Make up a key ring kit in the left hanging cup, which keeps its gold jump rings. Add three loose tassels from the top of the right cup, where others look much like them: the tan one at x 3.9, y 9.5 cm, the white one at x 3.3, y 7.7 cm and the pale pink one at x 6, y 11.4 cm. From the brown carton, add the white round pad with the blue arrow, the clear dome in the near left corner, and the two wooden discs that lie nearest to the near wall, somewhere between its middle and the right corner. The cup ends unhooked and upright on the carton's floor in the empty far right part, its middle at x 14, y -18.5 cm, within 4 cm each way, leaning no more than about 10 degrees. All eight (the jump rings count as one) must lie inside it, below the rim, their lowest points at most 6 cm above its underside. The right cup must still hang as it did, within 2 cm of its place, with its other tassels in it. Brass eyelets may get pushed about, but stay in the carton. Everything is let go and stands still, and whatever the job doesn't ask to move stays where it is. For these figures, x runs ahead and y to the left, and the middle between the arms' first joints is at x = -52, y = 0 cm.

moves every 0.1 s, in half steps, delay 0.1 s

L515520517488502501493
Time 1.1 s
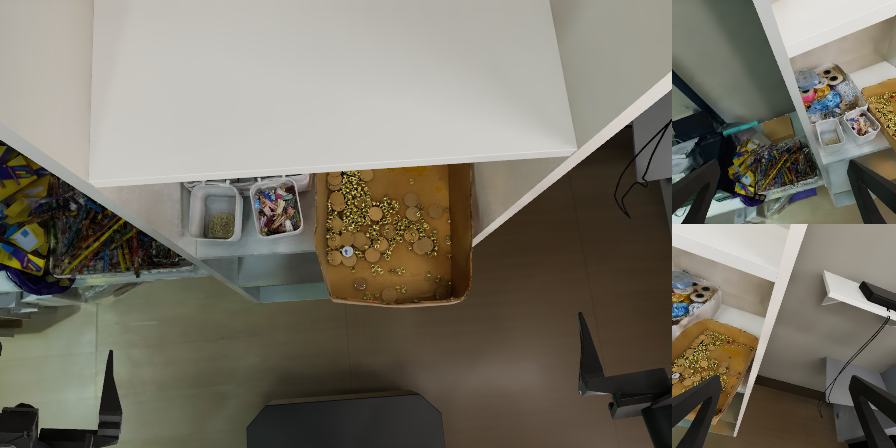C576 R575636265491531595594471519099e645650199 L429637252495534594594533493099e369650178

L531544535476506500493
L539544541476510500500
L539552543472508500492e516470553
L535560545468506501492e520464552
L535538539476506504500
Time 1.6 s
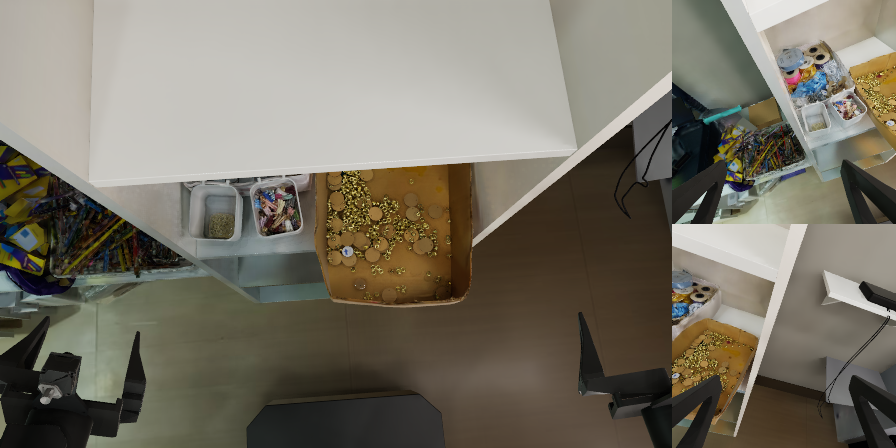C576 R575636265491531595594471519099e645650199 L435647259499552586594530484086e371646187

L535538539476508500493
L539548541472508502493
L533546541474506502500e524464546
L539556541470508502492e528460546
L529542542474504504492
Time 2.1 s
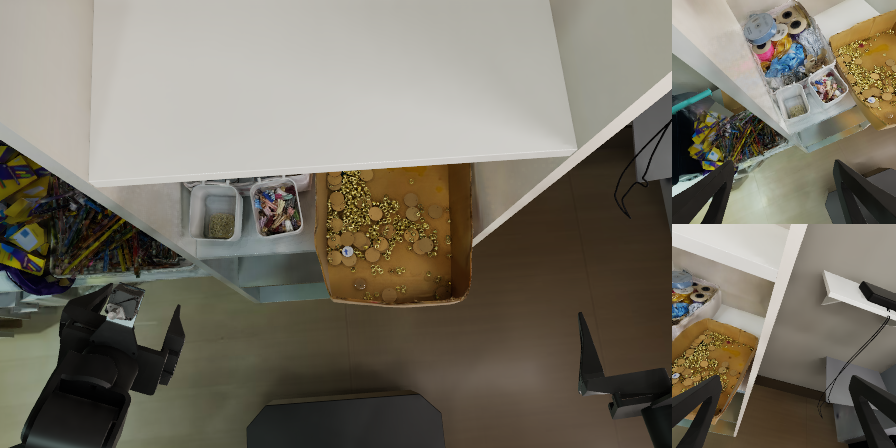C576 R575636265491531595594471519099e645650199 L443658268504570572593524471075e376641199

L533536541478506500495
L535546541476506502492
L535562541468506501492e538472553
L535558539472506502500e540464547
L527538542477502506492
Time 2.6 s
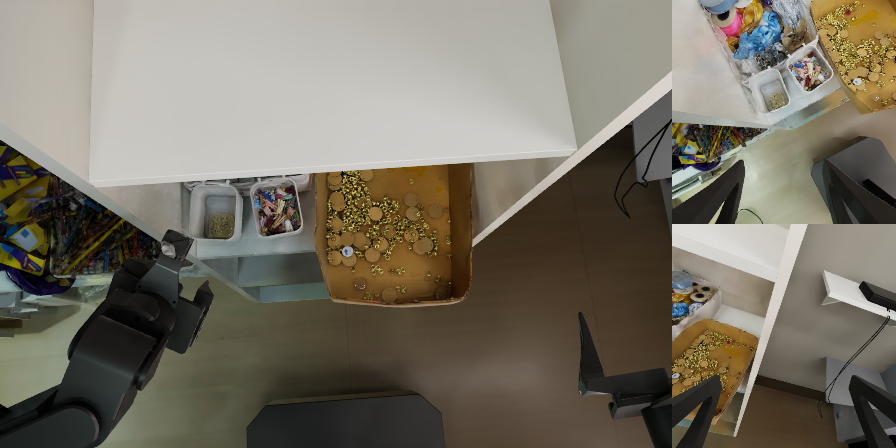C576 R575636265491531595594471519099e645650199 L451669276508584553591516461060e383636210

L533536543476504502492
L533542541476506502500
L533558539472506502492e548482552
L531564543468504501492e556478555
L525546542477502506500
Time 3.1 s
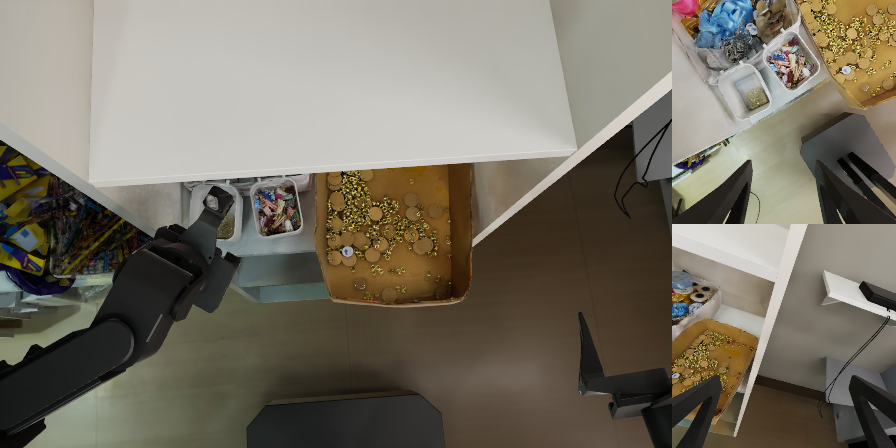C576 R575636265491531595594471519099e645650199 L459679285511594533588507453046e392632221

L531534543478502502493
L533548541472506502493
L533556541474504502500e566492553
L533562539472502502492e574490554
L524552546475504508492
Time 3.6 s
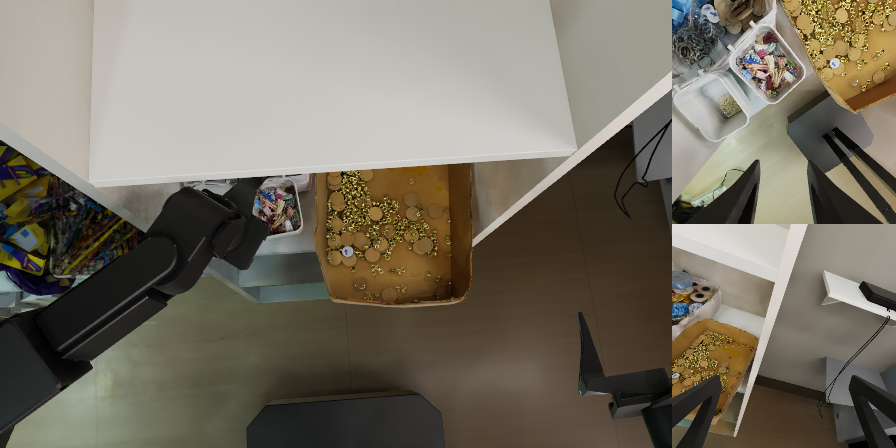C576 R575636265491531595594471519099e645650199 L467689293512599511585495448034e406631234

L527536544480502504495
L527554538480502502494
L522562532478502500494e569516543
L520560530480500502500e571510540
L504536524493500510500
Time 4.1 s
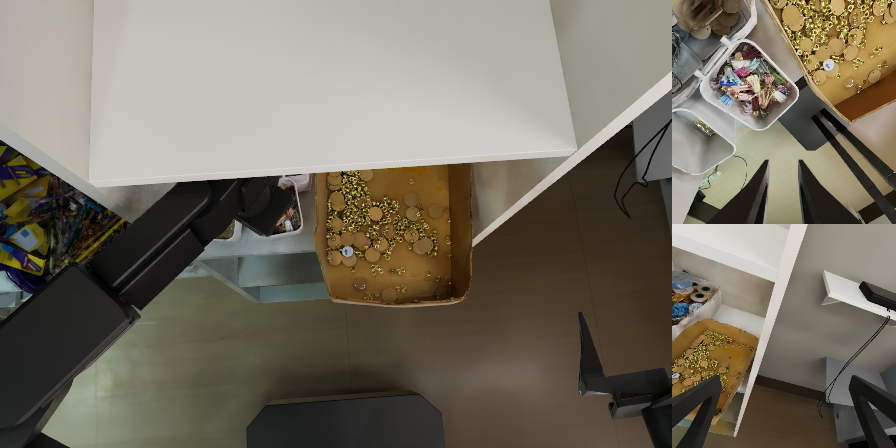C576 R575636265491531595594471519099e645650199 L474698302512599492583485446022e420633244

L505530516
L501540508
L504546504494502502500
L508542501494502504500e525512514
L508534503e525506512
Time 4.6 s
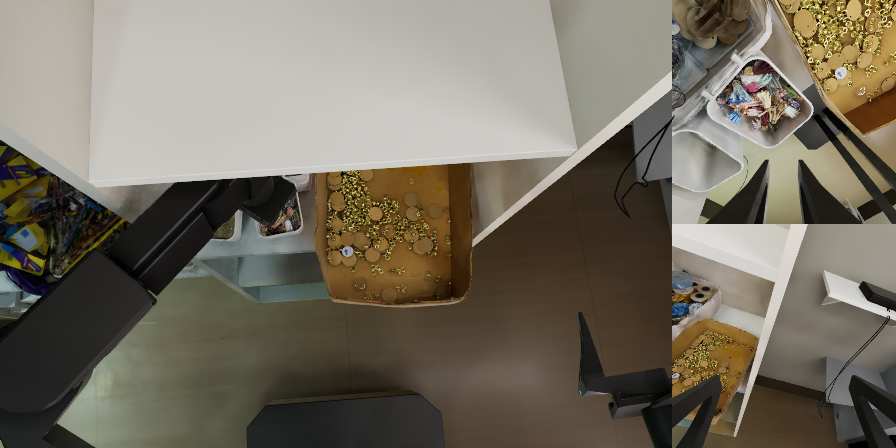C576 R575636265491531595594471519099e645650199 L473703306511599490583485447022e425635247

L506528502
L506522504
L504528502
L506532498
L508530497
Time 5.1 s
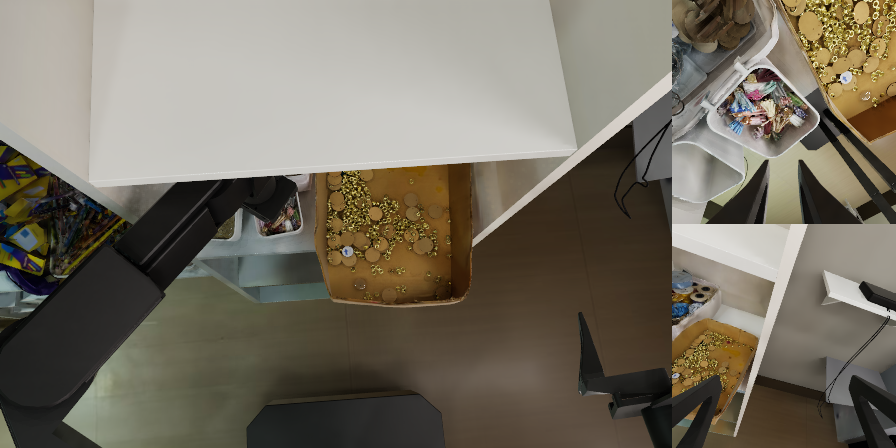C576 R575636265491531595594471519099e645650199 L473706307511599490584485447022e427636248

L508522497
L506518496
L504518496
L504518494
L506514496
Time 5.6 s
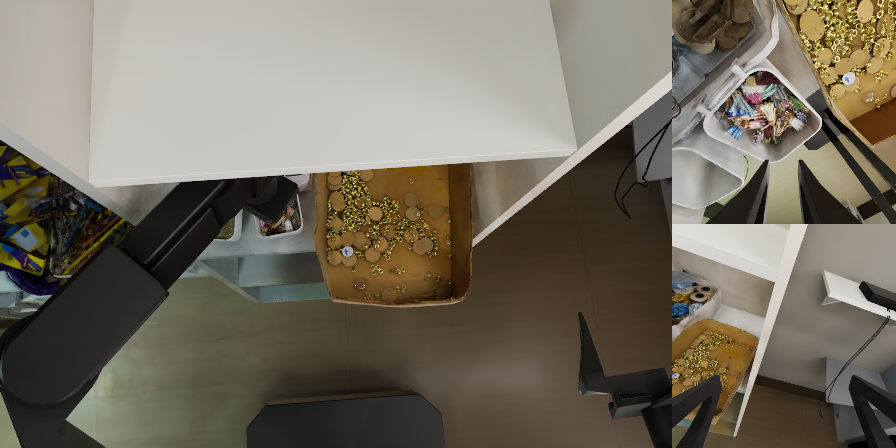C576 R575636265491531595594471519099e645650199 L474708307510599489584486447022e428637248

L504508498
hold
hold
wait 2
L500522500
L502542500
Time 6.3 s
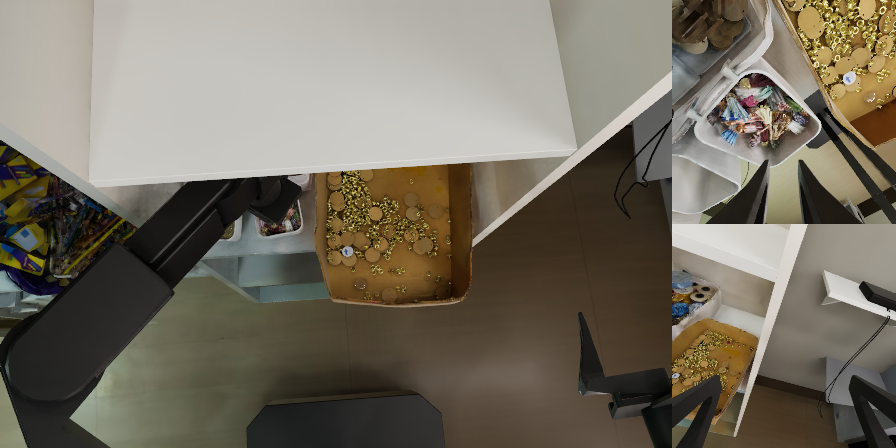C576 R575636265491531595594471519099e645650199 L474710307509599489583486447022e429638249

L504552496
L506548494
L504534498
L502526500
L500514502500500500495
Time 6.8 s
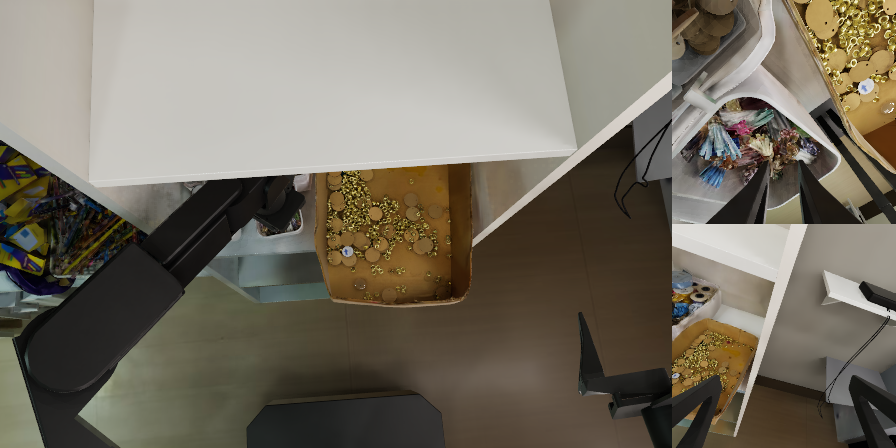C576 R575636265491531595594471519099e645650199 L475720307509599489583486447022e430643251

L502504500500500500495
L500502500500500500492
L500502500500500500493
L500502500500500500494
L500502500500500500495
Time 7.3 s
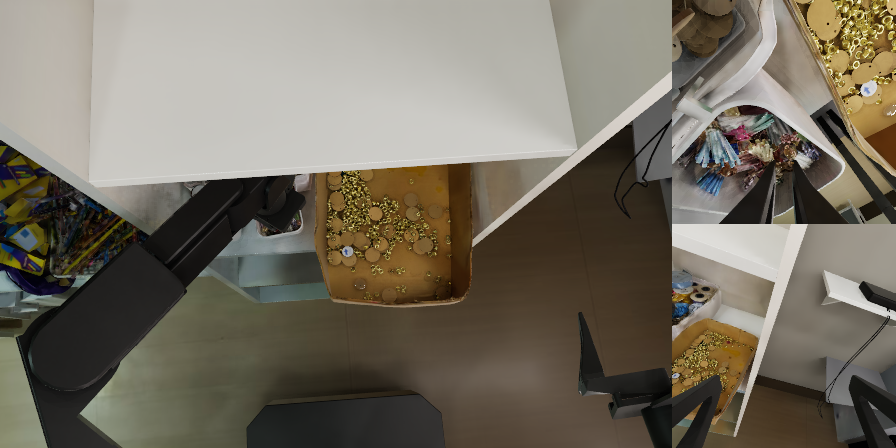C576 R575636265491531595594471519099e645650199 L475721307510599489583486446012e430644251

L500502500500500500495
L500502500500500500495
L500502500500500500495
L500500498500500500495
L500500498500500500495
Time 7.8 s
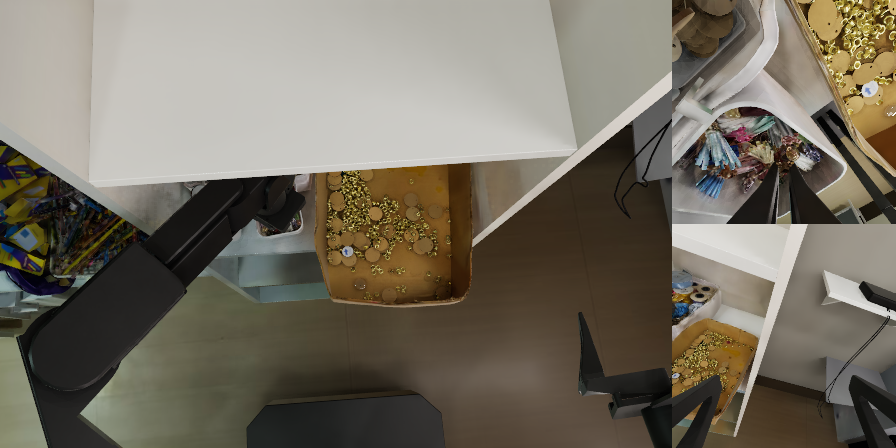C576 R575636265491531595594471519099e645650199 L475722307510599489583486446007e430644251

L500498498500500500495
L498474500500500500506
L498450500
L498428504
L497412508
L499436508
L500464504
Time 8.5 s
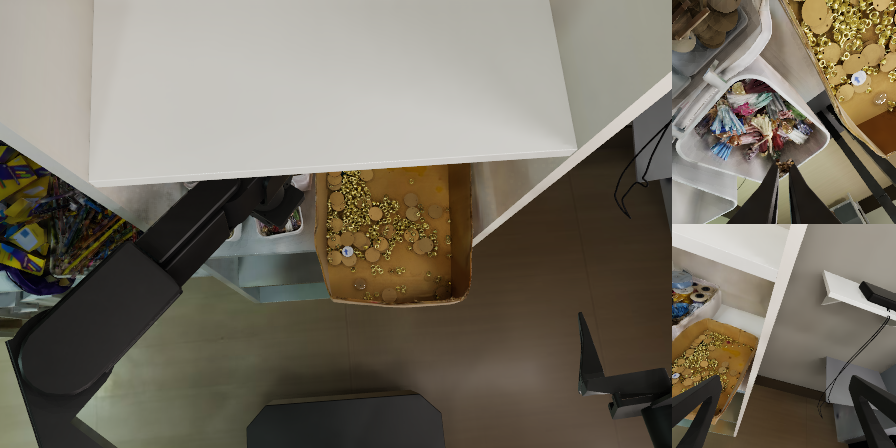C576 R575636265491531595594471519099e645650199 L475713306507599487583487446007e430640250

L498480500
L498480502
L496480504
L496480504
L494482504
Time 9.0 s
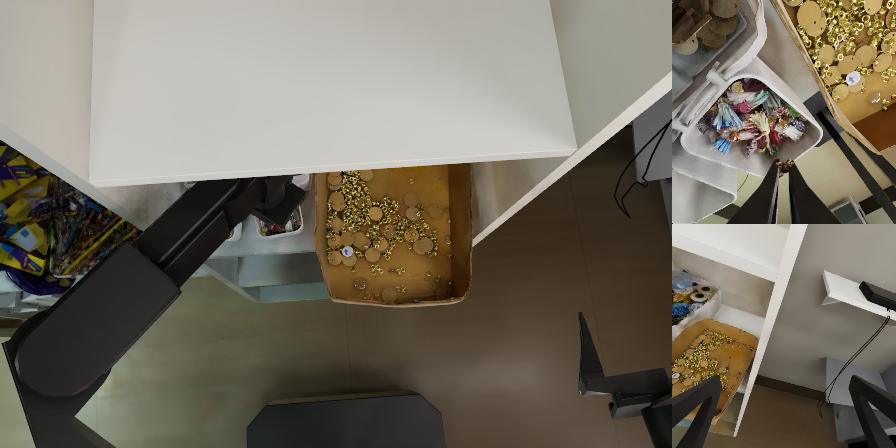C576 R575636265491531595594471519099e645650199 L475712306508599488583487446007e430639250

L496486504
L498492502
hold
hold
L478486502504492502500
L455474507508484505500
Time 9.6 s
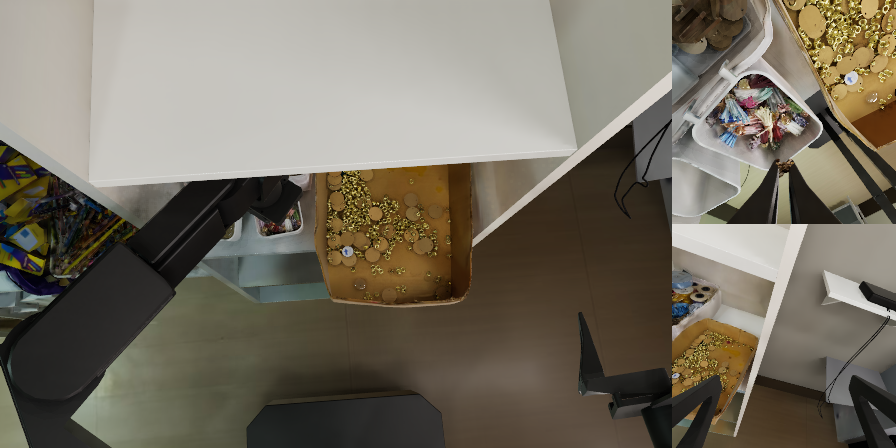C576 R575636265491531595594471519099e645650199 L474710307509599489584487447007e428637249

L443478508511476507500
L447494506515470509500
L456510499513474513500
L456512495511474513500
L454508500513472511500
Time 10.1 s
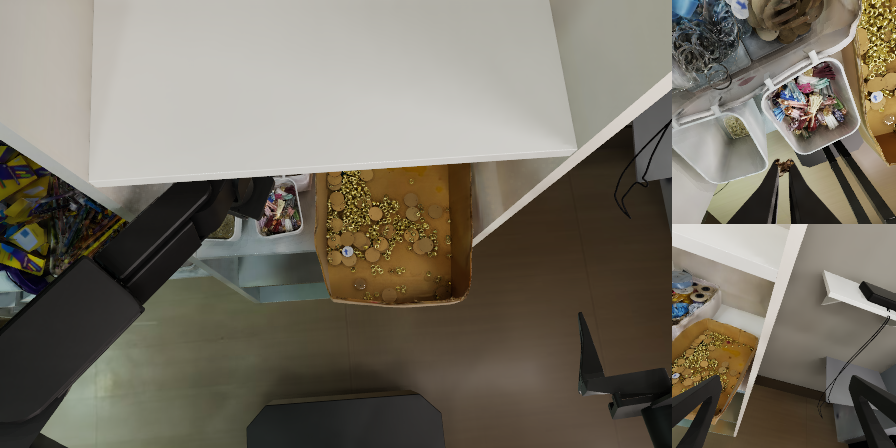C576 R575636265491531595594471519099e645650199 L463706309505600503595496469007e422633244

L452504500513472511500e473504488
L452508502513472513500e477510492
L464514499511474507500
L472530500508480507500
L474542500506484506500
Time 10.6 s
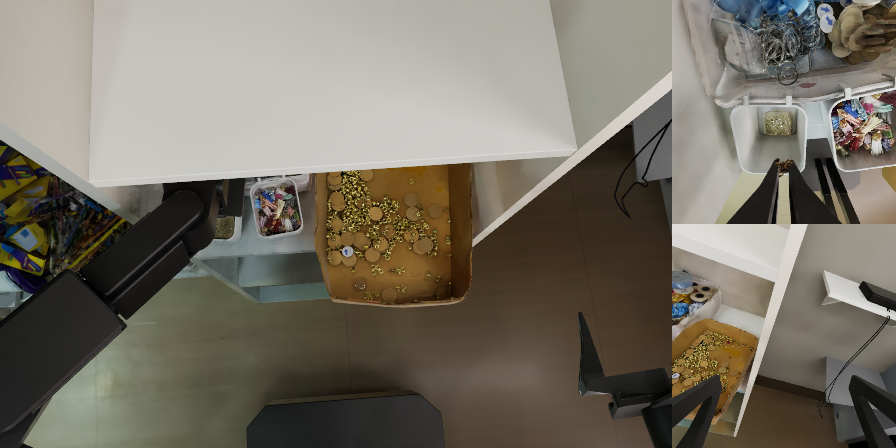C576 R575636265491531595594471519099e645650199 L451705311493598516600508497007e417633242

L482570501502490504500
L492584497
L494580496
L494562502e499550514
L496548504e499542512
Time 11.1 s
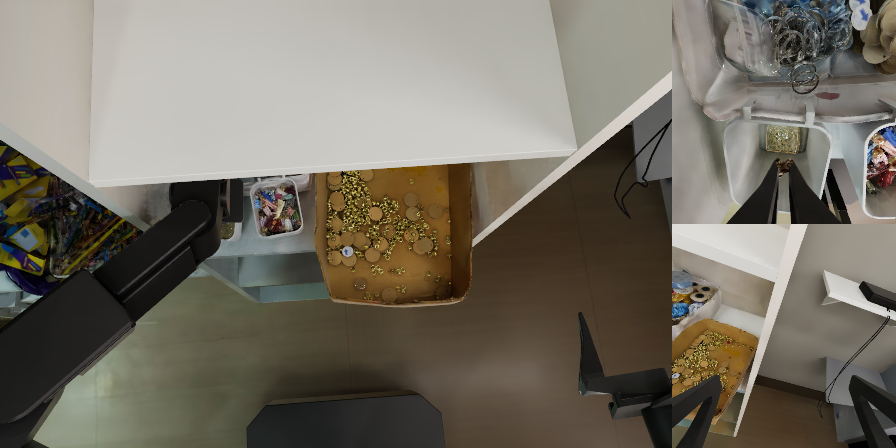C576 R575636265491531595594471519099e645650199 L449716312490598519599510502007e416639244

L500548498
L498540500
L498534502
L500532500
L504534498
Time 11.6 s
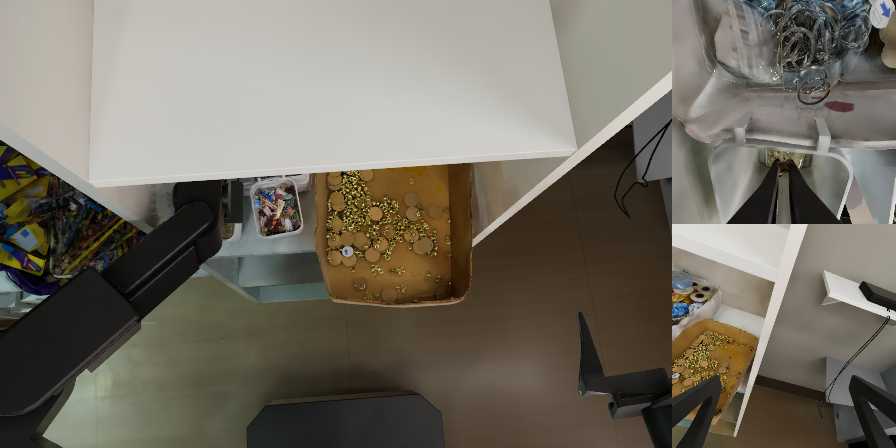C576 R575636265491531595594471519099e645650199 L448722313490598518599510503007e416644245

L504534498
L504534498
L504528498498500502514
L506522498498500502512
L506518498498500500507
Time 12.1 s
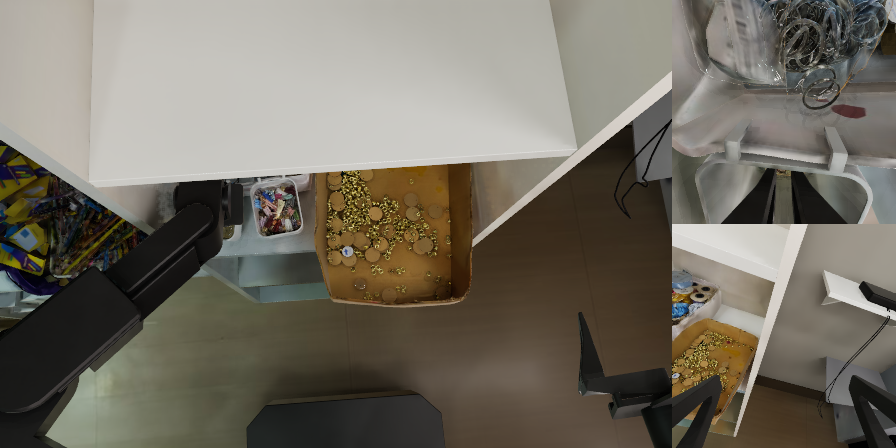C576 R575636265491531595594471519099e645650199 L447725313490598518599510504014e416646246

L506518498
L506518498
L506520498
L508516499
L508506499
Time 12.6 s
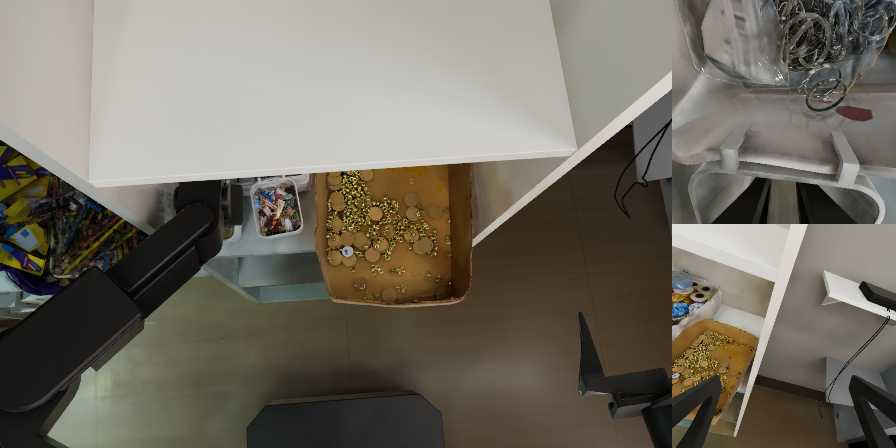C576 R575636265491531595594471519099e645650199 L447727313490598517599510504018e416647246

L506502500
hold
hold
L502460498
L502420494
L508390501
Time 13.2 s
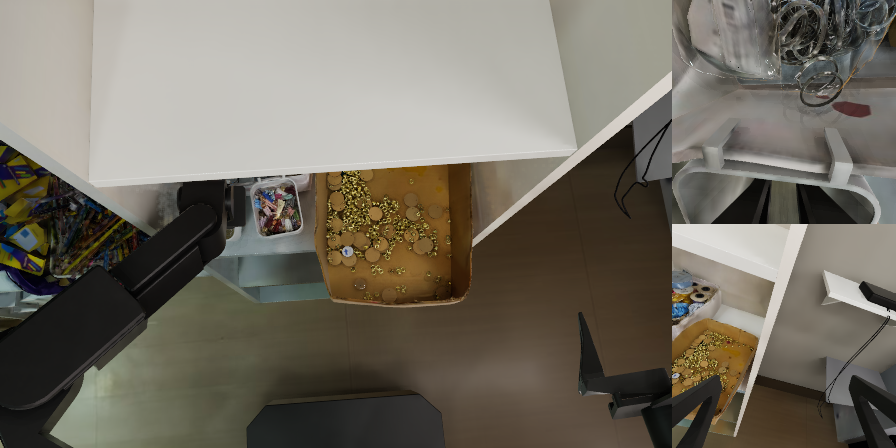C576 R575636265491531595594471519099e645650199 L448726312490598515599510504018e417646246

L510384501504498498500
L535428491493492491500
L561462489489488485500
L554480496495494490500
L554484496493492489500
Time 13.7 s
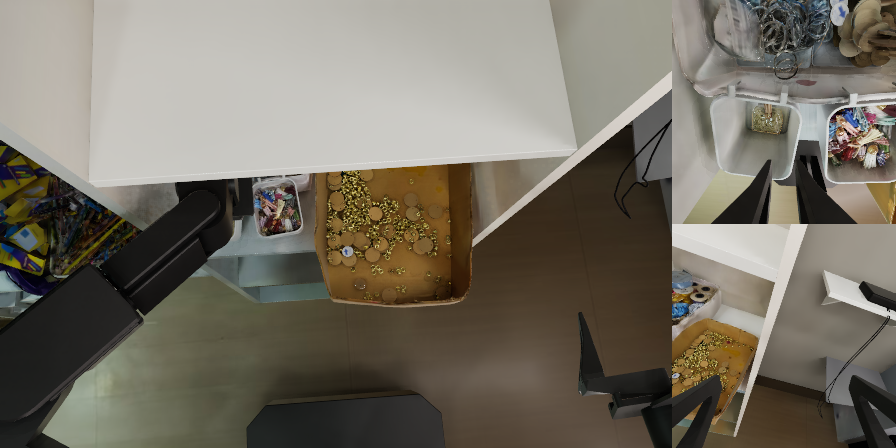C576 R575636265491531595594471519099e645650199 L456709310495599510599505509018e420637245

L555492490485484487500
L556494496489488487500
L559502493489490487500e525522516
L545502489489488489500e517526513
L542504495491490489500
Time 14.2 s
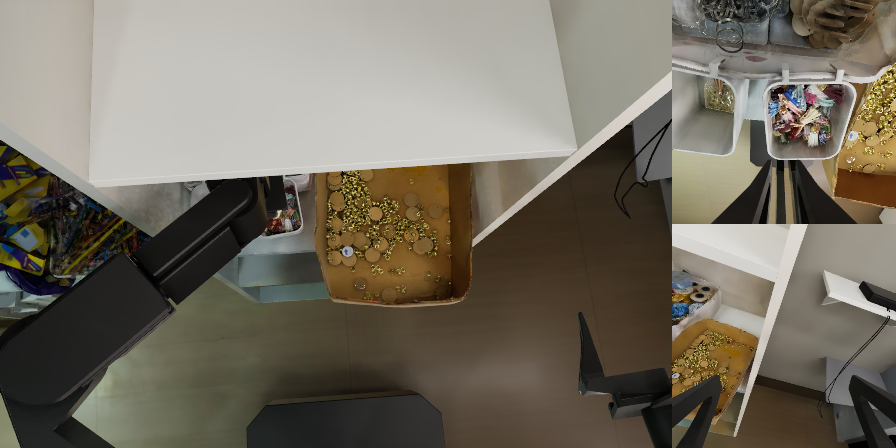C576 R575636265491531595594471519099e645650199 L470707307504600500598496520018e427638249

L539500495493494491500
L524508498494496494500
L512516499496496496500
L508520497
L510516497
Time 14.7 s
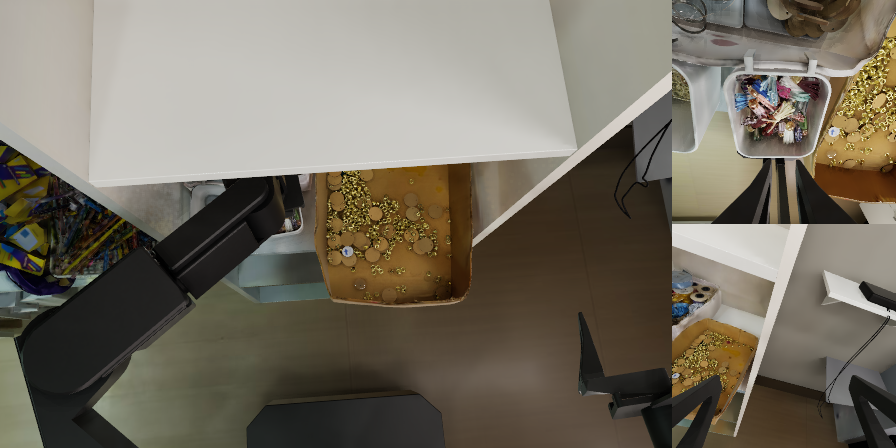C576 R575636265491531595594471519099e645650199 L476710307509600496597492525018e430642251

L512512497498500498500
L510512497496498496500
L508514497
L506510498
L506504498e498514502
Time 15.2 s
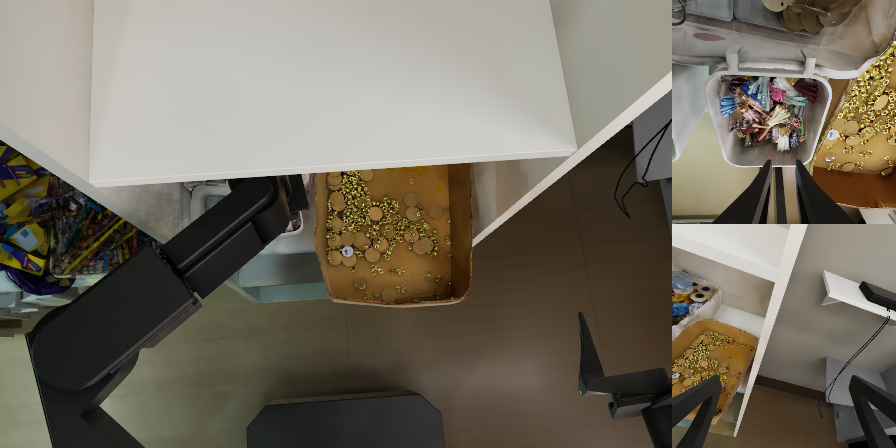C576 R575636265491531595594471519099e645650199 L478713306510599495596492526018e431645252

Le498512502
L504502498
hold
hold
hold
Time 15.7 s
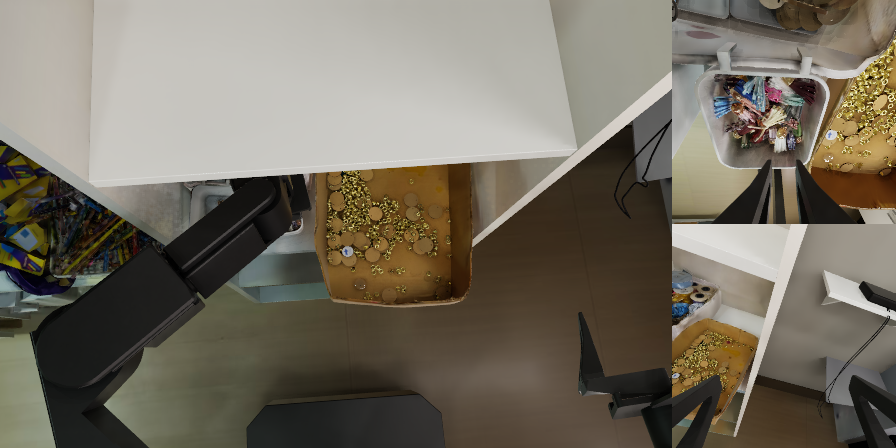C576 R575636265491531595594471519099e645650199 L478714306511599494596491526018e431647252

hold
L498522502
L496544502
L496554498
L498544498
L498518502500500500495
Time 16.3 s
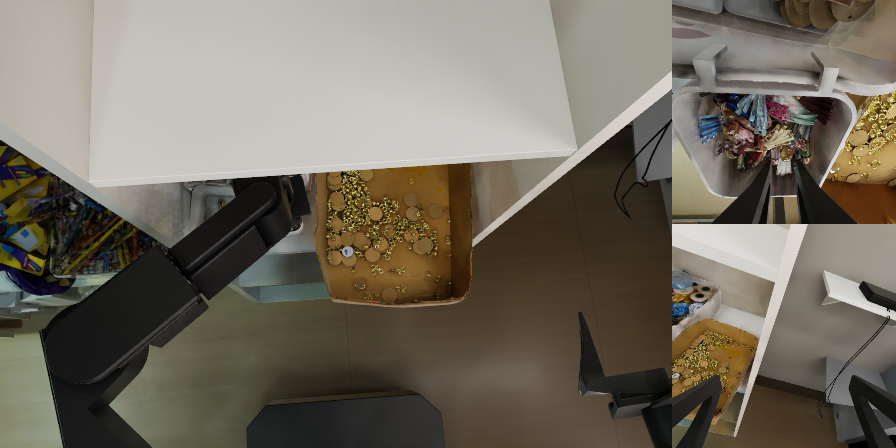C576 R575636265491531595594471519099e645650199 L478721306511599494596491526018e430651253

L500502504502500500495
L500500502502500500493
L500500502500500500495
L500500500500500500495
L500500500500500500495
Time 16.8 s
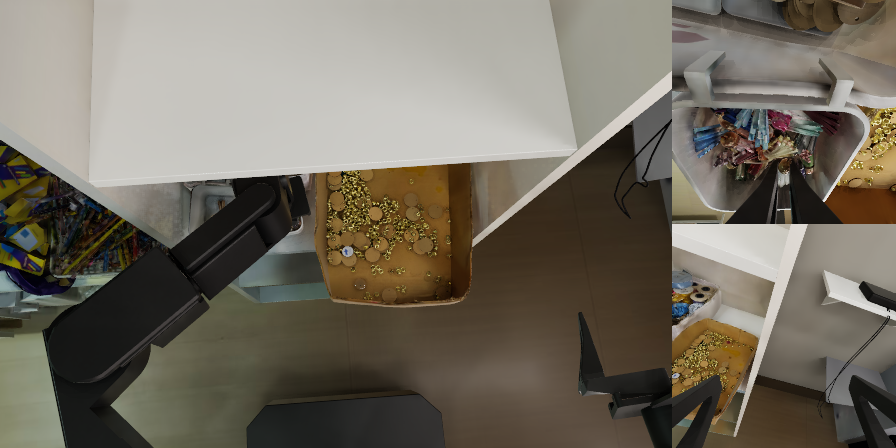C576 R575636265491531595594471519099e645650199 L478722307511599494596491527008e430653253

L502500500500502500495
L500500500500500500495
hold
hold
L500476498500500500506
L500450498
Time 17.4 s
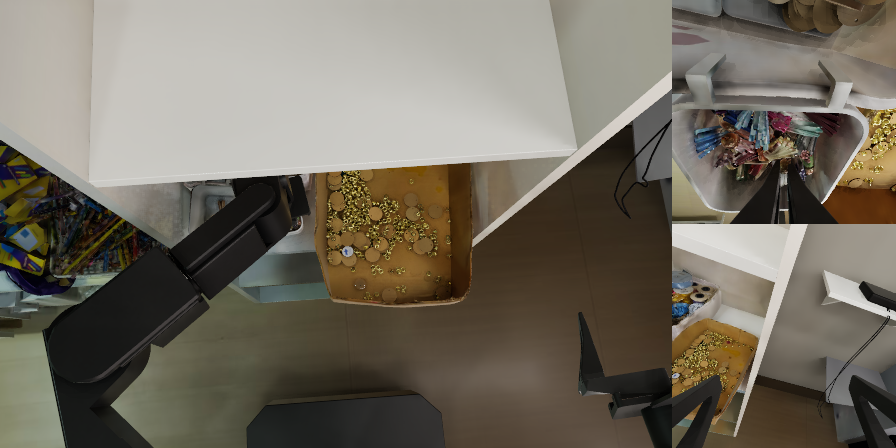C576 R575636265491531595594471519099e645650199 L478722306511599493596491527005e430652253

L498428504
L495412508506502502500
L494444506
L494478504
L492496499
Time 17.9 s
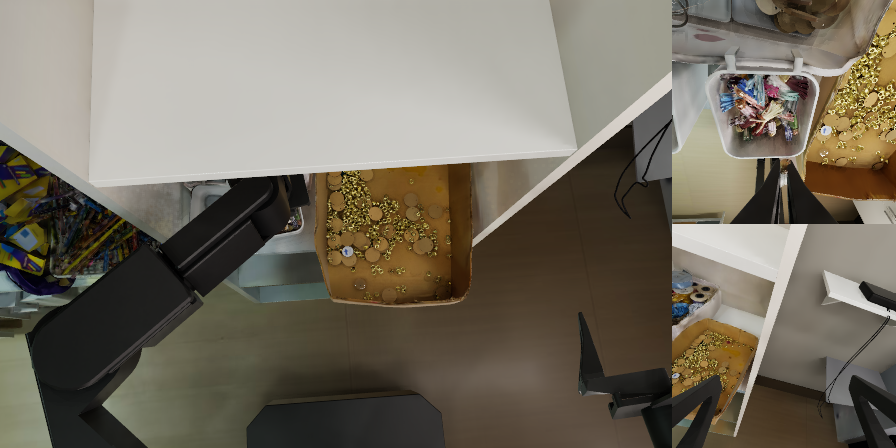C576 R575636265491531595594471519099e645650199 L478710307512599495596490526005e430645252

L494498498
L494498498
L494498498
L494498500
L496496500
L496494502
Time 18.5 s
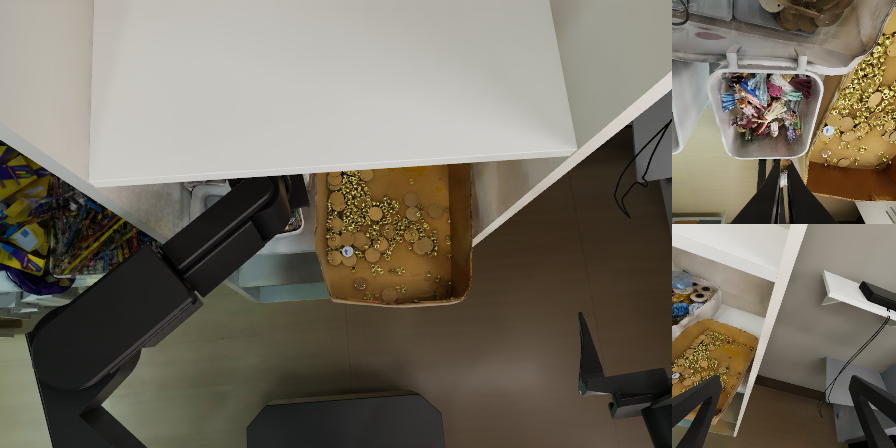C576 R575636265491531595594471519099e645650199 L478710307511599494596491526005e431645252

L496494502
L498494502
hold
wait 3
L470488504504504502500
L441478507510508507500
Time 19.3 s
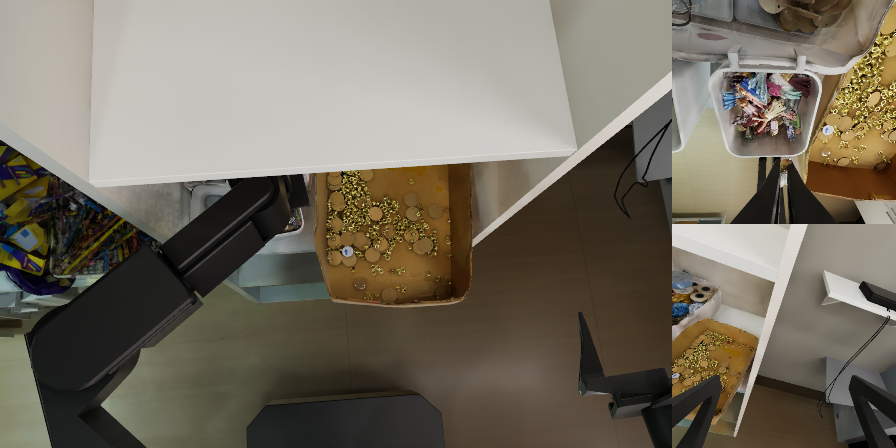C576 R575636265491531595594471519099e645650199 L478710307511599494597491525005e430644251

L437478509509504509500
L433490509511506511500
L433502509517516517500
L444502502511512513500
L436500503511510511500
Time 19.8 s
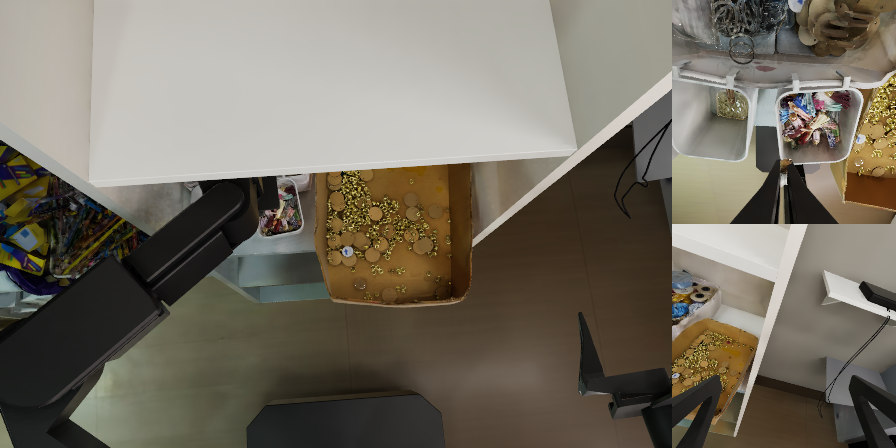C576 R575636265491531595594471519099e645650199 L464706309501600504599499515005e423640247

L433500509517516515500e466476475
L444500502511510511500e475476480
L450514500507506511500
L460534503509510511500
L468562496504504506500
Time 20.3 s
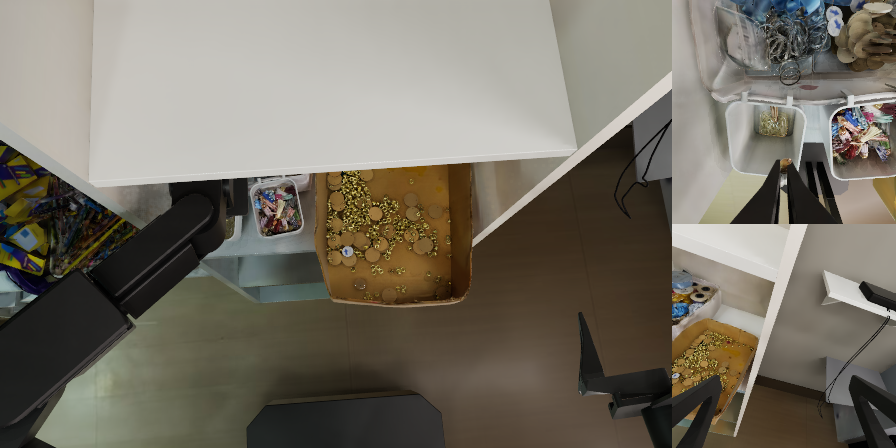C576 R575636265491531595594471519099e645650199 L452707311491598517600508504005e416637243

L481576488
L493582485
L497552490
L494538494
L494538496
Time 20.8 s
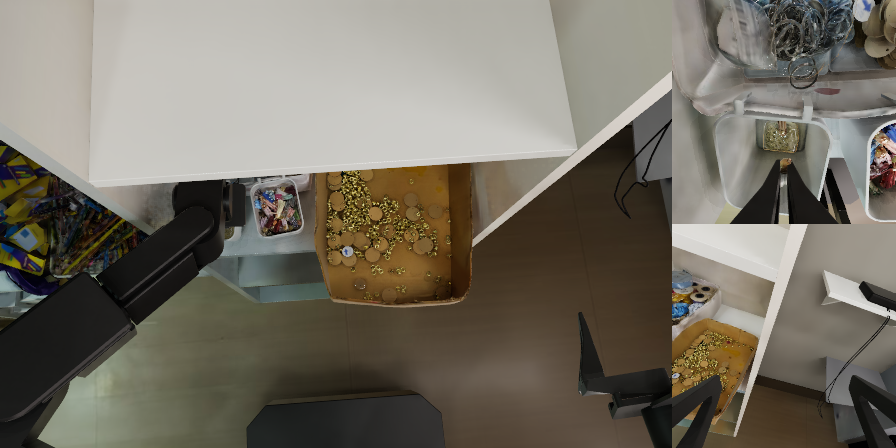C576 R575636265491531595594471519099e645650199 L450717310490598518600509503005e414642244

L495546492
L495542492
L494534496
L494530498
L494532496
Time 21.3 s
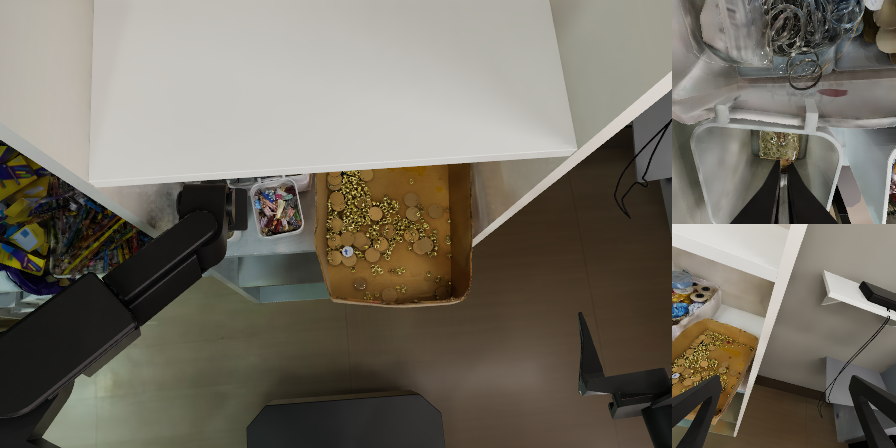C576 R575636265491531595594471519099e645650199 L450723310490598518600509503005e414645245

L496532496
L496532496
L496524498500500500514
L496518498500500500514
L496516498498498500510
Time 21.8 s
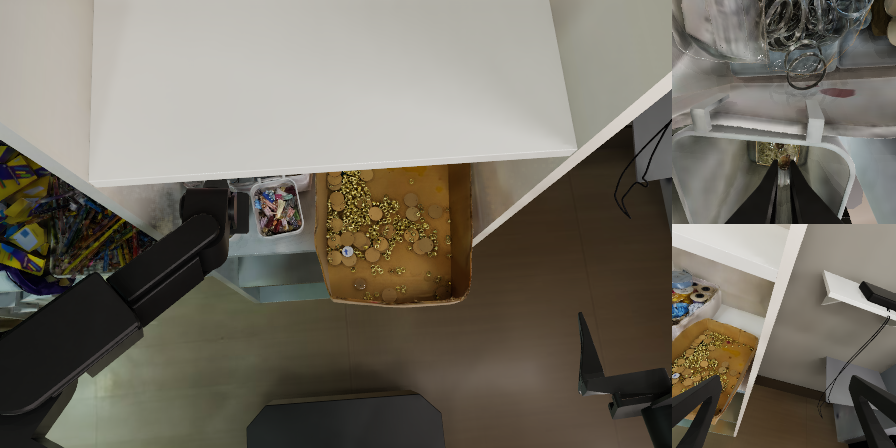C576 R575636265491531595594471519099e645650199 L450726310490598518600509503012e414647245

L494514498
L496516498
L496514498
L494512498
L496508498
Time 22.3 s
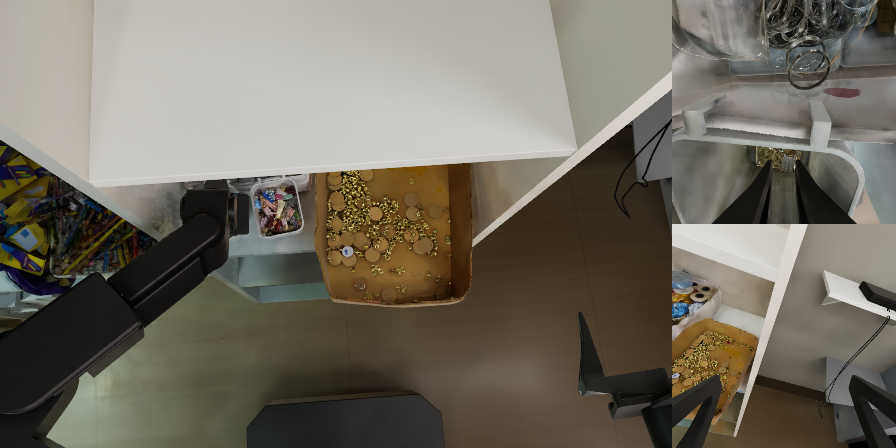C576 R575636265491531595594471519099e645650199 L449727309490598518599510503017e414648245

L496506498
L496506498
L498504500
hold
hold
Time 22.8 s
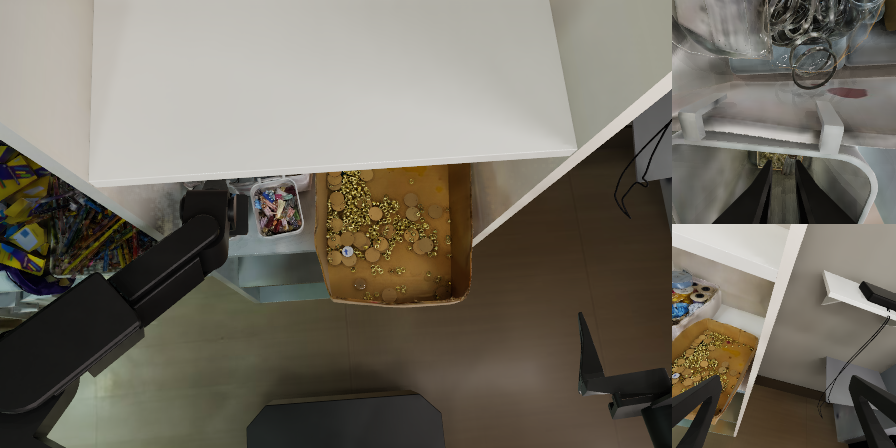C576 R575636265491531595594471519099e645650199 L449728309490598517599510503017e414648245

hold
L500452496
L500404494
L512378505506496502500
L521380514508492503500
L545432510502484504500
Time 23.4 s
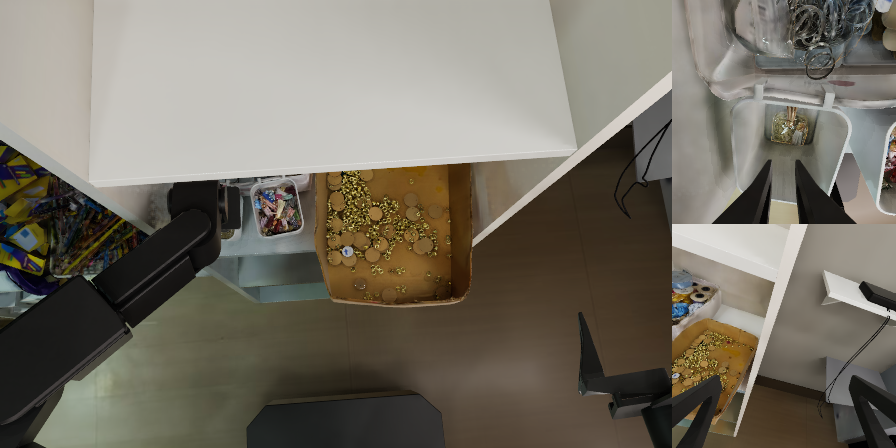C576 R575636265491531595594471519099e645650199 L447715308488598515599511509017e415641244

L567462513500476506500
L585476519499474508500
L577478522499468508500
L567484521500468506500
L557488520500474506500
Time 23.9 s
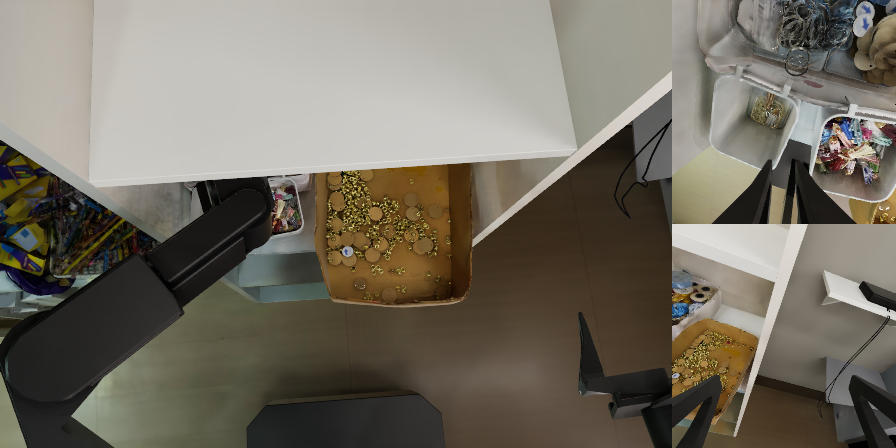C576 R575636265491531595594471519099e645650199 L459708310479598508592517535017e430637249

L547496514498480504500
L529510508500488504500
L522516506
L518516501500498502500
L522510502500498502500
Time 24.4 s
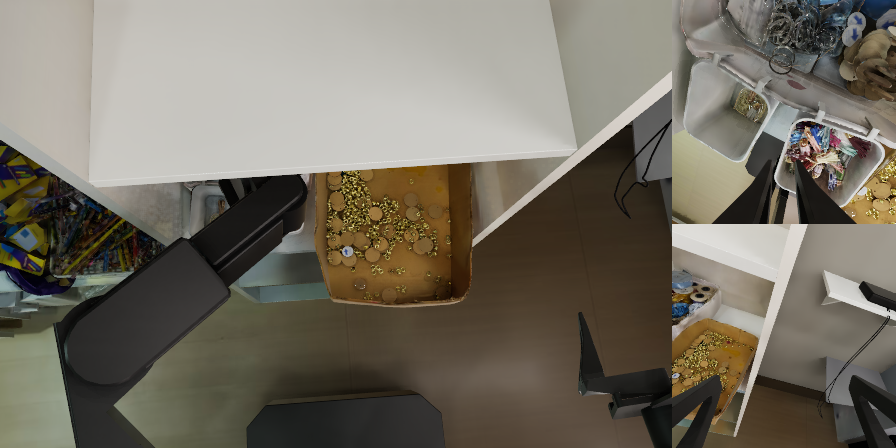C576 R575636265491531595594471519099e645650199 L465710312477597503586519548017e442639253

L528508502500500500500
L526510502500498500500
L524512500
L524506500
L524498500
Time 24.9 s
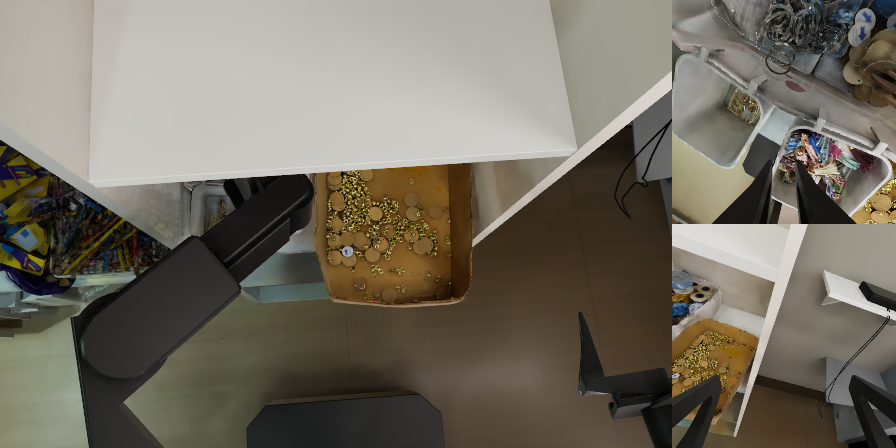C576 R575636265491531595594471519099e645650199 L466714312475597502584520550017e444642254

L522494502
L522494502
L522494500
L522494500
L518494501
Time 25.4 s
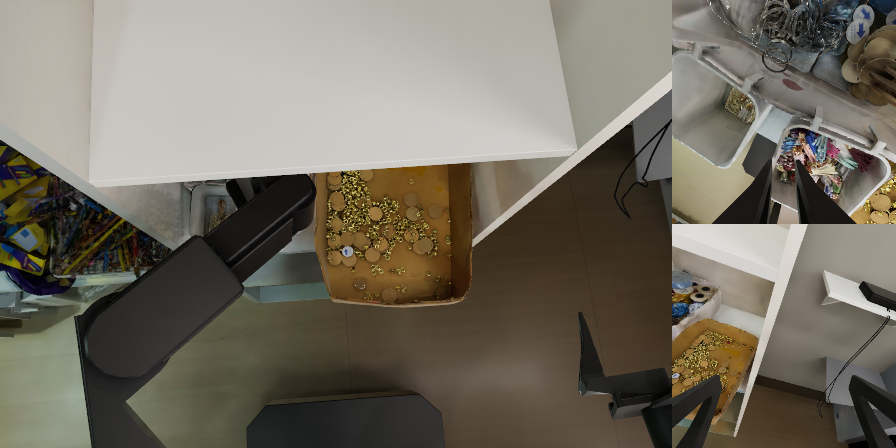C576 R575636265491531595594471519099e645650199 L467714312475597502584520550017e445642254

L510494501
L504494502
L500494502
L500496502
hold
L500520500
L500544500
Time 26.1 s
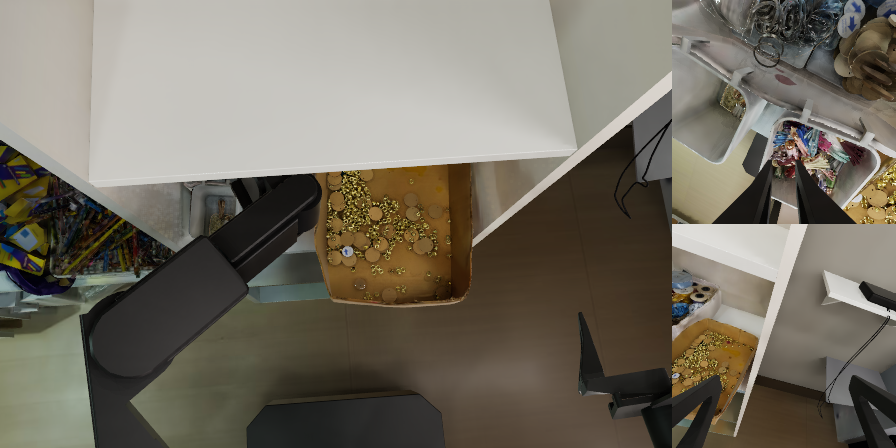C576 R575636265491531595594471519099e645650199 L468714312475597503585520549017e446643255

L500554496
L499556492
L498528498498498502495
L500512500500500502495
L500506500500500502493
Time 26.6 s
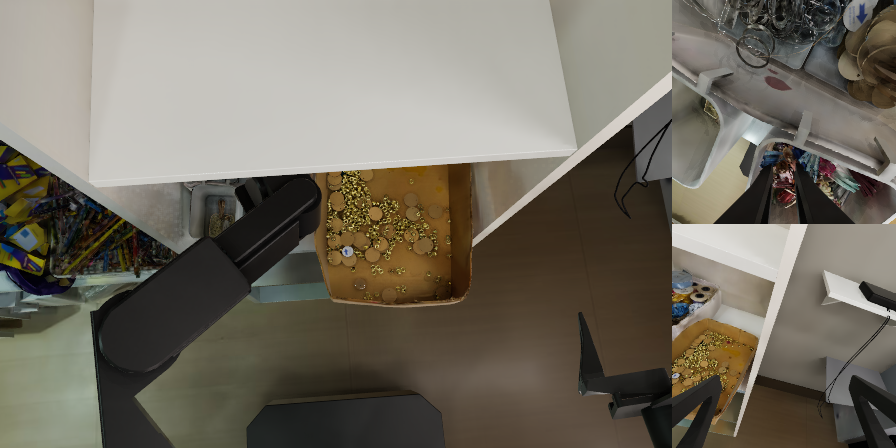C576 R575636265491531595594471519099e645650199 L469722312476597502584520550015e446648256

L498508498498500502495
L498508498500500502495
L498508498500500502495
L498508496498502500495
L498508496
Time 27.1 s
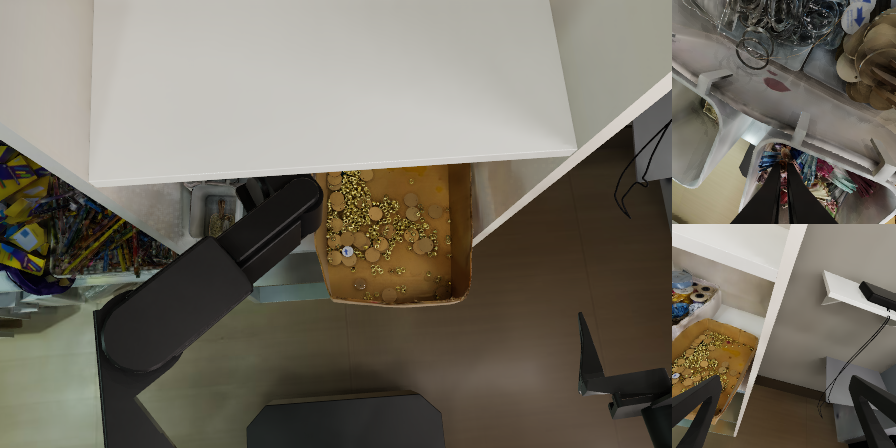C576 R575636265491531595594471519099e645650199 L469722313475597503584520550005e446648256

L498506498
L496504498
L496478498500500500506
L496450500
L496428504
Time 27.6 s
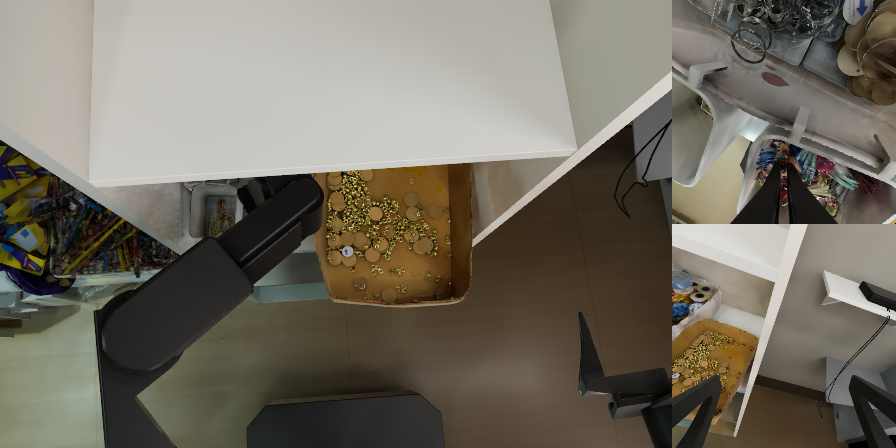C576 R575636265491531595594471519099e645650199 L470722311476597501585520549004e446648256

L489410511506500502500
L491438509
L489470507
L494490502
L494492502
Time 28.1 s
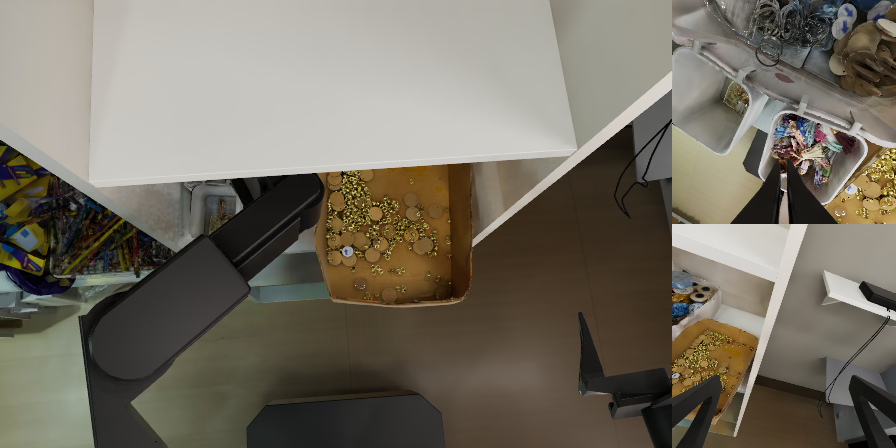C576 R575636265491531595594471519099e645650199 L469711312476597502585520549004e447640254

L494490502
L494490502
L494490502
L496490502
L494490504
L494494502
L494498502
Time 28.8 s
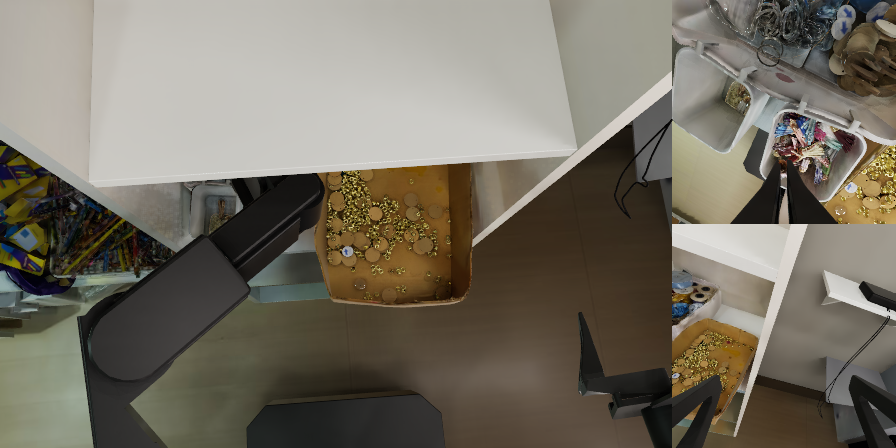C576 R575636265491531595594471519099e645650199 L469710312476597502585520549004e447639254

hold
hold
hold
R487524515492502501488 L484492501500506498500
R474546530484504503488 L470484500502512498500
R457566541478498502494 L454476498504514496500
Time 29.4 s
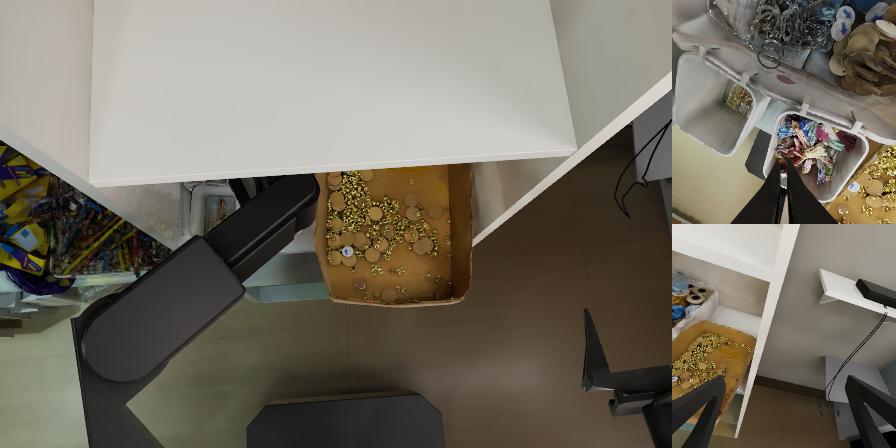C576 R574637266493533594595473517090e644649201 L467709312476597503586520546004e444638253

R472546528484498501500e483478535 L474484500502510498500
R482544529484504501488e482472529 L482494497502514498500
R479542532486506503488 L488498497502524496500
R465556541480502502494 L473498492502526494500
R478542528484502501500 L474494498504514496500
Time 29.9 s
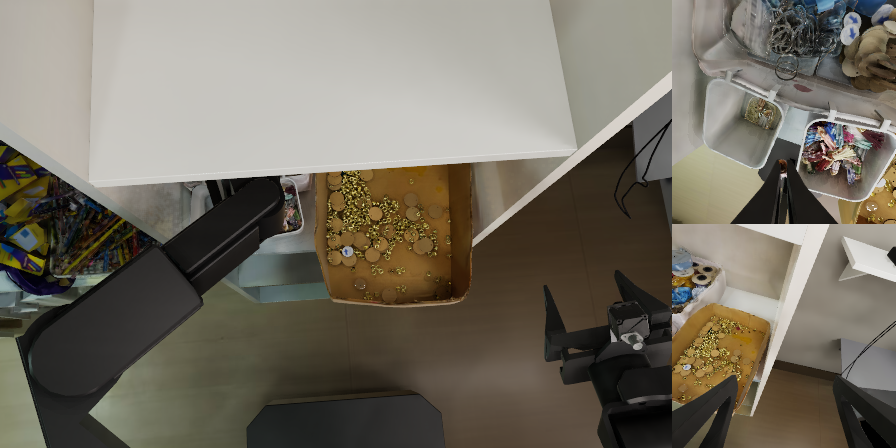C576 R567650273492546589595478520074e639645213 L459708311479598508593517533004e433636250

R482542531486504501487e477476532 L484494497504514496500
R477550536484506503487e471472538 L492494499504524494500
R467554540480504500494 L480494494503526492500
R478532528488502501500 L476492500504512496500
R482540531486504503488 L484498501504510496500
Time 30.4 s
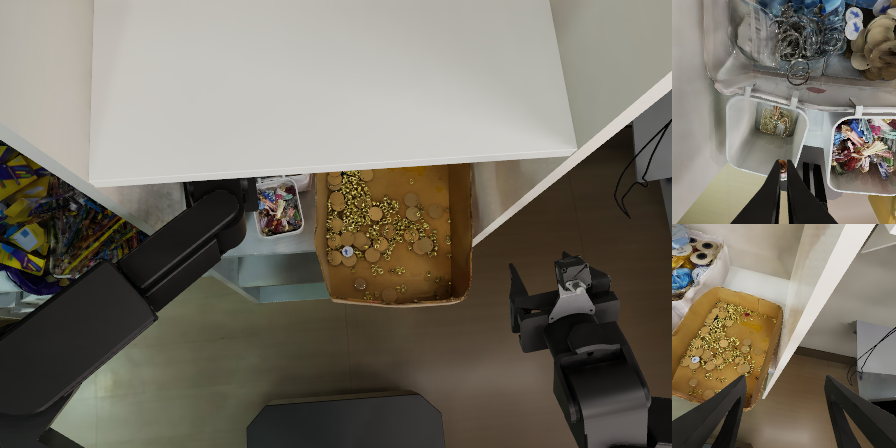C576 R560660281493557582596483521061e632641224 L452708311484598512598513518004e422636246

R477556536480506502488e469494540 L494506502504520496500
R467566544478504502494e458496551 L484510497502520496500
R482536529488504499500 L482508497502510496500
R484534529488506503488 L494528498
R475552534482506505488 L504548498500506498500
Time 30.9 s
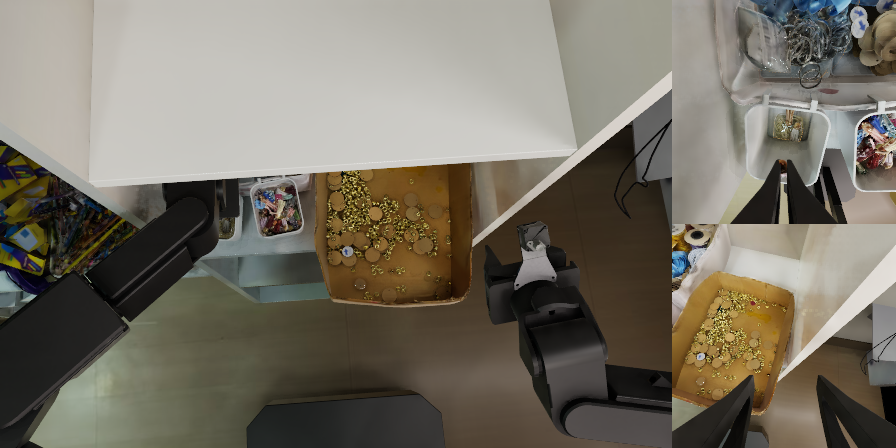C576 R554671288493566574597488520045e625641232 L448708311488598517599511507004e415636243

R469564540478504504494 L504562494498508498500
R482538531488504503500 L501554492
R488524527492504503488e480504521 L500544494
R484524523492504503488e478502520 L504540498
R484522525492504501494 L506544496
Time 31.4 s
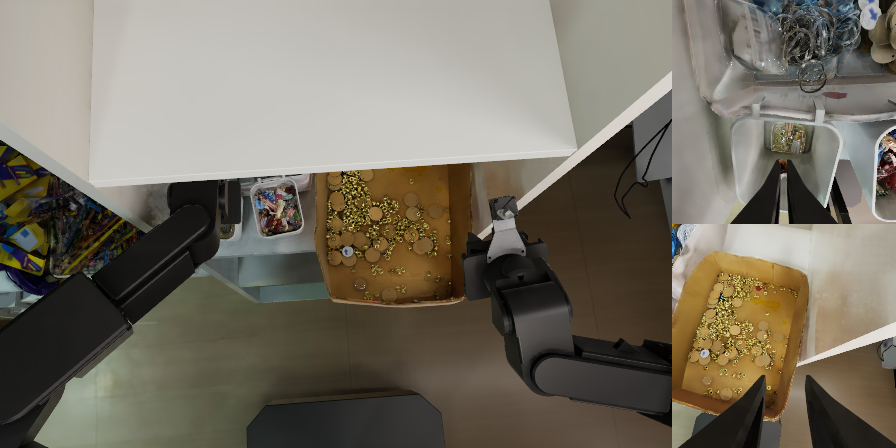C576 R549681294493576565598493519027e620645239 L448717311489598519599511504004e414641243

R486526519492502499500 L504540496
R491528515492502501500 L506530498
R491522513494502502500 L506526500
R493520511494502502500 L506526500
R491514511494502502500 L506526500
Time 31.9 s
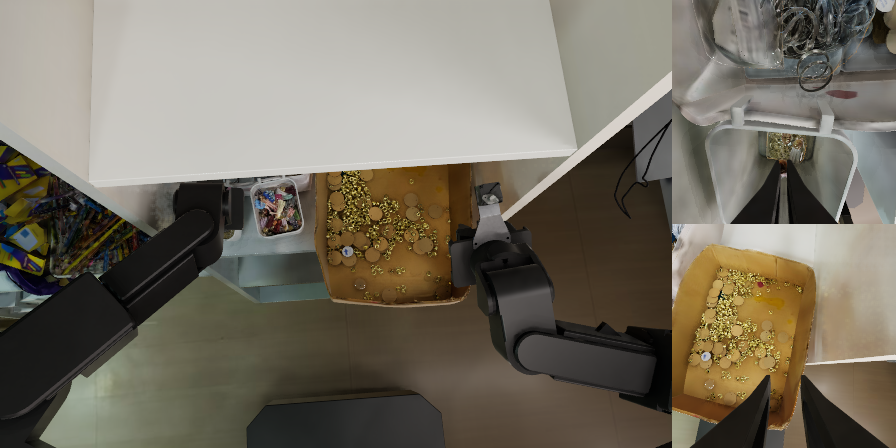C576 R547686297493579561598495518023e616647243 L448723310489598518599511503004e414645244

R491514511494502502500 L506524500
R491514511 L506524500
R493510508 L508520501
R496506506 L508514501498500500514
R496502504 L508512503498500500514
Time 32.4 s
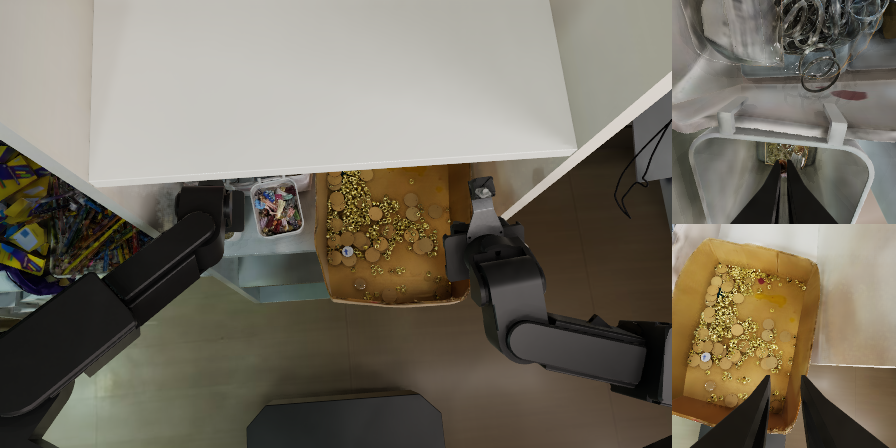C576 R545688299494580559598495517023e615648244 L447725310489598518599511503006e414646245

R498502504 L508510503500500500510
R498502504 L508510503
R498502504 L510512501
L510510501
L510504501
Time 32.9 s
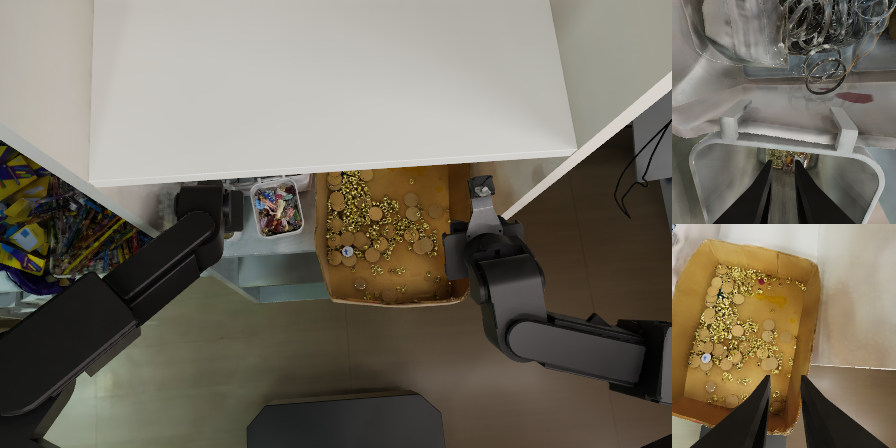C576 R545689299494580559598496517023e615648245 L447726310489598517599511504017e414647245

L510500503
L508500501
hold
hold
hold
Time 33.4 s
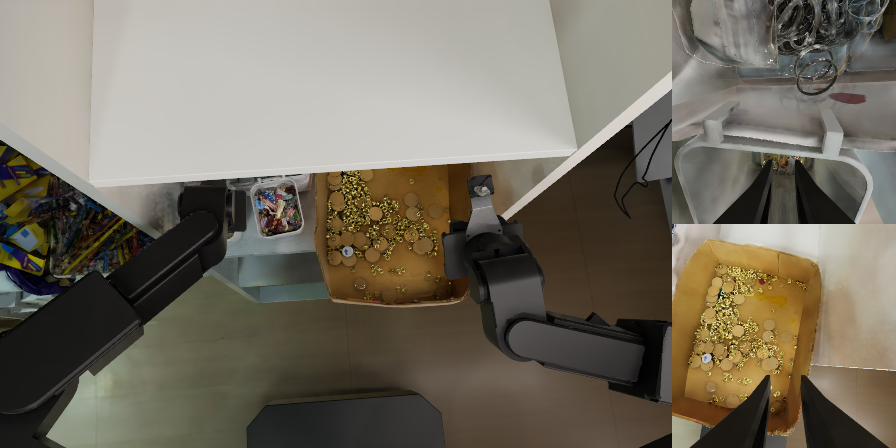C576 R545689299493580559598496517023e614649245 L448727310489598517599511503017e415647245

R495522516492502499500 L500472498
R490544531484504499500 L500440496
R491556543482506499500 L502414500
R492558546482508499500 L498400498508502499500
R496558548480508496500 L497410488508502497500
R495554544482506497500 L494424479506500496500
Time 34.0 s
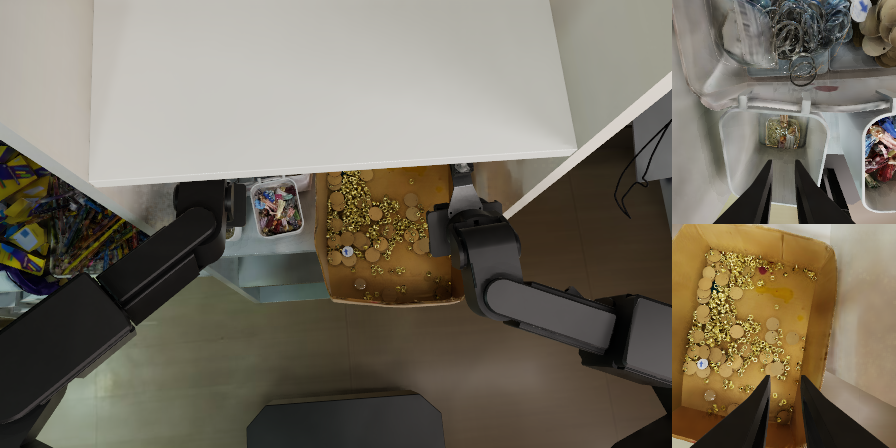C576 R541699307494588548599498516023e608653250 L450714309489598518599511502017e414640243

R499554544484508497500 L487434463514500495500
R499560542482508497500 L492440445523502492500
R499562542480508496500 L493448429523506490500
R499562542480508496500 L495448429523508492500
R501562544482510495500 L497446430523508492500
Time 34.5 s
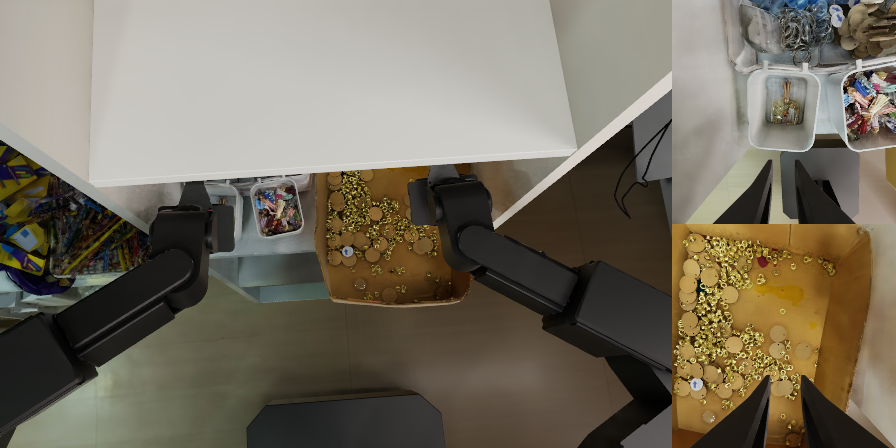C576 R537712317496594534599500514023e598658256 L449702299493594533600506503017e403635233

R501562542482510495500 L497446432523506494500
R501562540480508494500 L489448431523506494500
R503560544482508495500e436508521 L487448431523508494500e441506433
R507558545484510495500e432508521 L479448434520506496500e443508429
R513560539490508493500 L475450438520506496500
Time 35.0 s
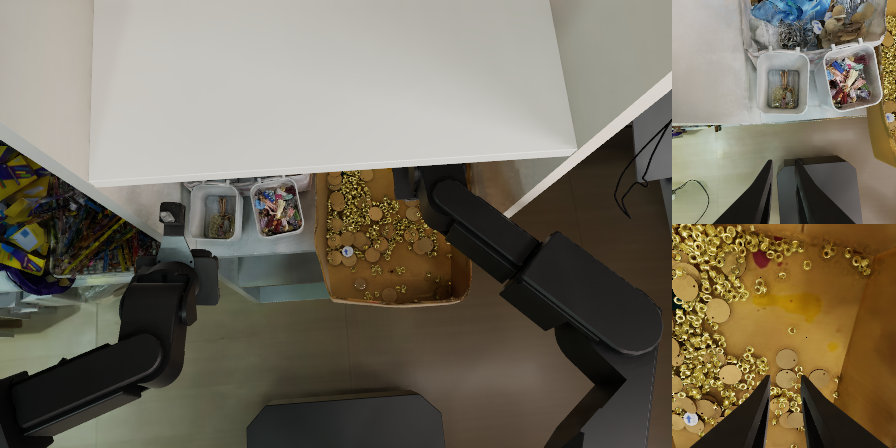C576 R534726327497598519599501511023e584663262 L448691285499586551600501500017e390635220

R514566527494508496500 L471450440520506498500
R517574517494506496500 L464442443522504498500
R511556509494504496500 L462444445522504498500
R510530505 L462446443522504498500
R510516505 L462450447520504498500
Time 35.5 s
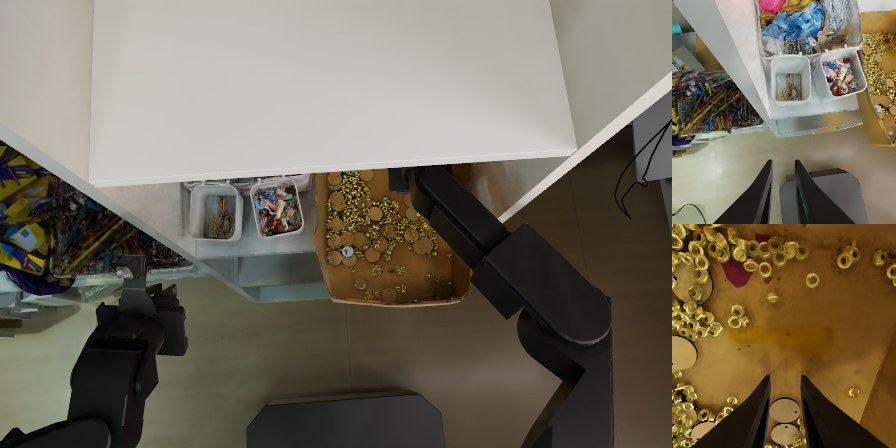C576 R534740332499599513600500507023e574669264 L441681272503577564600500495017e379636203

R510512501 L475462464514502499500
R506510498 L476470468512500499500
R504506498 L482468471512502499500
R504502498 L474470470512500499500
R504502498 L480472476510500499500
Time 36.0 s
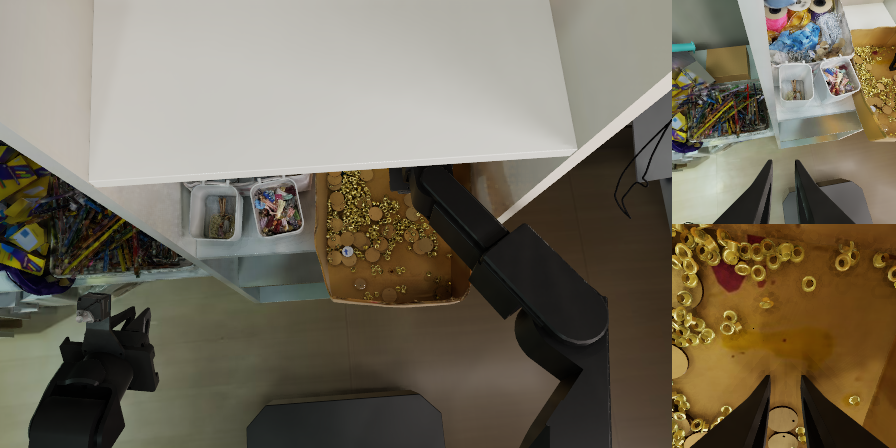C576 R534742332500599514600499507023e574670264 L436674264506570571600500492017e374638189

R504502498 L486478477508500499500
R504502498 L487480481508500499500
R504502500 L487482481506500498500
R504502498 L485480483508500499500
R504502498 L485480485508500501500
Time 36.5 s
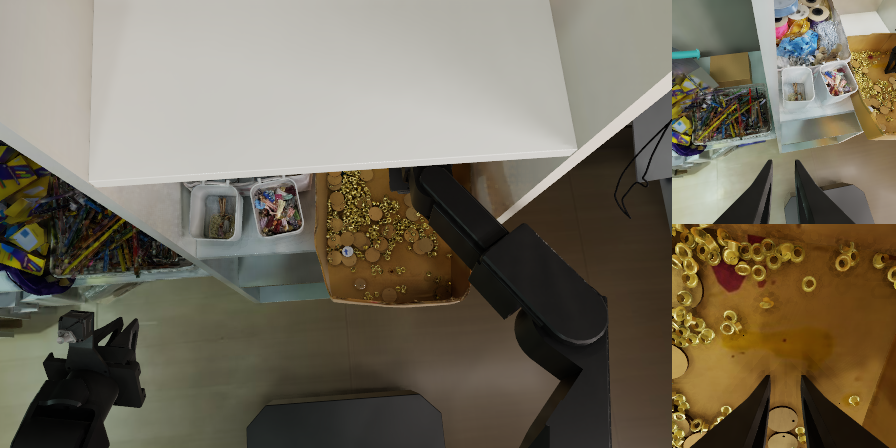C576 R534742332500599514600499507023e574670264 L434671261507567574600499491017e372640182

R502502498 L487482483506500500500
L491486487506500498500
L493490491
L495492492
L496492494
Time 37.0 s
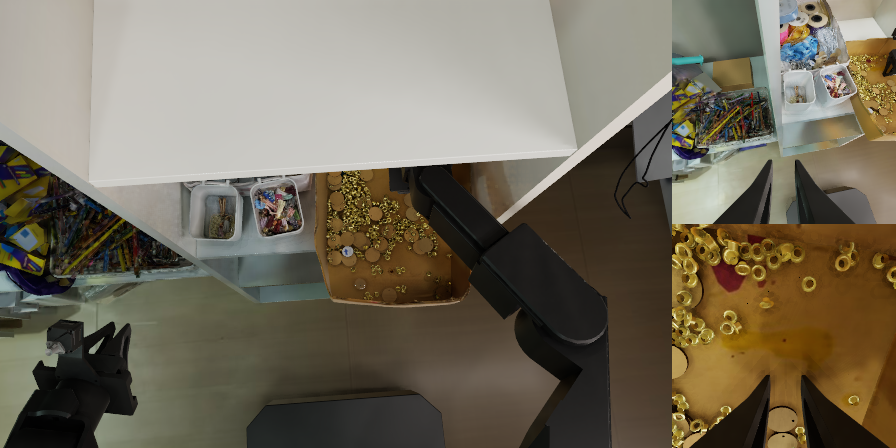C576 R535742332500599514600499507023e574670264 L432669259507565576600500490017e371641178

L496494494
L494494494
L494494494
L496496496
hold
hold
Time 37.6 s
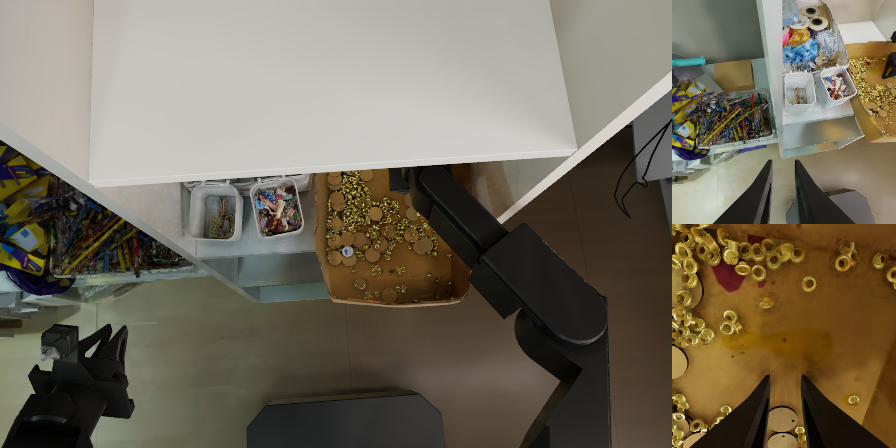C576 R535742332500599514600499507023e573670264 L432668259507564577600500491017e370642177

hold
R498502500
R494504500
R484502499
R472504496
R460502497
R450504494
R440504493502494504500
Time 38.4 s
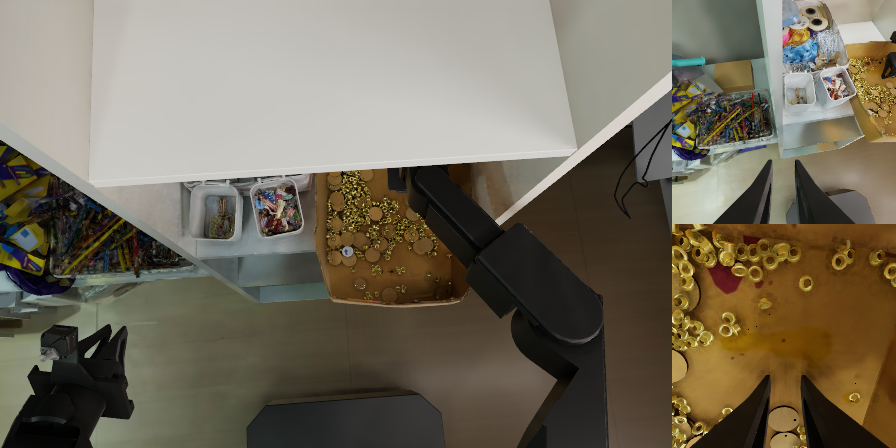C576 R534742333503599514600497504023e572670264 L432668259507564577600500491017e370642176

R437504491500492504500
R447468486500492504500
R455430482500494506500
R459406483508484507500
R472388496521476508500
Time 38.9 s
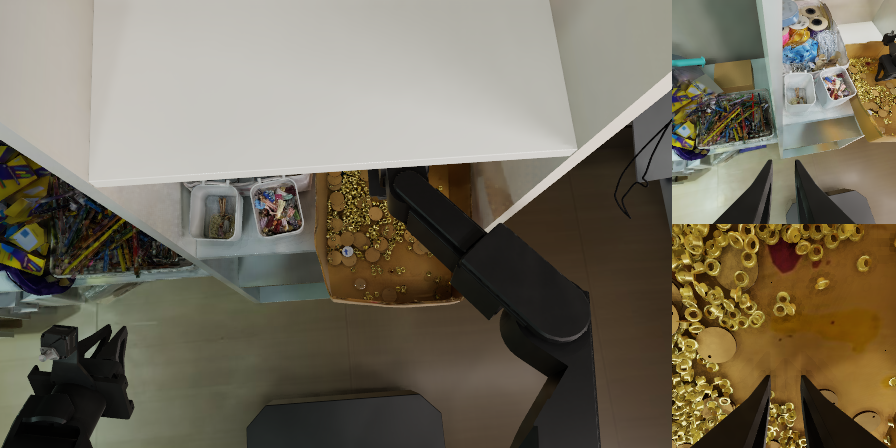C576 R525738329502599512600497508023e569668265 L432668259507564577600500491017e370642176

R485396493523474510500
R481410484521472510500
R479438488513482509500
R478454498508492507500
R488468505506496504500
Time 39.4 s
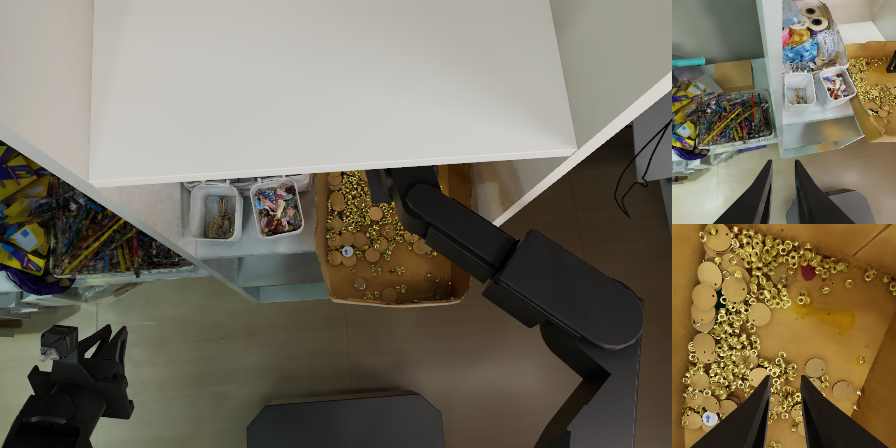C576 R523724326496597524597499524023e579660263 L432668259507564577600500491017e370642176

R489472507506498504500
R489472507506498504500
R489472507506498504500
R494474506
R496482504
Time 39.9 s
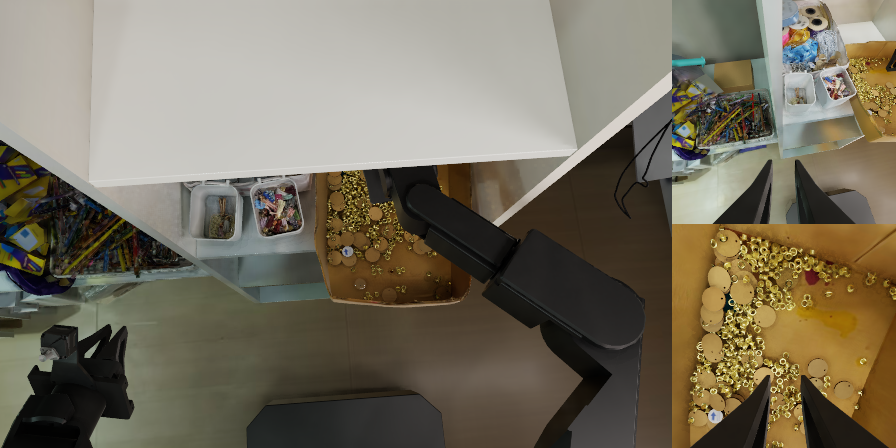C576 R522722326494597525597499525023e579660263 L432668259507564577600500491017e370642176

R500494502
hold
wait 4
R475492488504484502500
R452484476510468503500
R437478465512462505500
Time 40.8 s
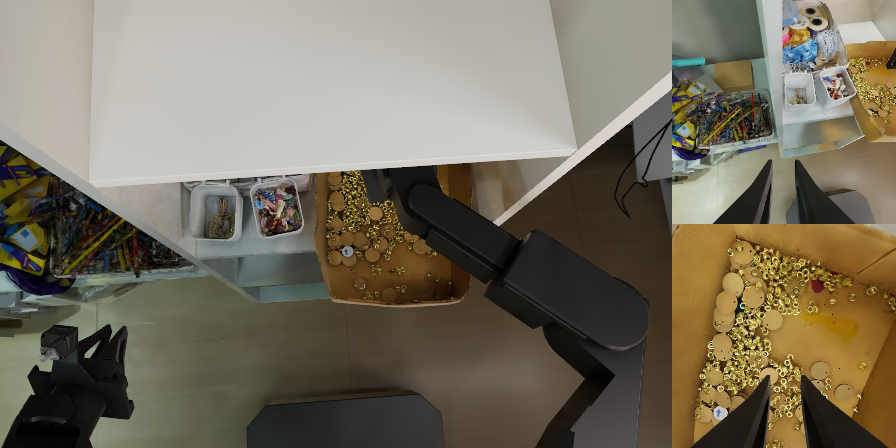C576 R519719326491595528595500531023e580659263 L432668259507564577600500491017e370642176

R435474463512462505500
R438472467512462505500
R440472469512462503500
R440474469512462503500
R436476467512462505500
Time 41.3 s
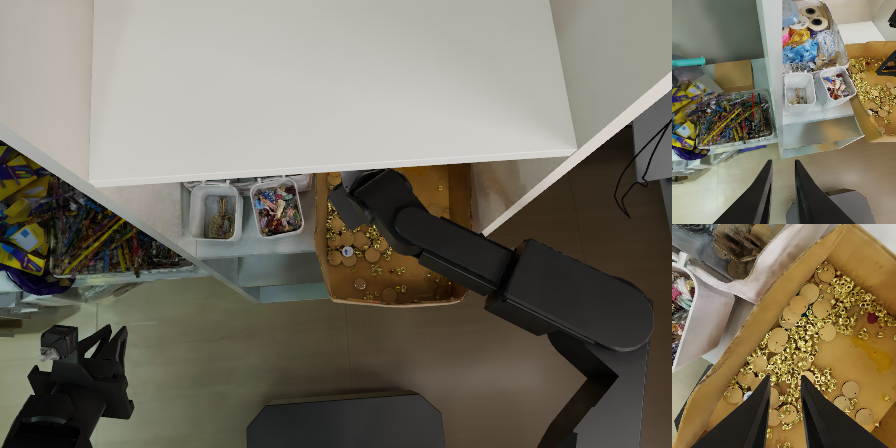C576 R504714318476592533579498562023e580658263 L432668259507564577600500491017e370642176

R437476465512464505500
R431476464512462503500
R427472462514460503500
R427472464514460505500
R431476464512462503500
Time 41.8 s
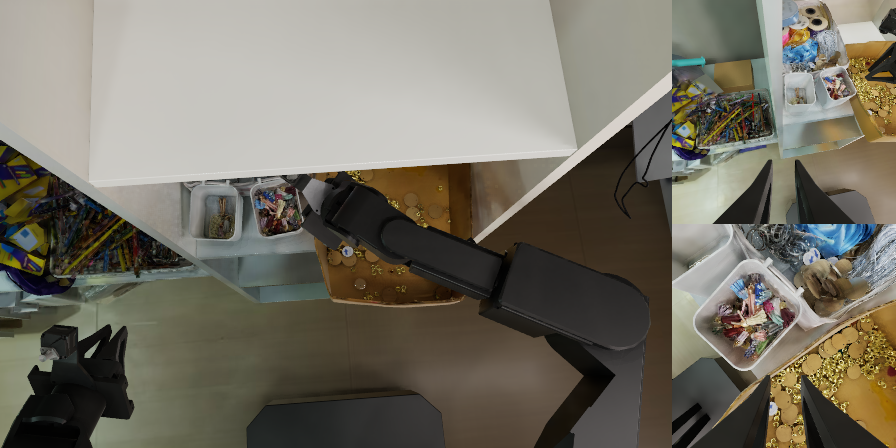C576 R489709310462587532554492584023e578656263 L432668259507564577600500491017e370642176

R432478467512464503500
R430476468512462503500
R436478471512464503500
R437482481512470503500
R437488485512472503500
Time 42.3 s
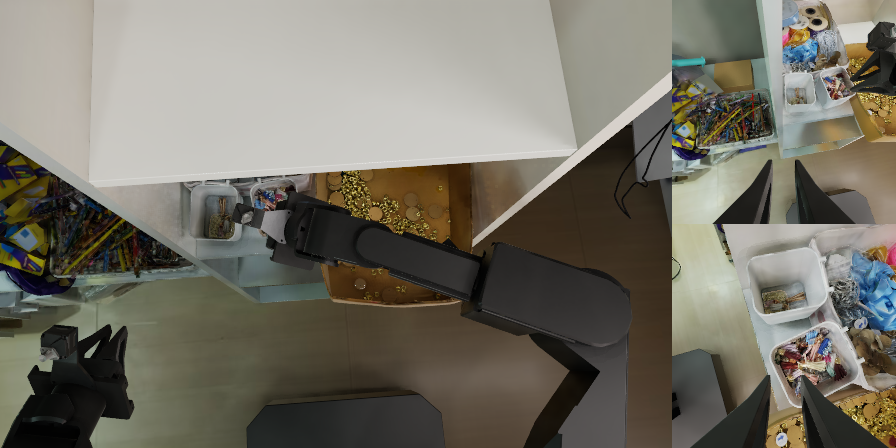C576 R472703300448582525521484596023e571654264 L432668259507564577600500491017e370642176

R433506491510476503500
R436522497506484500500
R460524503502494498500
R473534508
R477542508
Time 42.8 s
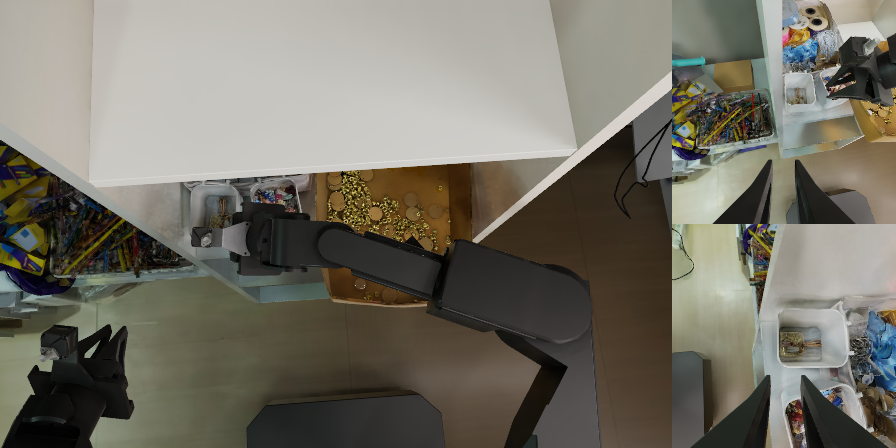C576 R458702297441578521505477597023e560653265 L432668259507564577600500491017e370642176

R477548508
R478542502
R484534505
R487530507
R488530505
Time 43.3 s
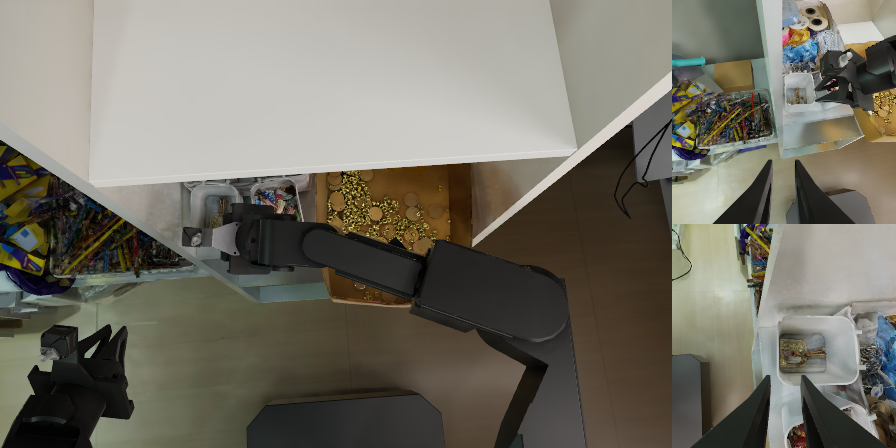C576 R454708298441578521505477597023e555656265 L432668259507564577600500491017e370642176

R488530503
R488528501
R490528501
R492526501
R496522502
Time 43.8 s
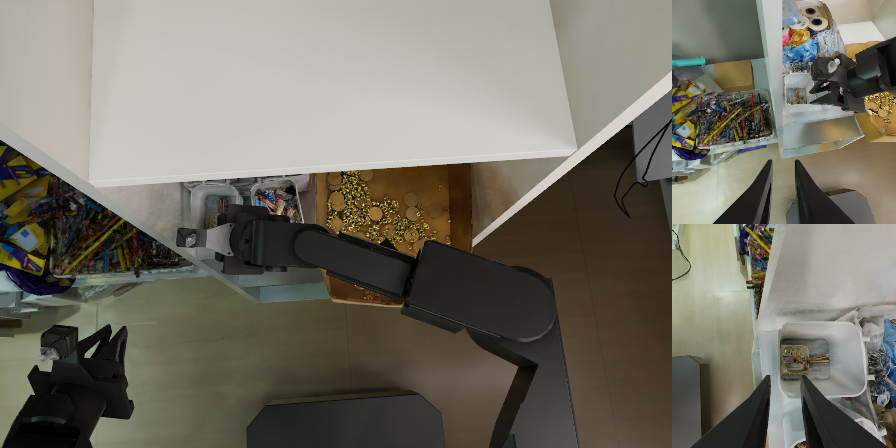C576 R451710298441578521505477597023e553657265 L432668259507564577600500491017e370642176

R498518504
R498516502
R500516502e494514500
R498514500
R498508500
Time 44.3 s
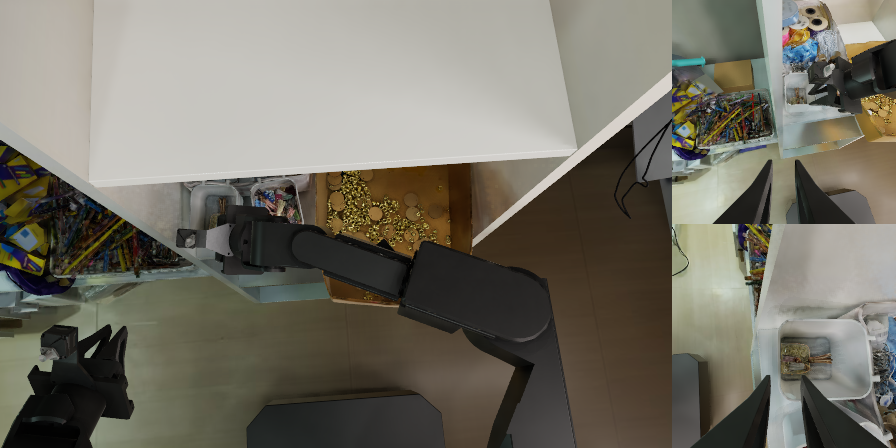C576 R451713298443579521505477597023e552658265 L432668259507564577600500491017e370642176

R496494502
R498492502
R498492502
R500496502
hold
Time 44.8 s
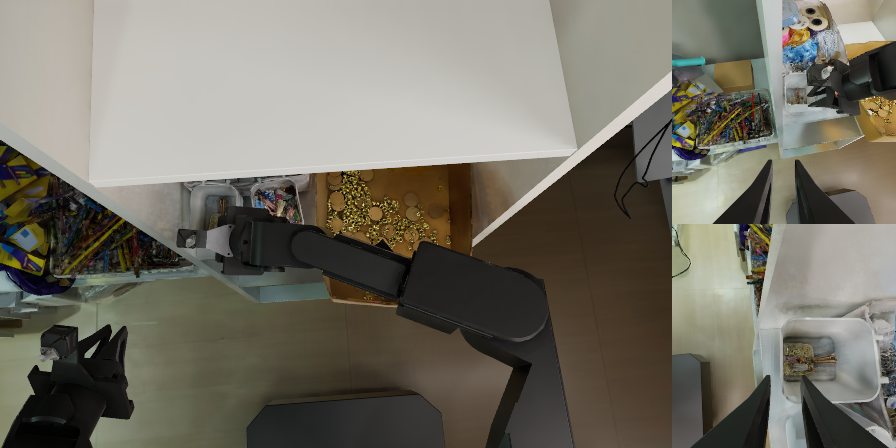C576 R451714298442579521505478597023e551660265 L432668259507564577600500491017e370642176

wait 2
R490512501500496500495
R480524500500496500495
R476532504502500500494
R480540500500498498500
R490542501498498498494
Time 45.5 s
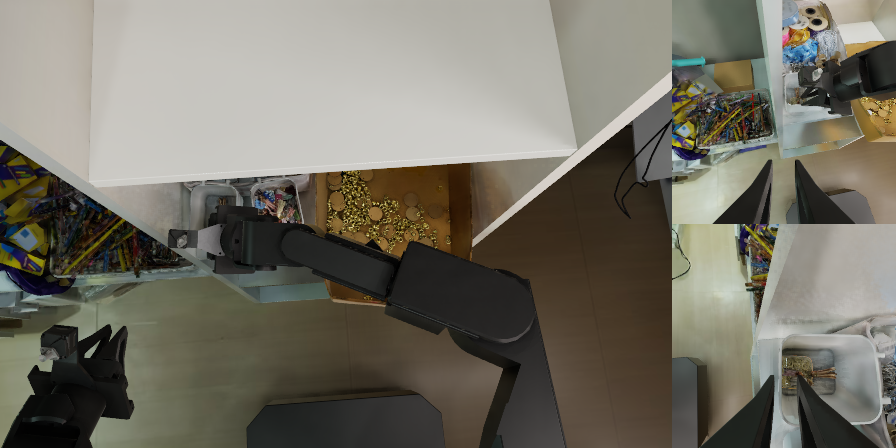C576 R447715298441578520503477597016e547661265 L432668259507564577600500491017e370642176

R496536506498502498495
R504526506498502496494
R504518500
R504514498
R504512500
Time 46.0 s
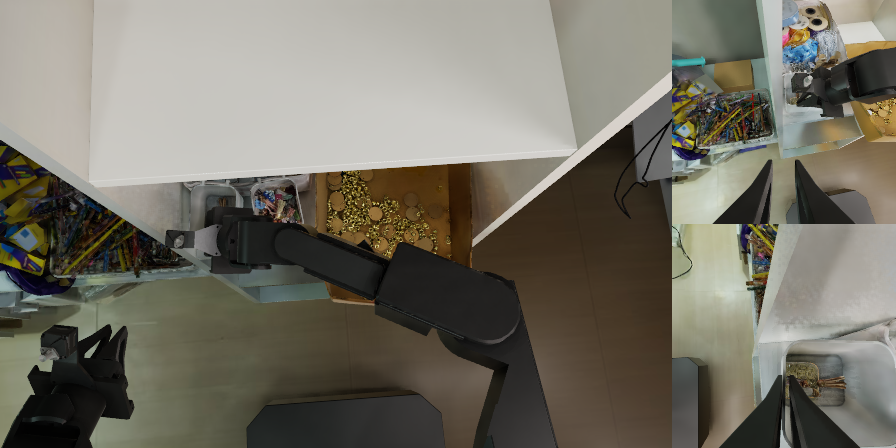C576 R445719299441578519503478598005e544663265 L432668259507564577600500491017e370642176

R504512500
R504512500
R504510500
R502506498
R502504498
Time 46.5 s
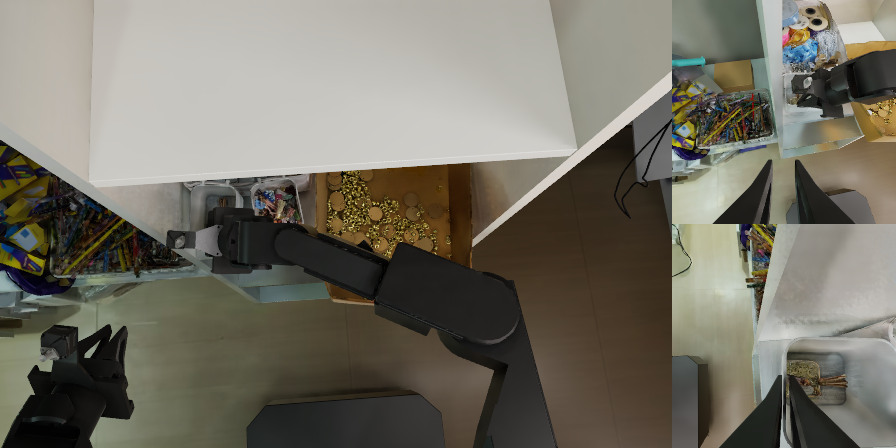C576 R445720299442579519503478598005e544663265 L432668259507564577600500491017e370642176

hold
hold
R500502500500500500494
R500502500500500500494
hold
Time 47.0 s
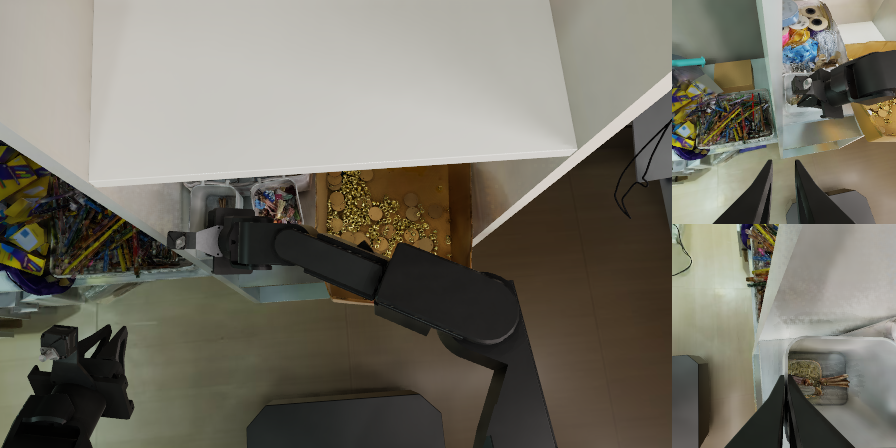C576 R445720299442579519502478598002e544663265 L432668259507564577600500491017e370642176

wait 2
R500488500
R500476500
R500464500
R498456500
R499424492
R501392484504498504498
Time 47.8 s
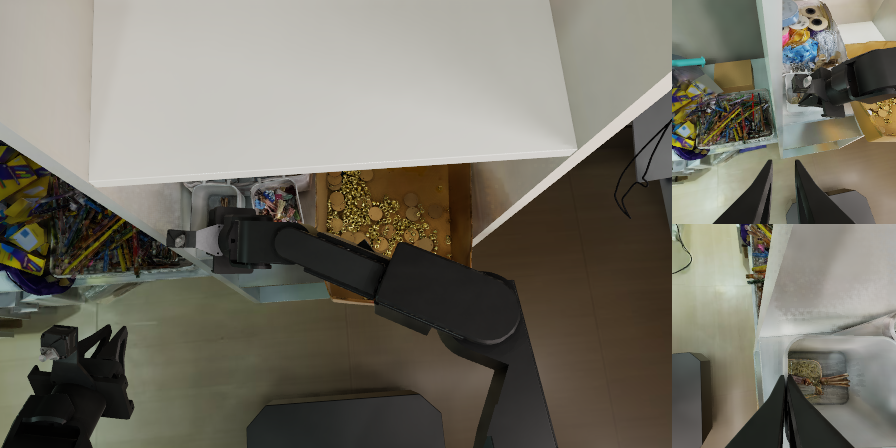C576 R446719299444581519503479598002e544662265 L432668259507564577600500491017e370642176

R497410488506496506498
R495450492504496506498
R496482494
R498488494
R498488494
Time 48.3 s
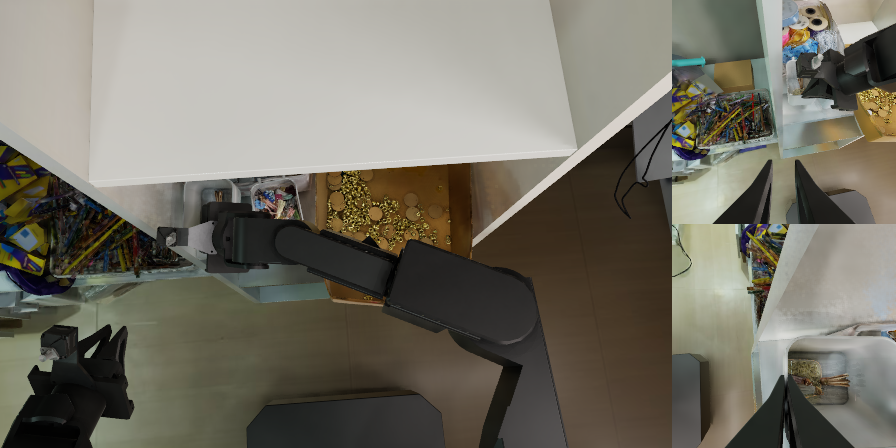C576 R446707298443580521503477597002e547656265 L432668259507564577600500491017e370642176

R498488494
R498488496
R500490500
R500494500
R500496500
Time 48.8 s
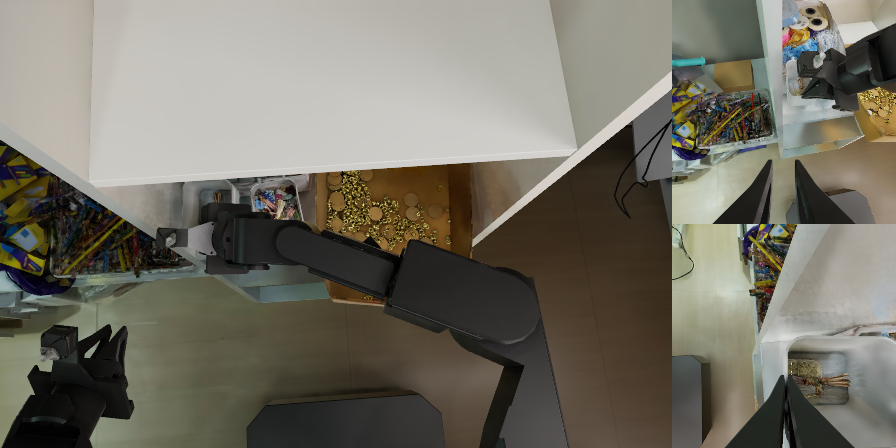C576 R446706297442579520503477597002e548655265 L432668259507564577600500491017e370642176

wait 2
R511456493490504499498
R519414485480508498498
R536404501490516501498
R549424512496522504498
R566472507496524500498
R569496509500526498498
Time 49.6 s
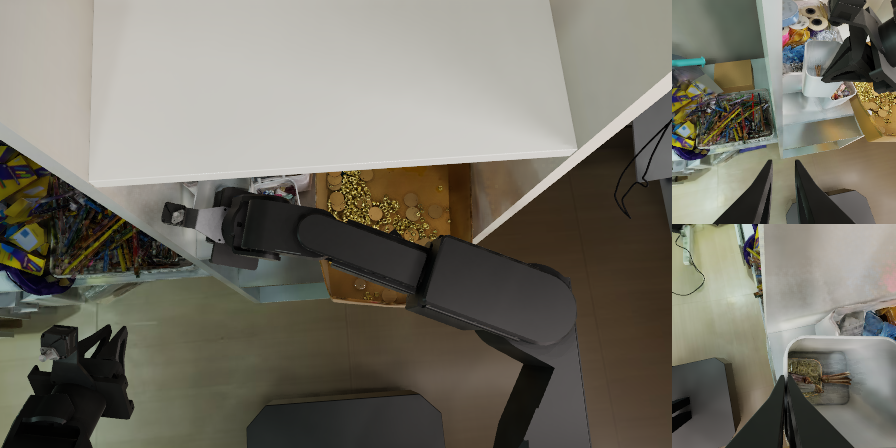C576 R455691297445581519518490598002e556649265 L432668259507564577600500491017e370642176

R550502500500516500498
R550504500500518500498
R560502507502526498498
R552502502502518498498
R554502506502518498498
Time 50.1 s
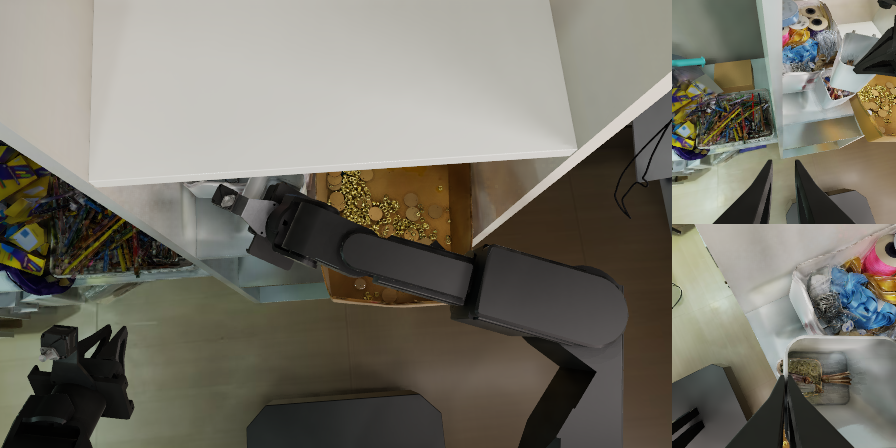C576 R471691300450581530540491591002e570649264 L432668259507564577600500491017e370642176

R559504511500526498498
R552504508502520498498
R553506514502520498498
R557510518500526498498
R549510518500520498498
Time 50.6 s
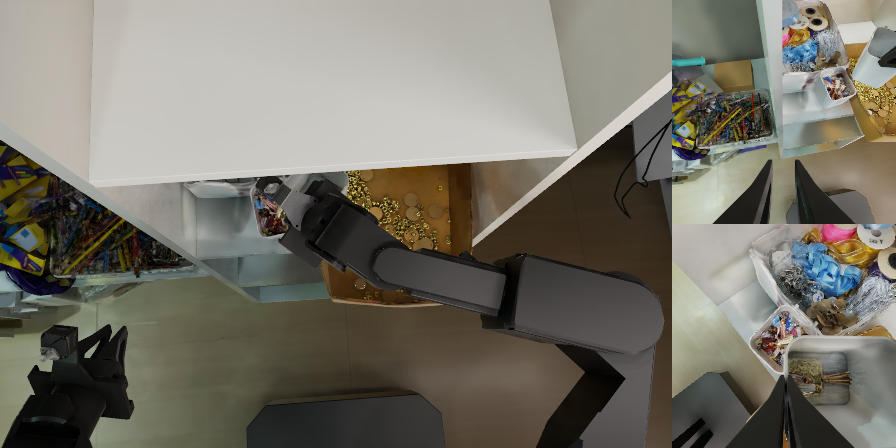C576 R485690304458581541559491580002e579649262 L432668259507564577600500491017e370642176

R548514524502520498498
R554518530500528498498
R546522522498522496498
R546524530500522496498
R547526540500526496498
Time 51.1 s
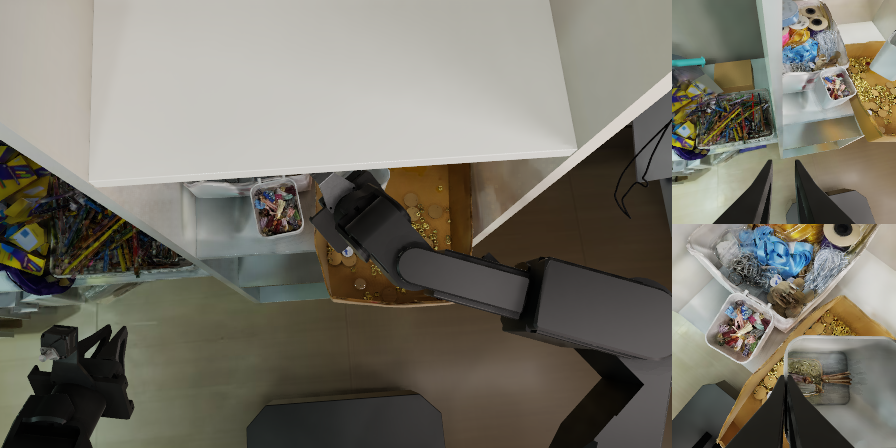C576 R497691310467581549575491565002e585650261 L432668259507564577600500491017e370642176

R543526535498522496498
R549526544500526496498e506520500
R558526557500532498498e504520502
R549528546496526500498
R552520550498528498498
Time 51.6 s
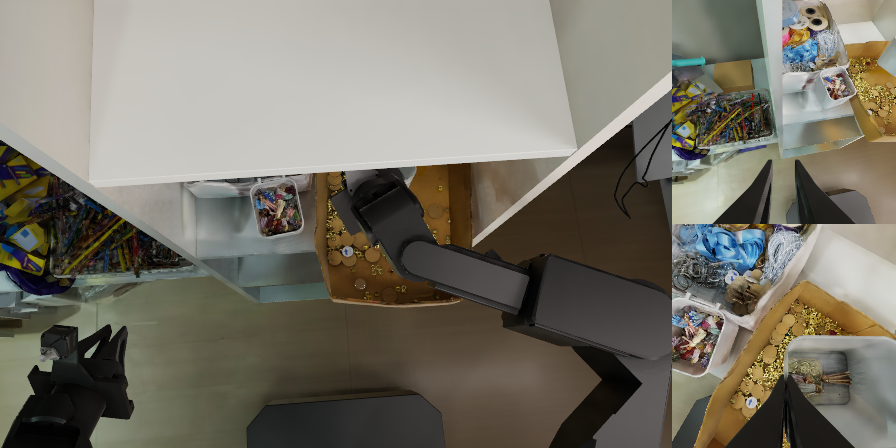C576 R507696318478581554586490549002e586653261 L432668259507564577600500491017e370642176

R556522555500532498498
R548520550500528498498
R547532546500526498498
R550538550500528496498
R541536539498522496498
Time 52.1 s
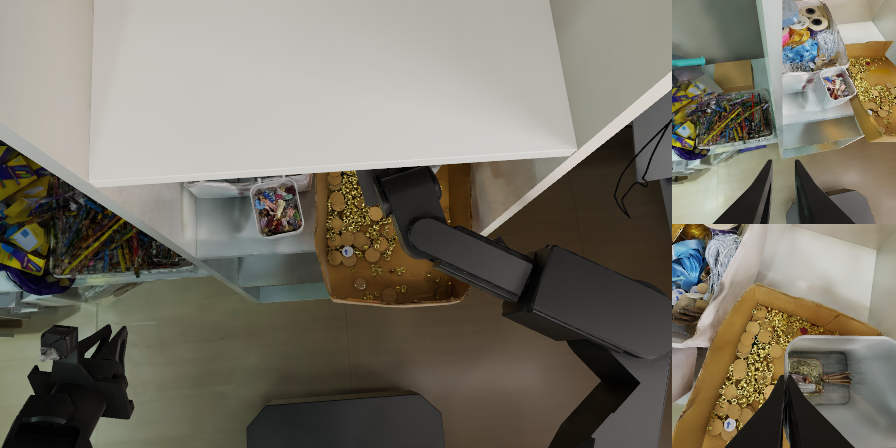C576 R518699329490581558596492528002e586655261 L432668259507564577600500491017e370642176

R532548533500518496498
R526560530500516496498
R522560524498514496498
R519560518498512496498
R515554515500508496498
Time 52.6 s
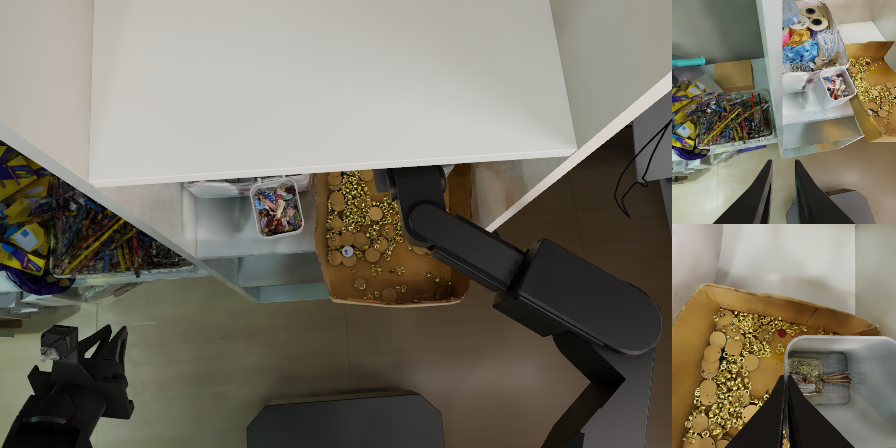C576 R525710335498582558599492515002e584661262 L432668259507564577600500491017e370642176

R511554513500506498498
R509550511498506498498
R507534509
R501522508
R498522506
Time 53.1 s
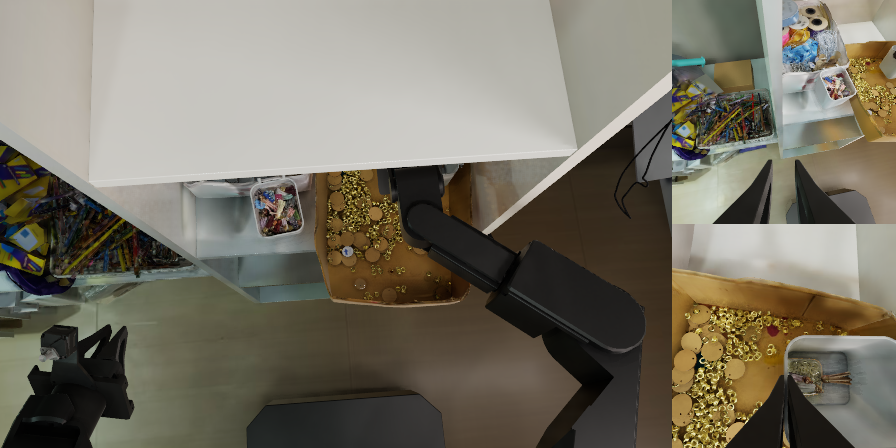C576 R528719337501582557599491511002e583667262 L432668259507564577600500491017e370642176

R498522506
R498526504
R500522504
R500520506
R498520506
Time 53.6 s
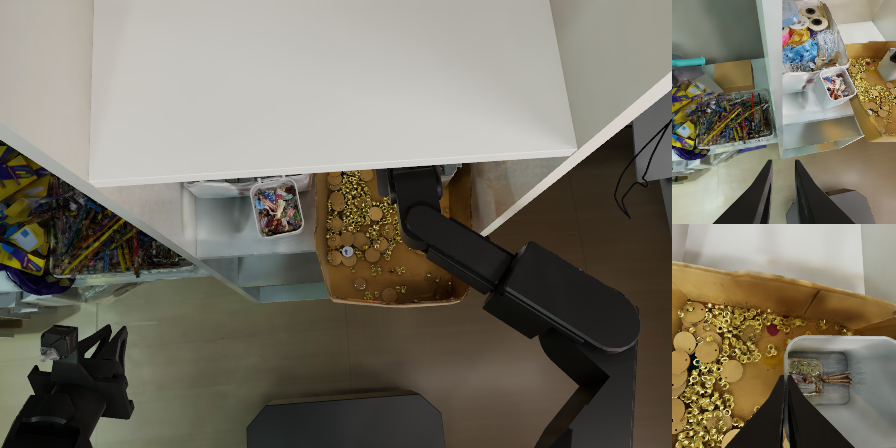C576 R528723337501582557599491511002e583669262 L432668259507564577600500491017e370642176

R498514506
R498512504500500498516
R498512502500500498516
R500512502500502498512
R500508504
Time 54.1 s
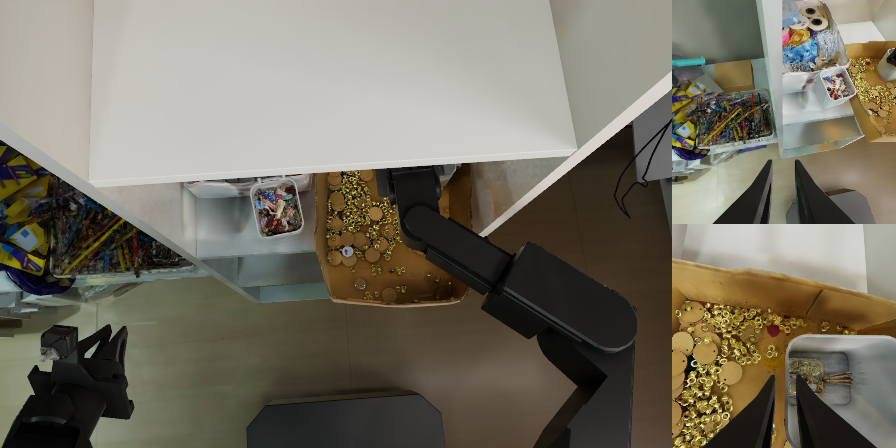C576 R528724337501582558599491511016e583670262 L432668259507564577600500491017e370642176

R500508504
R500506502
R500506500
hold
hold
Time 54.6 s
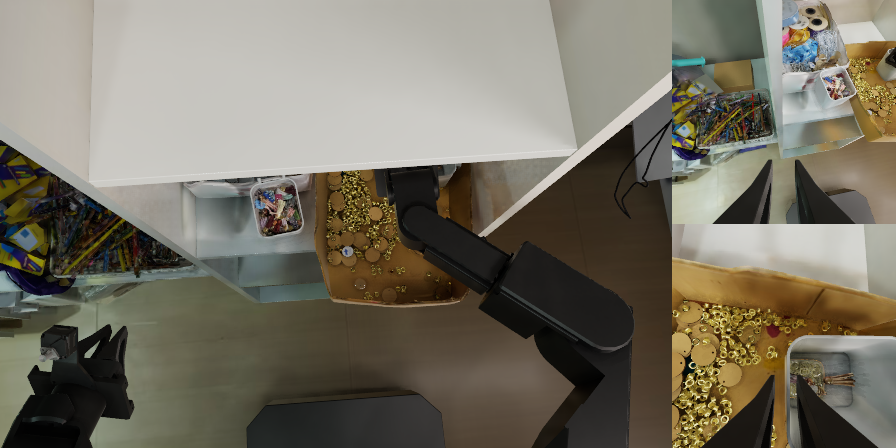C576 R528725337502582558599490511016e582670262 L432668259507564577600500491017e370642176

hold
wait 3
R500472498
R500444496
R497414482498498500518
R495392467498498502518
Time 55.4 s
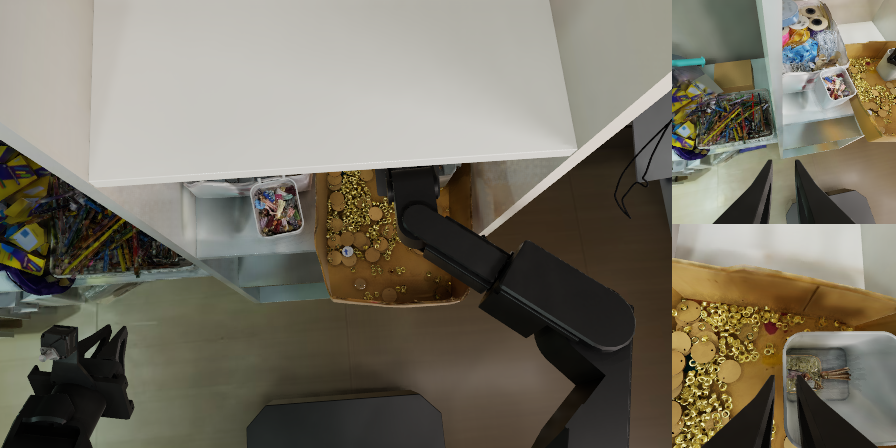C576 R528722336503583555599490509021e582669262 L432668259507564577600500491017e370642176

R496436448486500503510
R495490431470502502500
R492520423464502501500
R492518427464504501500
R489512429464504501500
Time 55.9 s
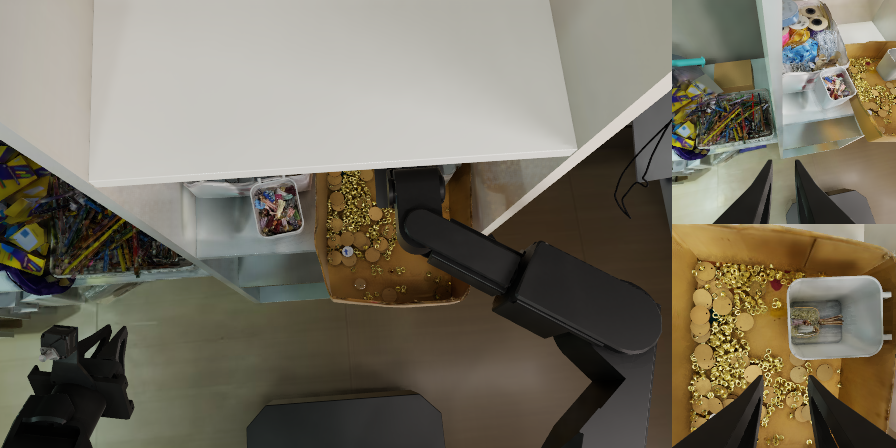C576 R527715322503594535600495505034e584659262 L432668259507564577600500491017e370642176

R491506431466504501500
R487504431466504503500
R486508429466502503500e490464501
R486510429466502501500e488462501
R493502435470502498500
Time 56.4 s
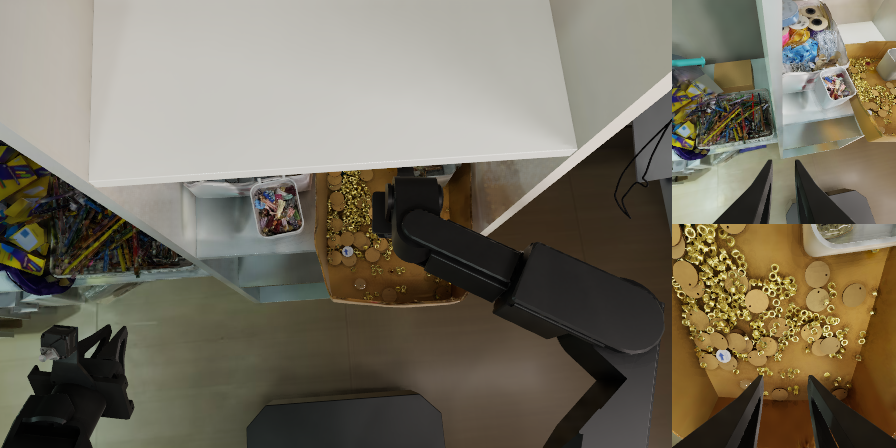C576 R526721303501600499600499498034e583657262 L432668259507564577600500491017e370642176

R489508429464504501500
R492516427464504501500
R491522429468502501500e492490501
R491528433470500502500e492490501
R501516458484498497500
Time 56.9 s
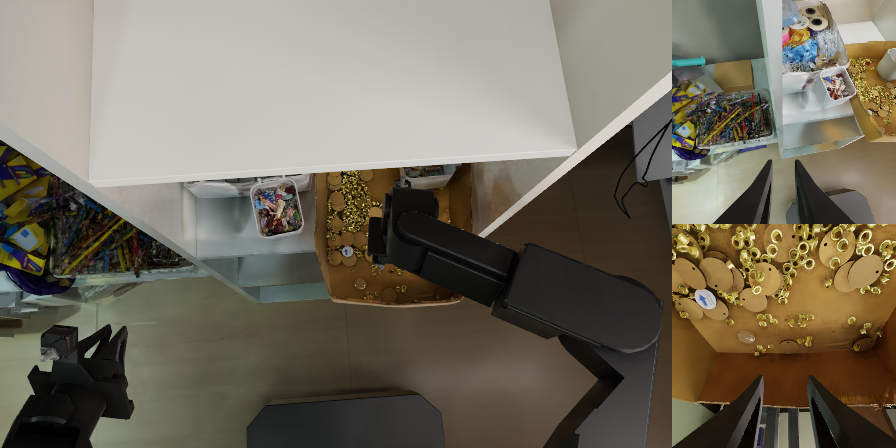C576 R523725287497595468600500492034e581655262 L432668259507564577600500491017e370642176

R498510474492498501500
R498518476
R500524474e502506500
R500522474494498502500e502506500
R505512484
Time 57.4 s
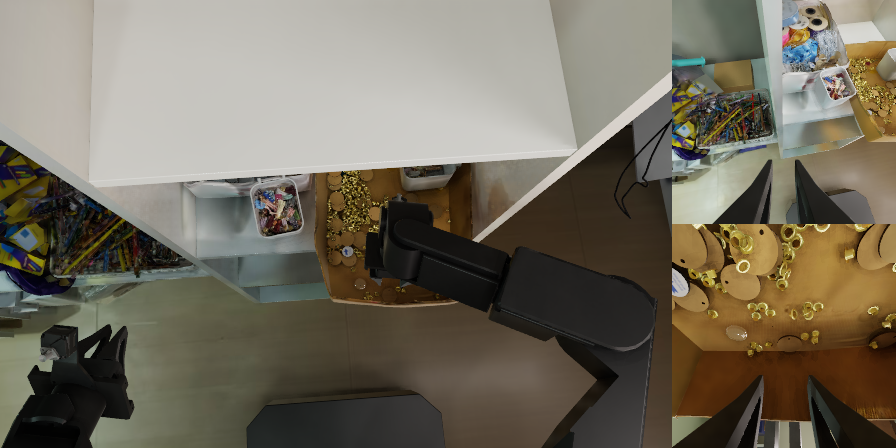C576 R523729282497593462600500491034e580657263 L432668259507564577600500491017e370642176

R503510486
R501514482
R501514482
R503512484
R503504488
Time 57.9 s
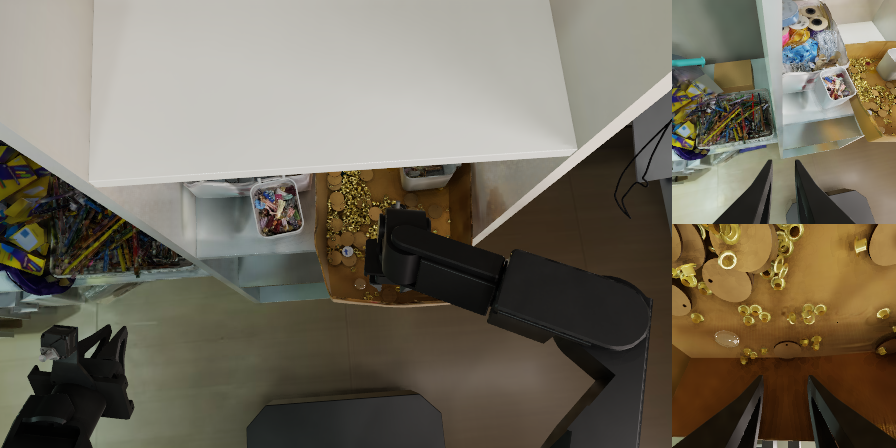C576 R523733280498592462600499492034e580659263 L432668259507564577600500491017e370642176

R503498492
R502496494
R502496494
R502496494
R502496494
R502496496
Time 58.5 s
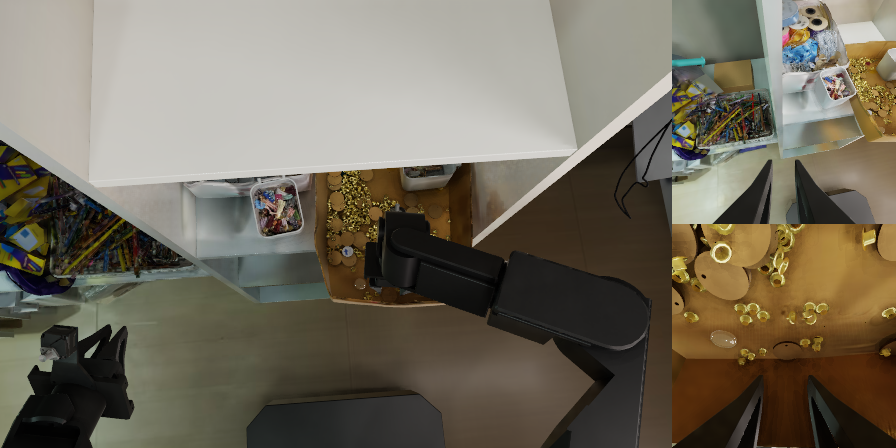C576 R523734279498592462600499492034e580659263 L432668259507564577600500491017e370642176

hold
hold
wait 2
R502504494498488500500
R505512488498476500500
R509520491500484496500
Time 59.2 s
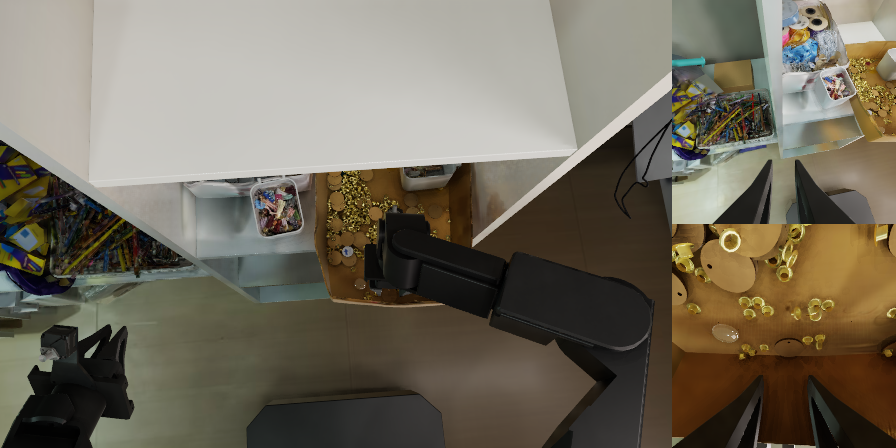C576 R523734278498592461600501498034e581659263 L432668259507564577600500491017e370642176

R506516496
R502514498
R502516500
R502522498
R502524498
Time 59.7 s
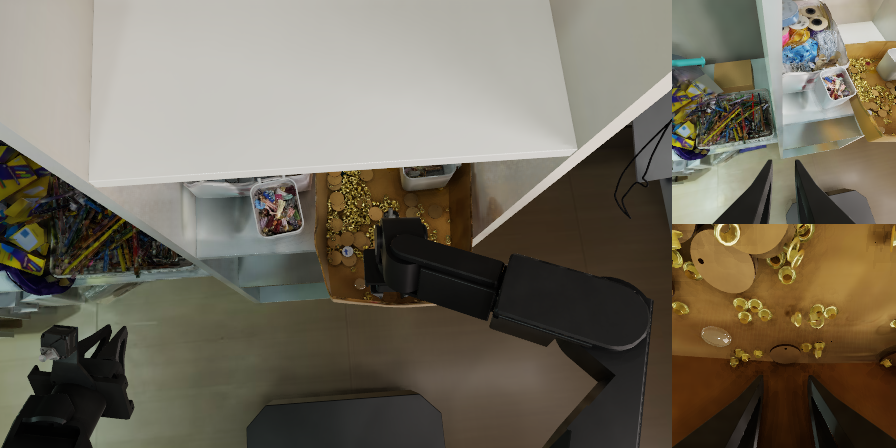C576 R523736277501592462600500503034e580660263 L432668259507564577600500491017e370642176

R502518498
R502512500
R502510502
R502508502
R502508502
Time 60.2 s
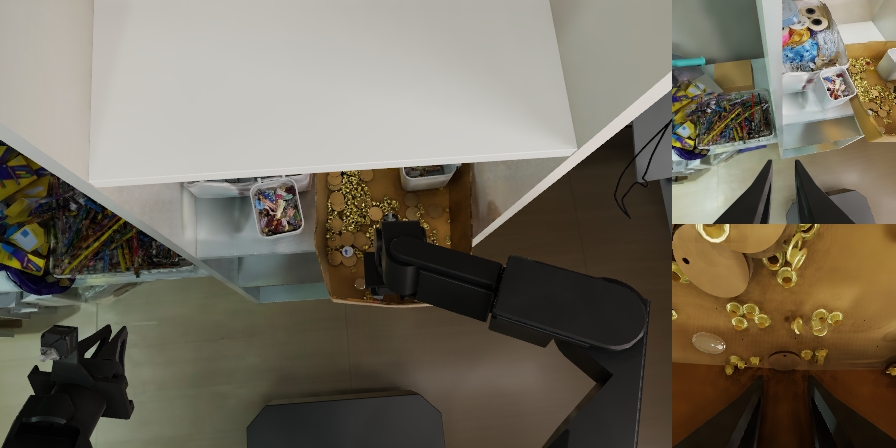C576 R524738276501592461600500503034e580661263 L432668259507564577600500491017e370642176

R500504502
hold
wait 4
R498504500
R498508500
R498512500
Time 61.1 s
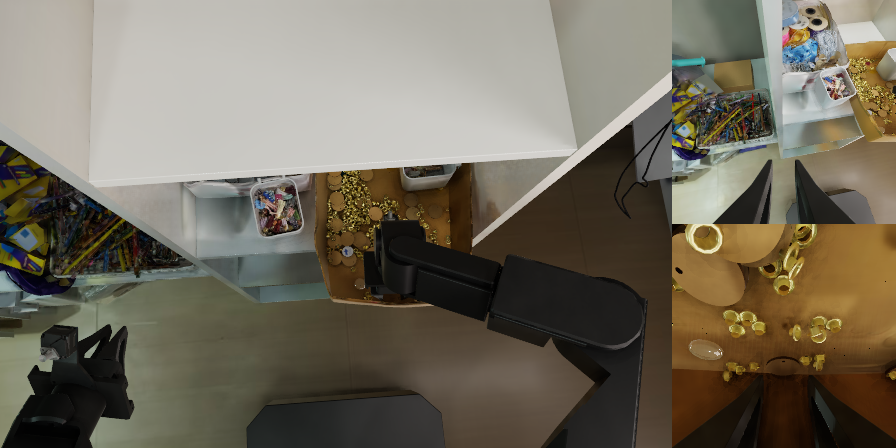C576 R524739277502592461600499503034e580662263 L432668259507564577600500491017e370642176

R500512500
R500510500
R500508500
R500508500
R500508498
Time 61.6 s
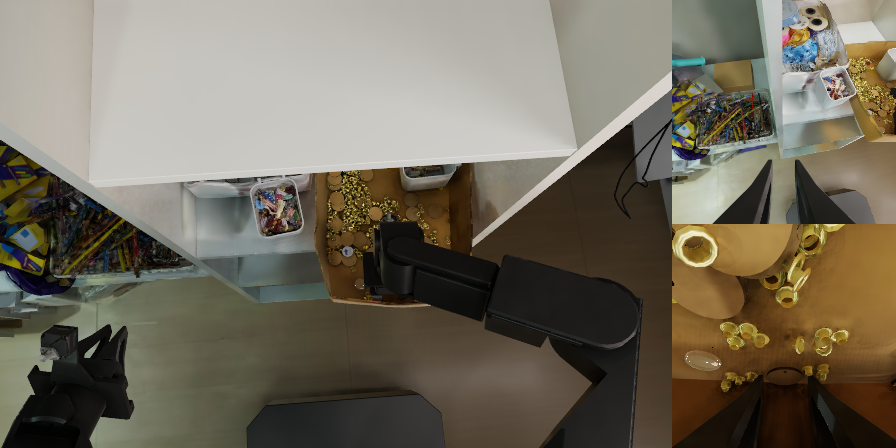C576 R524741277502592461600499503034e579663263 L432668259507564577600500491017e370642176

R500506498498500500495
R500506498498500500495
R502506498498502500492
R502506496500502500492
R502506496500500500492
R502506496498500500492
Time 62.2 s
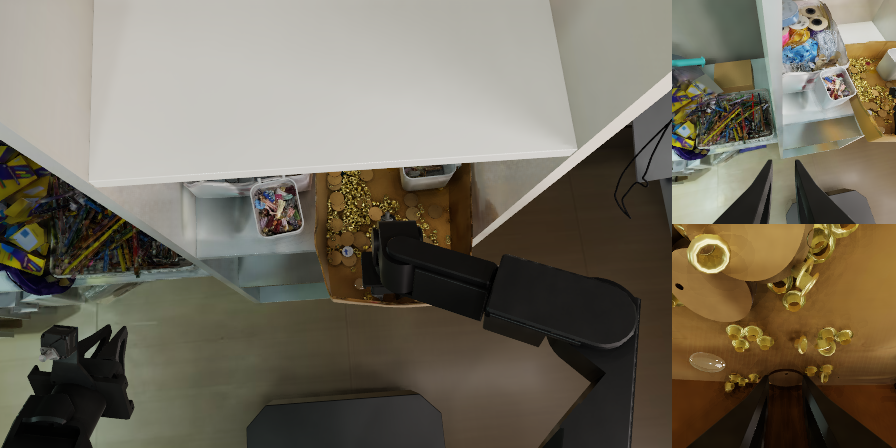C576 R523741277501592461600500503025e579663263 L432668259507564577600500491017e370642176

R502506496498500500495
R504506496498500500495
R504492500498500500506
R504480504
R503444514
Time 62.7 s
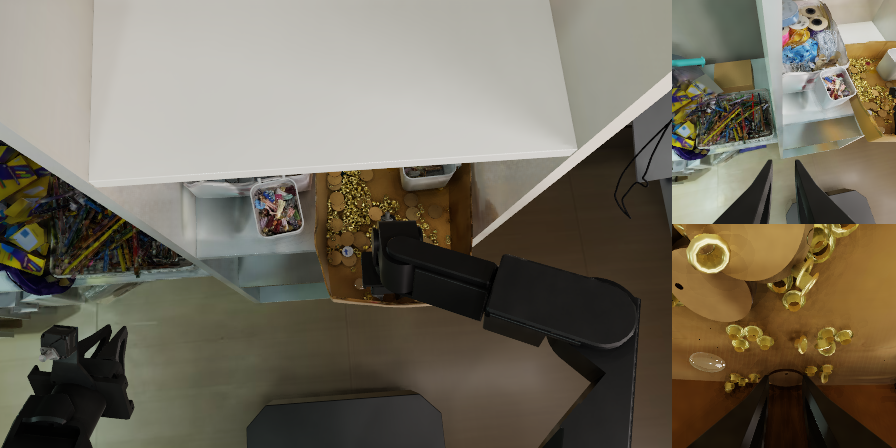C576 R523741277502592461600500503025e579662263 L432668259507564577600500491017e370642176

R504408528
R498422528
R499458518506500502500
R500488502
R500492500
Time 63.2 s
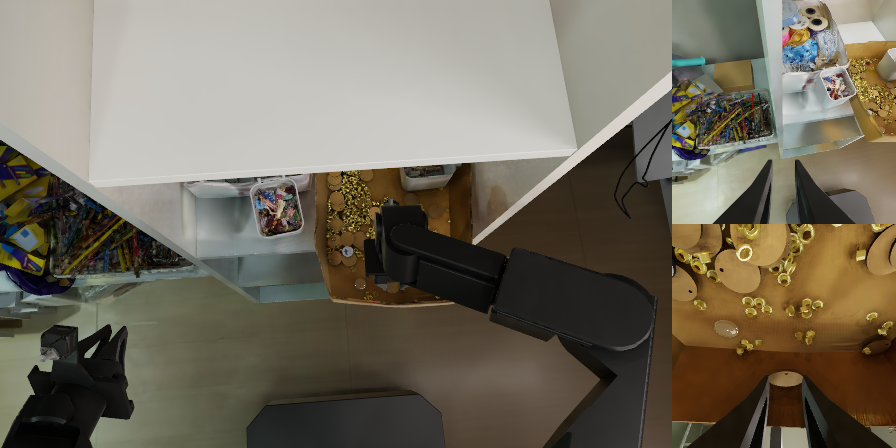C576 R524731280502592461600499504025e579655263 L432668259507564577600500491017e370642176

R498490500
R500490500
R500490502
R500492502
R500494502
R500494502
R498494502
R498496502
hold
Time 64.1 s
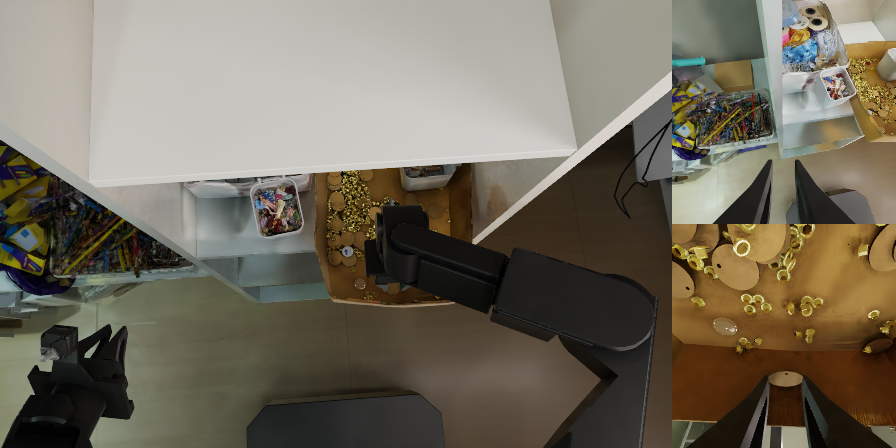C576 R524730280502592460600499503025e579654263 L432668259507564577600500491017e370642176

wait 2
R506462525502500500500
R512426547
R520432580518504497500
R521464586526504498500
R519490566518502497500e486472497
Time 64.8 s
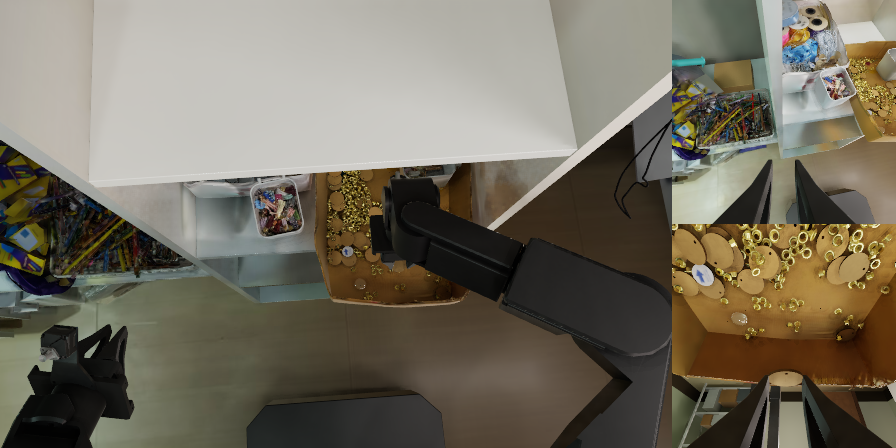C576 R525718290501594466600501505025e579646262 L432668259507564577600500491017e370642176

R521498566518502495500e482476499
R522488580527500494500
R514486579528500498500
R514494573524500498500
R514494575524500498500
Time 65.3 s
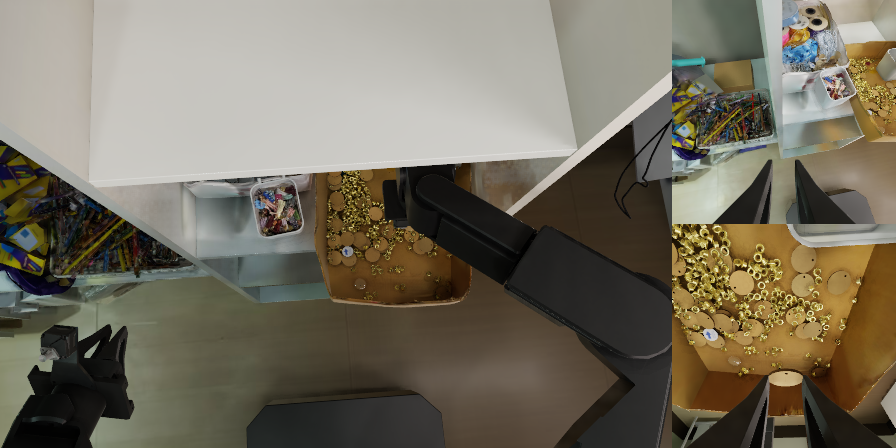C576 R531716307502599485600499505025e577642261 L432668259507564577600500491017e370642176

R514492577526500498500
R514494575526500500500
R514496575524500500500
R514494575524500498500e478502504
R512508573524500500500e475512508
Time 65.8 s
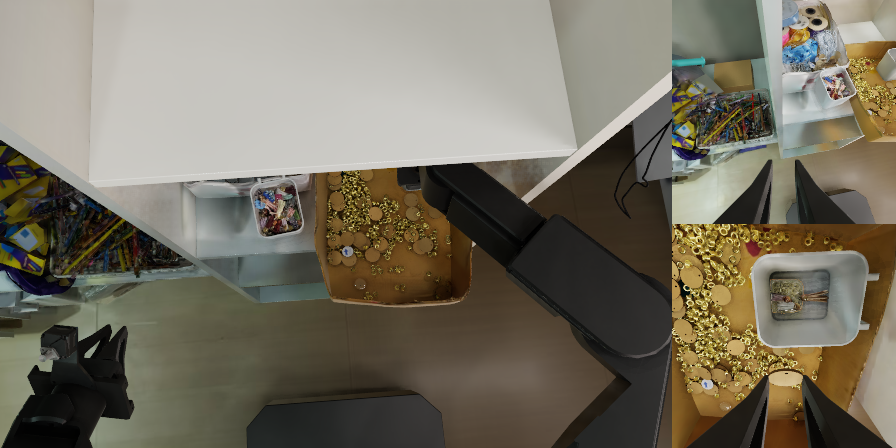C576 R535712326503600509600497507025e576642262 L432668259507564577600500491017e370642176

R515520569522500498500
R514522547512502497500
R509554519
R501570508
R500576504500500498500
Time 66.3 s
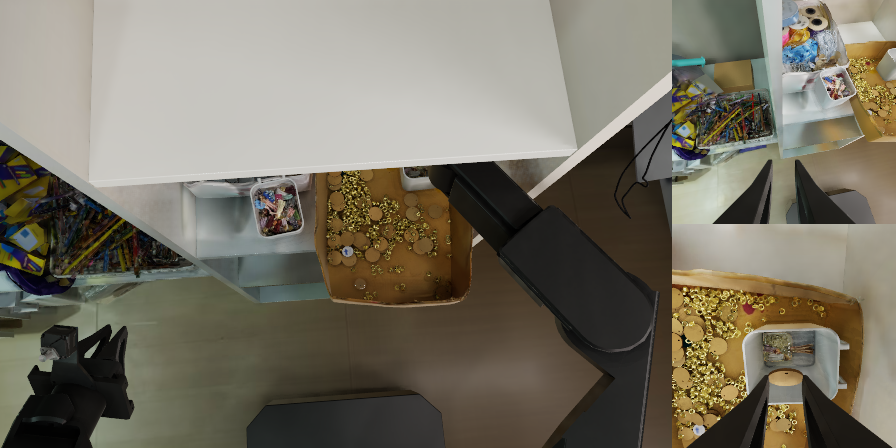C576 R537715338502597523600497507025e573645263 L432668259507564577600500491017e370642176

R500550502
R498536502
R498534504
R498536502
R496542498
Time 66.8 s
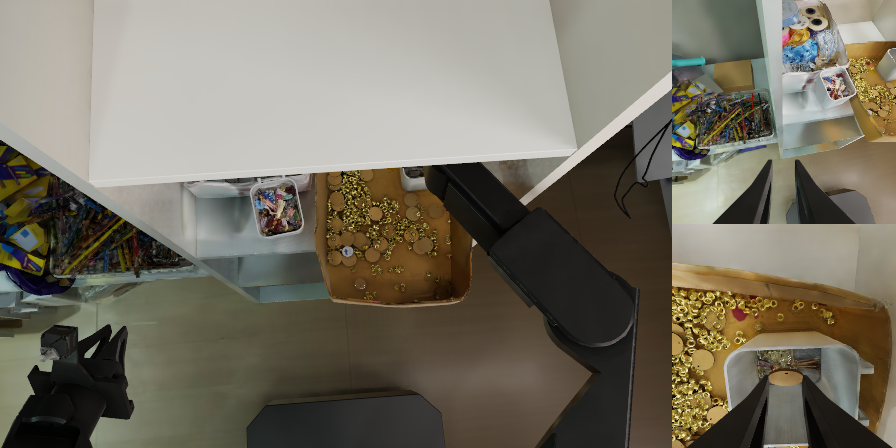C576 R538724339502597524600496506025e571651264 L432668259507564577600500491017e370642176

R494536500
R494528502
R496526502
R498528500
R498530500
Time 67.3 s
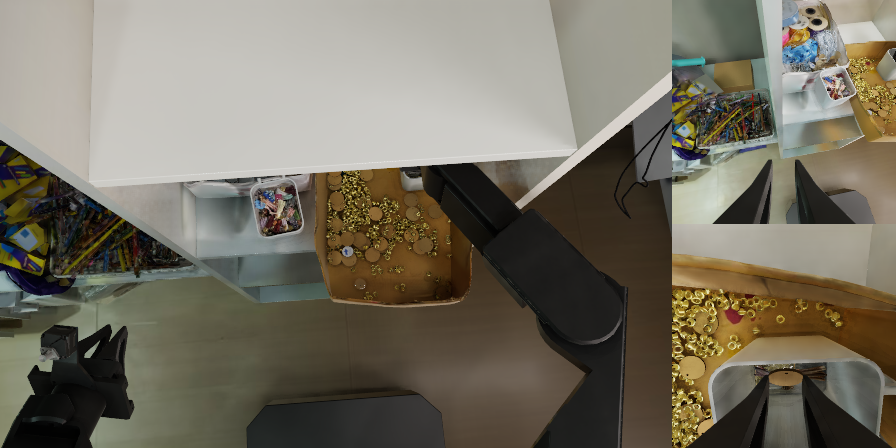C576 R538729340502597523600496506025e570654265 L432668259507564577600500491017e370642176

R496524498
R494516498498500498514
R494512500498500498508
R494512500
R496512498
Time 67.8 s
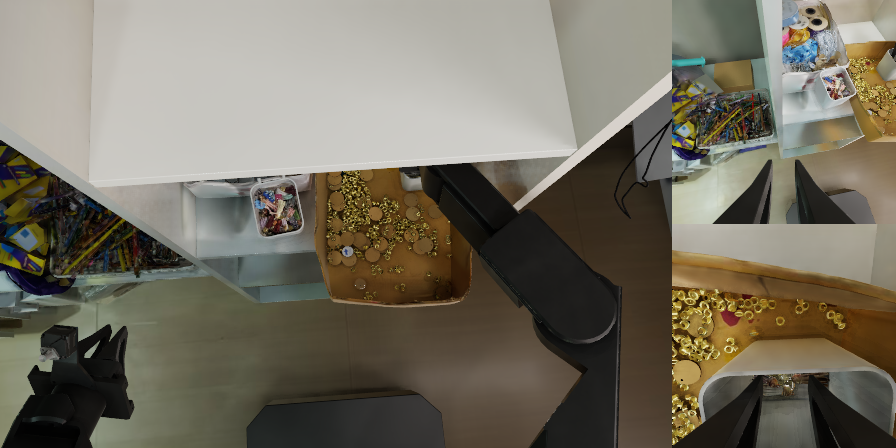C576 R538731340502597523600496506034e569656265 L432668259507564577600500491017e370642176

R496512498
R496512498
R498508498
hold
hold
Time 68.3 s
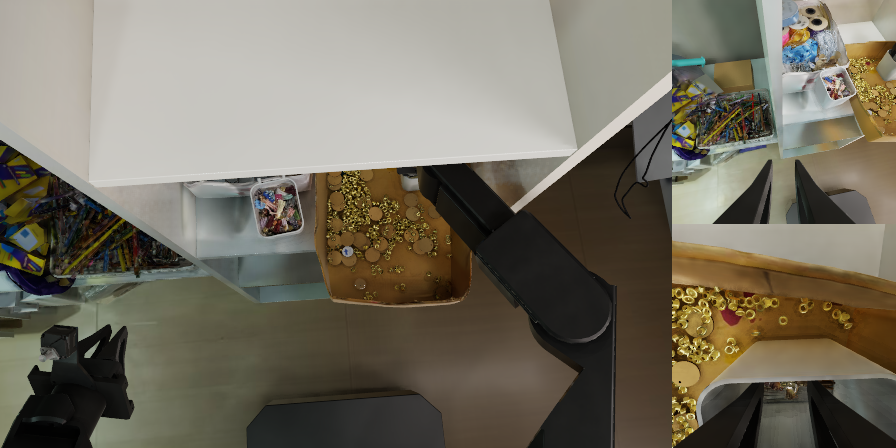C576 R537733339503597523600496506033e569656265 L432668259507564577600500491017e370642176

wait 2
R500454498
R500410494
R491382491
R489382485502496502500
R477448456492496501500
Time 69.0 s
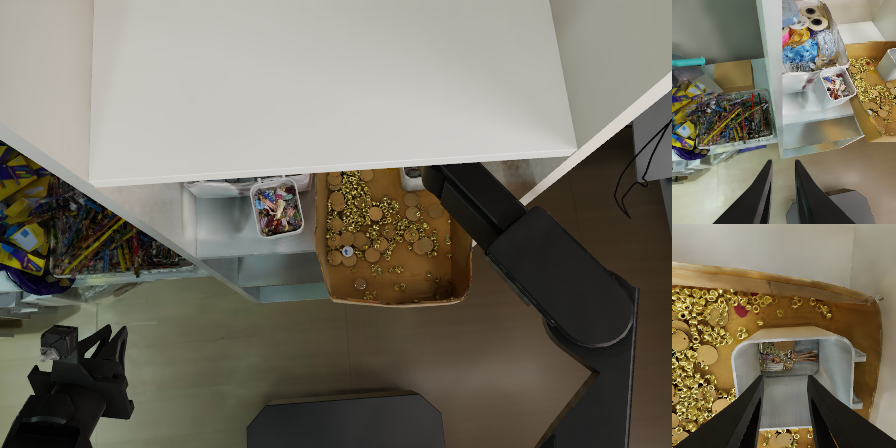C576 R537718338504597522600495505033e570648264 L432668259507564577600500491017e370642176

R465498437486496501500
R454524422480494502500
R472514450488494501500
R474510452490494501500
R471512440486498501500
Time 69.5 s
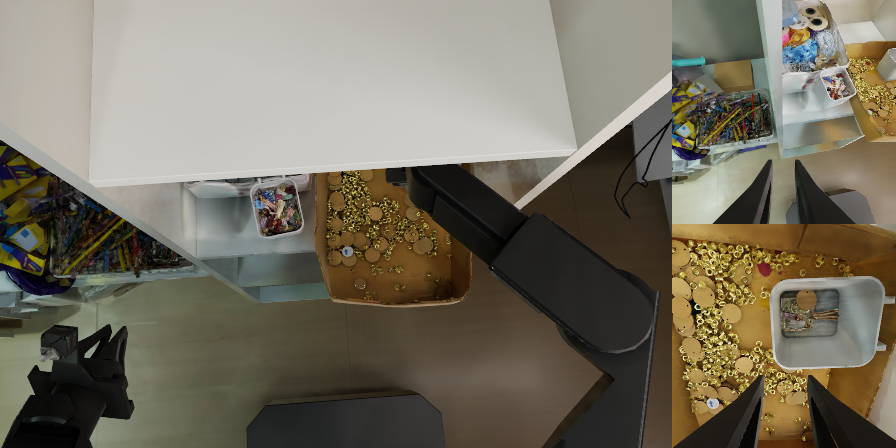C576 R531716327504599513600496506033e572643262 L432668259507564577600500491017e370642176

R460516427482496503500
R470508451490496503500
R470508451490494503500
R463510437486496503500
R454514424482496503500
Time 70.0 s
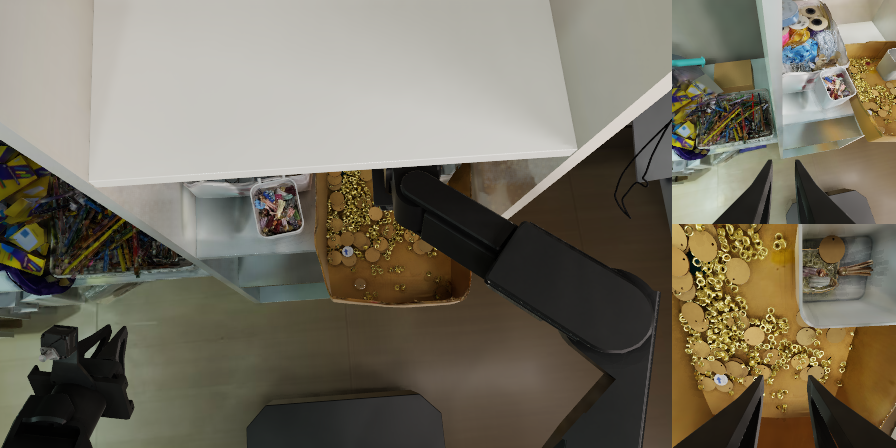C576 R526719315504600503600496505033e572643263 L432668259507564577600500491017e370642176

R462510447488494503500
R460510449488492503500e496518504
R461510437486496503500e498522504
R450516424484494505500
R460510443488492503500
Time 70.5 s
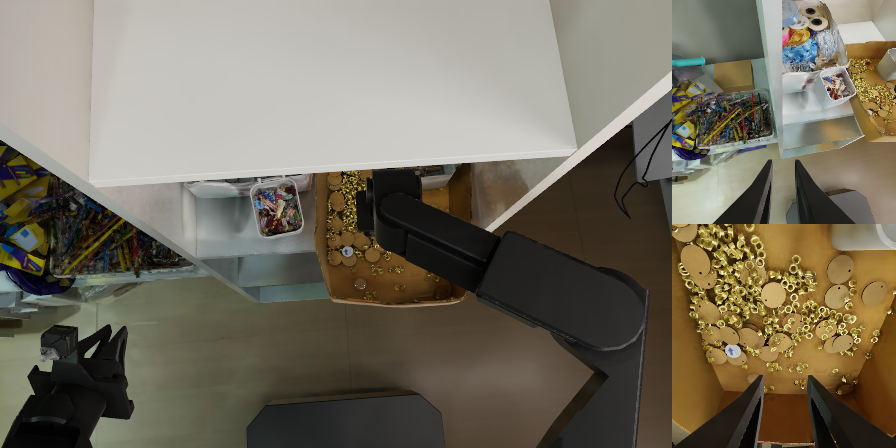C576 R519722302504600491600497504033e571646263 L432668259507564577600500491017e370642176

R462510449490494503500
R466512443488498503500
R463518437486494503500
R468514449490492503500
R481516464494494504500
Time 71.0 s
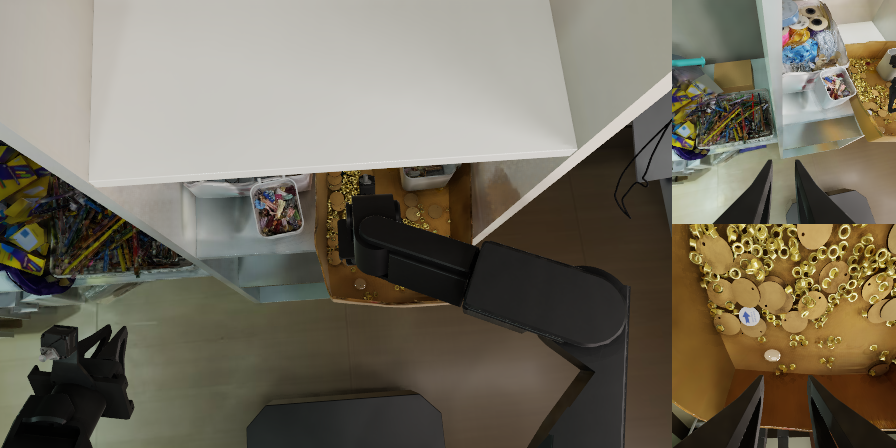C576 R513726291503598482600498506033e569650264 L432668259507564577600500491017e370642176

R490518473
R492522473e508534503
R492518475e508532503
R490512477
R495506484
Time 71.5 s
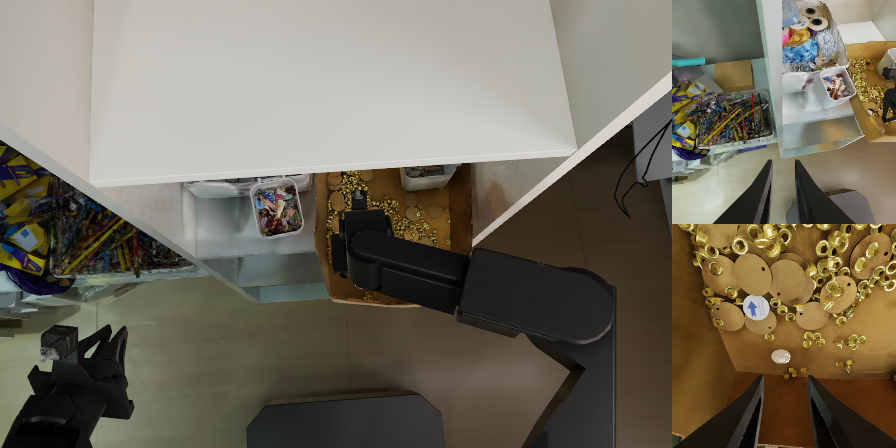C576 R511732286503598480600498507033e568656265 L432668259507564577600500491017e370642176

R495506486
R497510484
R497510482
R497504488
R499498492
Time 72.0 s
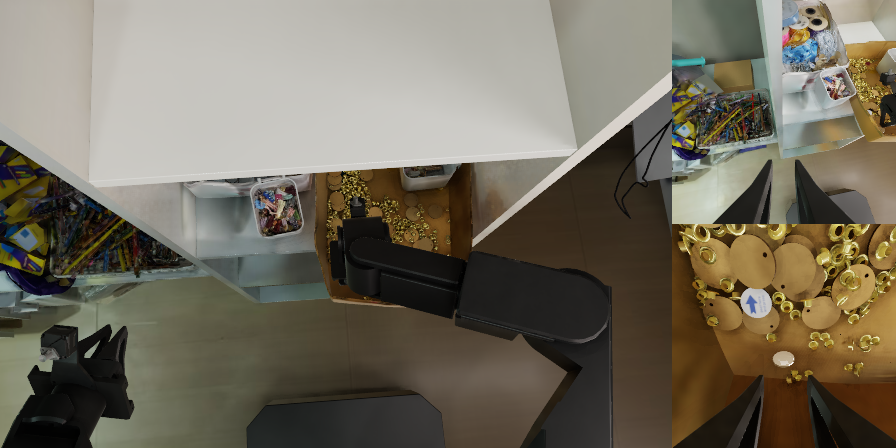C576 R510735284503598480600498508033e569658265 L432668259507564577600500491017e370642176

R498494494
R498494494
R498494494
R498494494
R500496496
hold
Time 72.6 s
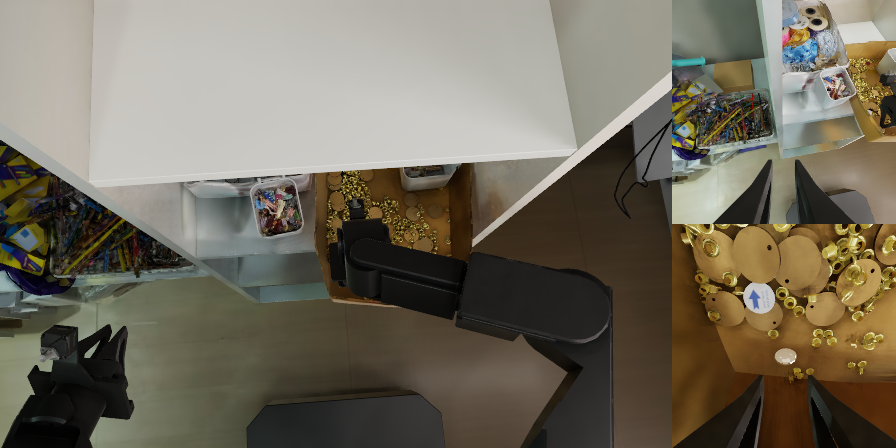C576 R510734284503598480600499508033e569659265 L432668259507564577600500491017e370642176

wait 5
R500508498496500500500
R500514494
R502520494494502498500
R502518494
R502516498
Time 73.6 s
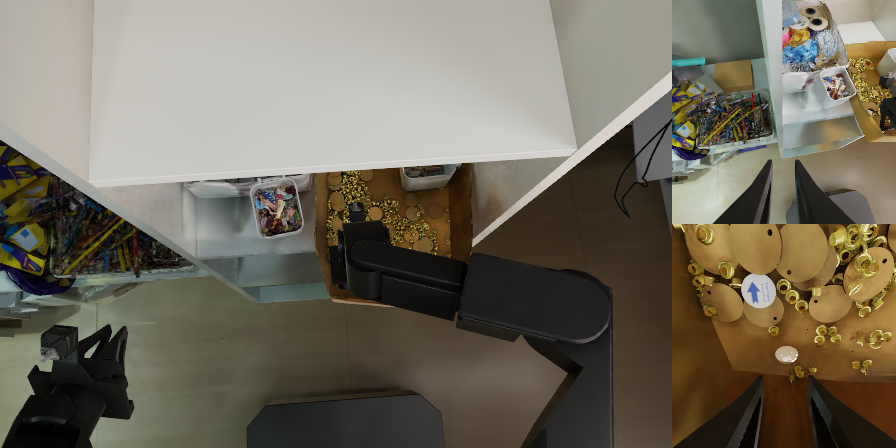C576 R510736282502597478600500509033e569660265 L432668259507564577600500491017e370642176

R502516500496502498500
R502522496
R504522498496502498500
R504516500
R504510504
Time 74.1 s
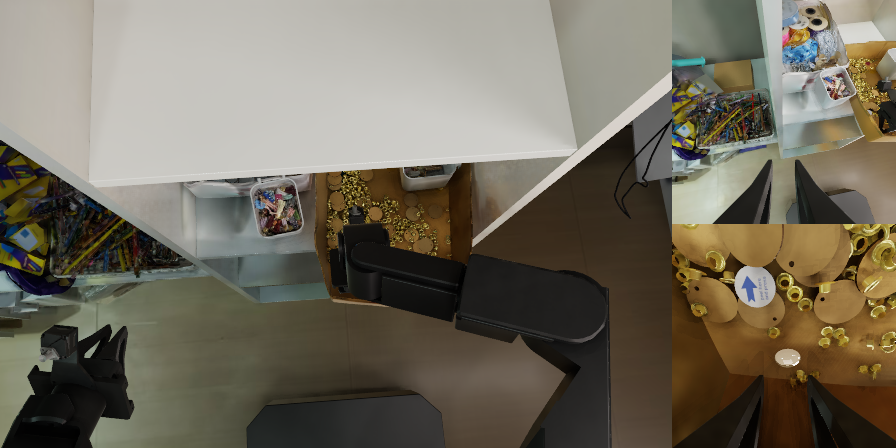C576 R510738281502597475600500509033e569661265 L432668259507564577600500491017e370642176

R504508504
R504508504
R504508504
R502506502
R500504500
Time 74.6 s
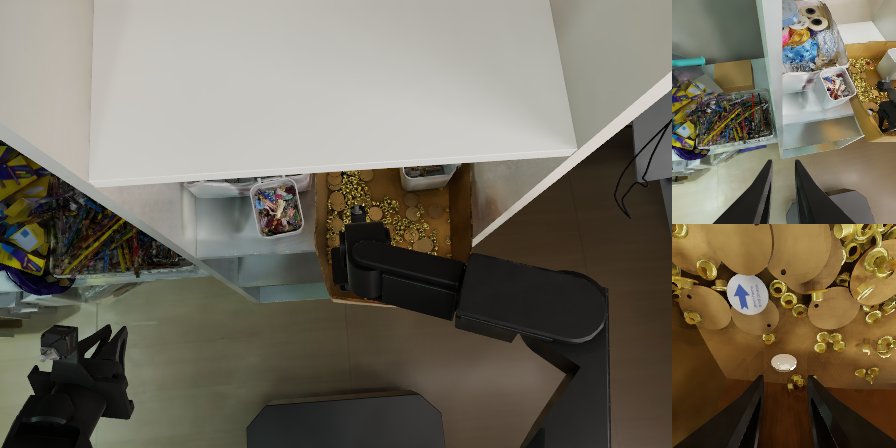C576 R511739282503597475600499508033e569662265 L432668259507564577600500491017e370642176

R498504498
R498502498
R498502500
hold
hold
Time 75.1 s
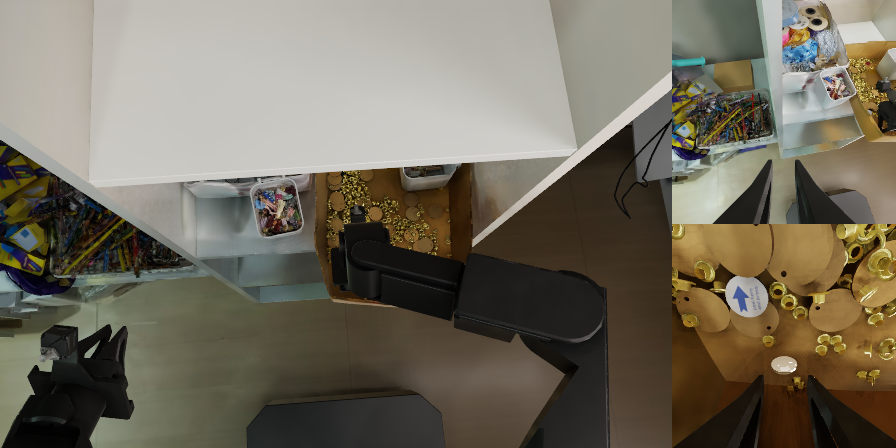C576 R511739282503597475600499508033e569662265 L432668259507564577600500491017e370642176

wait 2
R498504500
R498506500
R498510500
R500512500
R500510502
R500508502
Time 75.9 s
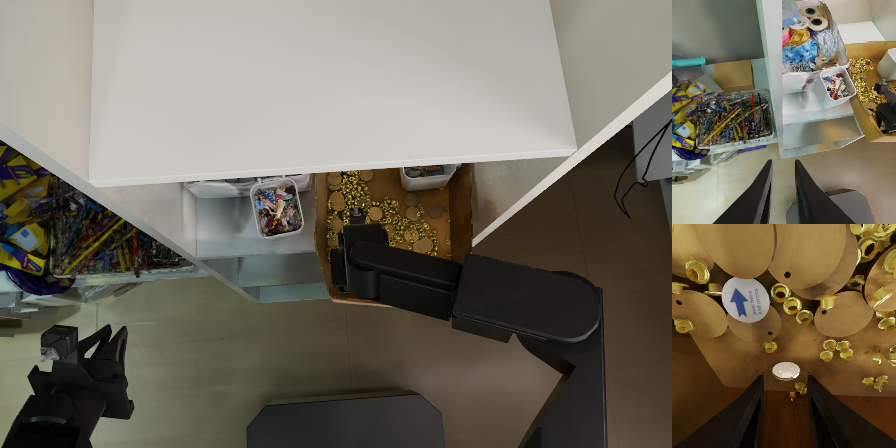C576 R510741281503596474600499508033e568663265 L432668259507564577600500491017e370642176

R500506504
R500506504
R500504504502500500495
R500504504502500500495
R502506504500500500492
R504504504500502500492
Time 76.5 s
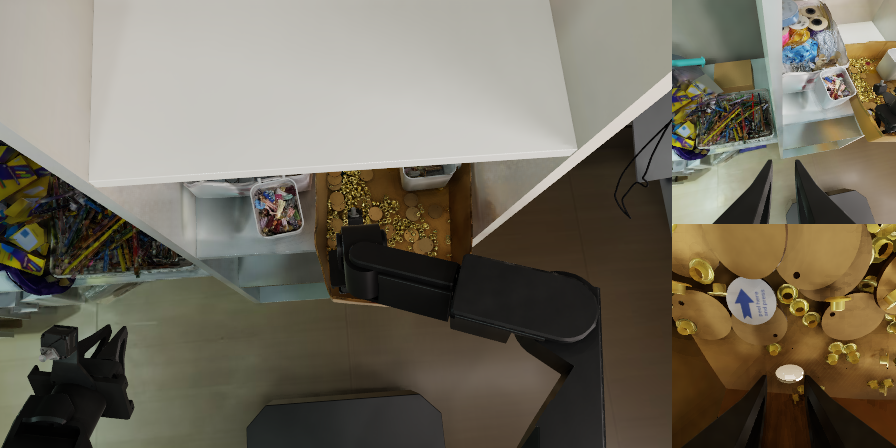C576 R510741281503596474600500509027e568664265 L432668259507564577600500491017e370642176

R506504502500502498492
R504502500502500500492
R502500500502500500492
R502500498500500500492
R500500498500500500495
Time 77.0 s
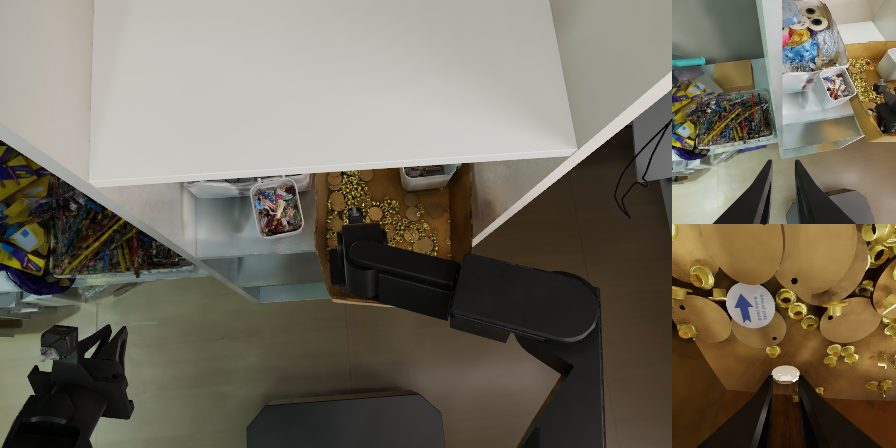C576 R510741281502596474600500508019e568664265 L432668259507564577600500491017e370642176

R502500498500500500495
R502488502500500500506
R502476506
R501438518
R502406530
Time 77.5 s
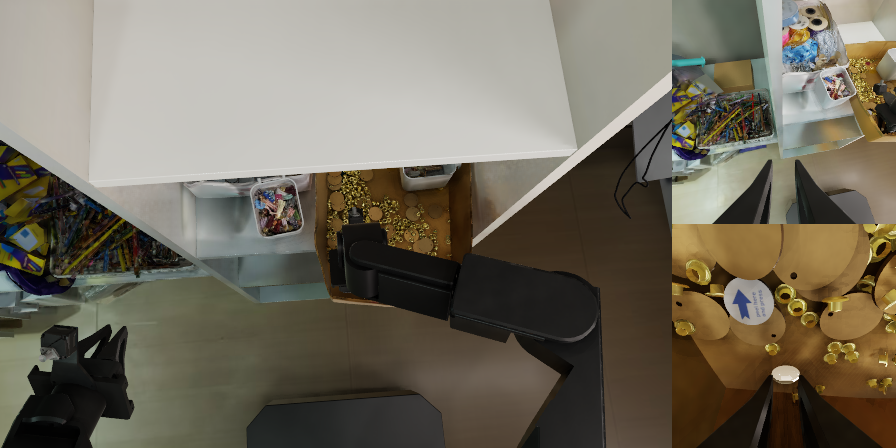C576 R510740281503596472600499508019e568663265 L432668259507564577600500491017e370642176

R500420532508500501500
R501464518506500500500
hold
hold
R500494500
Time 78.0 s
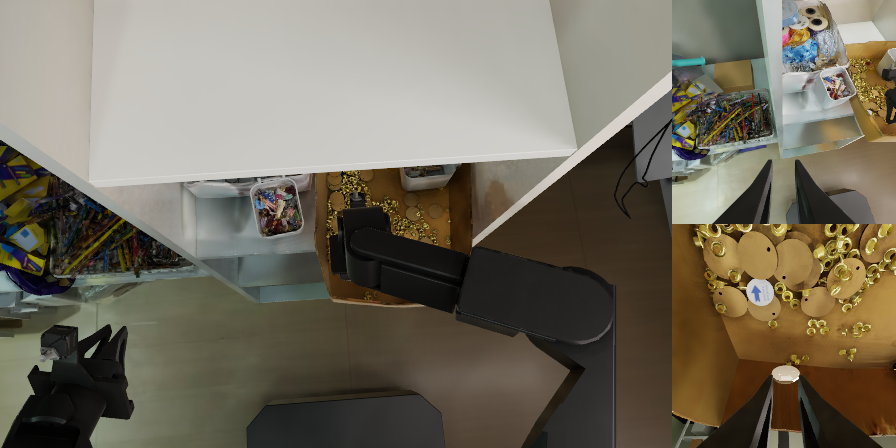C576 R510730285503597475600499508019e568654265 L432668259507564577600500491017e370642176

R500494500
R500494502
R500494502
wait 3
R512462525
R524426548502500500500
R534428577516504501500
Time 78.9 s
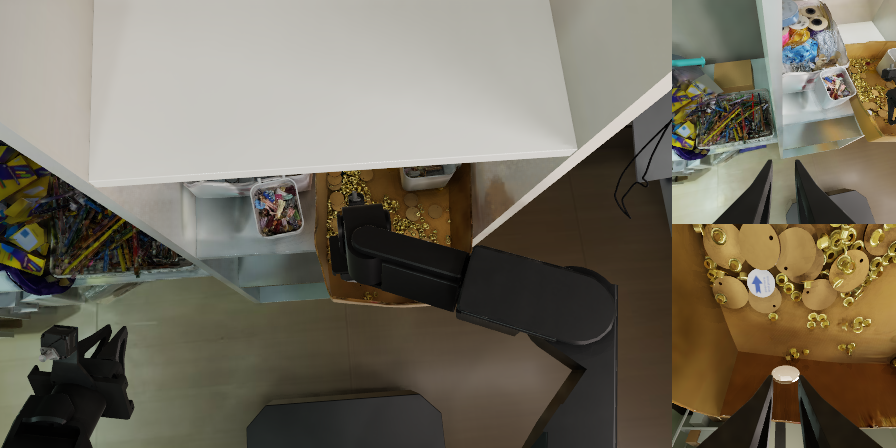C576 R511726285504596472599499511019e568653265 L432668259507564577600500491017e370642176

R540454581520506500500
R539484563514504499500
R537492561516504499500
R539490567520504500500e510482495
R542488574522504500500e508480495
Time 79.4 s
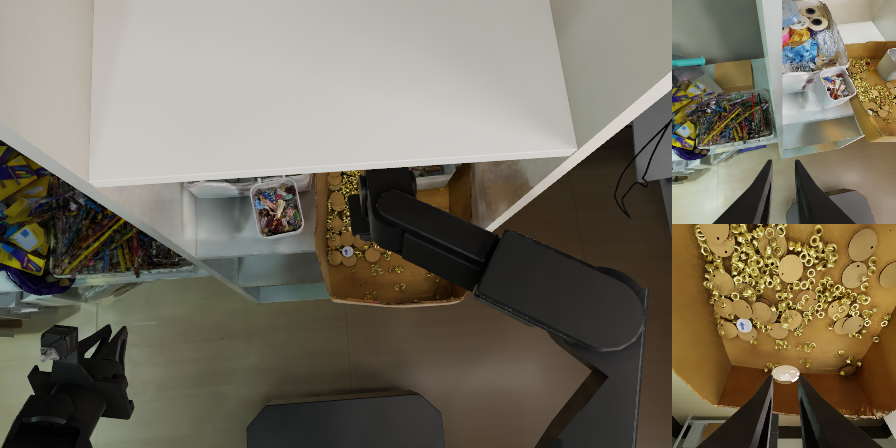C576 R518718302502599485600499510019e571645263 L432668259507564577600500491017e370642176

R530486549514504497500
R530488549514504499500
R534490559518500499500
R543488572520504500500
R534492547512506499500
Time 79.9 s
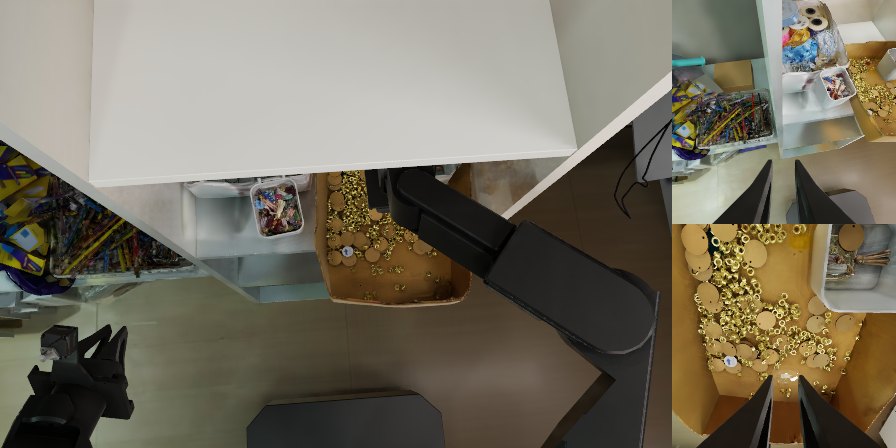C576 R525715315502600500599498510019e572642262 L432668259507564577600500491017e370642176

R531494545512504499500
R532494557518500499500
R543492570520504500500
R533494545512506499500
R533508543512506499500
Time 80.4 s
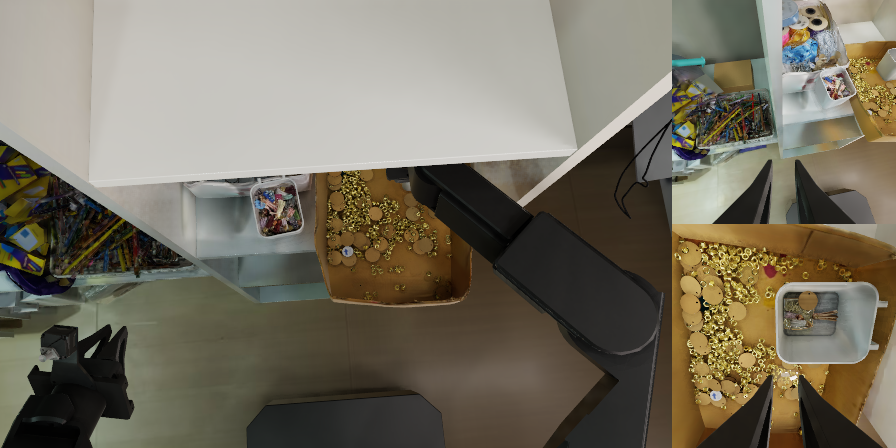C576 R531712329502599514600496509019e573643262 L432668259507564577600500491017e370642176

R532520555516500499500
R529524542510504501500
R519546520502506500500
R503558510
R502568504
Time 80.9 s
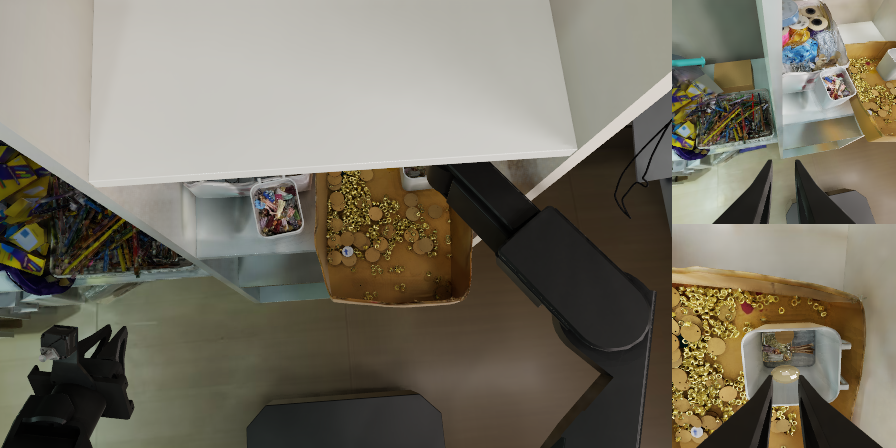C576 R538716338503597523600496506019e573646263 L432668259507564577600500491017e370642176

R494544500
R492530501
R494528506
R496530504
R494536498
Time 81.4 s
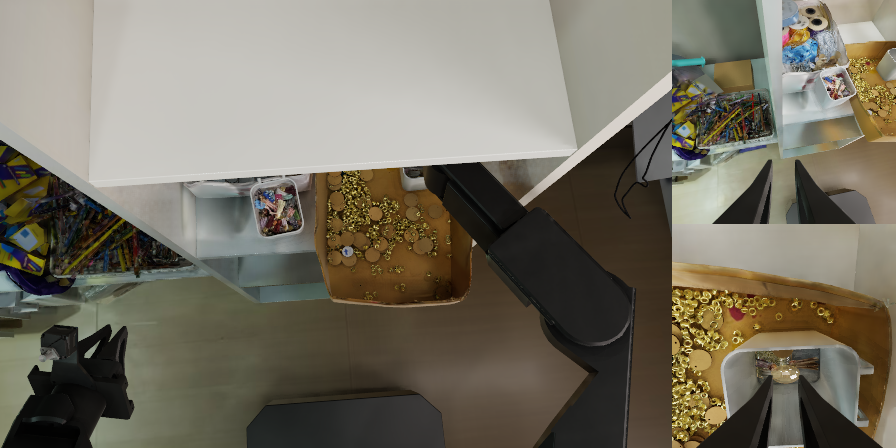C576 R538725339503597522600496506019e571652264 L432668259507564577600500491017e370642176

R492530497
R492522501
R494520502
R494522500
R494524500
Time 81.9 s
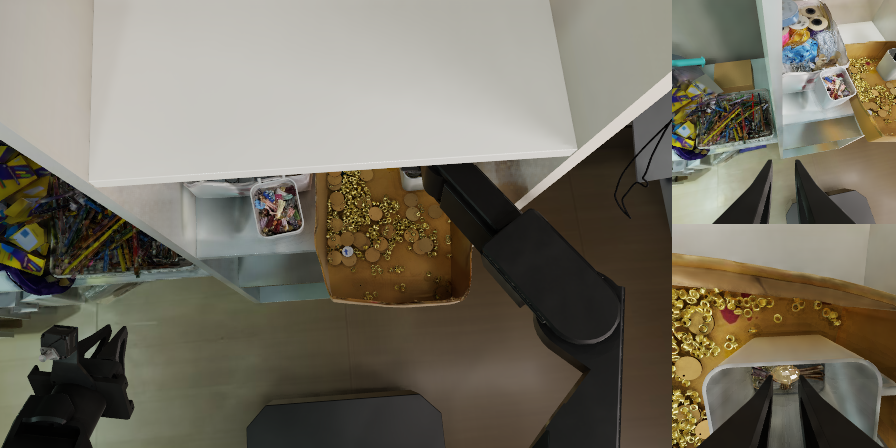C576 R539730340503597522600495506019e570655265 L432668259507564577600500491017e370642176

R492520499
R492512499502498500514
R492508497502498500508
R492508495
R494506496
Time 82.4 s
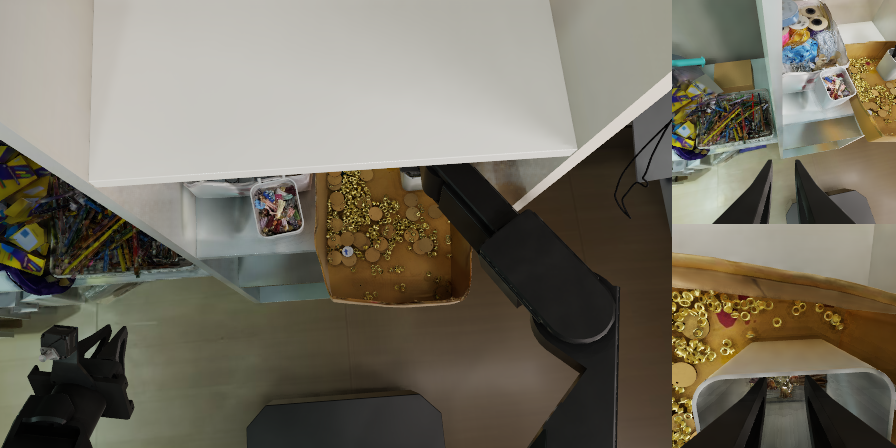C576 R539732340503597523600495506028e569657265 L432668259507564577600500491017e370642176

R494506496
R492506495
R492506495
R494504498
R496500498
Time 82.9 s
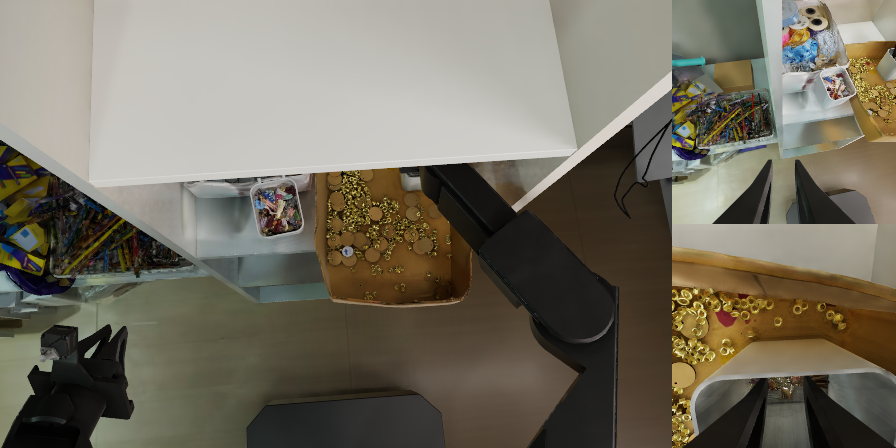C576 R539733340503597523600495506027e570657265 L432668259507564577600500491017e370642176

hold
hold
hold
hold
R500454498
R500410496
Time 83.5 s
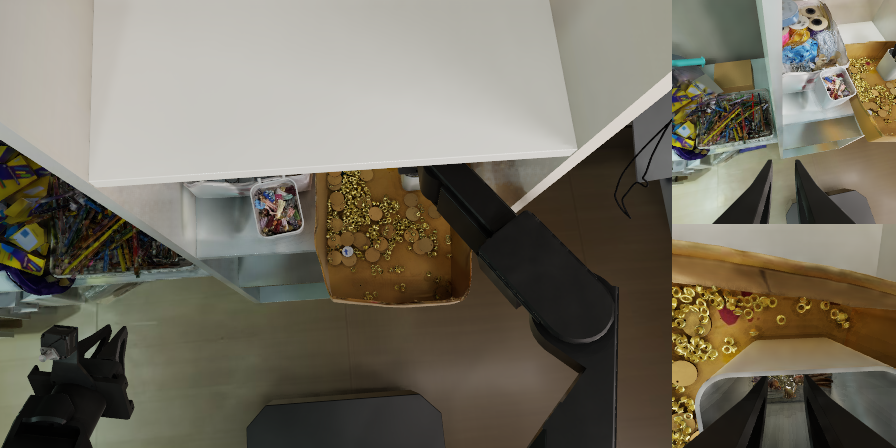C576 R538733339503598522600495506027e570656265 L432668259507564577600500491017e370642176

R500384494500498500495
R507382490500500498495
R511446459490500493492
R509496433483498493492
R510526421477496490492
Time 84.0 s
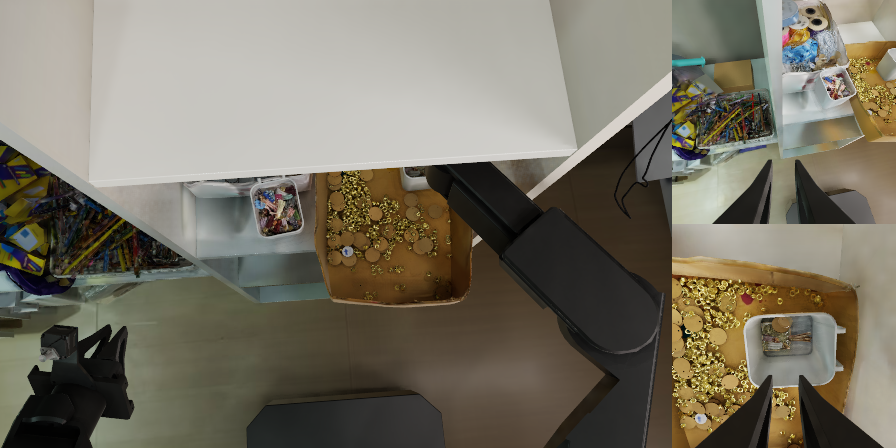C576 R537712333505598518600494506018e574643262 L432668259507564577600500491017e370642176

R514522423477496488493
R512516425479498488494
R512508429479498490495
R514508427479498490495
R518510427479500488500
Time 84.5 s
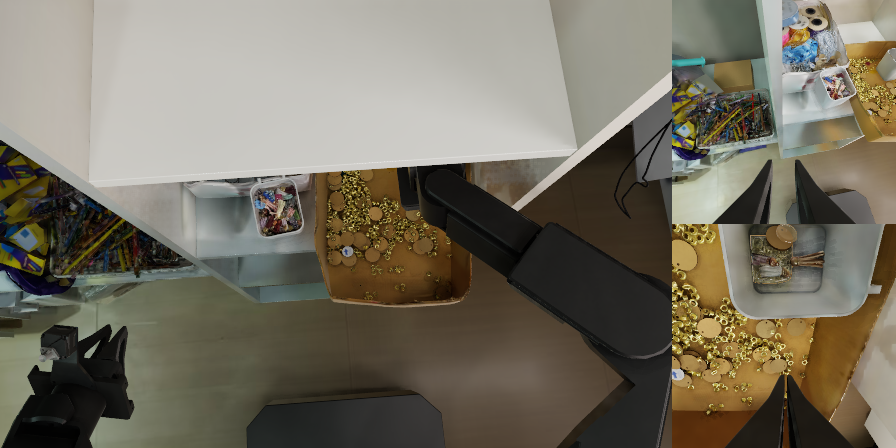C576 R539718314513599498599487510001e578641261 L432668259507564577600500491017e370642176

R516512425479498488500e502476494
R514510427479498488500e500478494
R518508429481498486500
R516510429481498490500
R520518427479498490500
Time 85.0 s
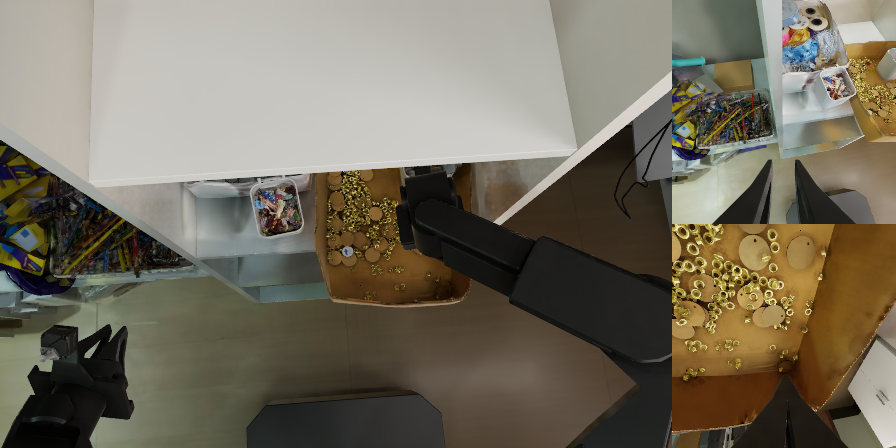C576 R541721296522596480597481513000e578639260 L432668259507564577600500491017e370642176

R519520435481500490500
R516520445485500491500
R513514463490500493500
R514520475492500497500
R516528481
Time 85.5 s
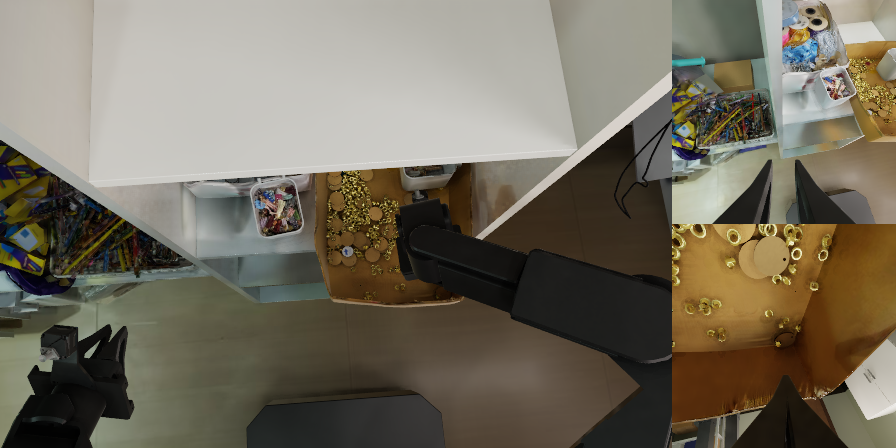C576 R542724284527592470596477517000e579639260 L432668259507564577600500491017e370642176

R518532481
R515528483
R513522487
R513518489
R511518487
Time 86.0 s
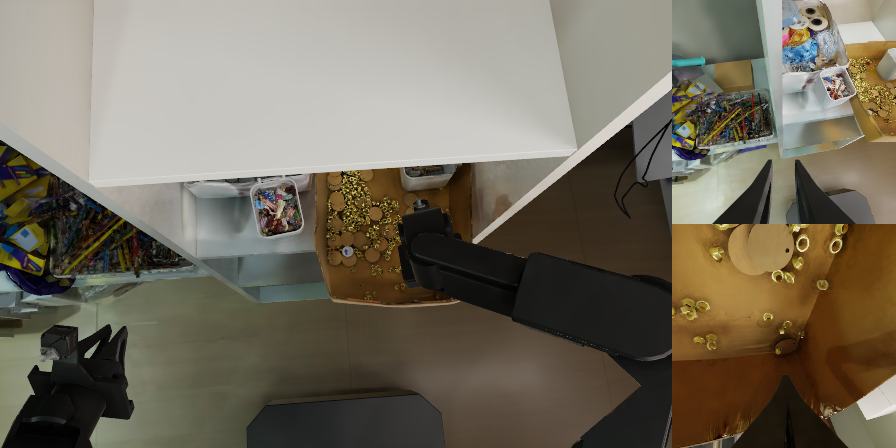C576 R544730282527591469596477517000e580643261 L432668259507564577600500491017e370642176

R511518489
R511518489
R511514491
R509508493
R508504495
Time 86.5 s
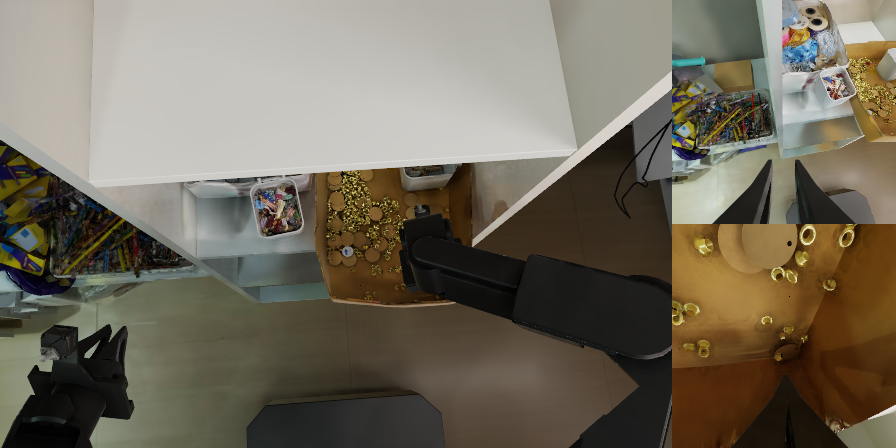C576 R545732280527591469596477517000e581645261 L432668259507564577600500491017e370642176

R508504495
R508504497
R506504496
R504504496
R504502498
hold
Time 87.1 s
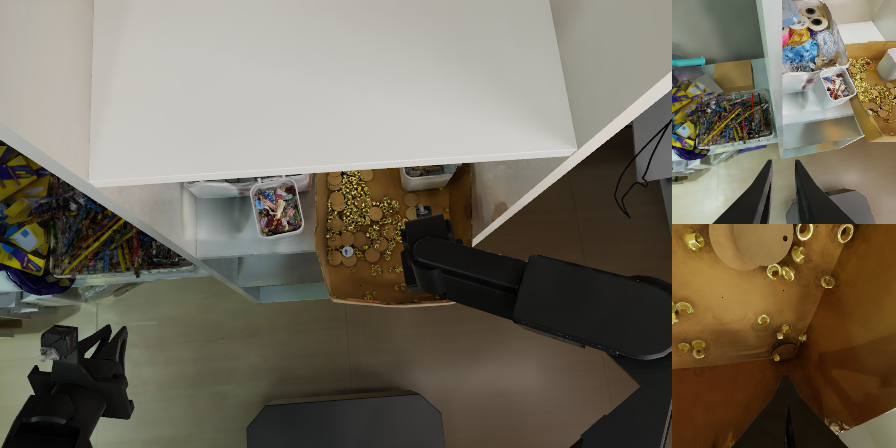C576 R545733280527591468596477517000e581645261 L432668259507564577600500491017e370642176

hold
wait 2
R502512498
R506522494
R509528493
R509528493
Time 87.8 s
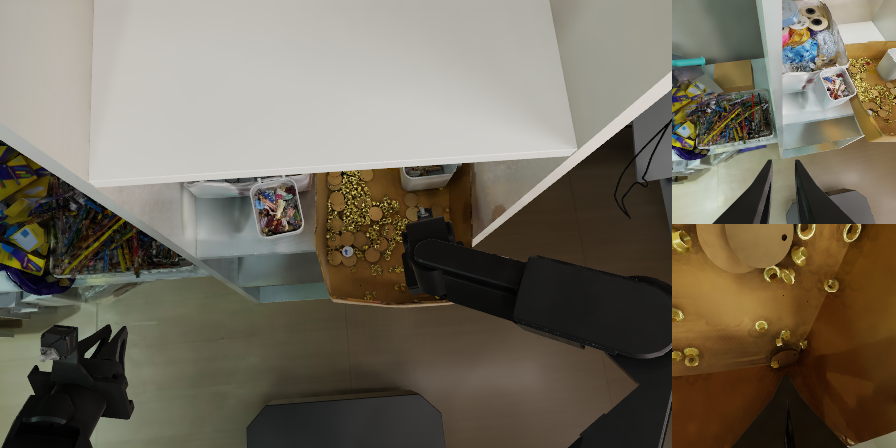C576 R546736279527591468596477517000e582646261 L432668259507564577600500491017e370642176

R504524498
R502524498
R502518504
R500514506
R498512506
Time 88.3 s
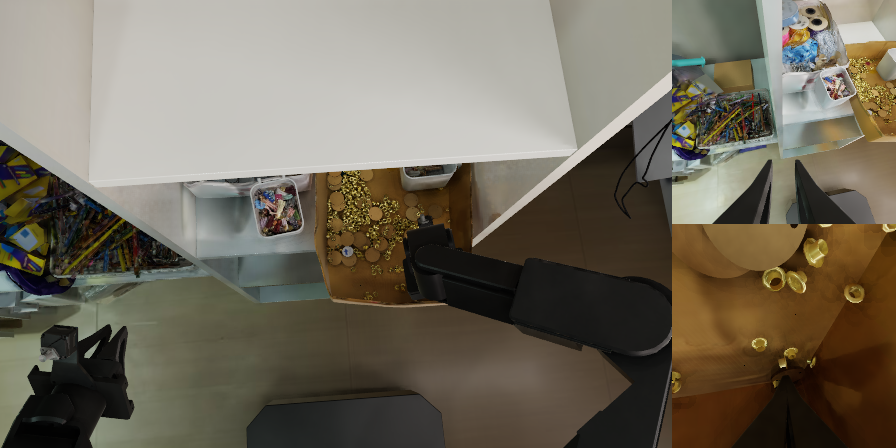C576 R547740278527590467596477517000e582650262 L432668259507564577600500491017e370642176

R493512508
R485512511
R477512514
R469512518
R465512513
R465512513
R465512511
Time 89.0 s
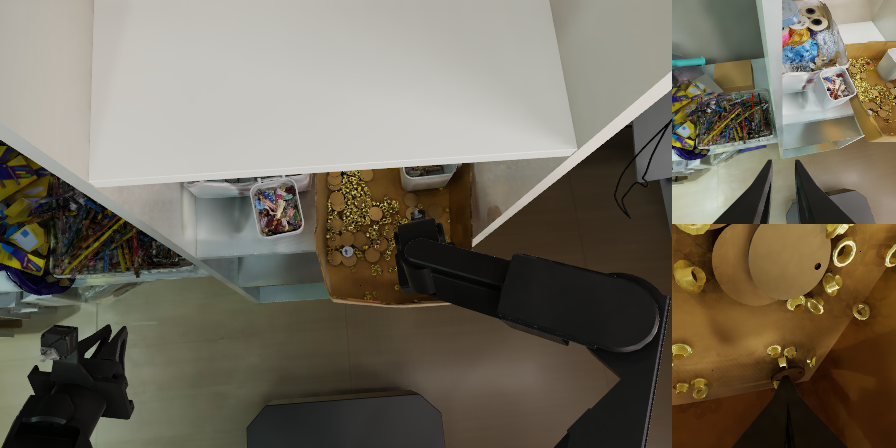C576 R543740280528590467596476516000e578650263 L432668259507564577600500491017e370642176

R473500508
R484488503
R490482501500500500540
R490474505500500500540
R490478505507500511529
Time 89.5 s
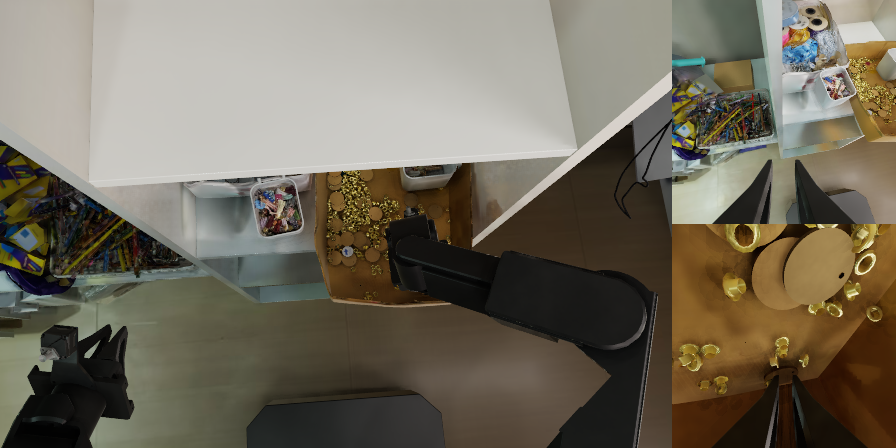C576 R541739281528590466596476516020e576651263 L432668259507564577600500491017e370642176

R488480505514504521509
R490480497514506527500
R494484498512506525500
R489490489510504525500
R487490489512504525500
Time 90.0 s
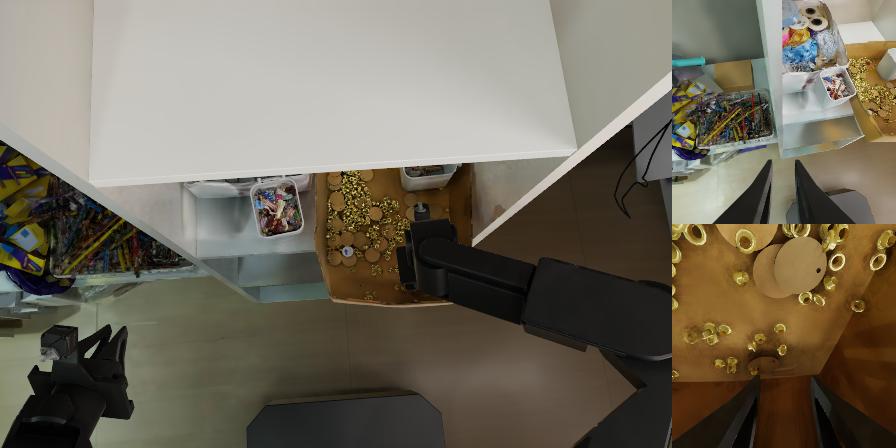C576 R540736282512596476599490509039e587651260 L432668259507564577600500491017e370642176

R490488493507502517500e545528485
R492490495501498508500e521518494
R488498499
R492494501
R494494504
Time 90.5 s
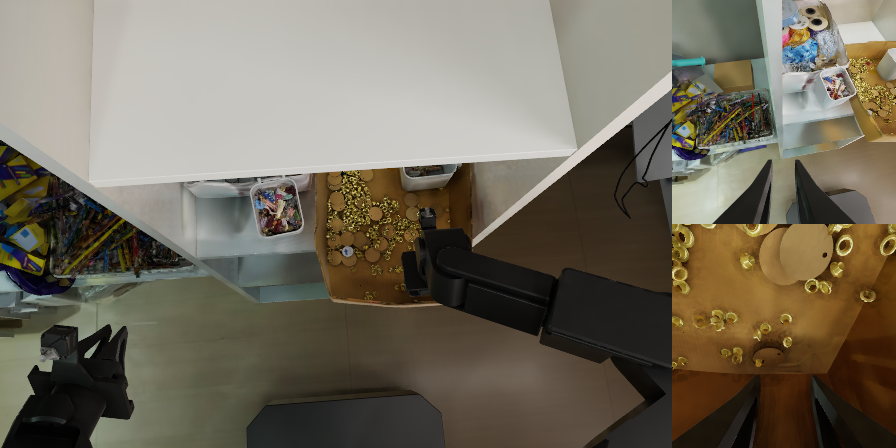C576 R540736280503598479600498508039e595655258 L432668259507564577600500491017e370642176

R494494504
R494494504
R496496502
R496498502
hold
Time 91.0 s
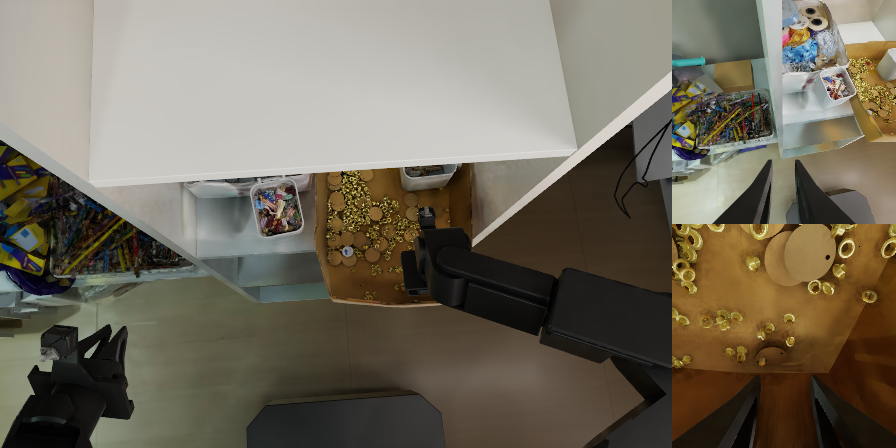C576 R539735281503598479600499508039e594655258 L432668259507564577600500491017e370642176

hold
R494502500494494500500
R488504499488488497500
R490508505488488495500
R493510513490490493500
R503504518496498494500
R505506518
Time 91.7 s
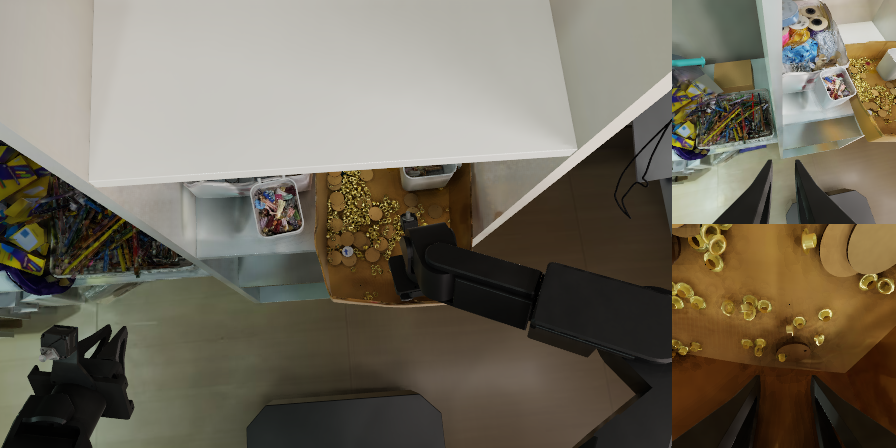C576 R535737278505595469598501519039e590655260 L432668259507564577600500491017e370642176

R507510513
R507516511
R505514508
R506510506
R506510504
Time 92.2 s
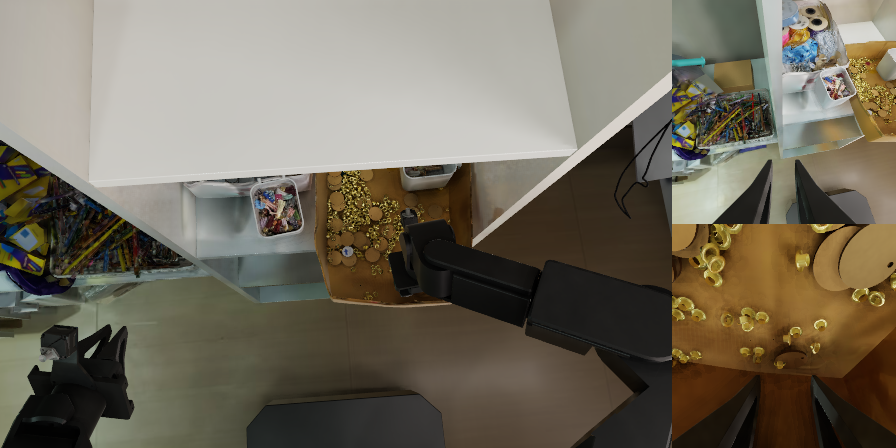C576 R535737279505595470598501519039e589655260 L432668259507564577600500491017e370642176

R506510504
R506510504
R506510504
R504508504
R502504504
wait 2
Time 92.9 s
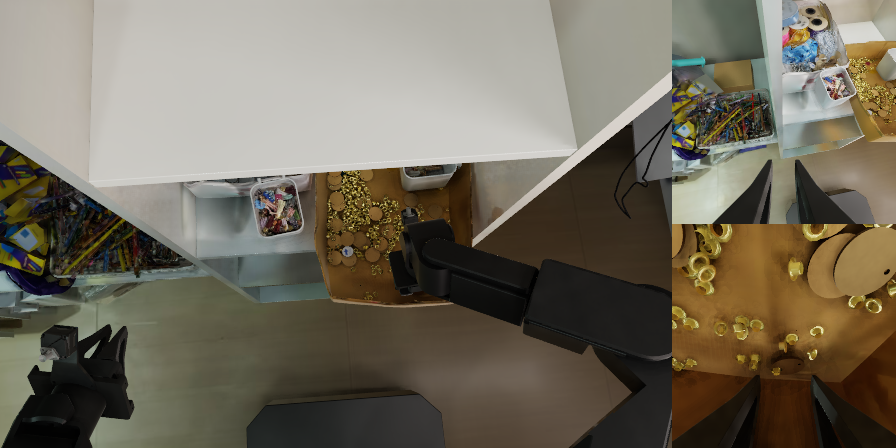C576 R536738280506595470598499518039e589655260 L432668259507564577600500491017e370642176

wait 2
R502504500
R504506500
R504512500
R502514500
R502514500
R500510500
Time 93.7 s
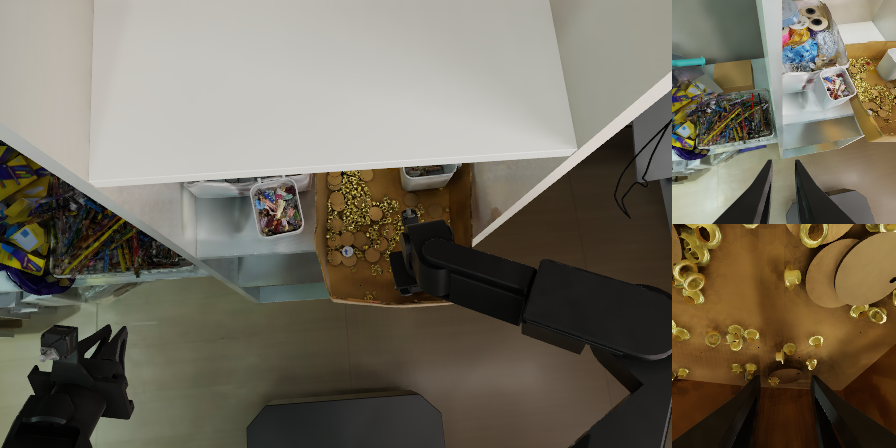C576 R536741280506595470598499518039e588657260 L432668259507564577600500491017e370642176

R500504500
R500504500
R500504500500498500495
R500504500500498500495
R502504500500500500492
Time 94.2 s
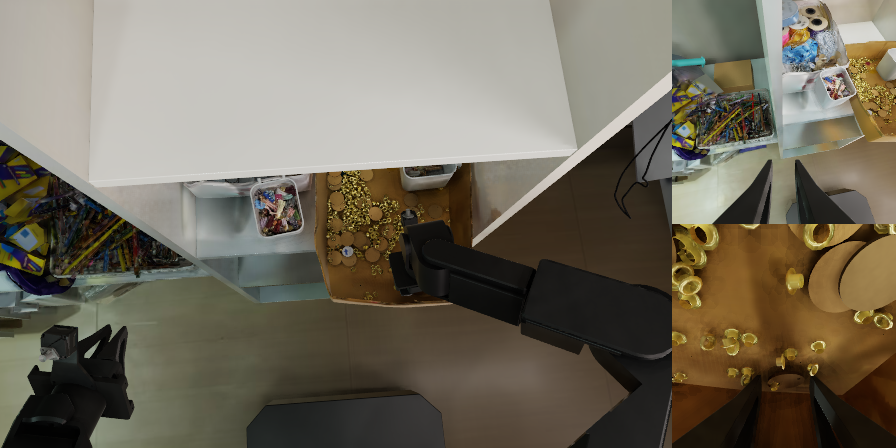C576 R536741280506595470598499519036e588657260 L432668259507564577600500491017e370642176

R504504500500502500492
R504502500498502500492
R504502498498502500492
R504504500500502500492
R504502498498502500492
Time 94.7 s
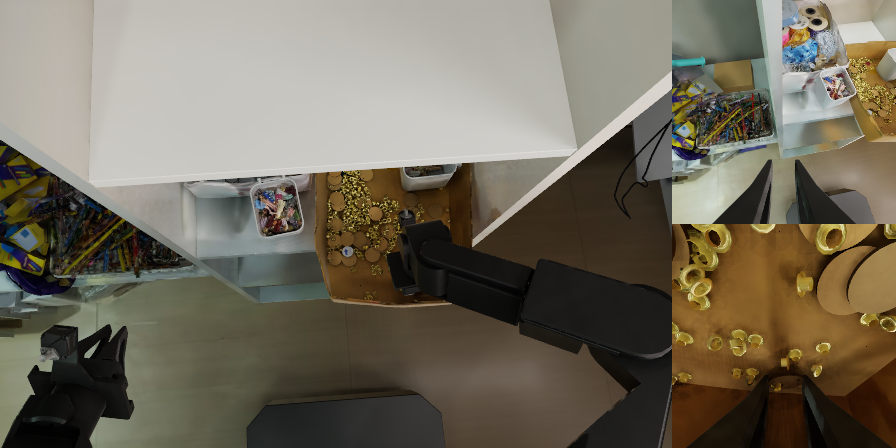C576 R536741280506595470598500519025e588657261 L432668259507564577600500491017e370642176

R504502498498502500495
R504502498498502500506
R504490502
R504478506
R503442518
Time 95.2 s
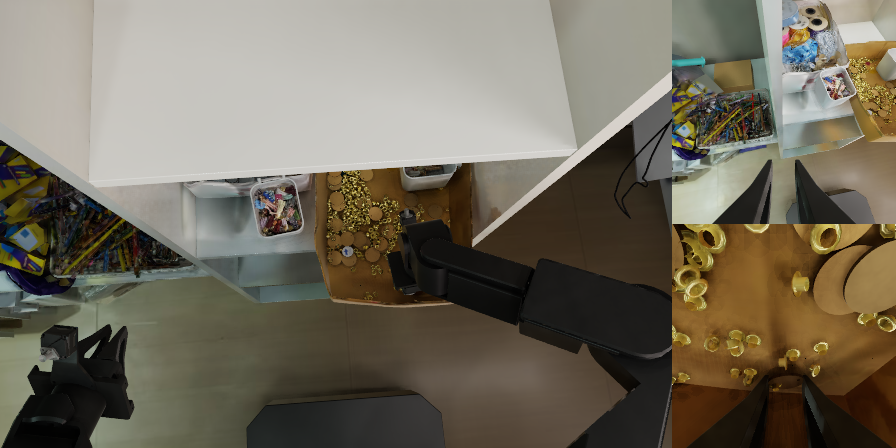C576 R536741280506595469598499519025e588657260 L432668259507564577600500491017e370642176

R500406528
R497418534508498503500
R496456522508498503500
R496488500
R496492496
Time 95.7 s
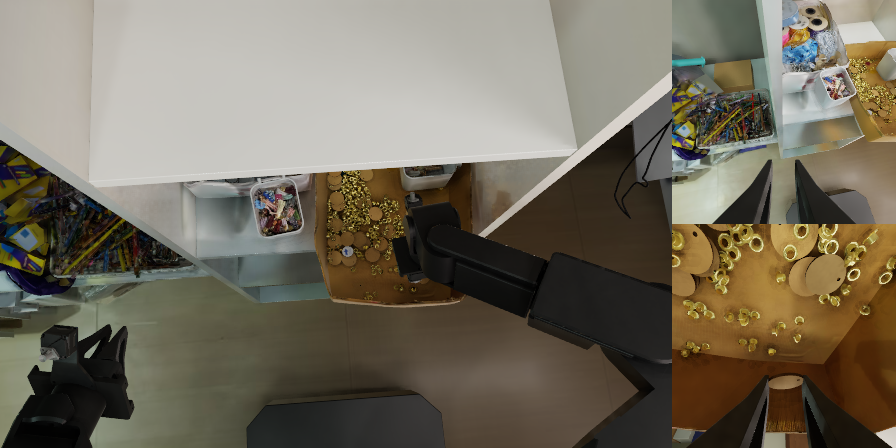C576 R537730284507595470598498518025e588649260 L432668259507564577600500491017e370642176

R496490498
R496490498
R496492500
R496492500
R498494500
R498494500
R498496500
R496496500
R498496500
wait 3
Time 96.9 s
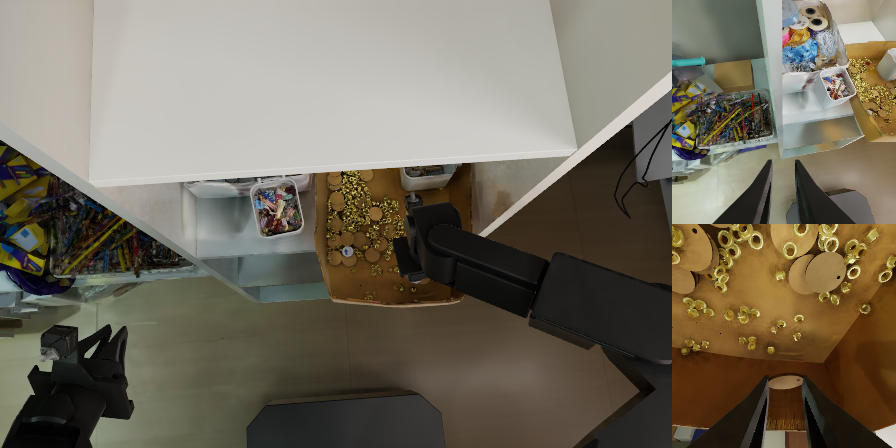C576 R537730284507595470598499518025e588649259 L432668259507564577600500491017e370642176

hold
R500466522
R500432546502500500500
R502434578518506501500
R501458588524510500500
R499482568516508499500e470476504
R496490572520506500500e465480505
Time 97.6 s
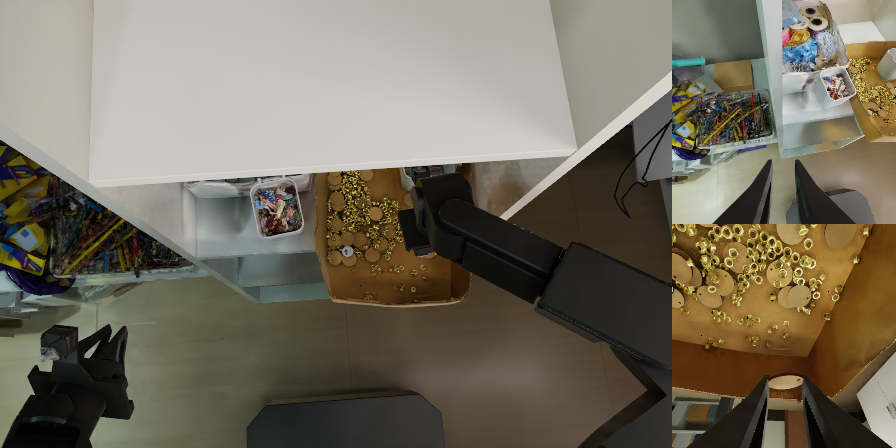C576 R537718295505597476598500518025e587642259 L432668259507564577600500491017e370642176

R503486585526506498500
R506488583524508500500
R506492581524510500500
R502492582524508500500
R500490578522508500500
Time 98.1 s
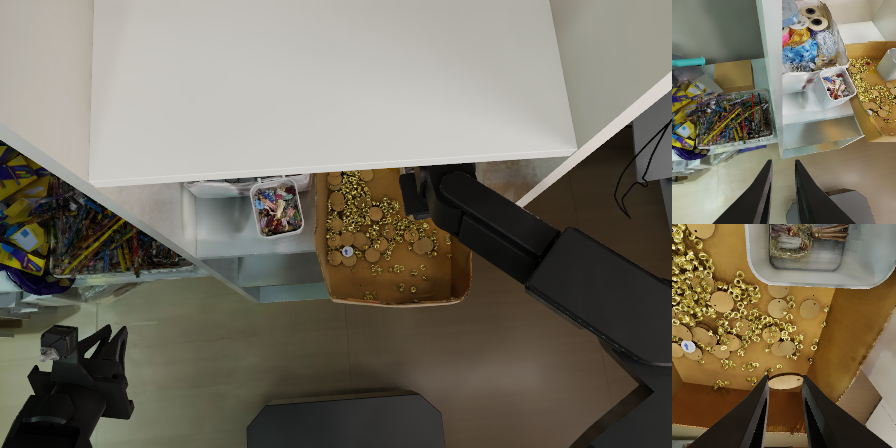C576 R537715312504600496599497514025e582640260 L432668259507564577600500491017e370642176

R498492578524508502500
R498498578524508502500
R500500574522508502500
R500514572520508502500
R501528568518508501500
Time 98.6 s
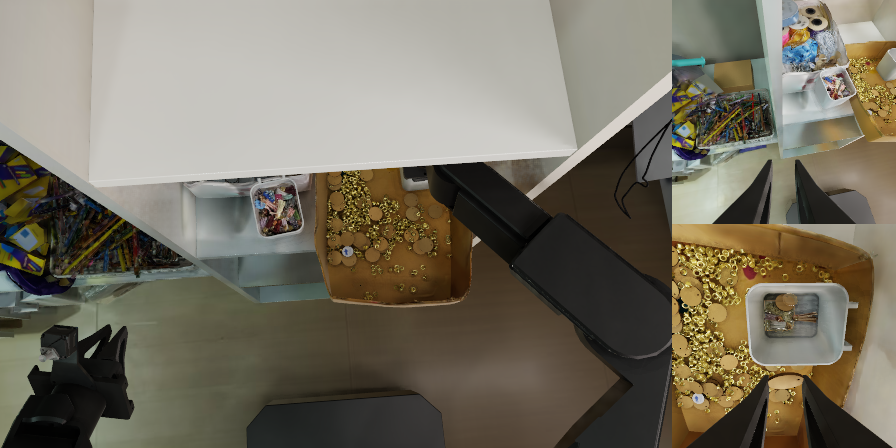C576 R537712331503599517599495510025e576642261 L432668259507564577600500491017e370642176

R503556544510506501500
R504568520
R505564508
R501536508
R499528508
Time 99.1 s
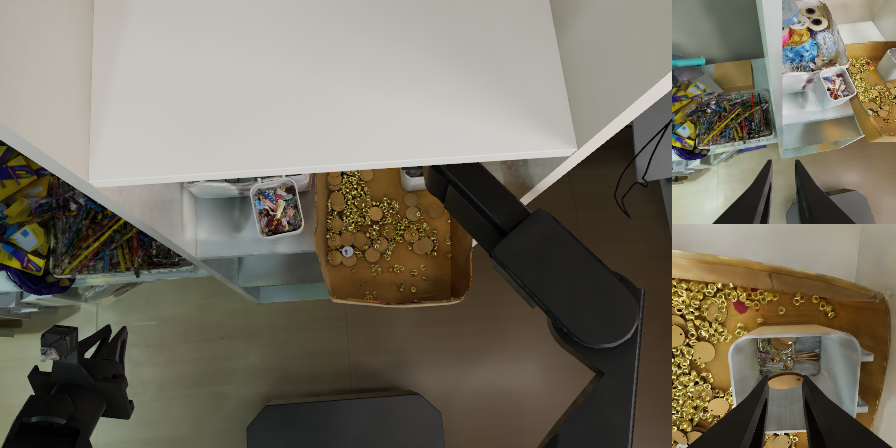C576 R538723338503598522600496507025e572650264 L432668259507564577600500491017e370642176

R499528510
R500536506
R500536504
R498528504
R500522506
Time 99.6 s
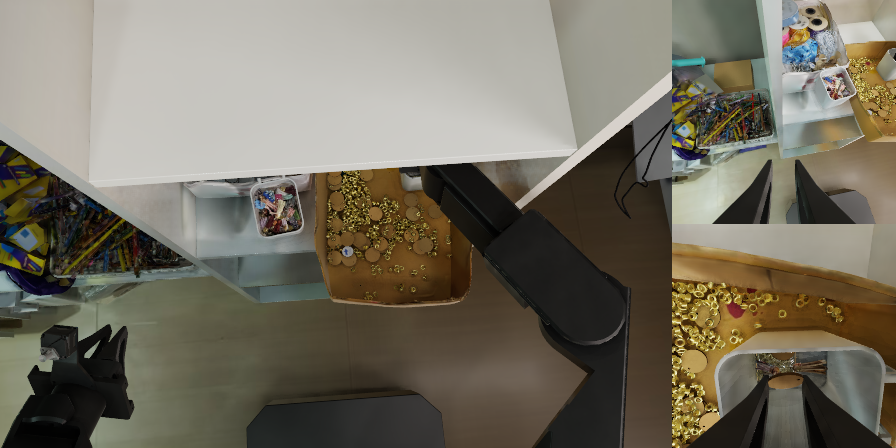C576 R538729338503597522600496507025e571654264 L432668259507564577600500491017e370642176

R500522506
R502524504
R500524504
R500518504500502498514
R500512504500502498508
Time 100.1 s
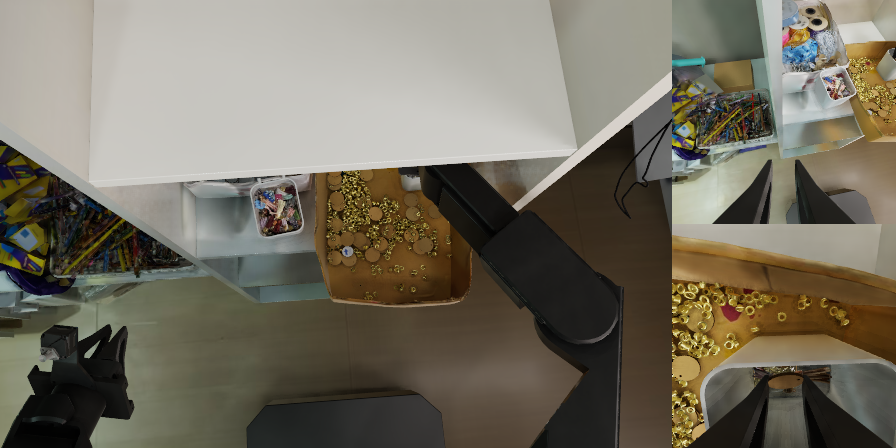C576 R538732339503597522600496507027e570656265 L432668259507564577600500491017e370642176

R498508504
R500508504
R500508504
R500508502
R500508500
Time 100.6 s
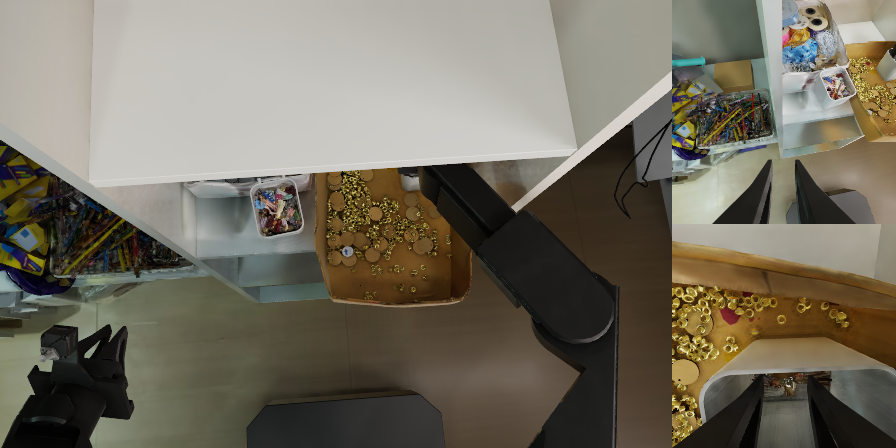C576 R538732339503597523600495507033e569656265 L432668259507564577600500491017e370642176

R500506500
hold
hold
hold
R498454498
R500408494
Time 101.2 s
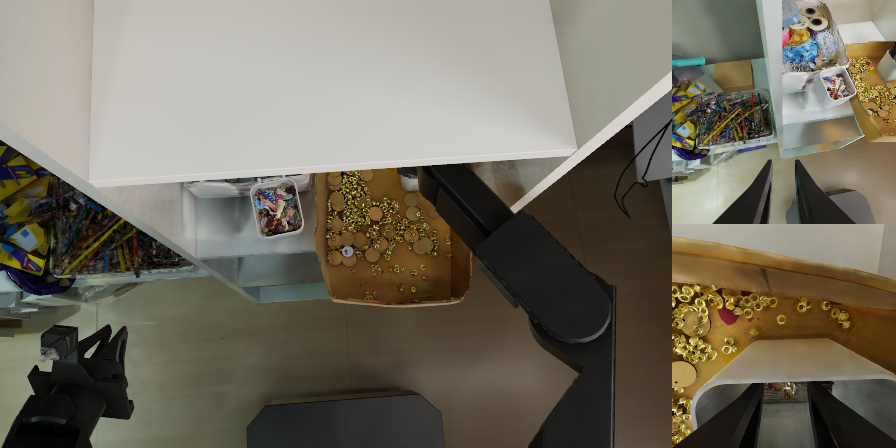C576 R538733339504598522600495506033e569656265 L432668259507564577600500491017e370642176

R489382491504498502495
R487382487504498502495
R469448461494496502500
R452500446490496501500
R441526435486494501500
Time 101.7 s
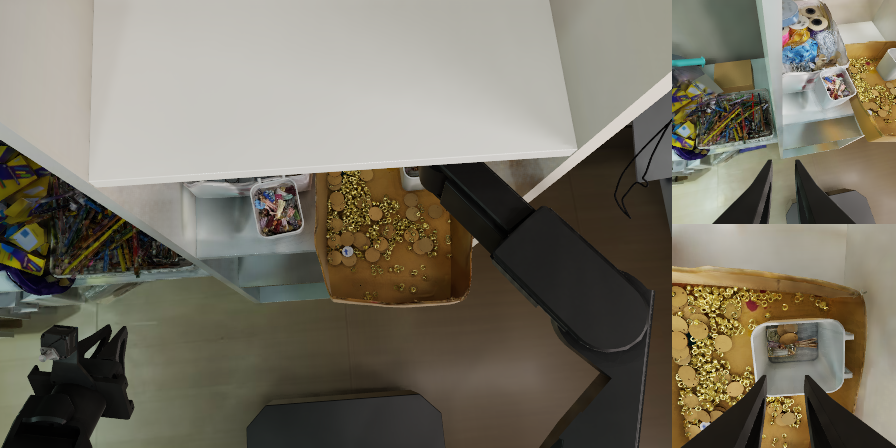C576 R535713335504598521600495504029e571644263 L432668259507564577600500491017e370642176

R455518454490492501500
R451514454492492501500
R452516446490498501500
R439520435488494501500
R450516452492492501500
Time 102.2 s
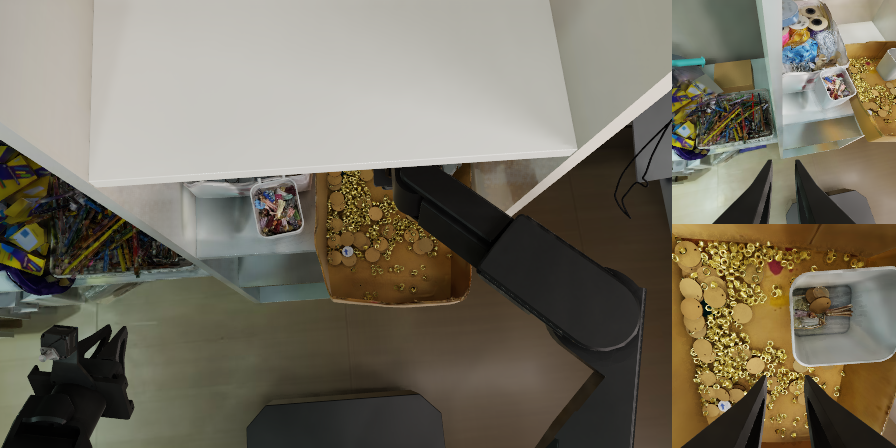C576 R525717325504599514600495503029e569644263 L432668259507564577600500491017e370642176

R454516452492492501500
R456516446490498501500
R441520437488494501500
R452516452490492501500e486518505
R458518453492494501500e490522505
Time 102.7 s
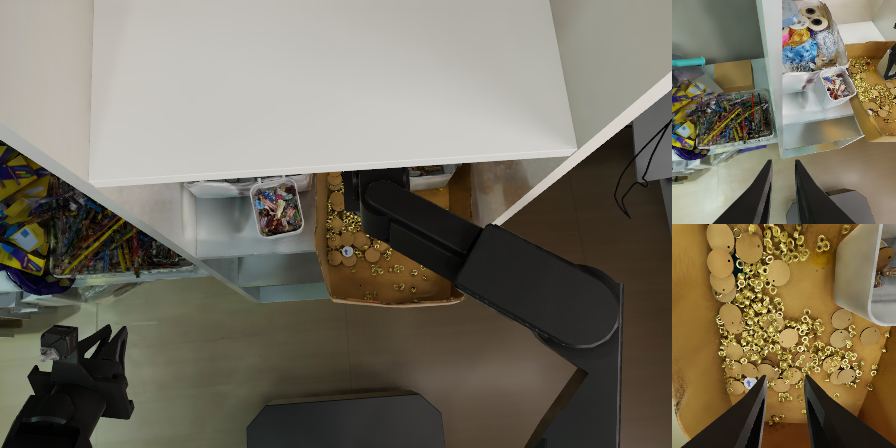C576 R514720314504600507600496506029e564646264 L432668259507564577600500491017e370642176

R462522451492498503500
R458522447490496501500
R463516457492494501500
R477520466496494502500
R494526475
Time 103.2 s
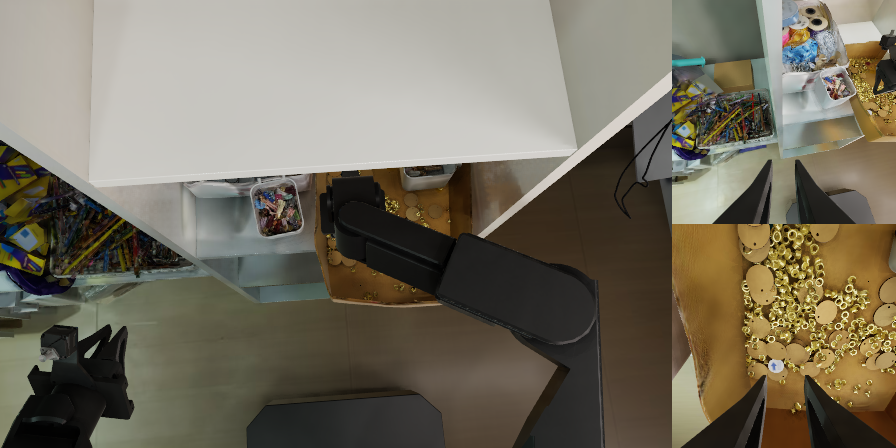C576 R506724306503600502600497506029e561650265 L432668259507564577600500491017e370642176

R496530474
R498524476
R498516480
R499514482
R499514482
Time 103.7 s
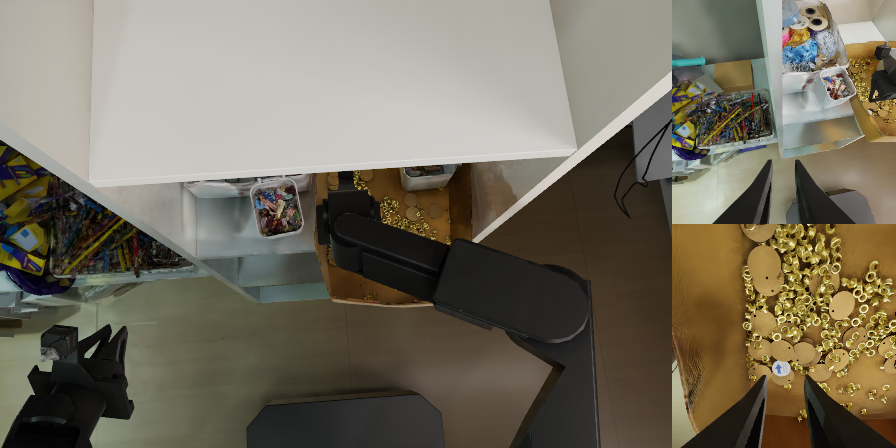C576 R505730303503600502600497507029e561654265 L432668259507564577600500491017e370642176

R501516482
R501514484e510520501
R503510486
R503506488
R507500492
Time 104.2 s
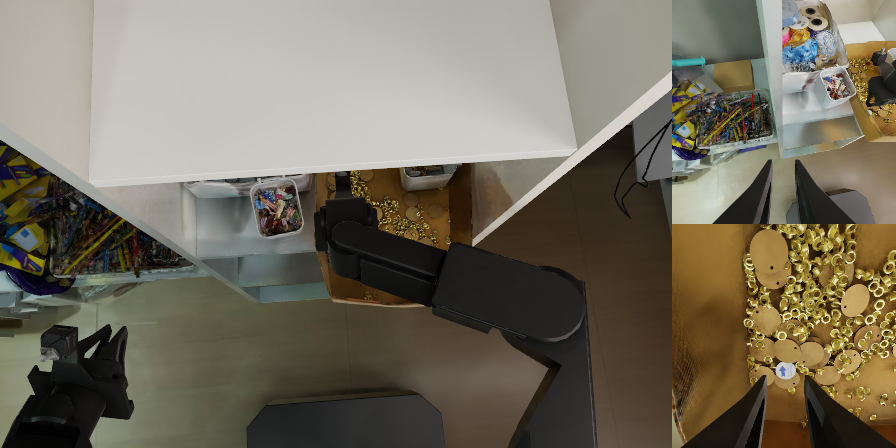C576 R504733301503600502600497507029e561657265 L432668259507564577600500491017e370642176

R506498494
R506498494
R504498496
hold
hold
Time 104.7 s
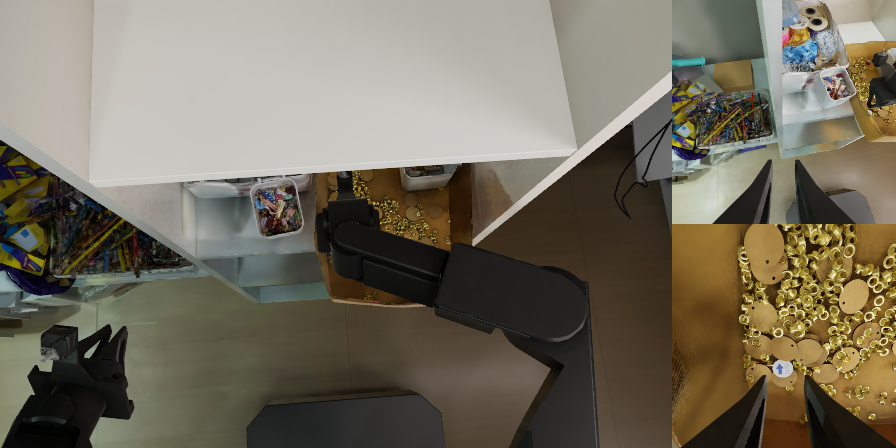C576 R505733300502600501600498508029e562658265 L432668259507564577600500491017e370642176

hold
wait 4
R499516492
R497532484
R497540486
R499542488
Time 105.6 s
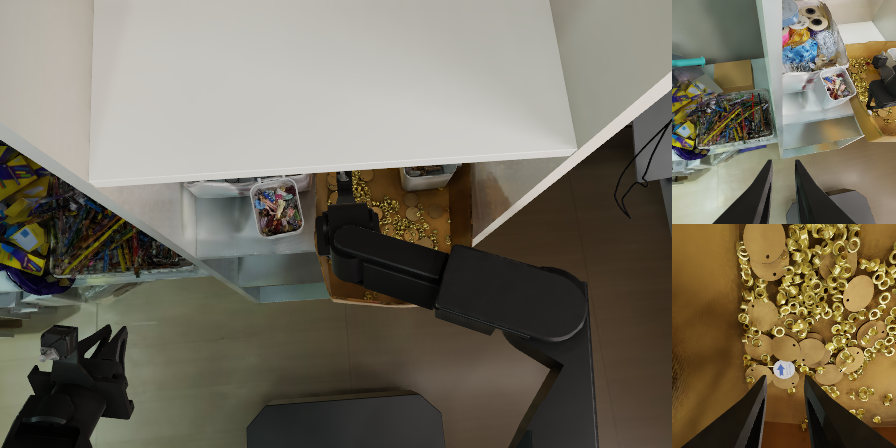C576 R504735299502600502600498507029e562659266 L432668259507564577600500491017e370642176

R500532498
R500526504
R500520504
R500516506
R501512508
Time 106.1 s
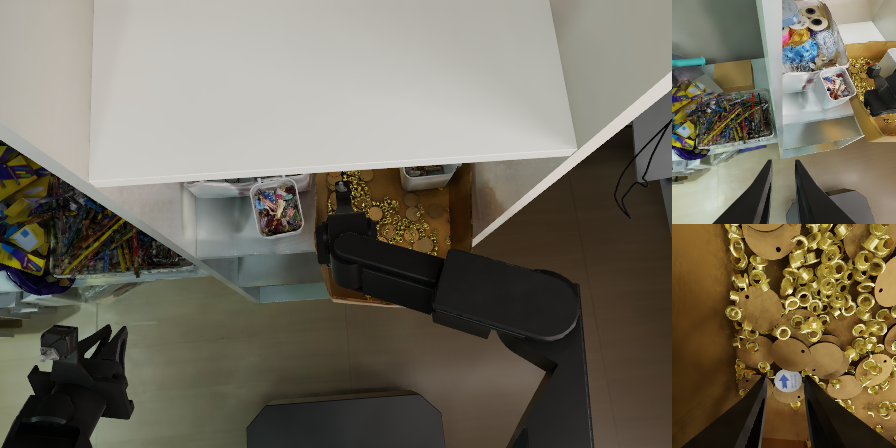C576 R504741297502600500600498508029e562664266 L432668259507564577600500491017e370642176

R501512508
R502512506500502498495
R502512506500502498495
R504512506500502498492
R504512506500502498492
R502510502498502498492
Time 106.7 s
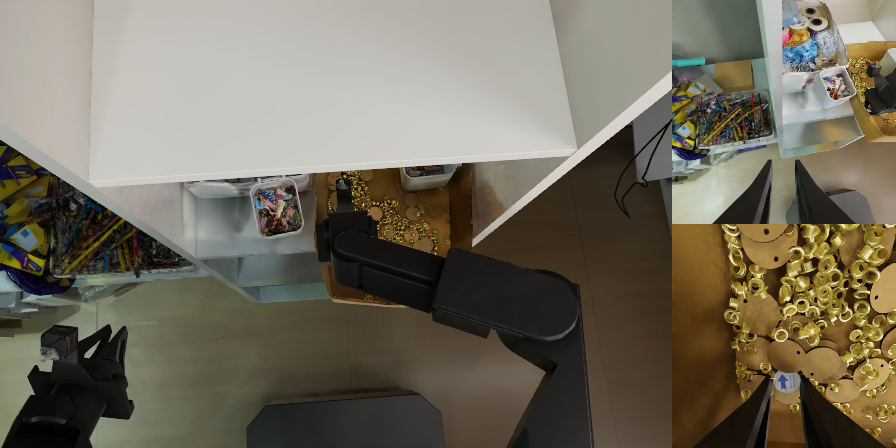C576 R504741298502600501600498508020e562664266 L432668259507564577600500491017e370642176

R500510498498500500492
R500510498500500500495
R500510498500500498495
R502498496498500498506
R500486496
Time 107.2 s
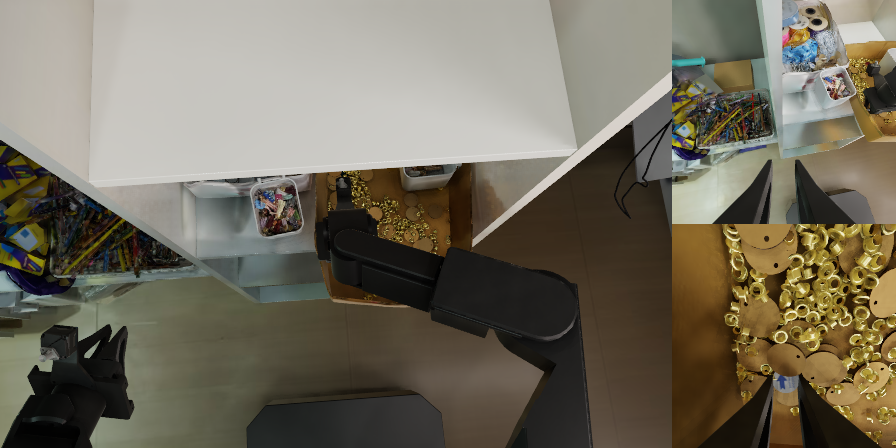C576 R504741299501600501600498507019e562663266 L432668259507564577600500491017e370642176

R500454496
R500420500
R498428506504496500500
R496456506506496502500
R500490496
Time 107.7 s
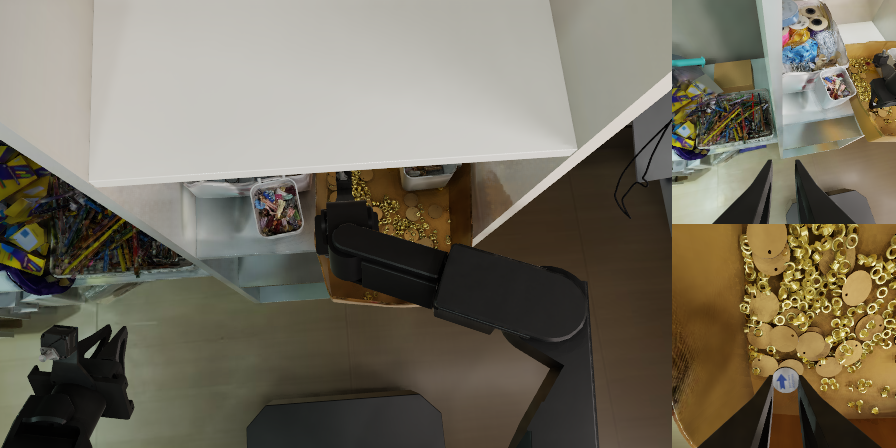C576 R504732299502600501600498506019e562657265 L432668259507564577600500491017e370642176

R501496490
R500494494
R500492494
R500492498
R500494500
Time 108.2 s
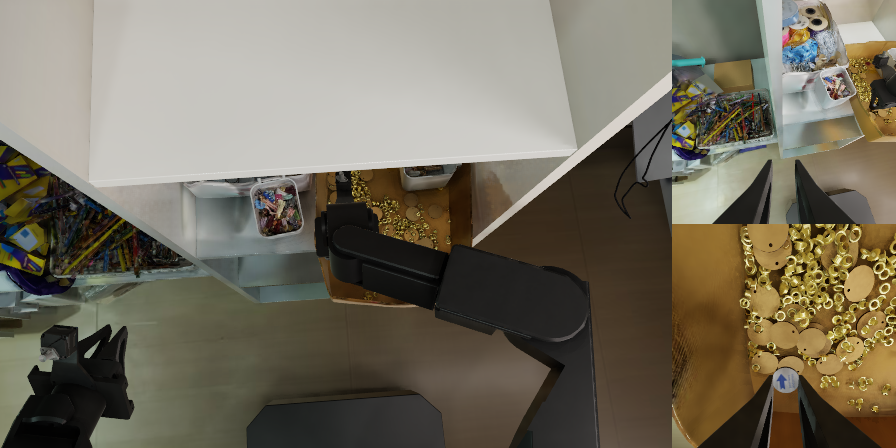C576 R504732298502600500600498507019e562657265 L432668259507564577600500491017e370642176

R500496502
R500496500
R500496502
R500496502
R500496502
R500496502
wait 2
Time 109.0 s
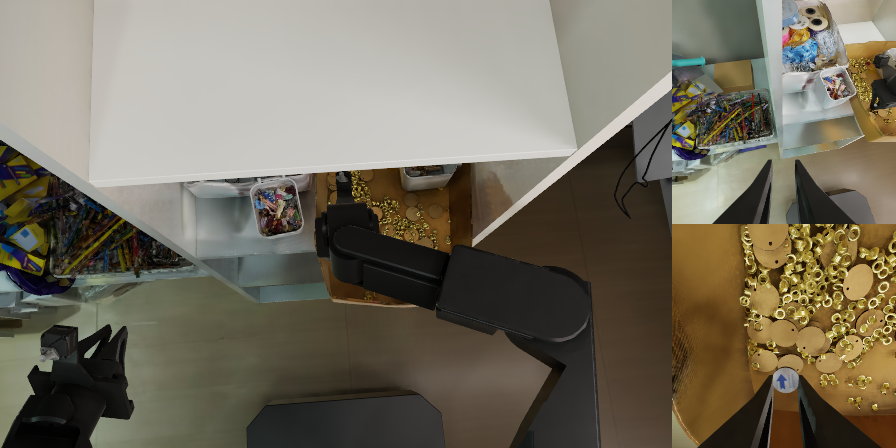C576 R504732298502600500600498507019e563656265 L432668259507564577600500491017e370642176

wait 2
R513464519
R523428538
R539426563508502499500
R549452568510506497500
R550482552506506496500
R550494552508504497500
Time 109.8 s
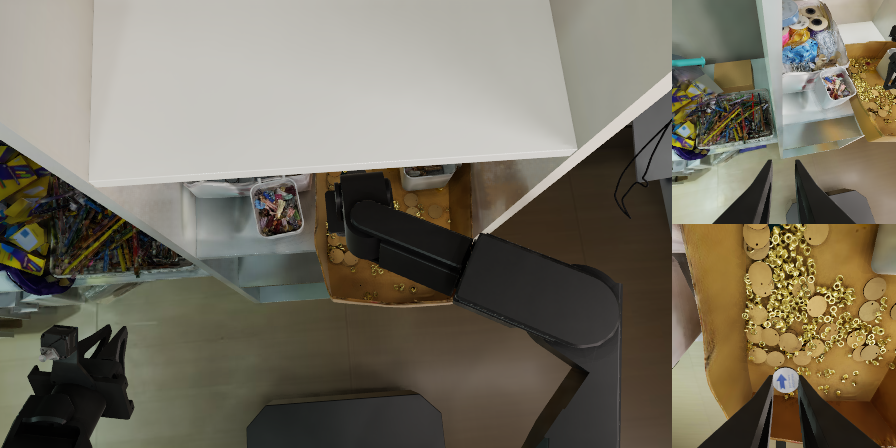C576 R509718306501600502600499510019e566646264 L432668259507564577600500491017e370642176

R553492560510504497500
R557490563510506497500
R561490565512508497500
R561490565512506497500
R557490561512506497500e510490497
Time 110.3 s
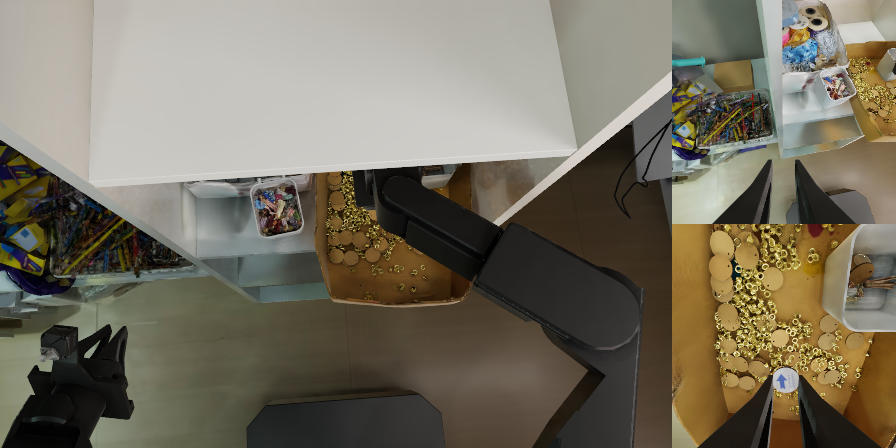C576 R520716318501600510599498510019e570645263 L432668259507564577600500491017e370642176

R561488563512508497500
R561488563512506497500
R561490563512506497500
R560510559508508497500
R556526557510506497500
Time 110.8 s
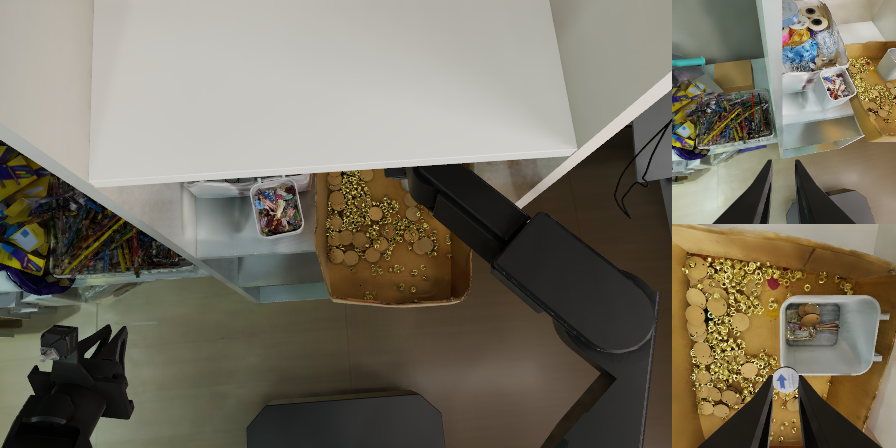C576 R531712332501598519599497510019e573645263 L432668259507564577600500491017e370642176

R541554537506506496500
R525578512498506498500
R514578503496504498500
R510546503
R506532506
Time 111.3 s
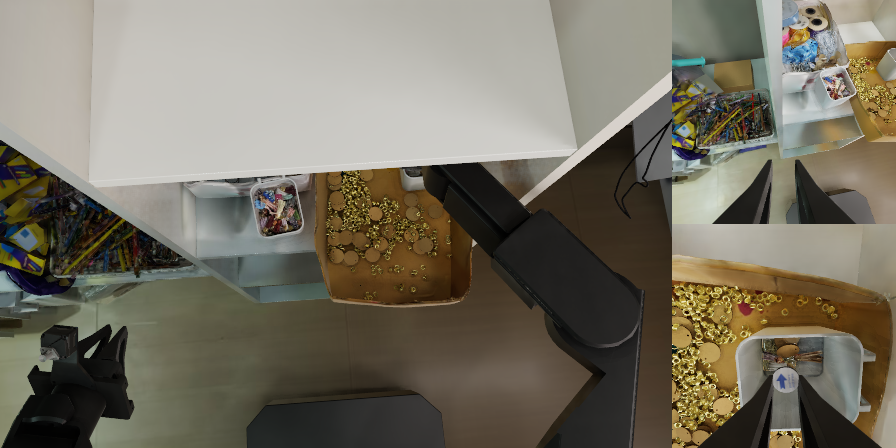C576 R537723338502597523600497507019e573651264 L432668259507564577600500491017e370642176

R502534506
R500538504
R498540500
R498534502
R500528504
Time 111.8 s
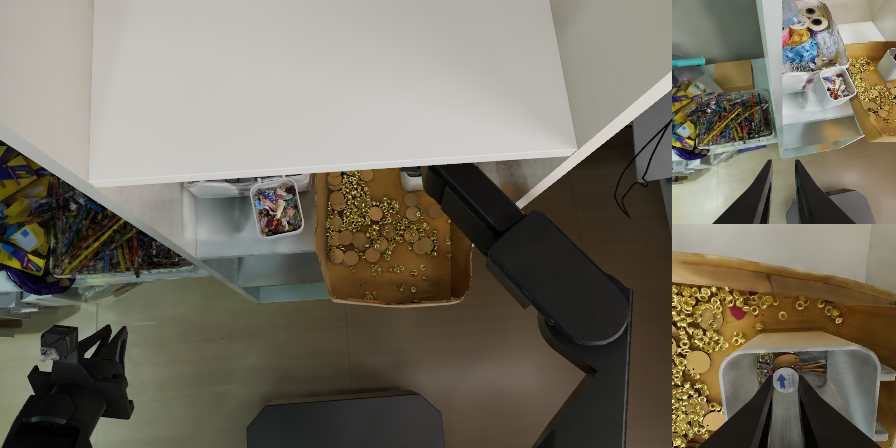C576 R537728339502597523600497506019e572655264 L432668259507564577600500491017e370642176

R502526502
R500528500
R500528500
R500524502498500498514
R498518500498500498508
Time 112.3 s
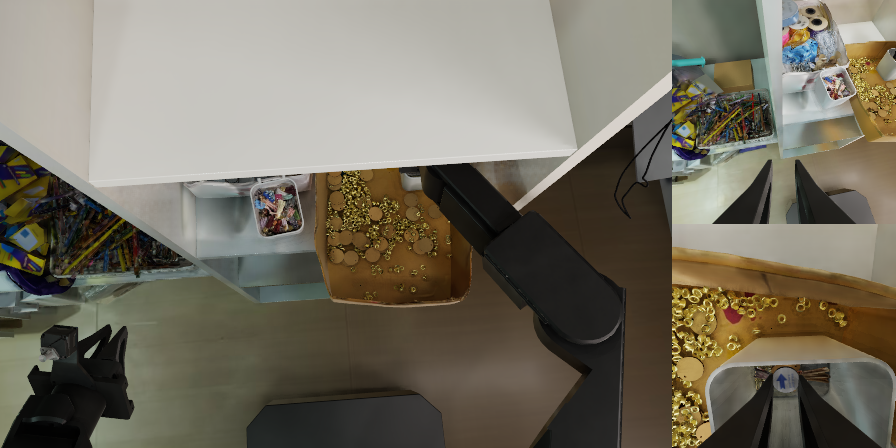C576 R538731339502597523600497506021e571657265 L432668259507564577600500491017e370642176

R498512500
R498512500
R498512500
R498512500
R498512498
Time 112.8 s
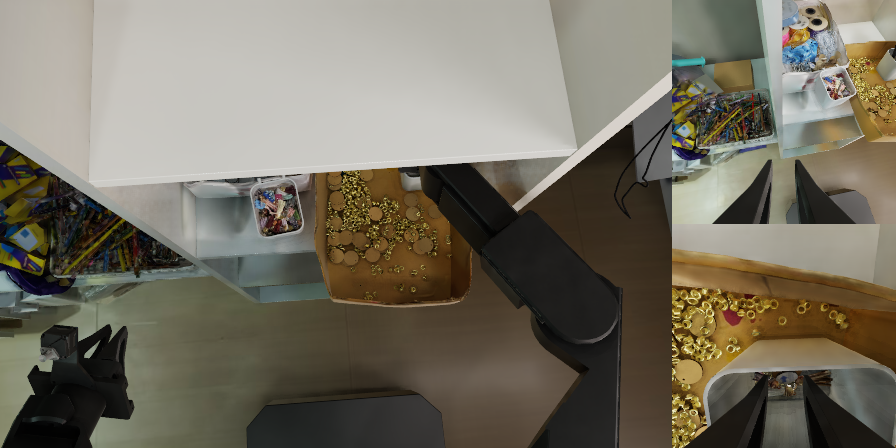C576 R538731340502597523600497506027e570657265 L432668259507564577600500491017e370642176

R502508500
hold
hold
hold
hold
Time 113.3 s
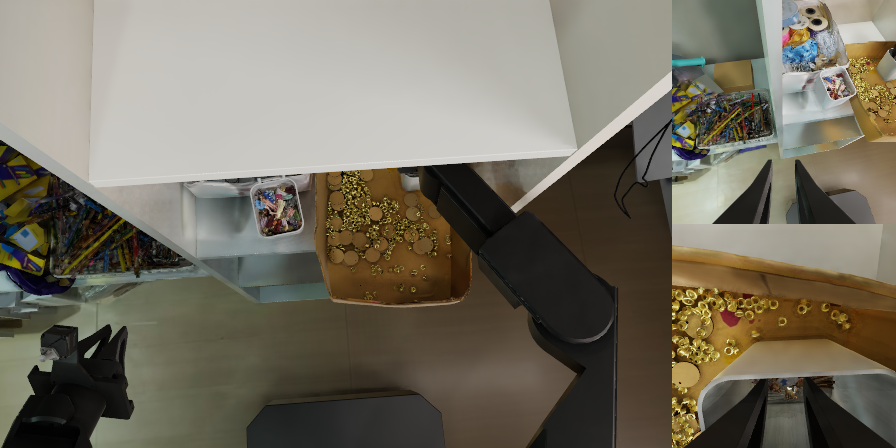C576 R538733340502597523600496506027e570657265 L432668259507564577600500491017e370642176

R500456496
R500412494
R495378490506496500500
R501372486510496503500
R508422454508494505500
R507462430508494505500
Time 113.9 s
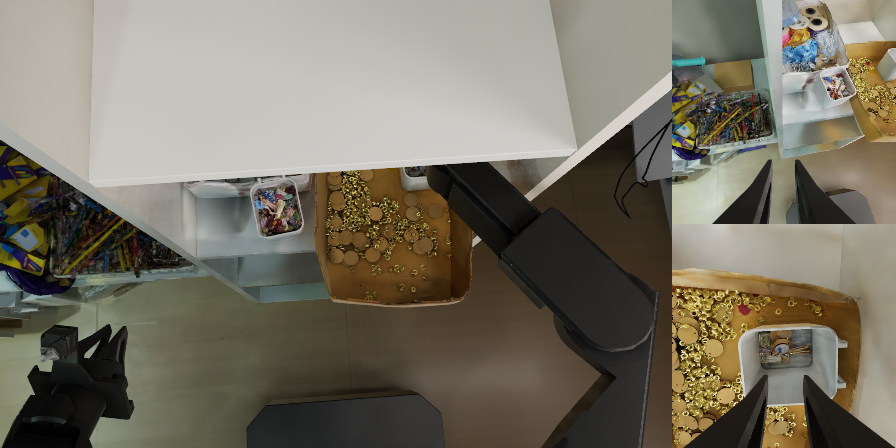C576 R539713337504597526600495505027e576646262 L432668259507564577600500491017e370642176

R503484414504490504500
R493476415506488506500
R490460421509488509500e575488468
R496458419509490509500e575492466
R502466420510490507500
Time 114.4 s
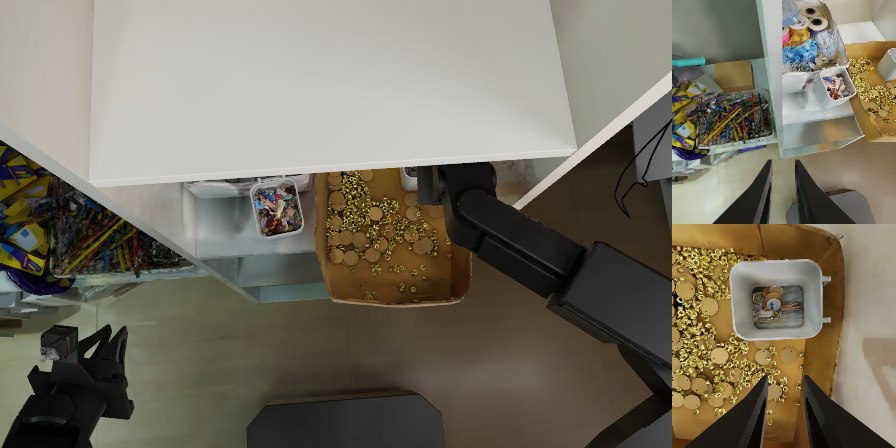C576 R543709320502595531600496506027e593642256 L432668259507564577600500491017e370642176

R500468420510490507500
R498464426510490507500
R496470448508492505500
R497474458508492505500
R499474460506494504500
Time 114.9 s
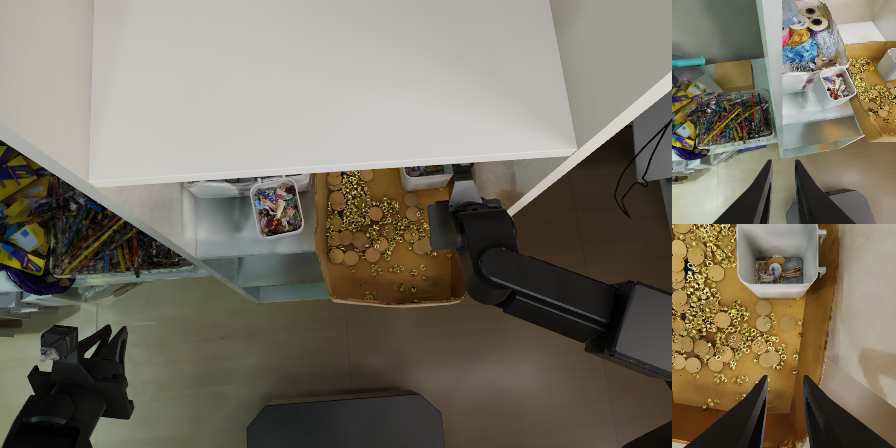C576 R544705305498593537599498510027e605642250 L432668259507564577600500491017e370642176

R503474460506496504500
R500474468506496504500
R498478472506496504500
R500478476506498504500
R500480478504496504500
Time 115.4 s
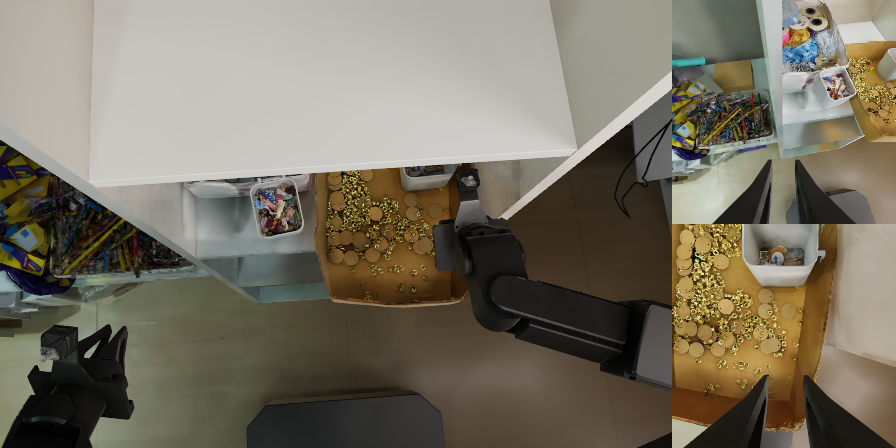C576 R545703298497592539599499511027e609641247 L432668259507564577600500491017e370642176

R500482480504496504500
R501480482
R500480480
R499480486
R499482492
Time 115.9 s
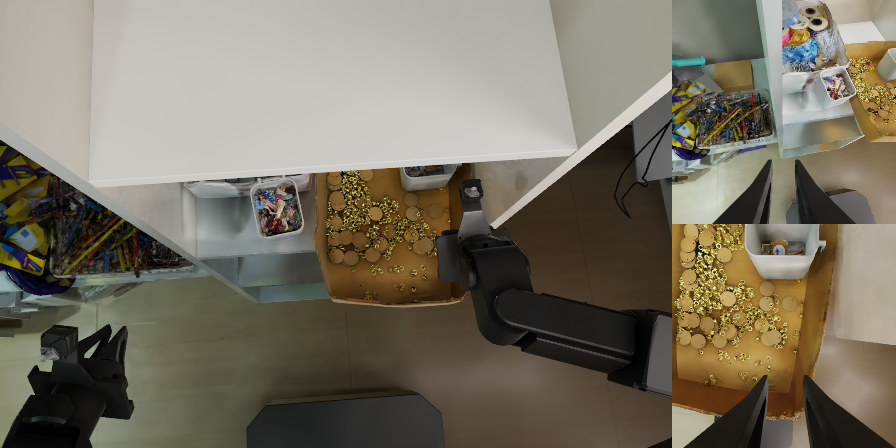C576 R546702295496592540599499512027e611641246 L432668259507564577600500491017e370642176

R500484496
R500484496
R500484496
R500488498
R498494498
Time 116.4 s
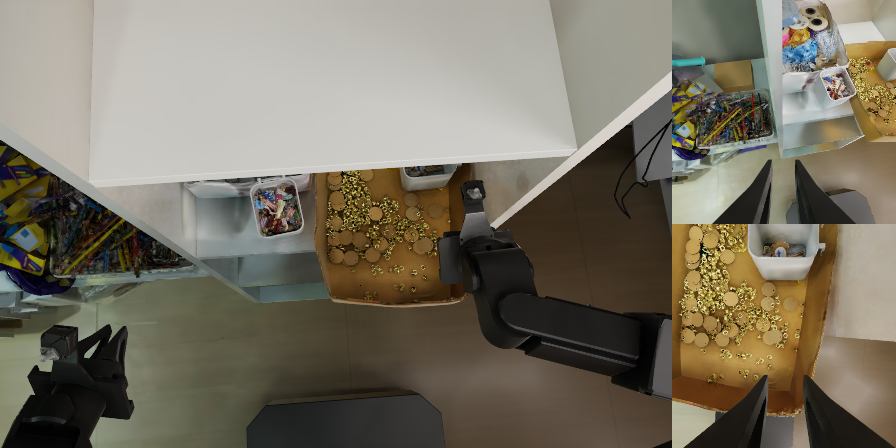C576 R546701294495591541599500513027e612641245 L432668259507564577600500491017e370642176

hold
hold
hold
hold
hold
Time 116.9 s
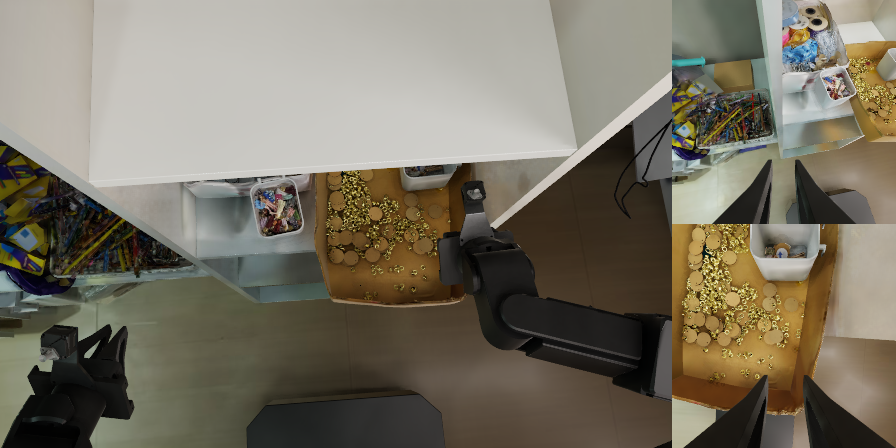C576 R545700294494591541599500513027e612641245 L432668259507564577600500491017e370642176

hold
hold
hold
hold
hold
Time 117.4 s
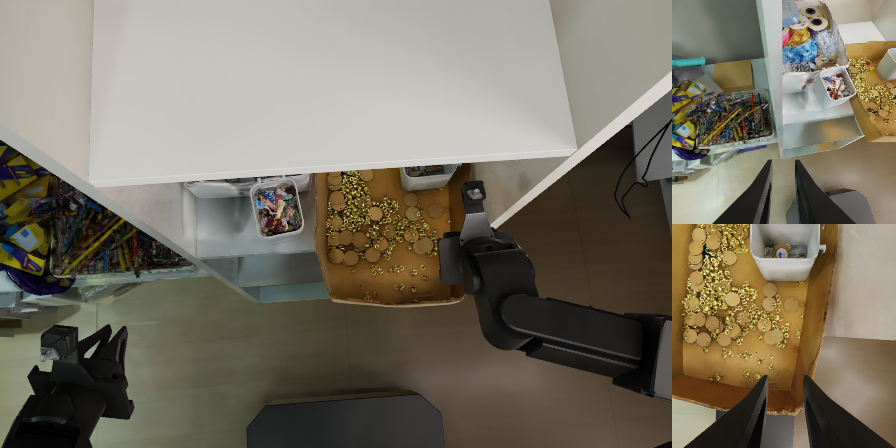C576 R545700294494591541599500513027e612641245 L432668259507564577600500491017e370642176

hold
hold
hold
hold
hold
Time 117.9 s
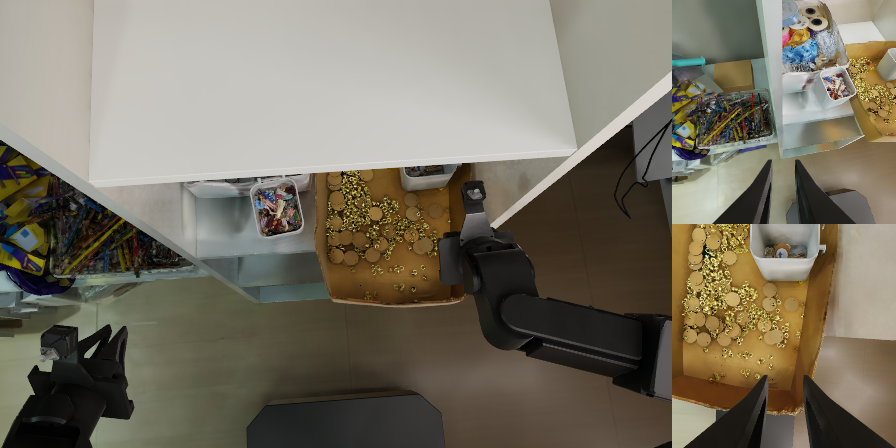C576 R545700294494591541599500513027e612641245 L432668259507564577600500491017e370642176

done
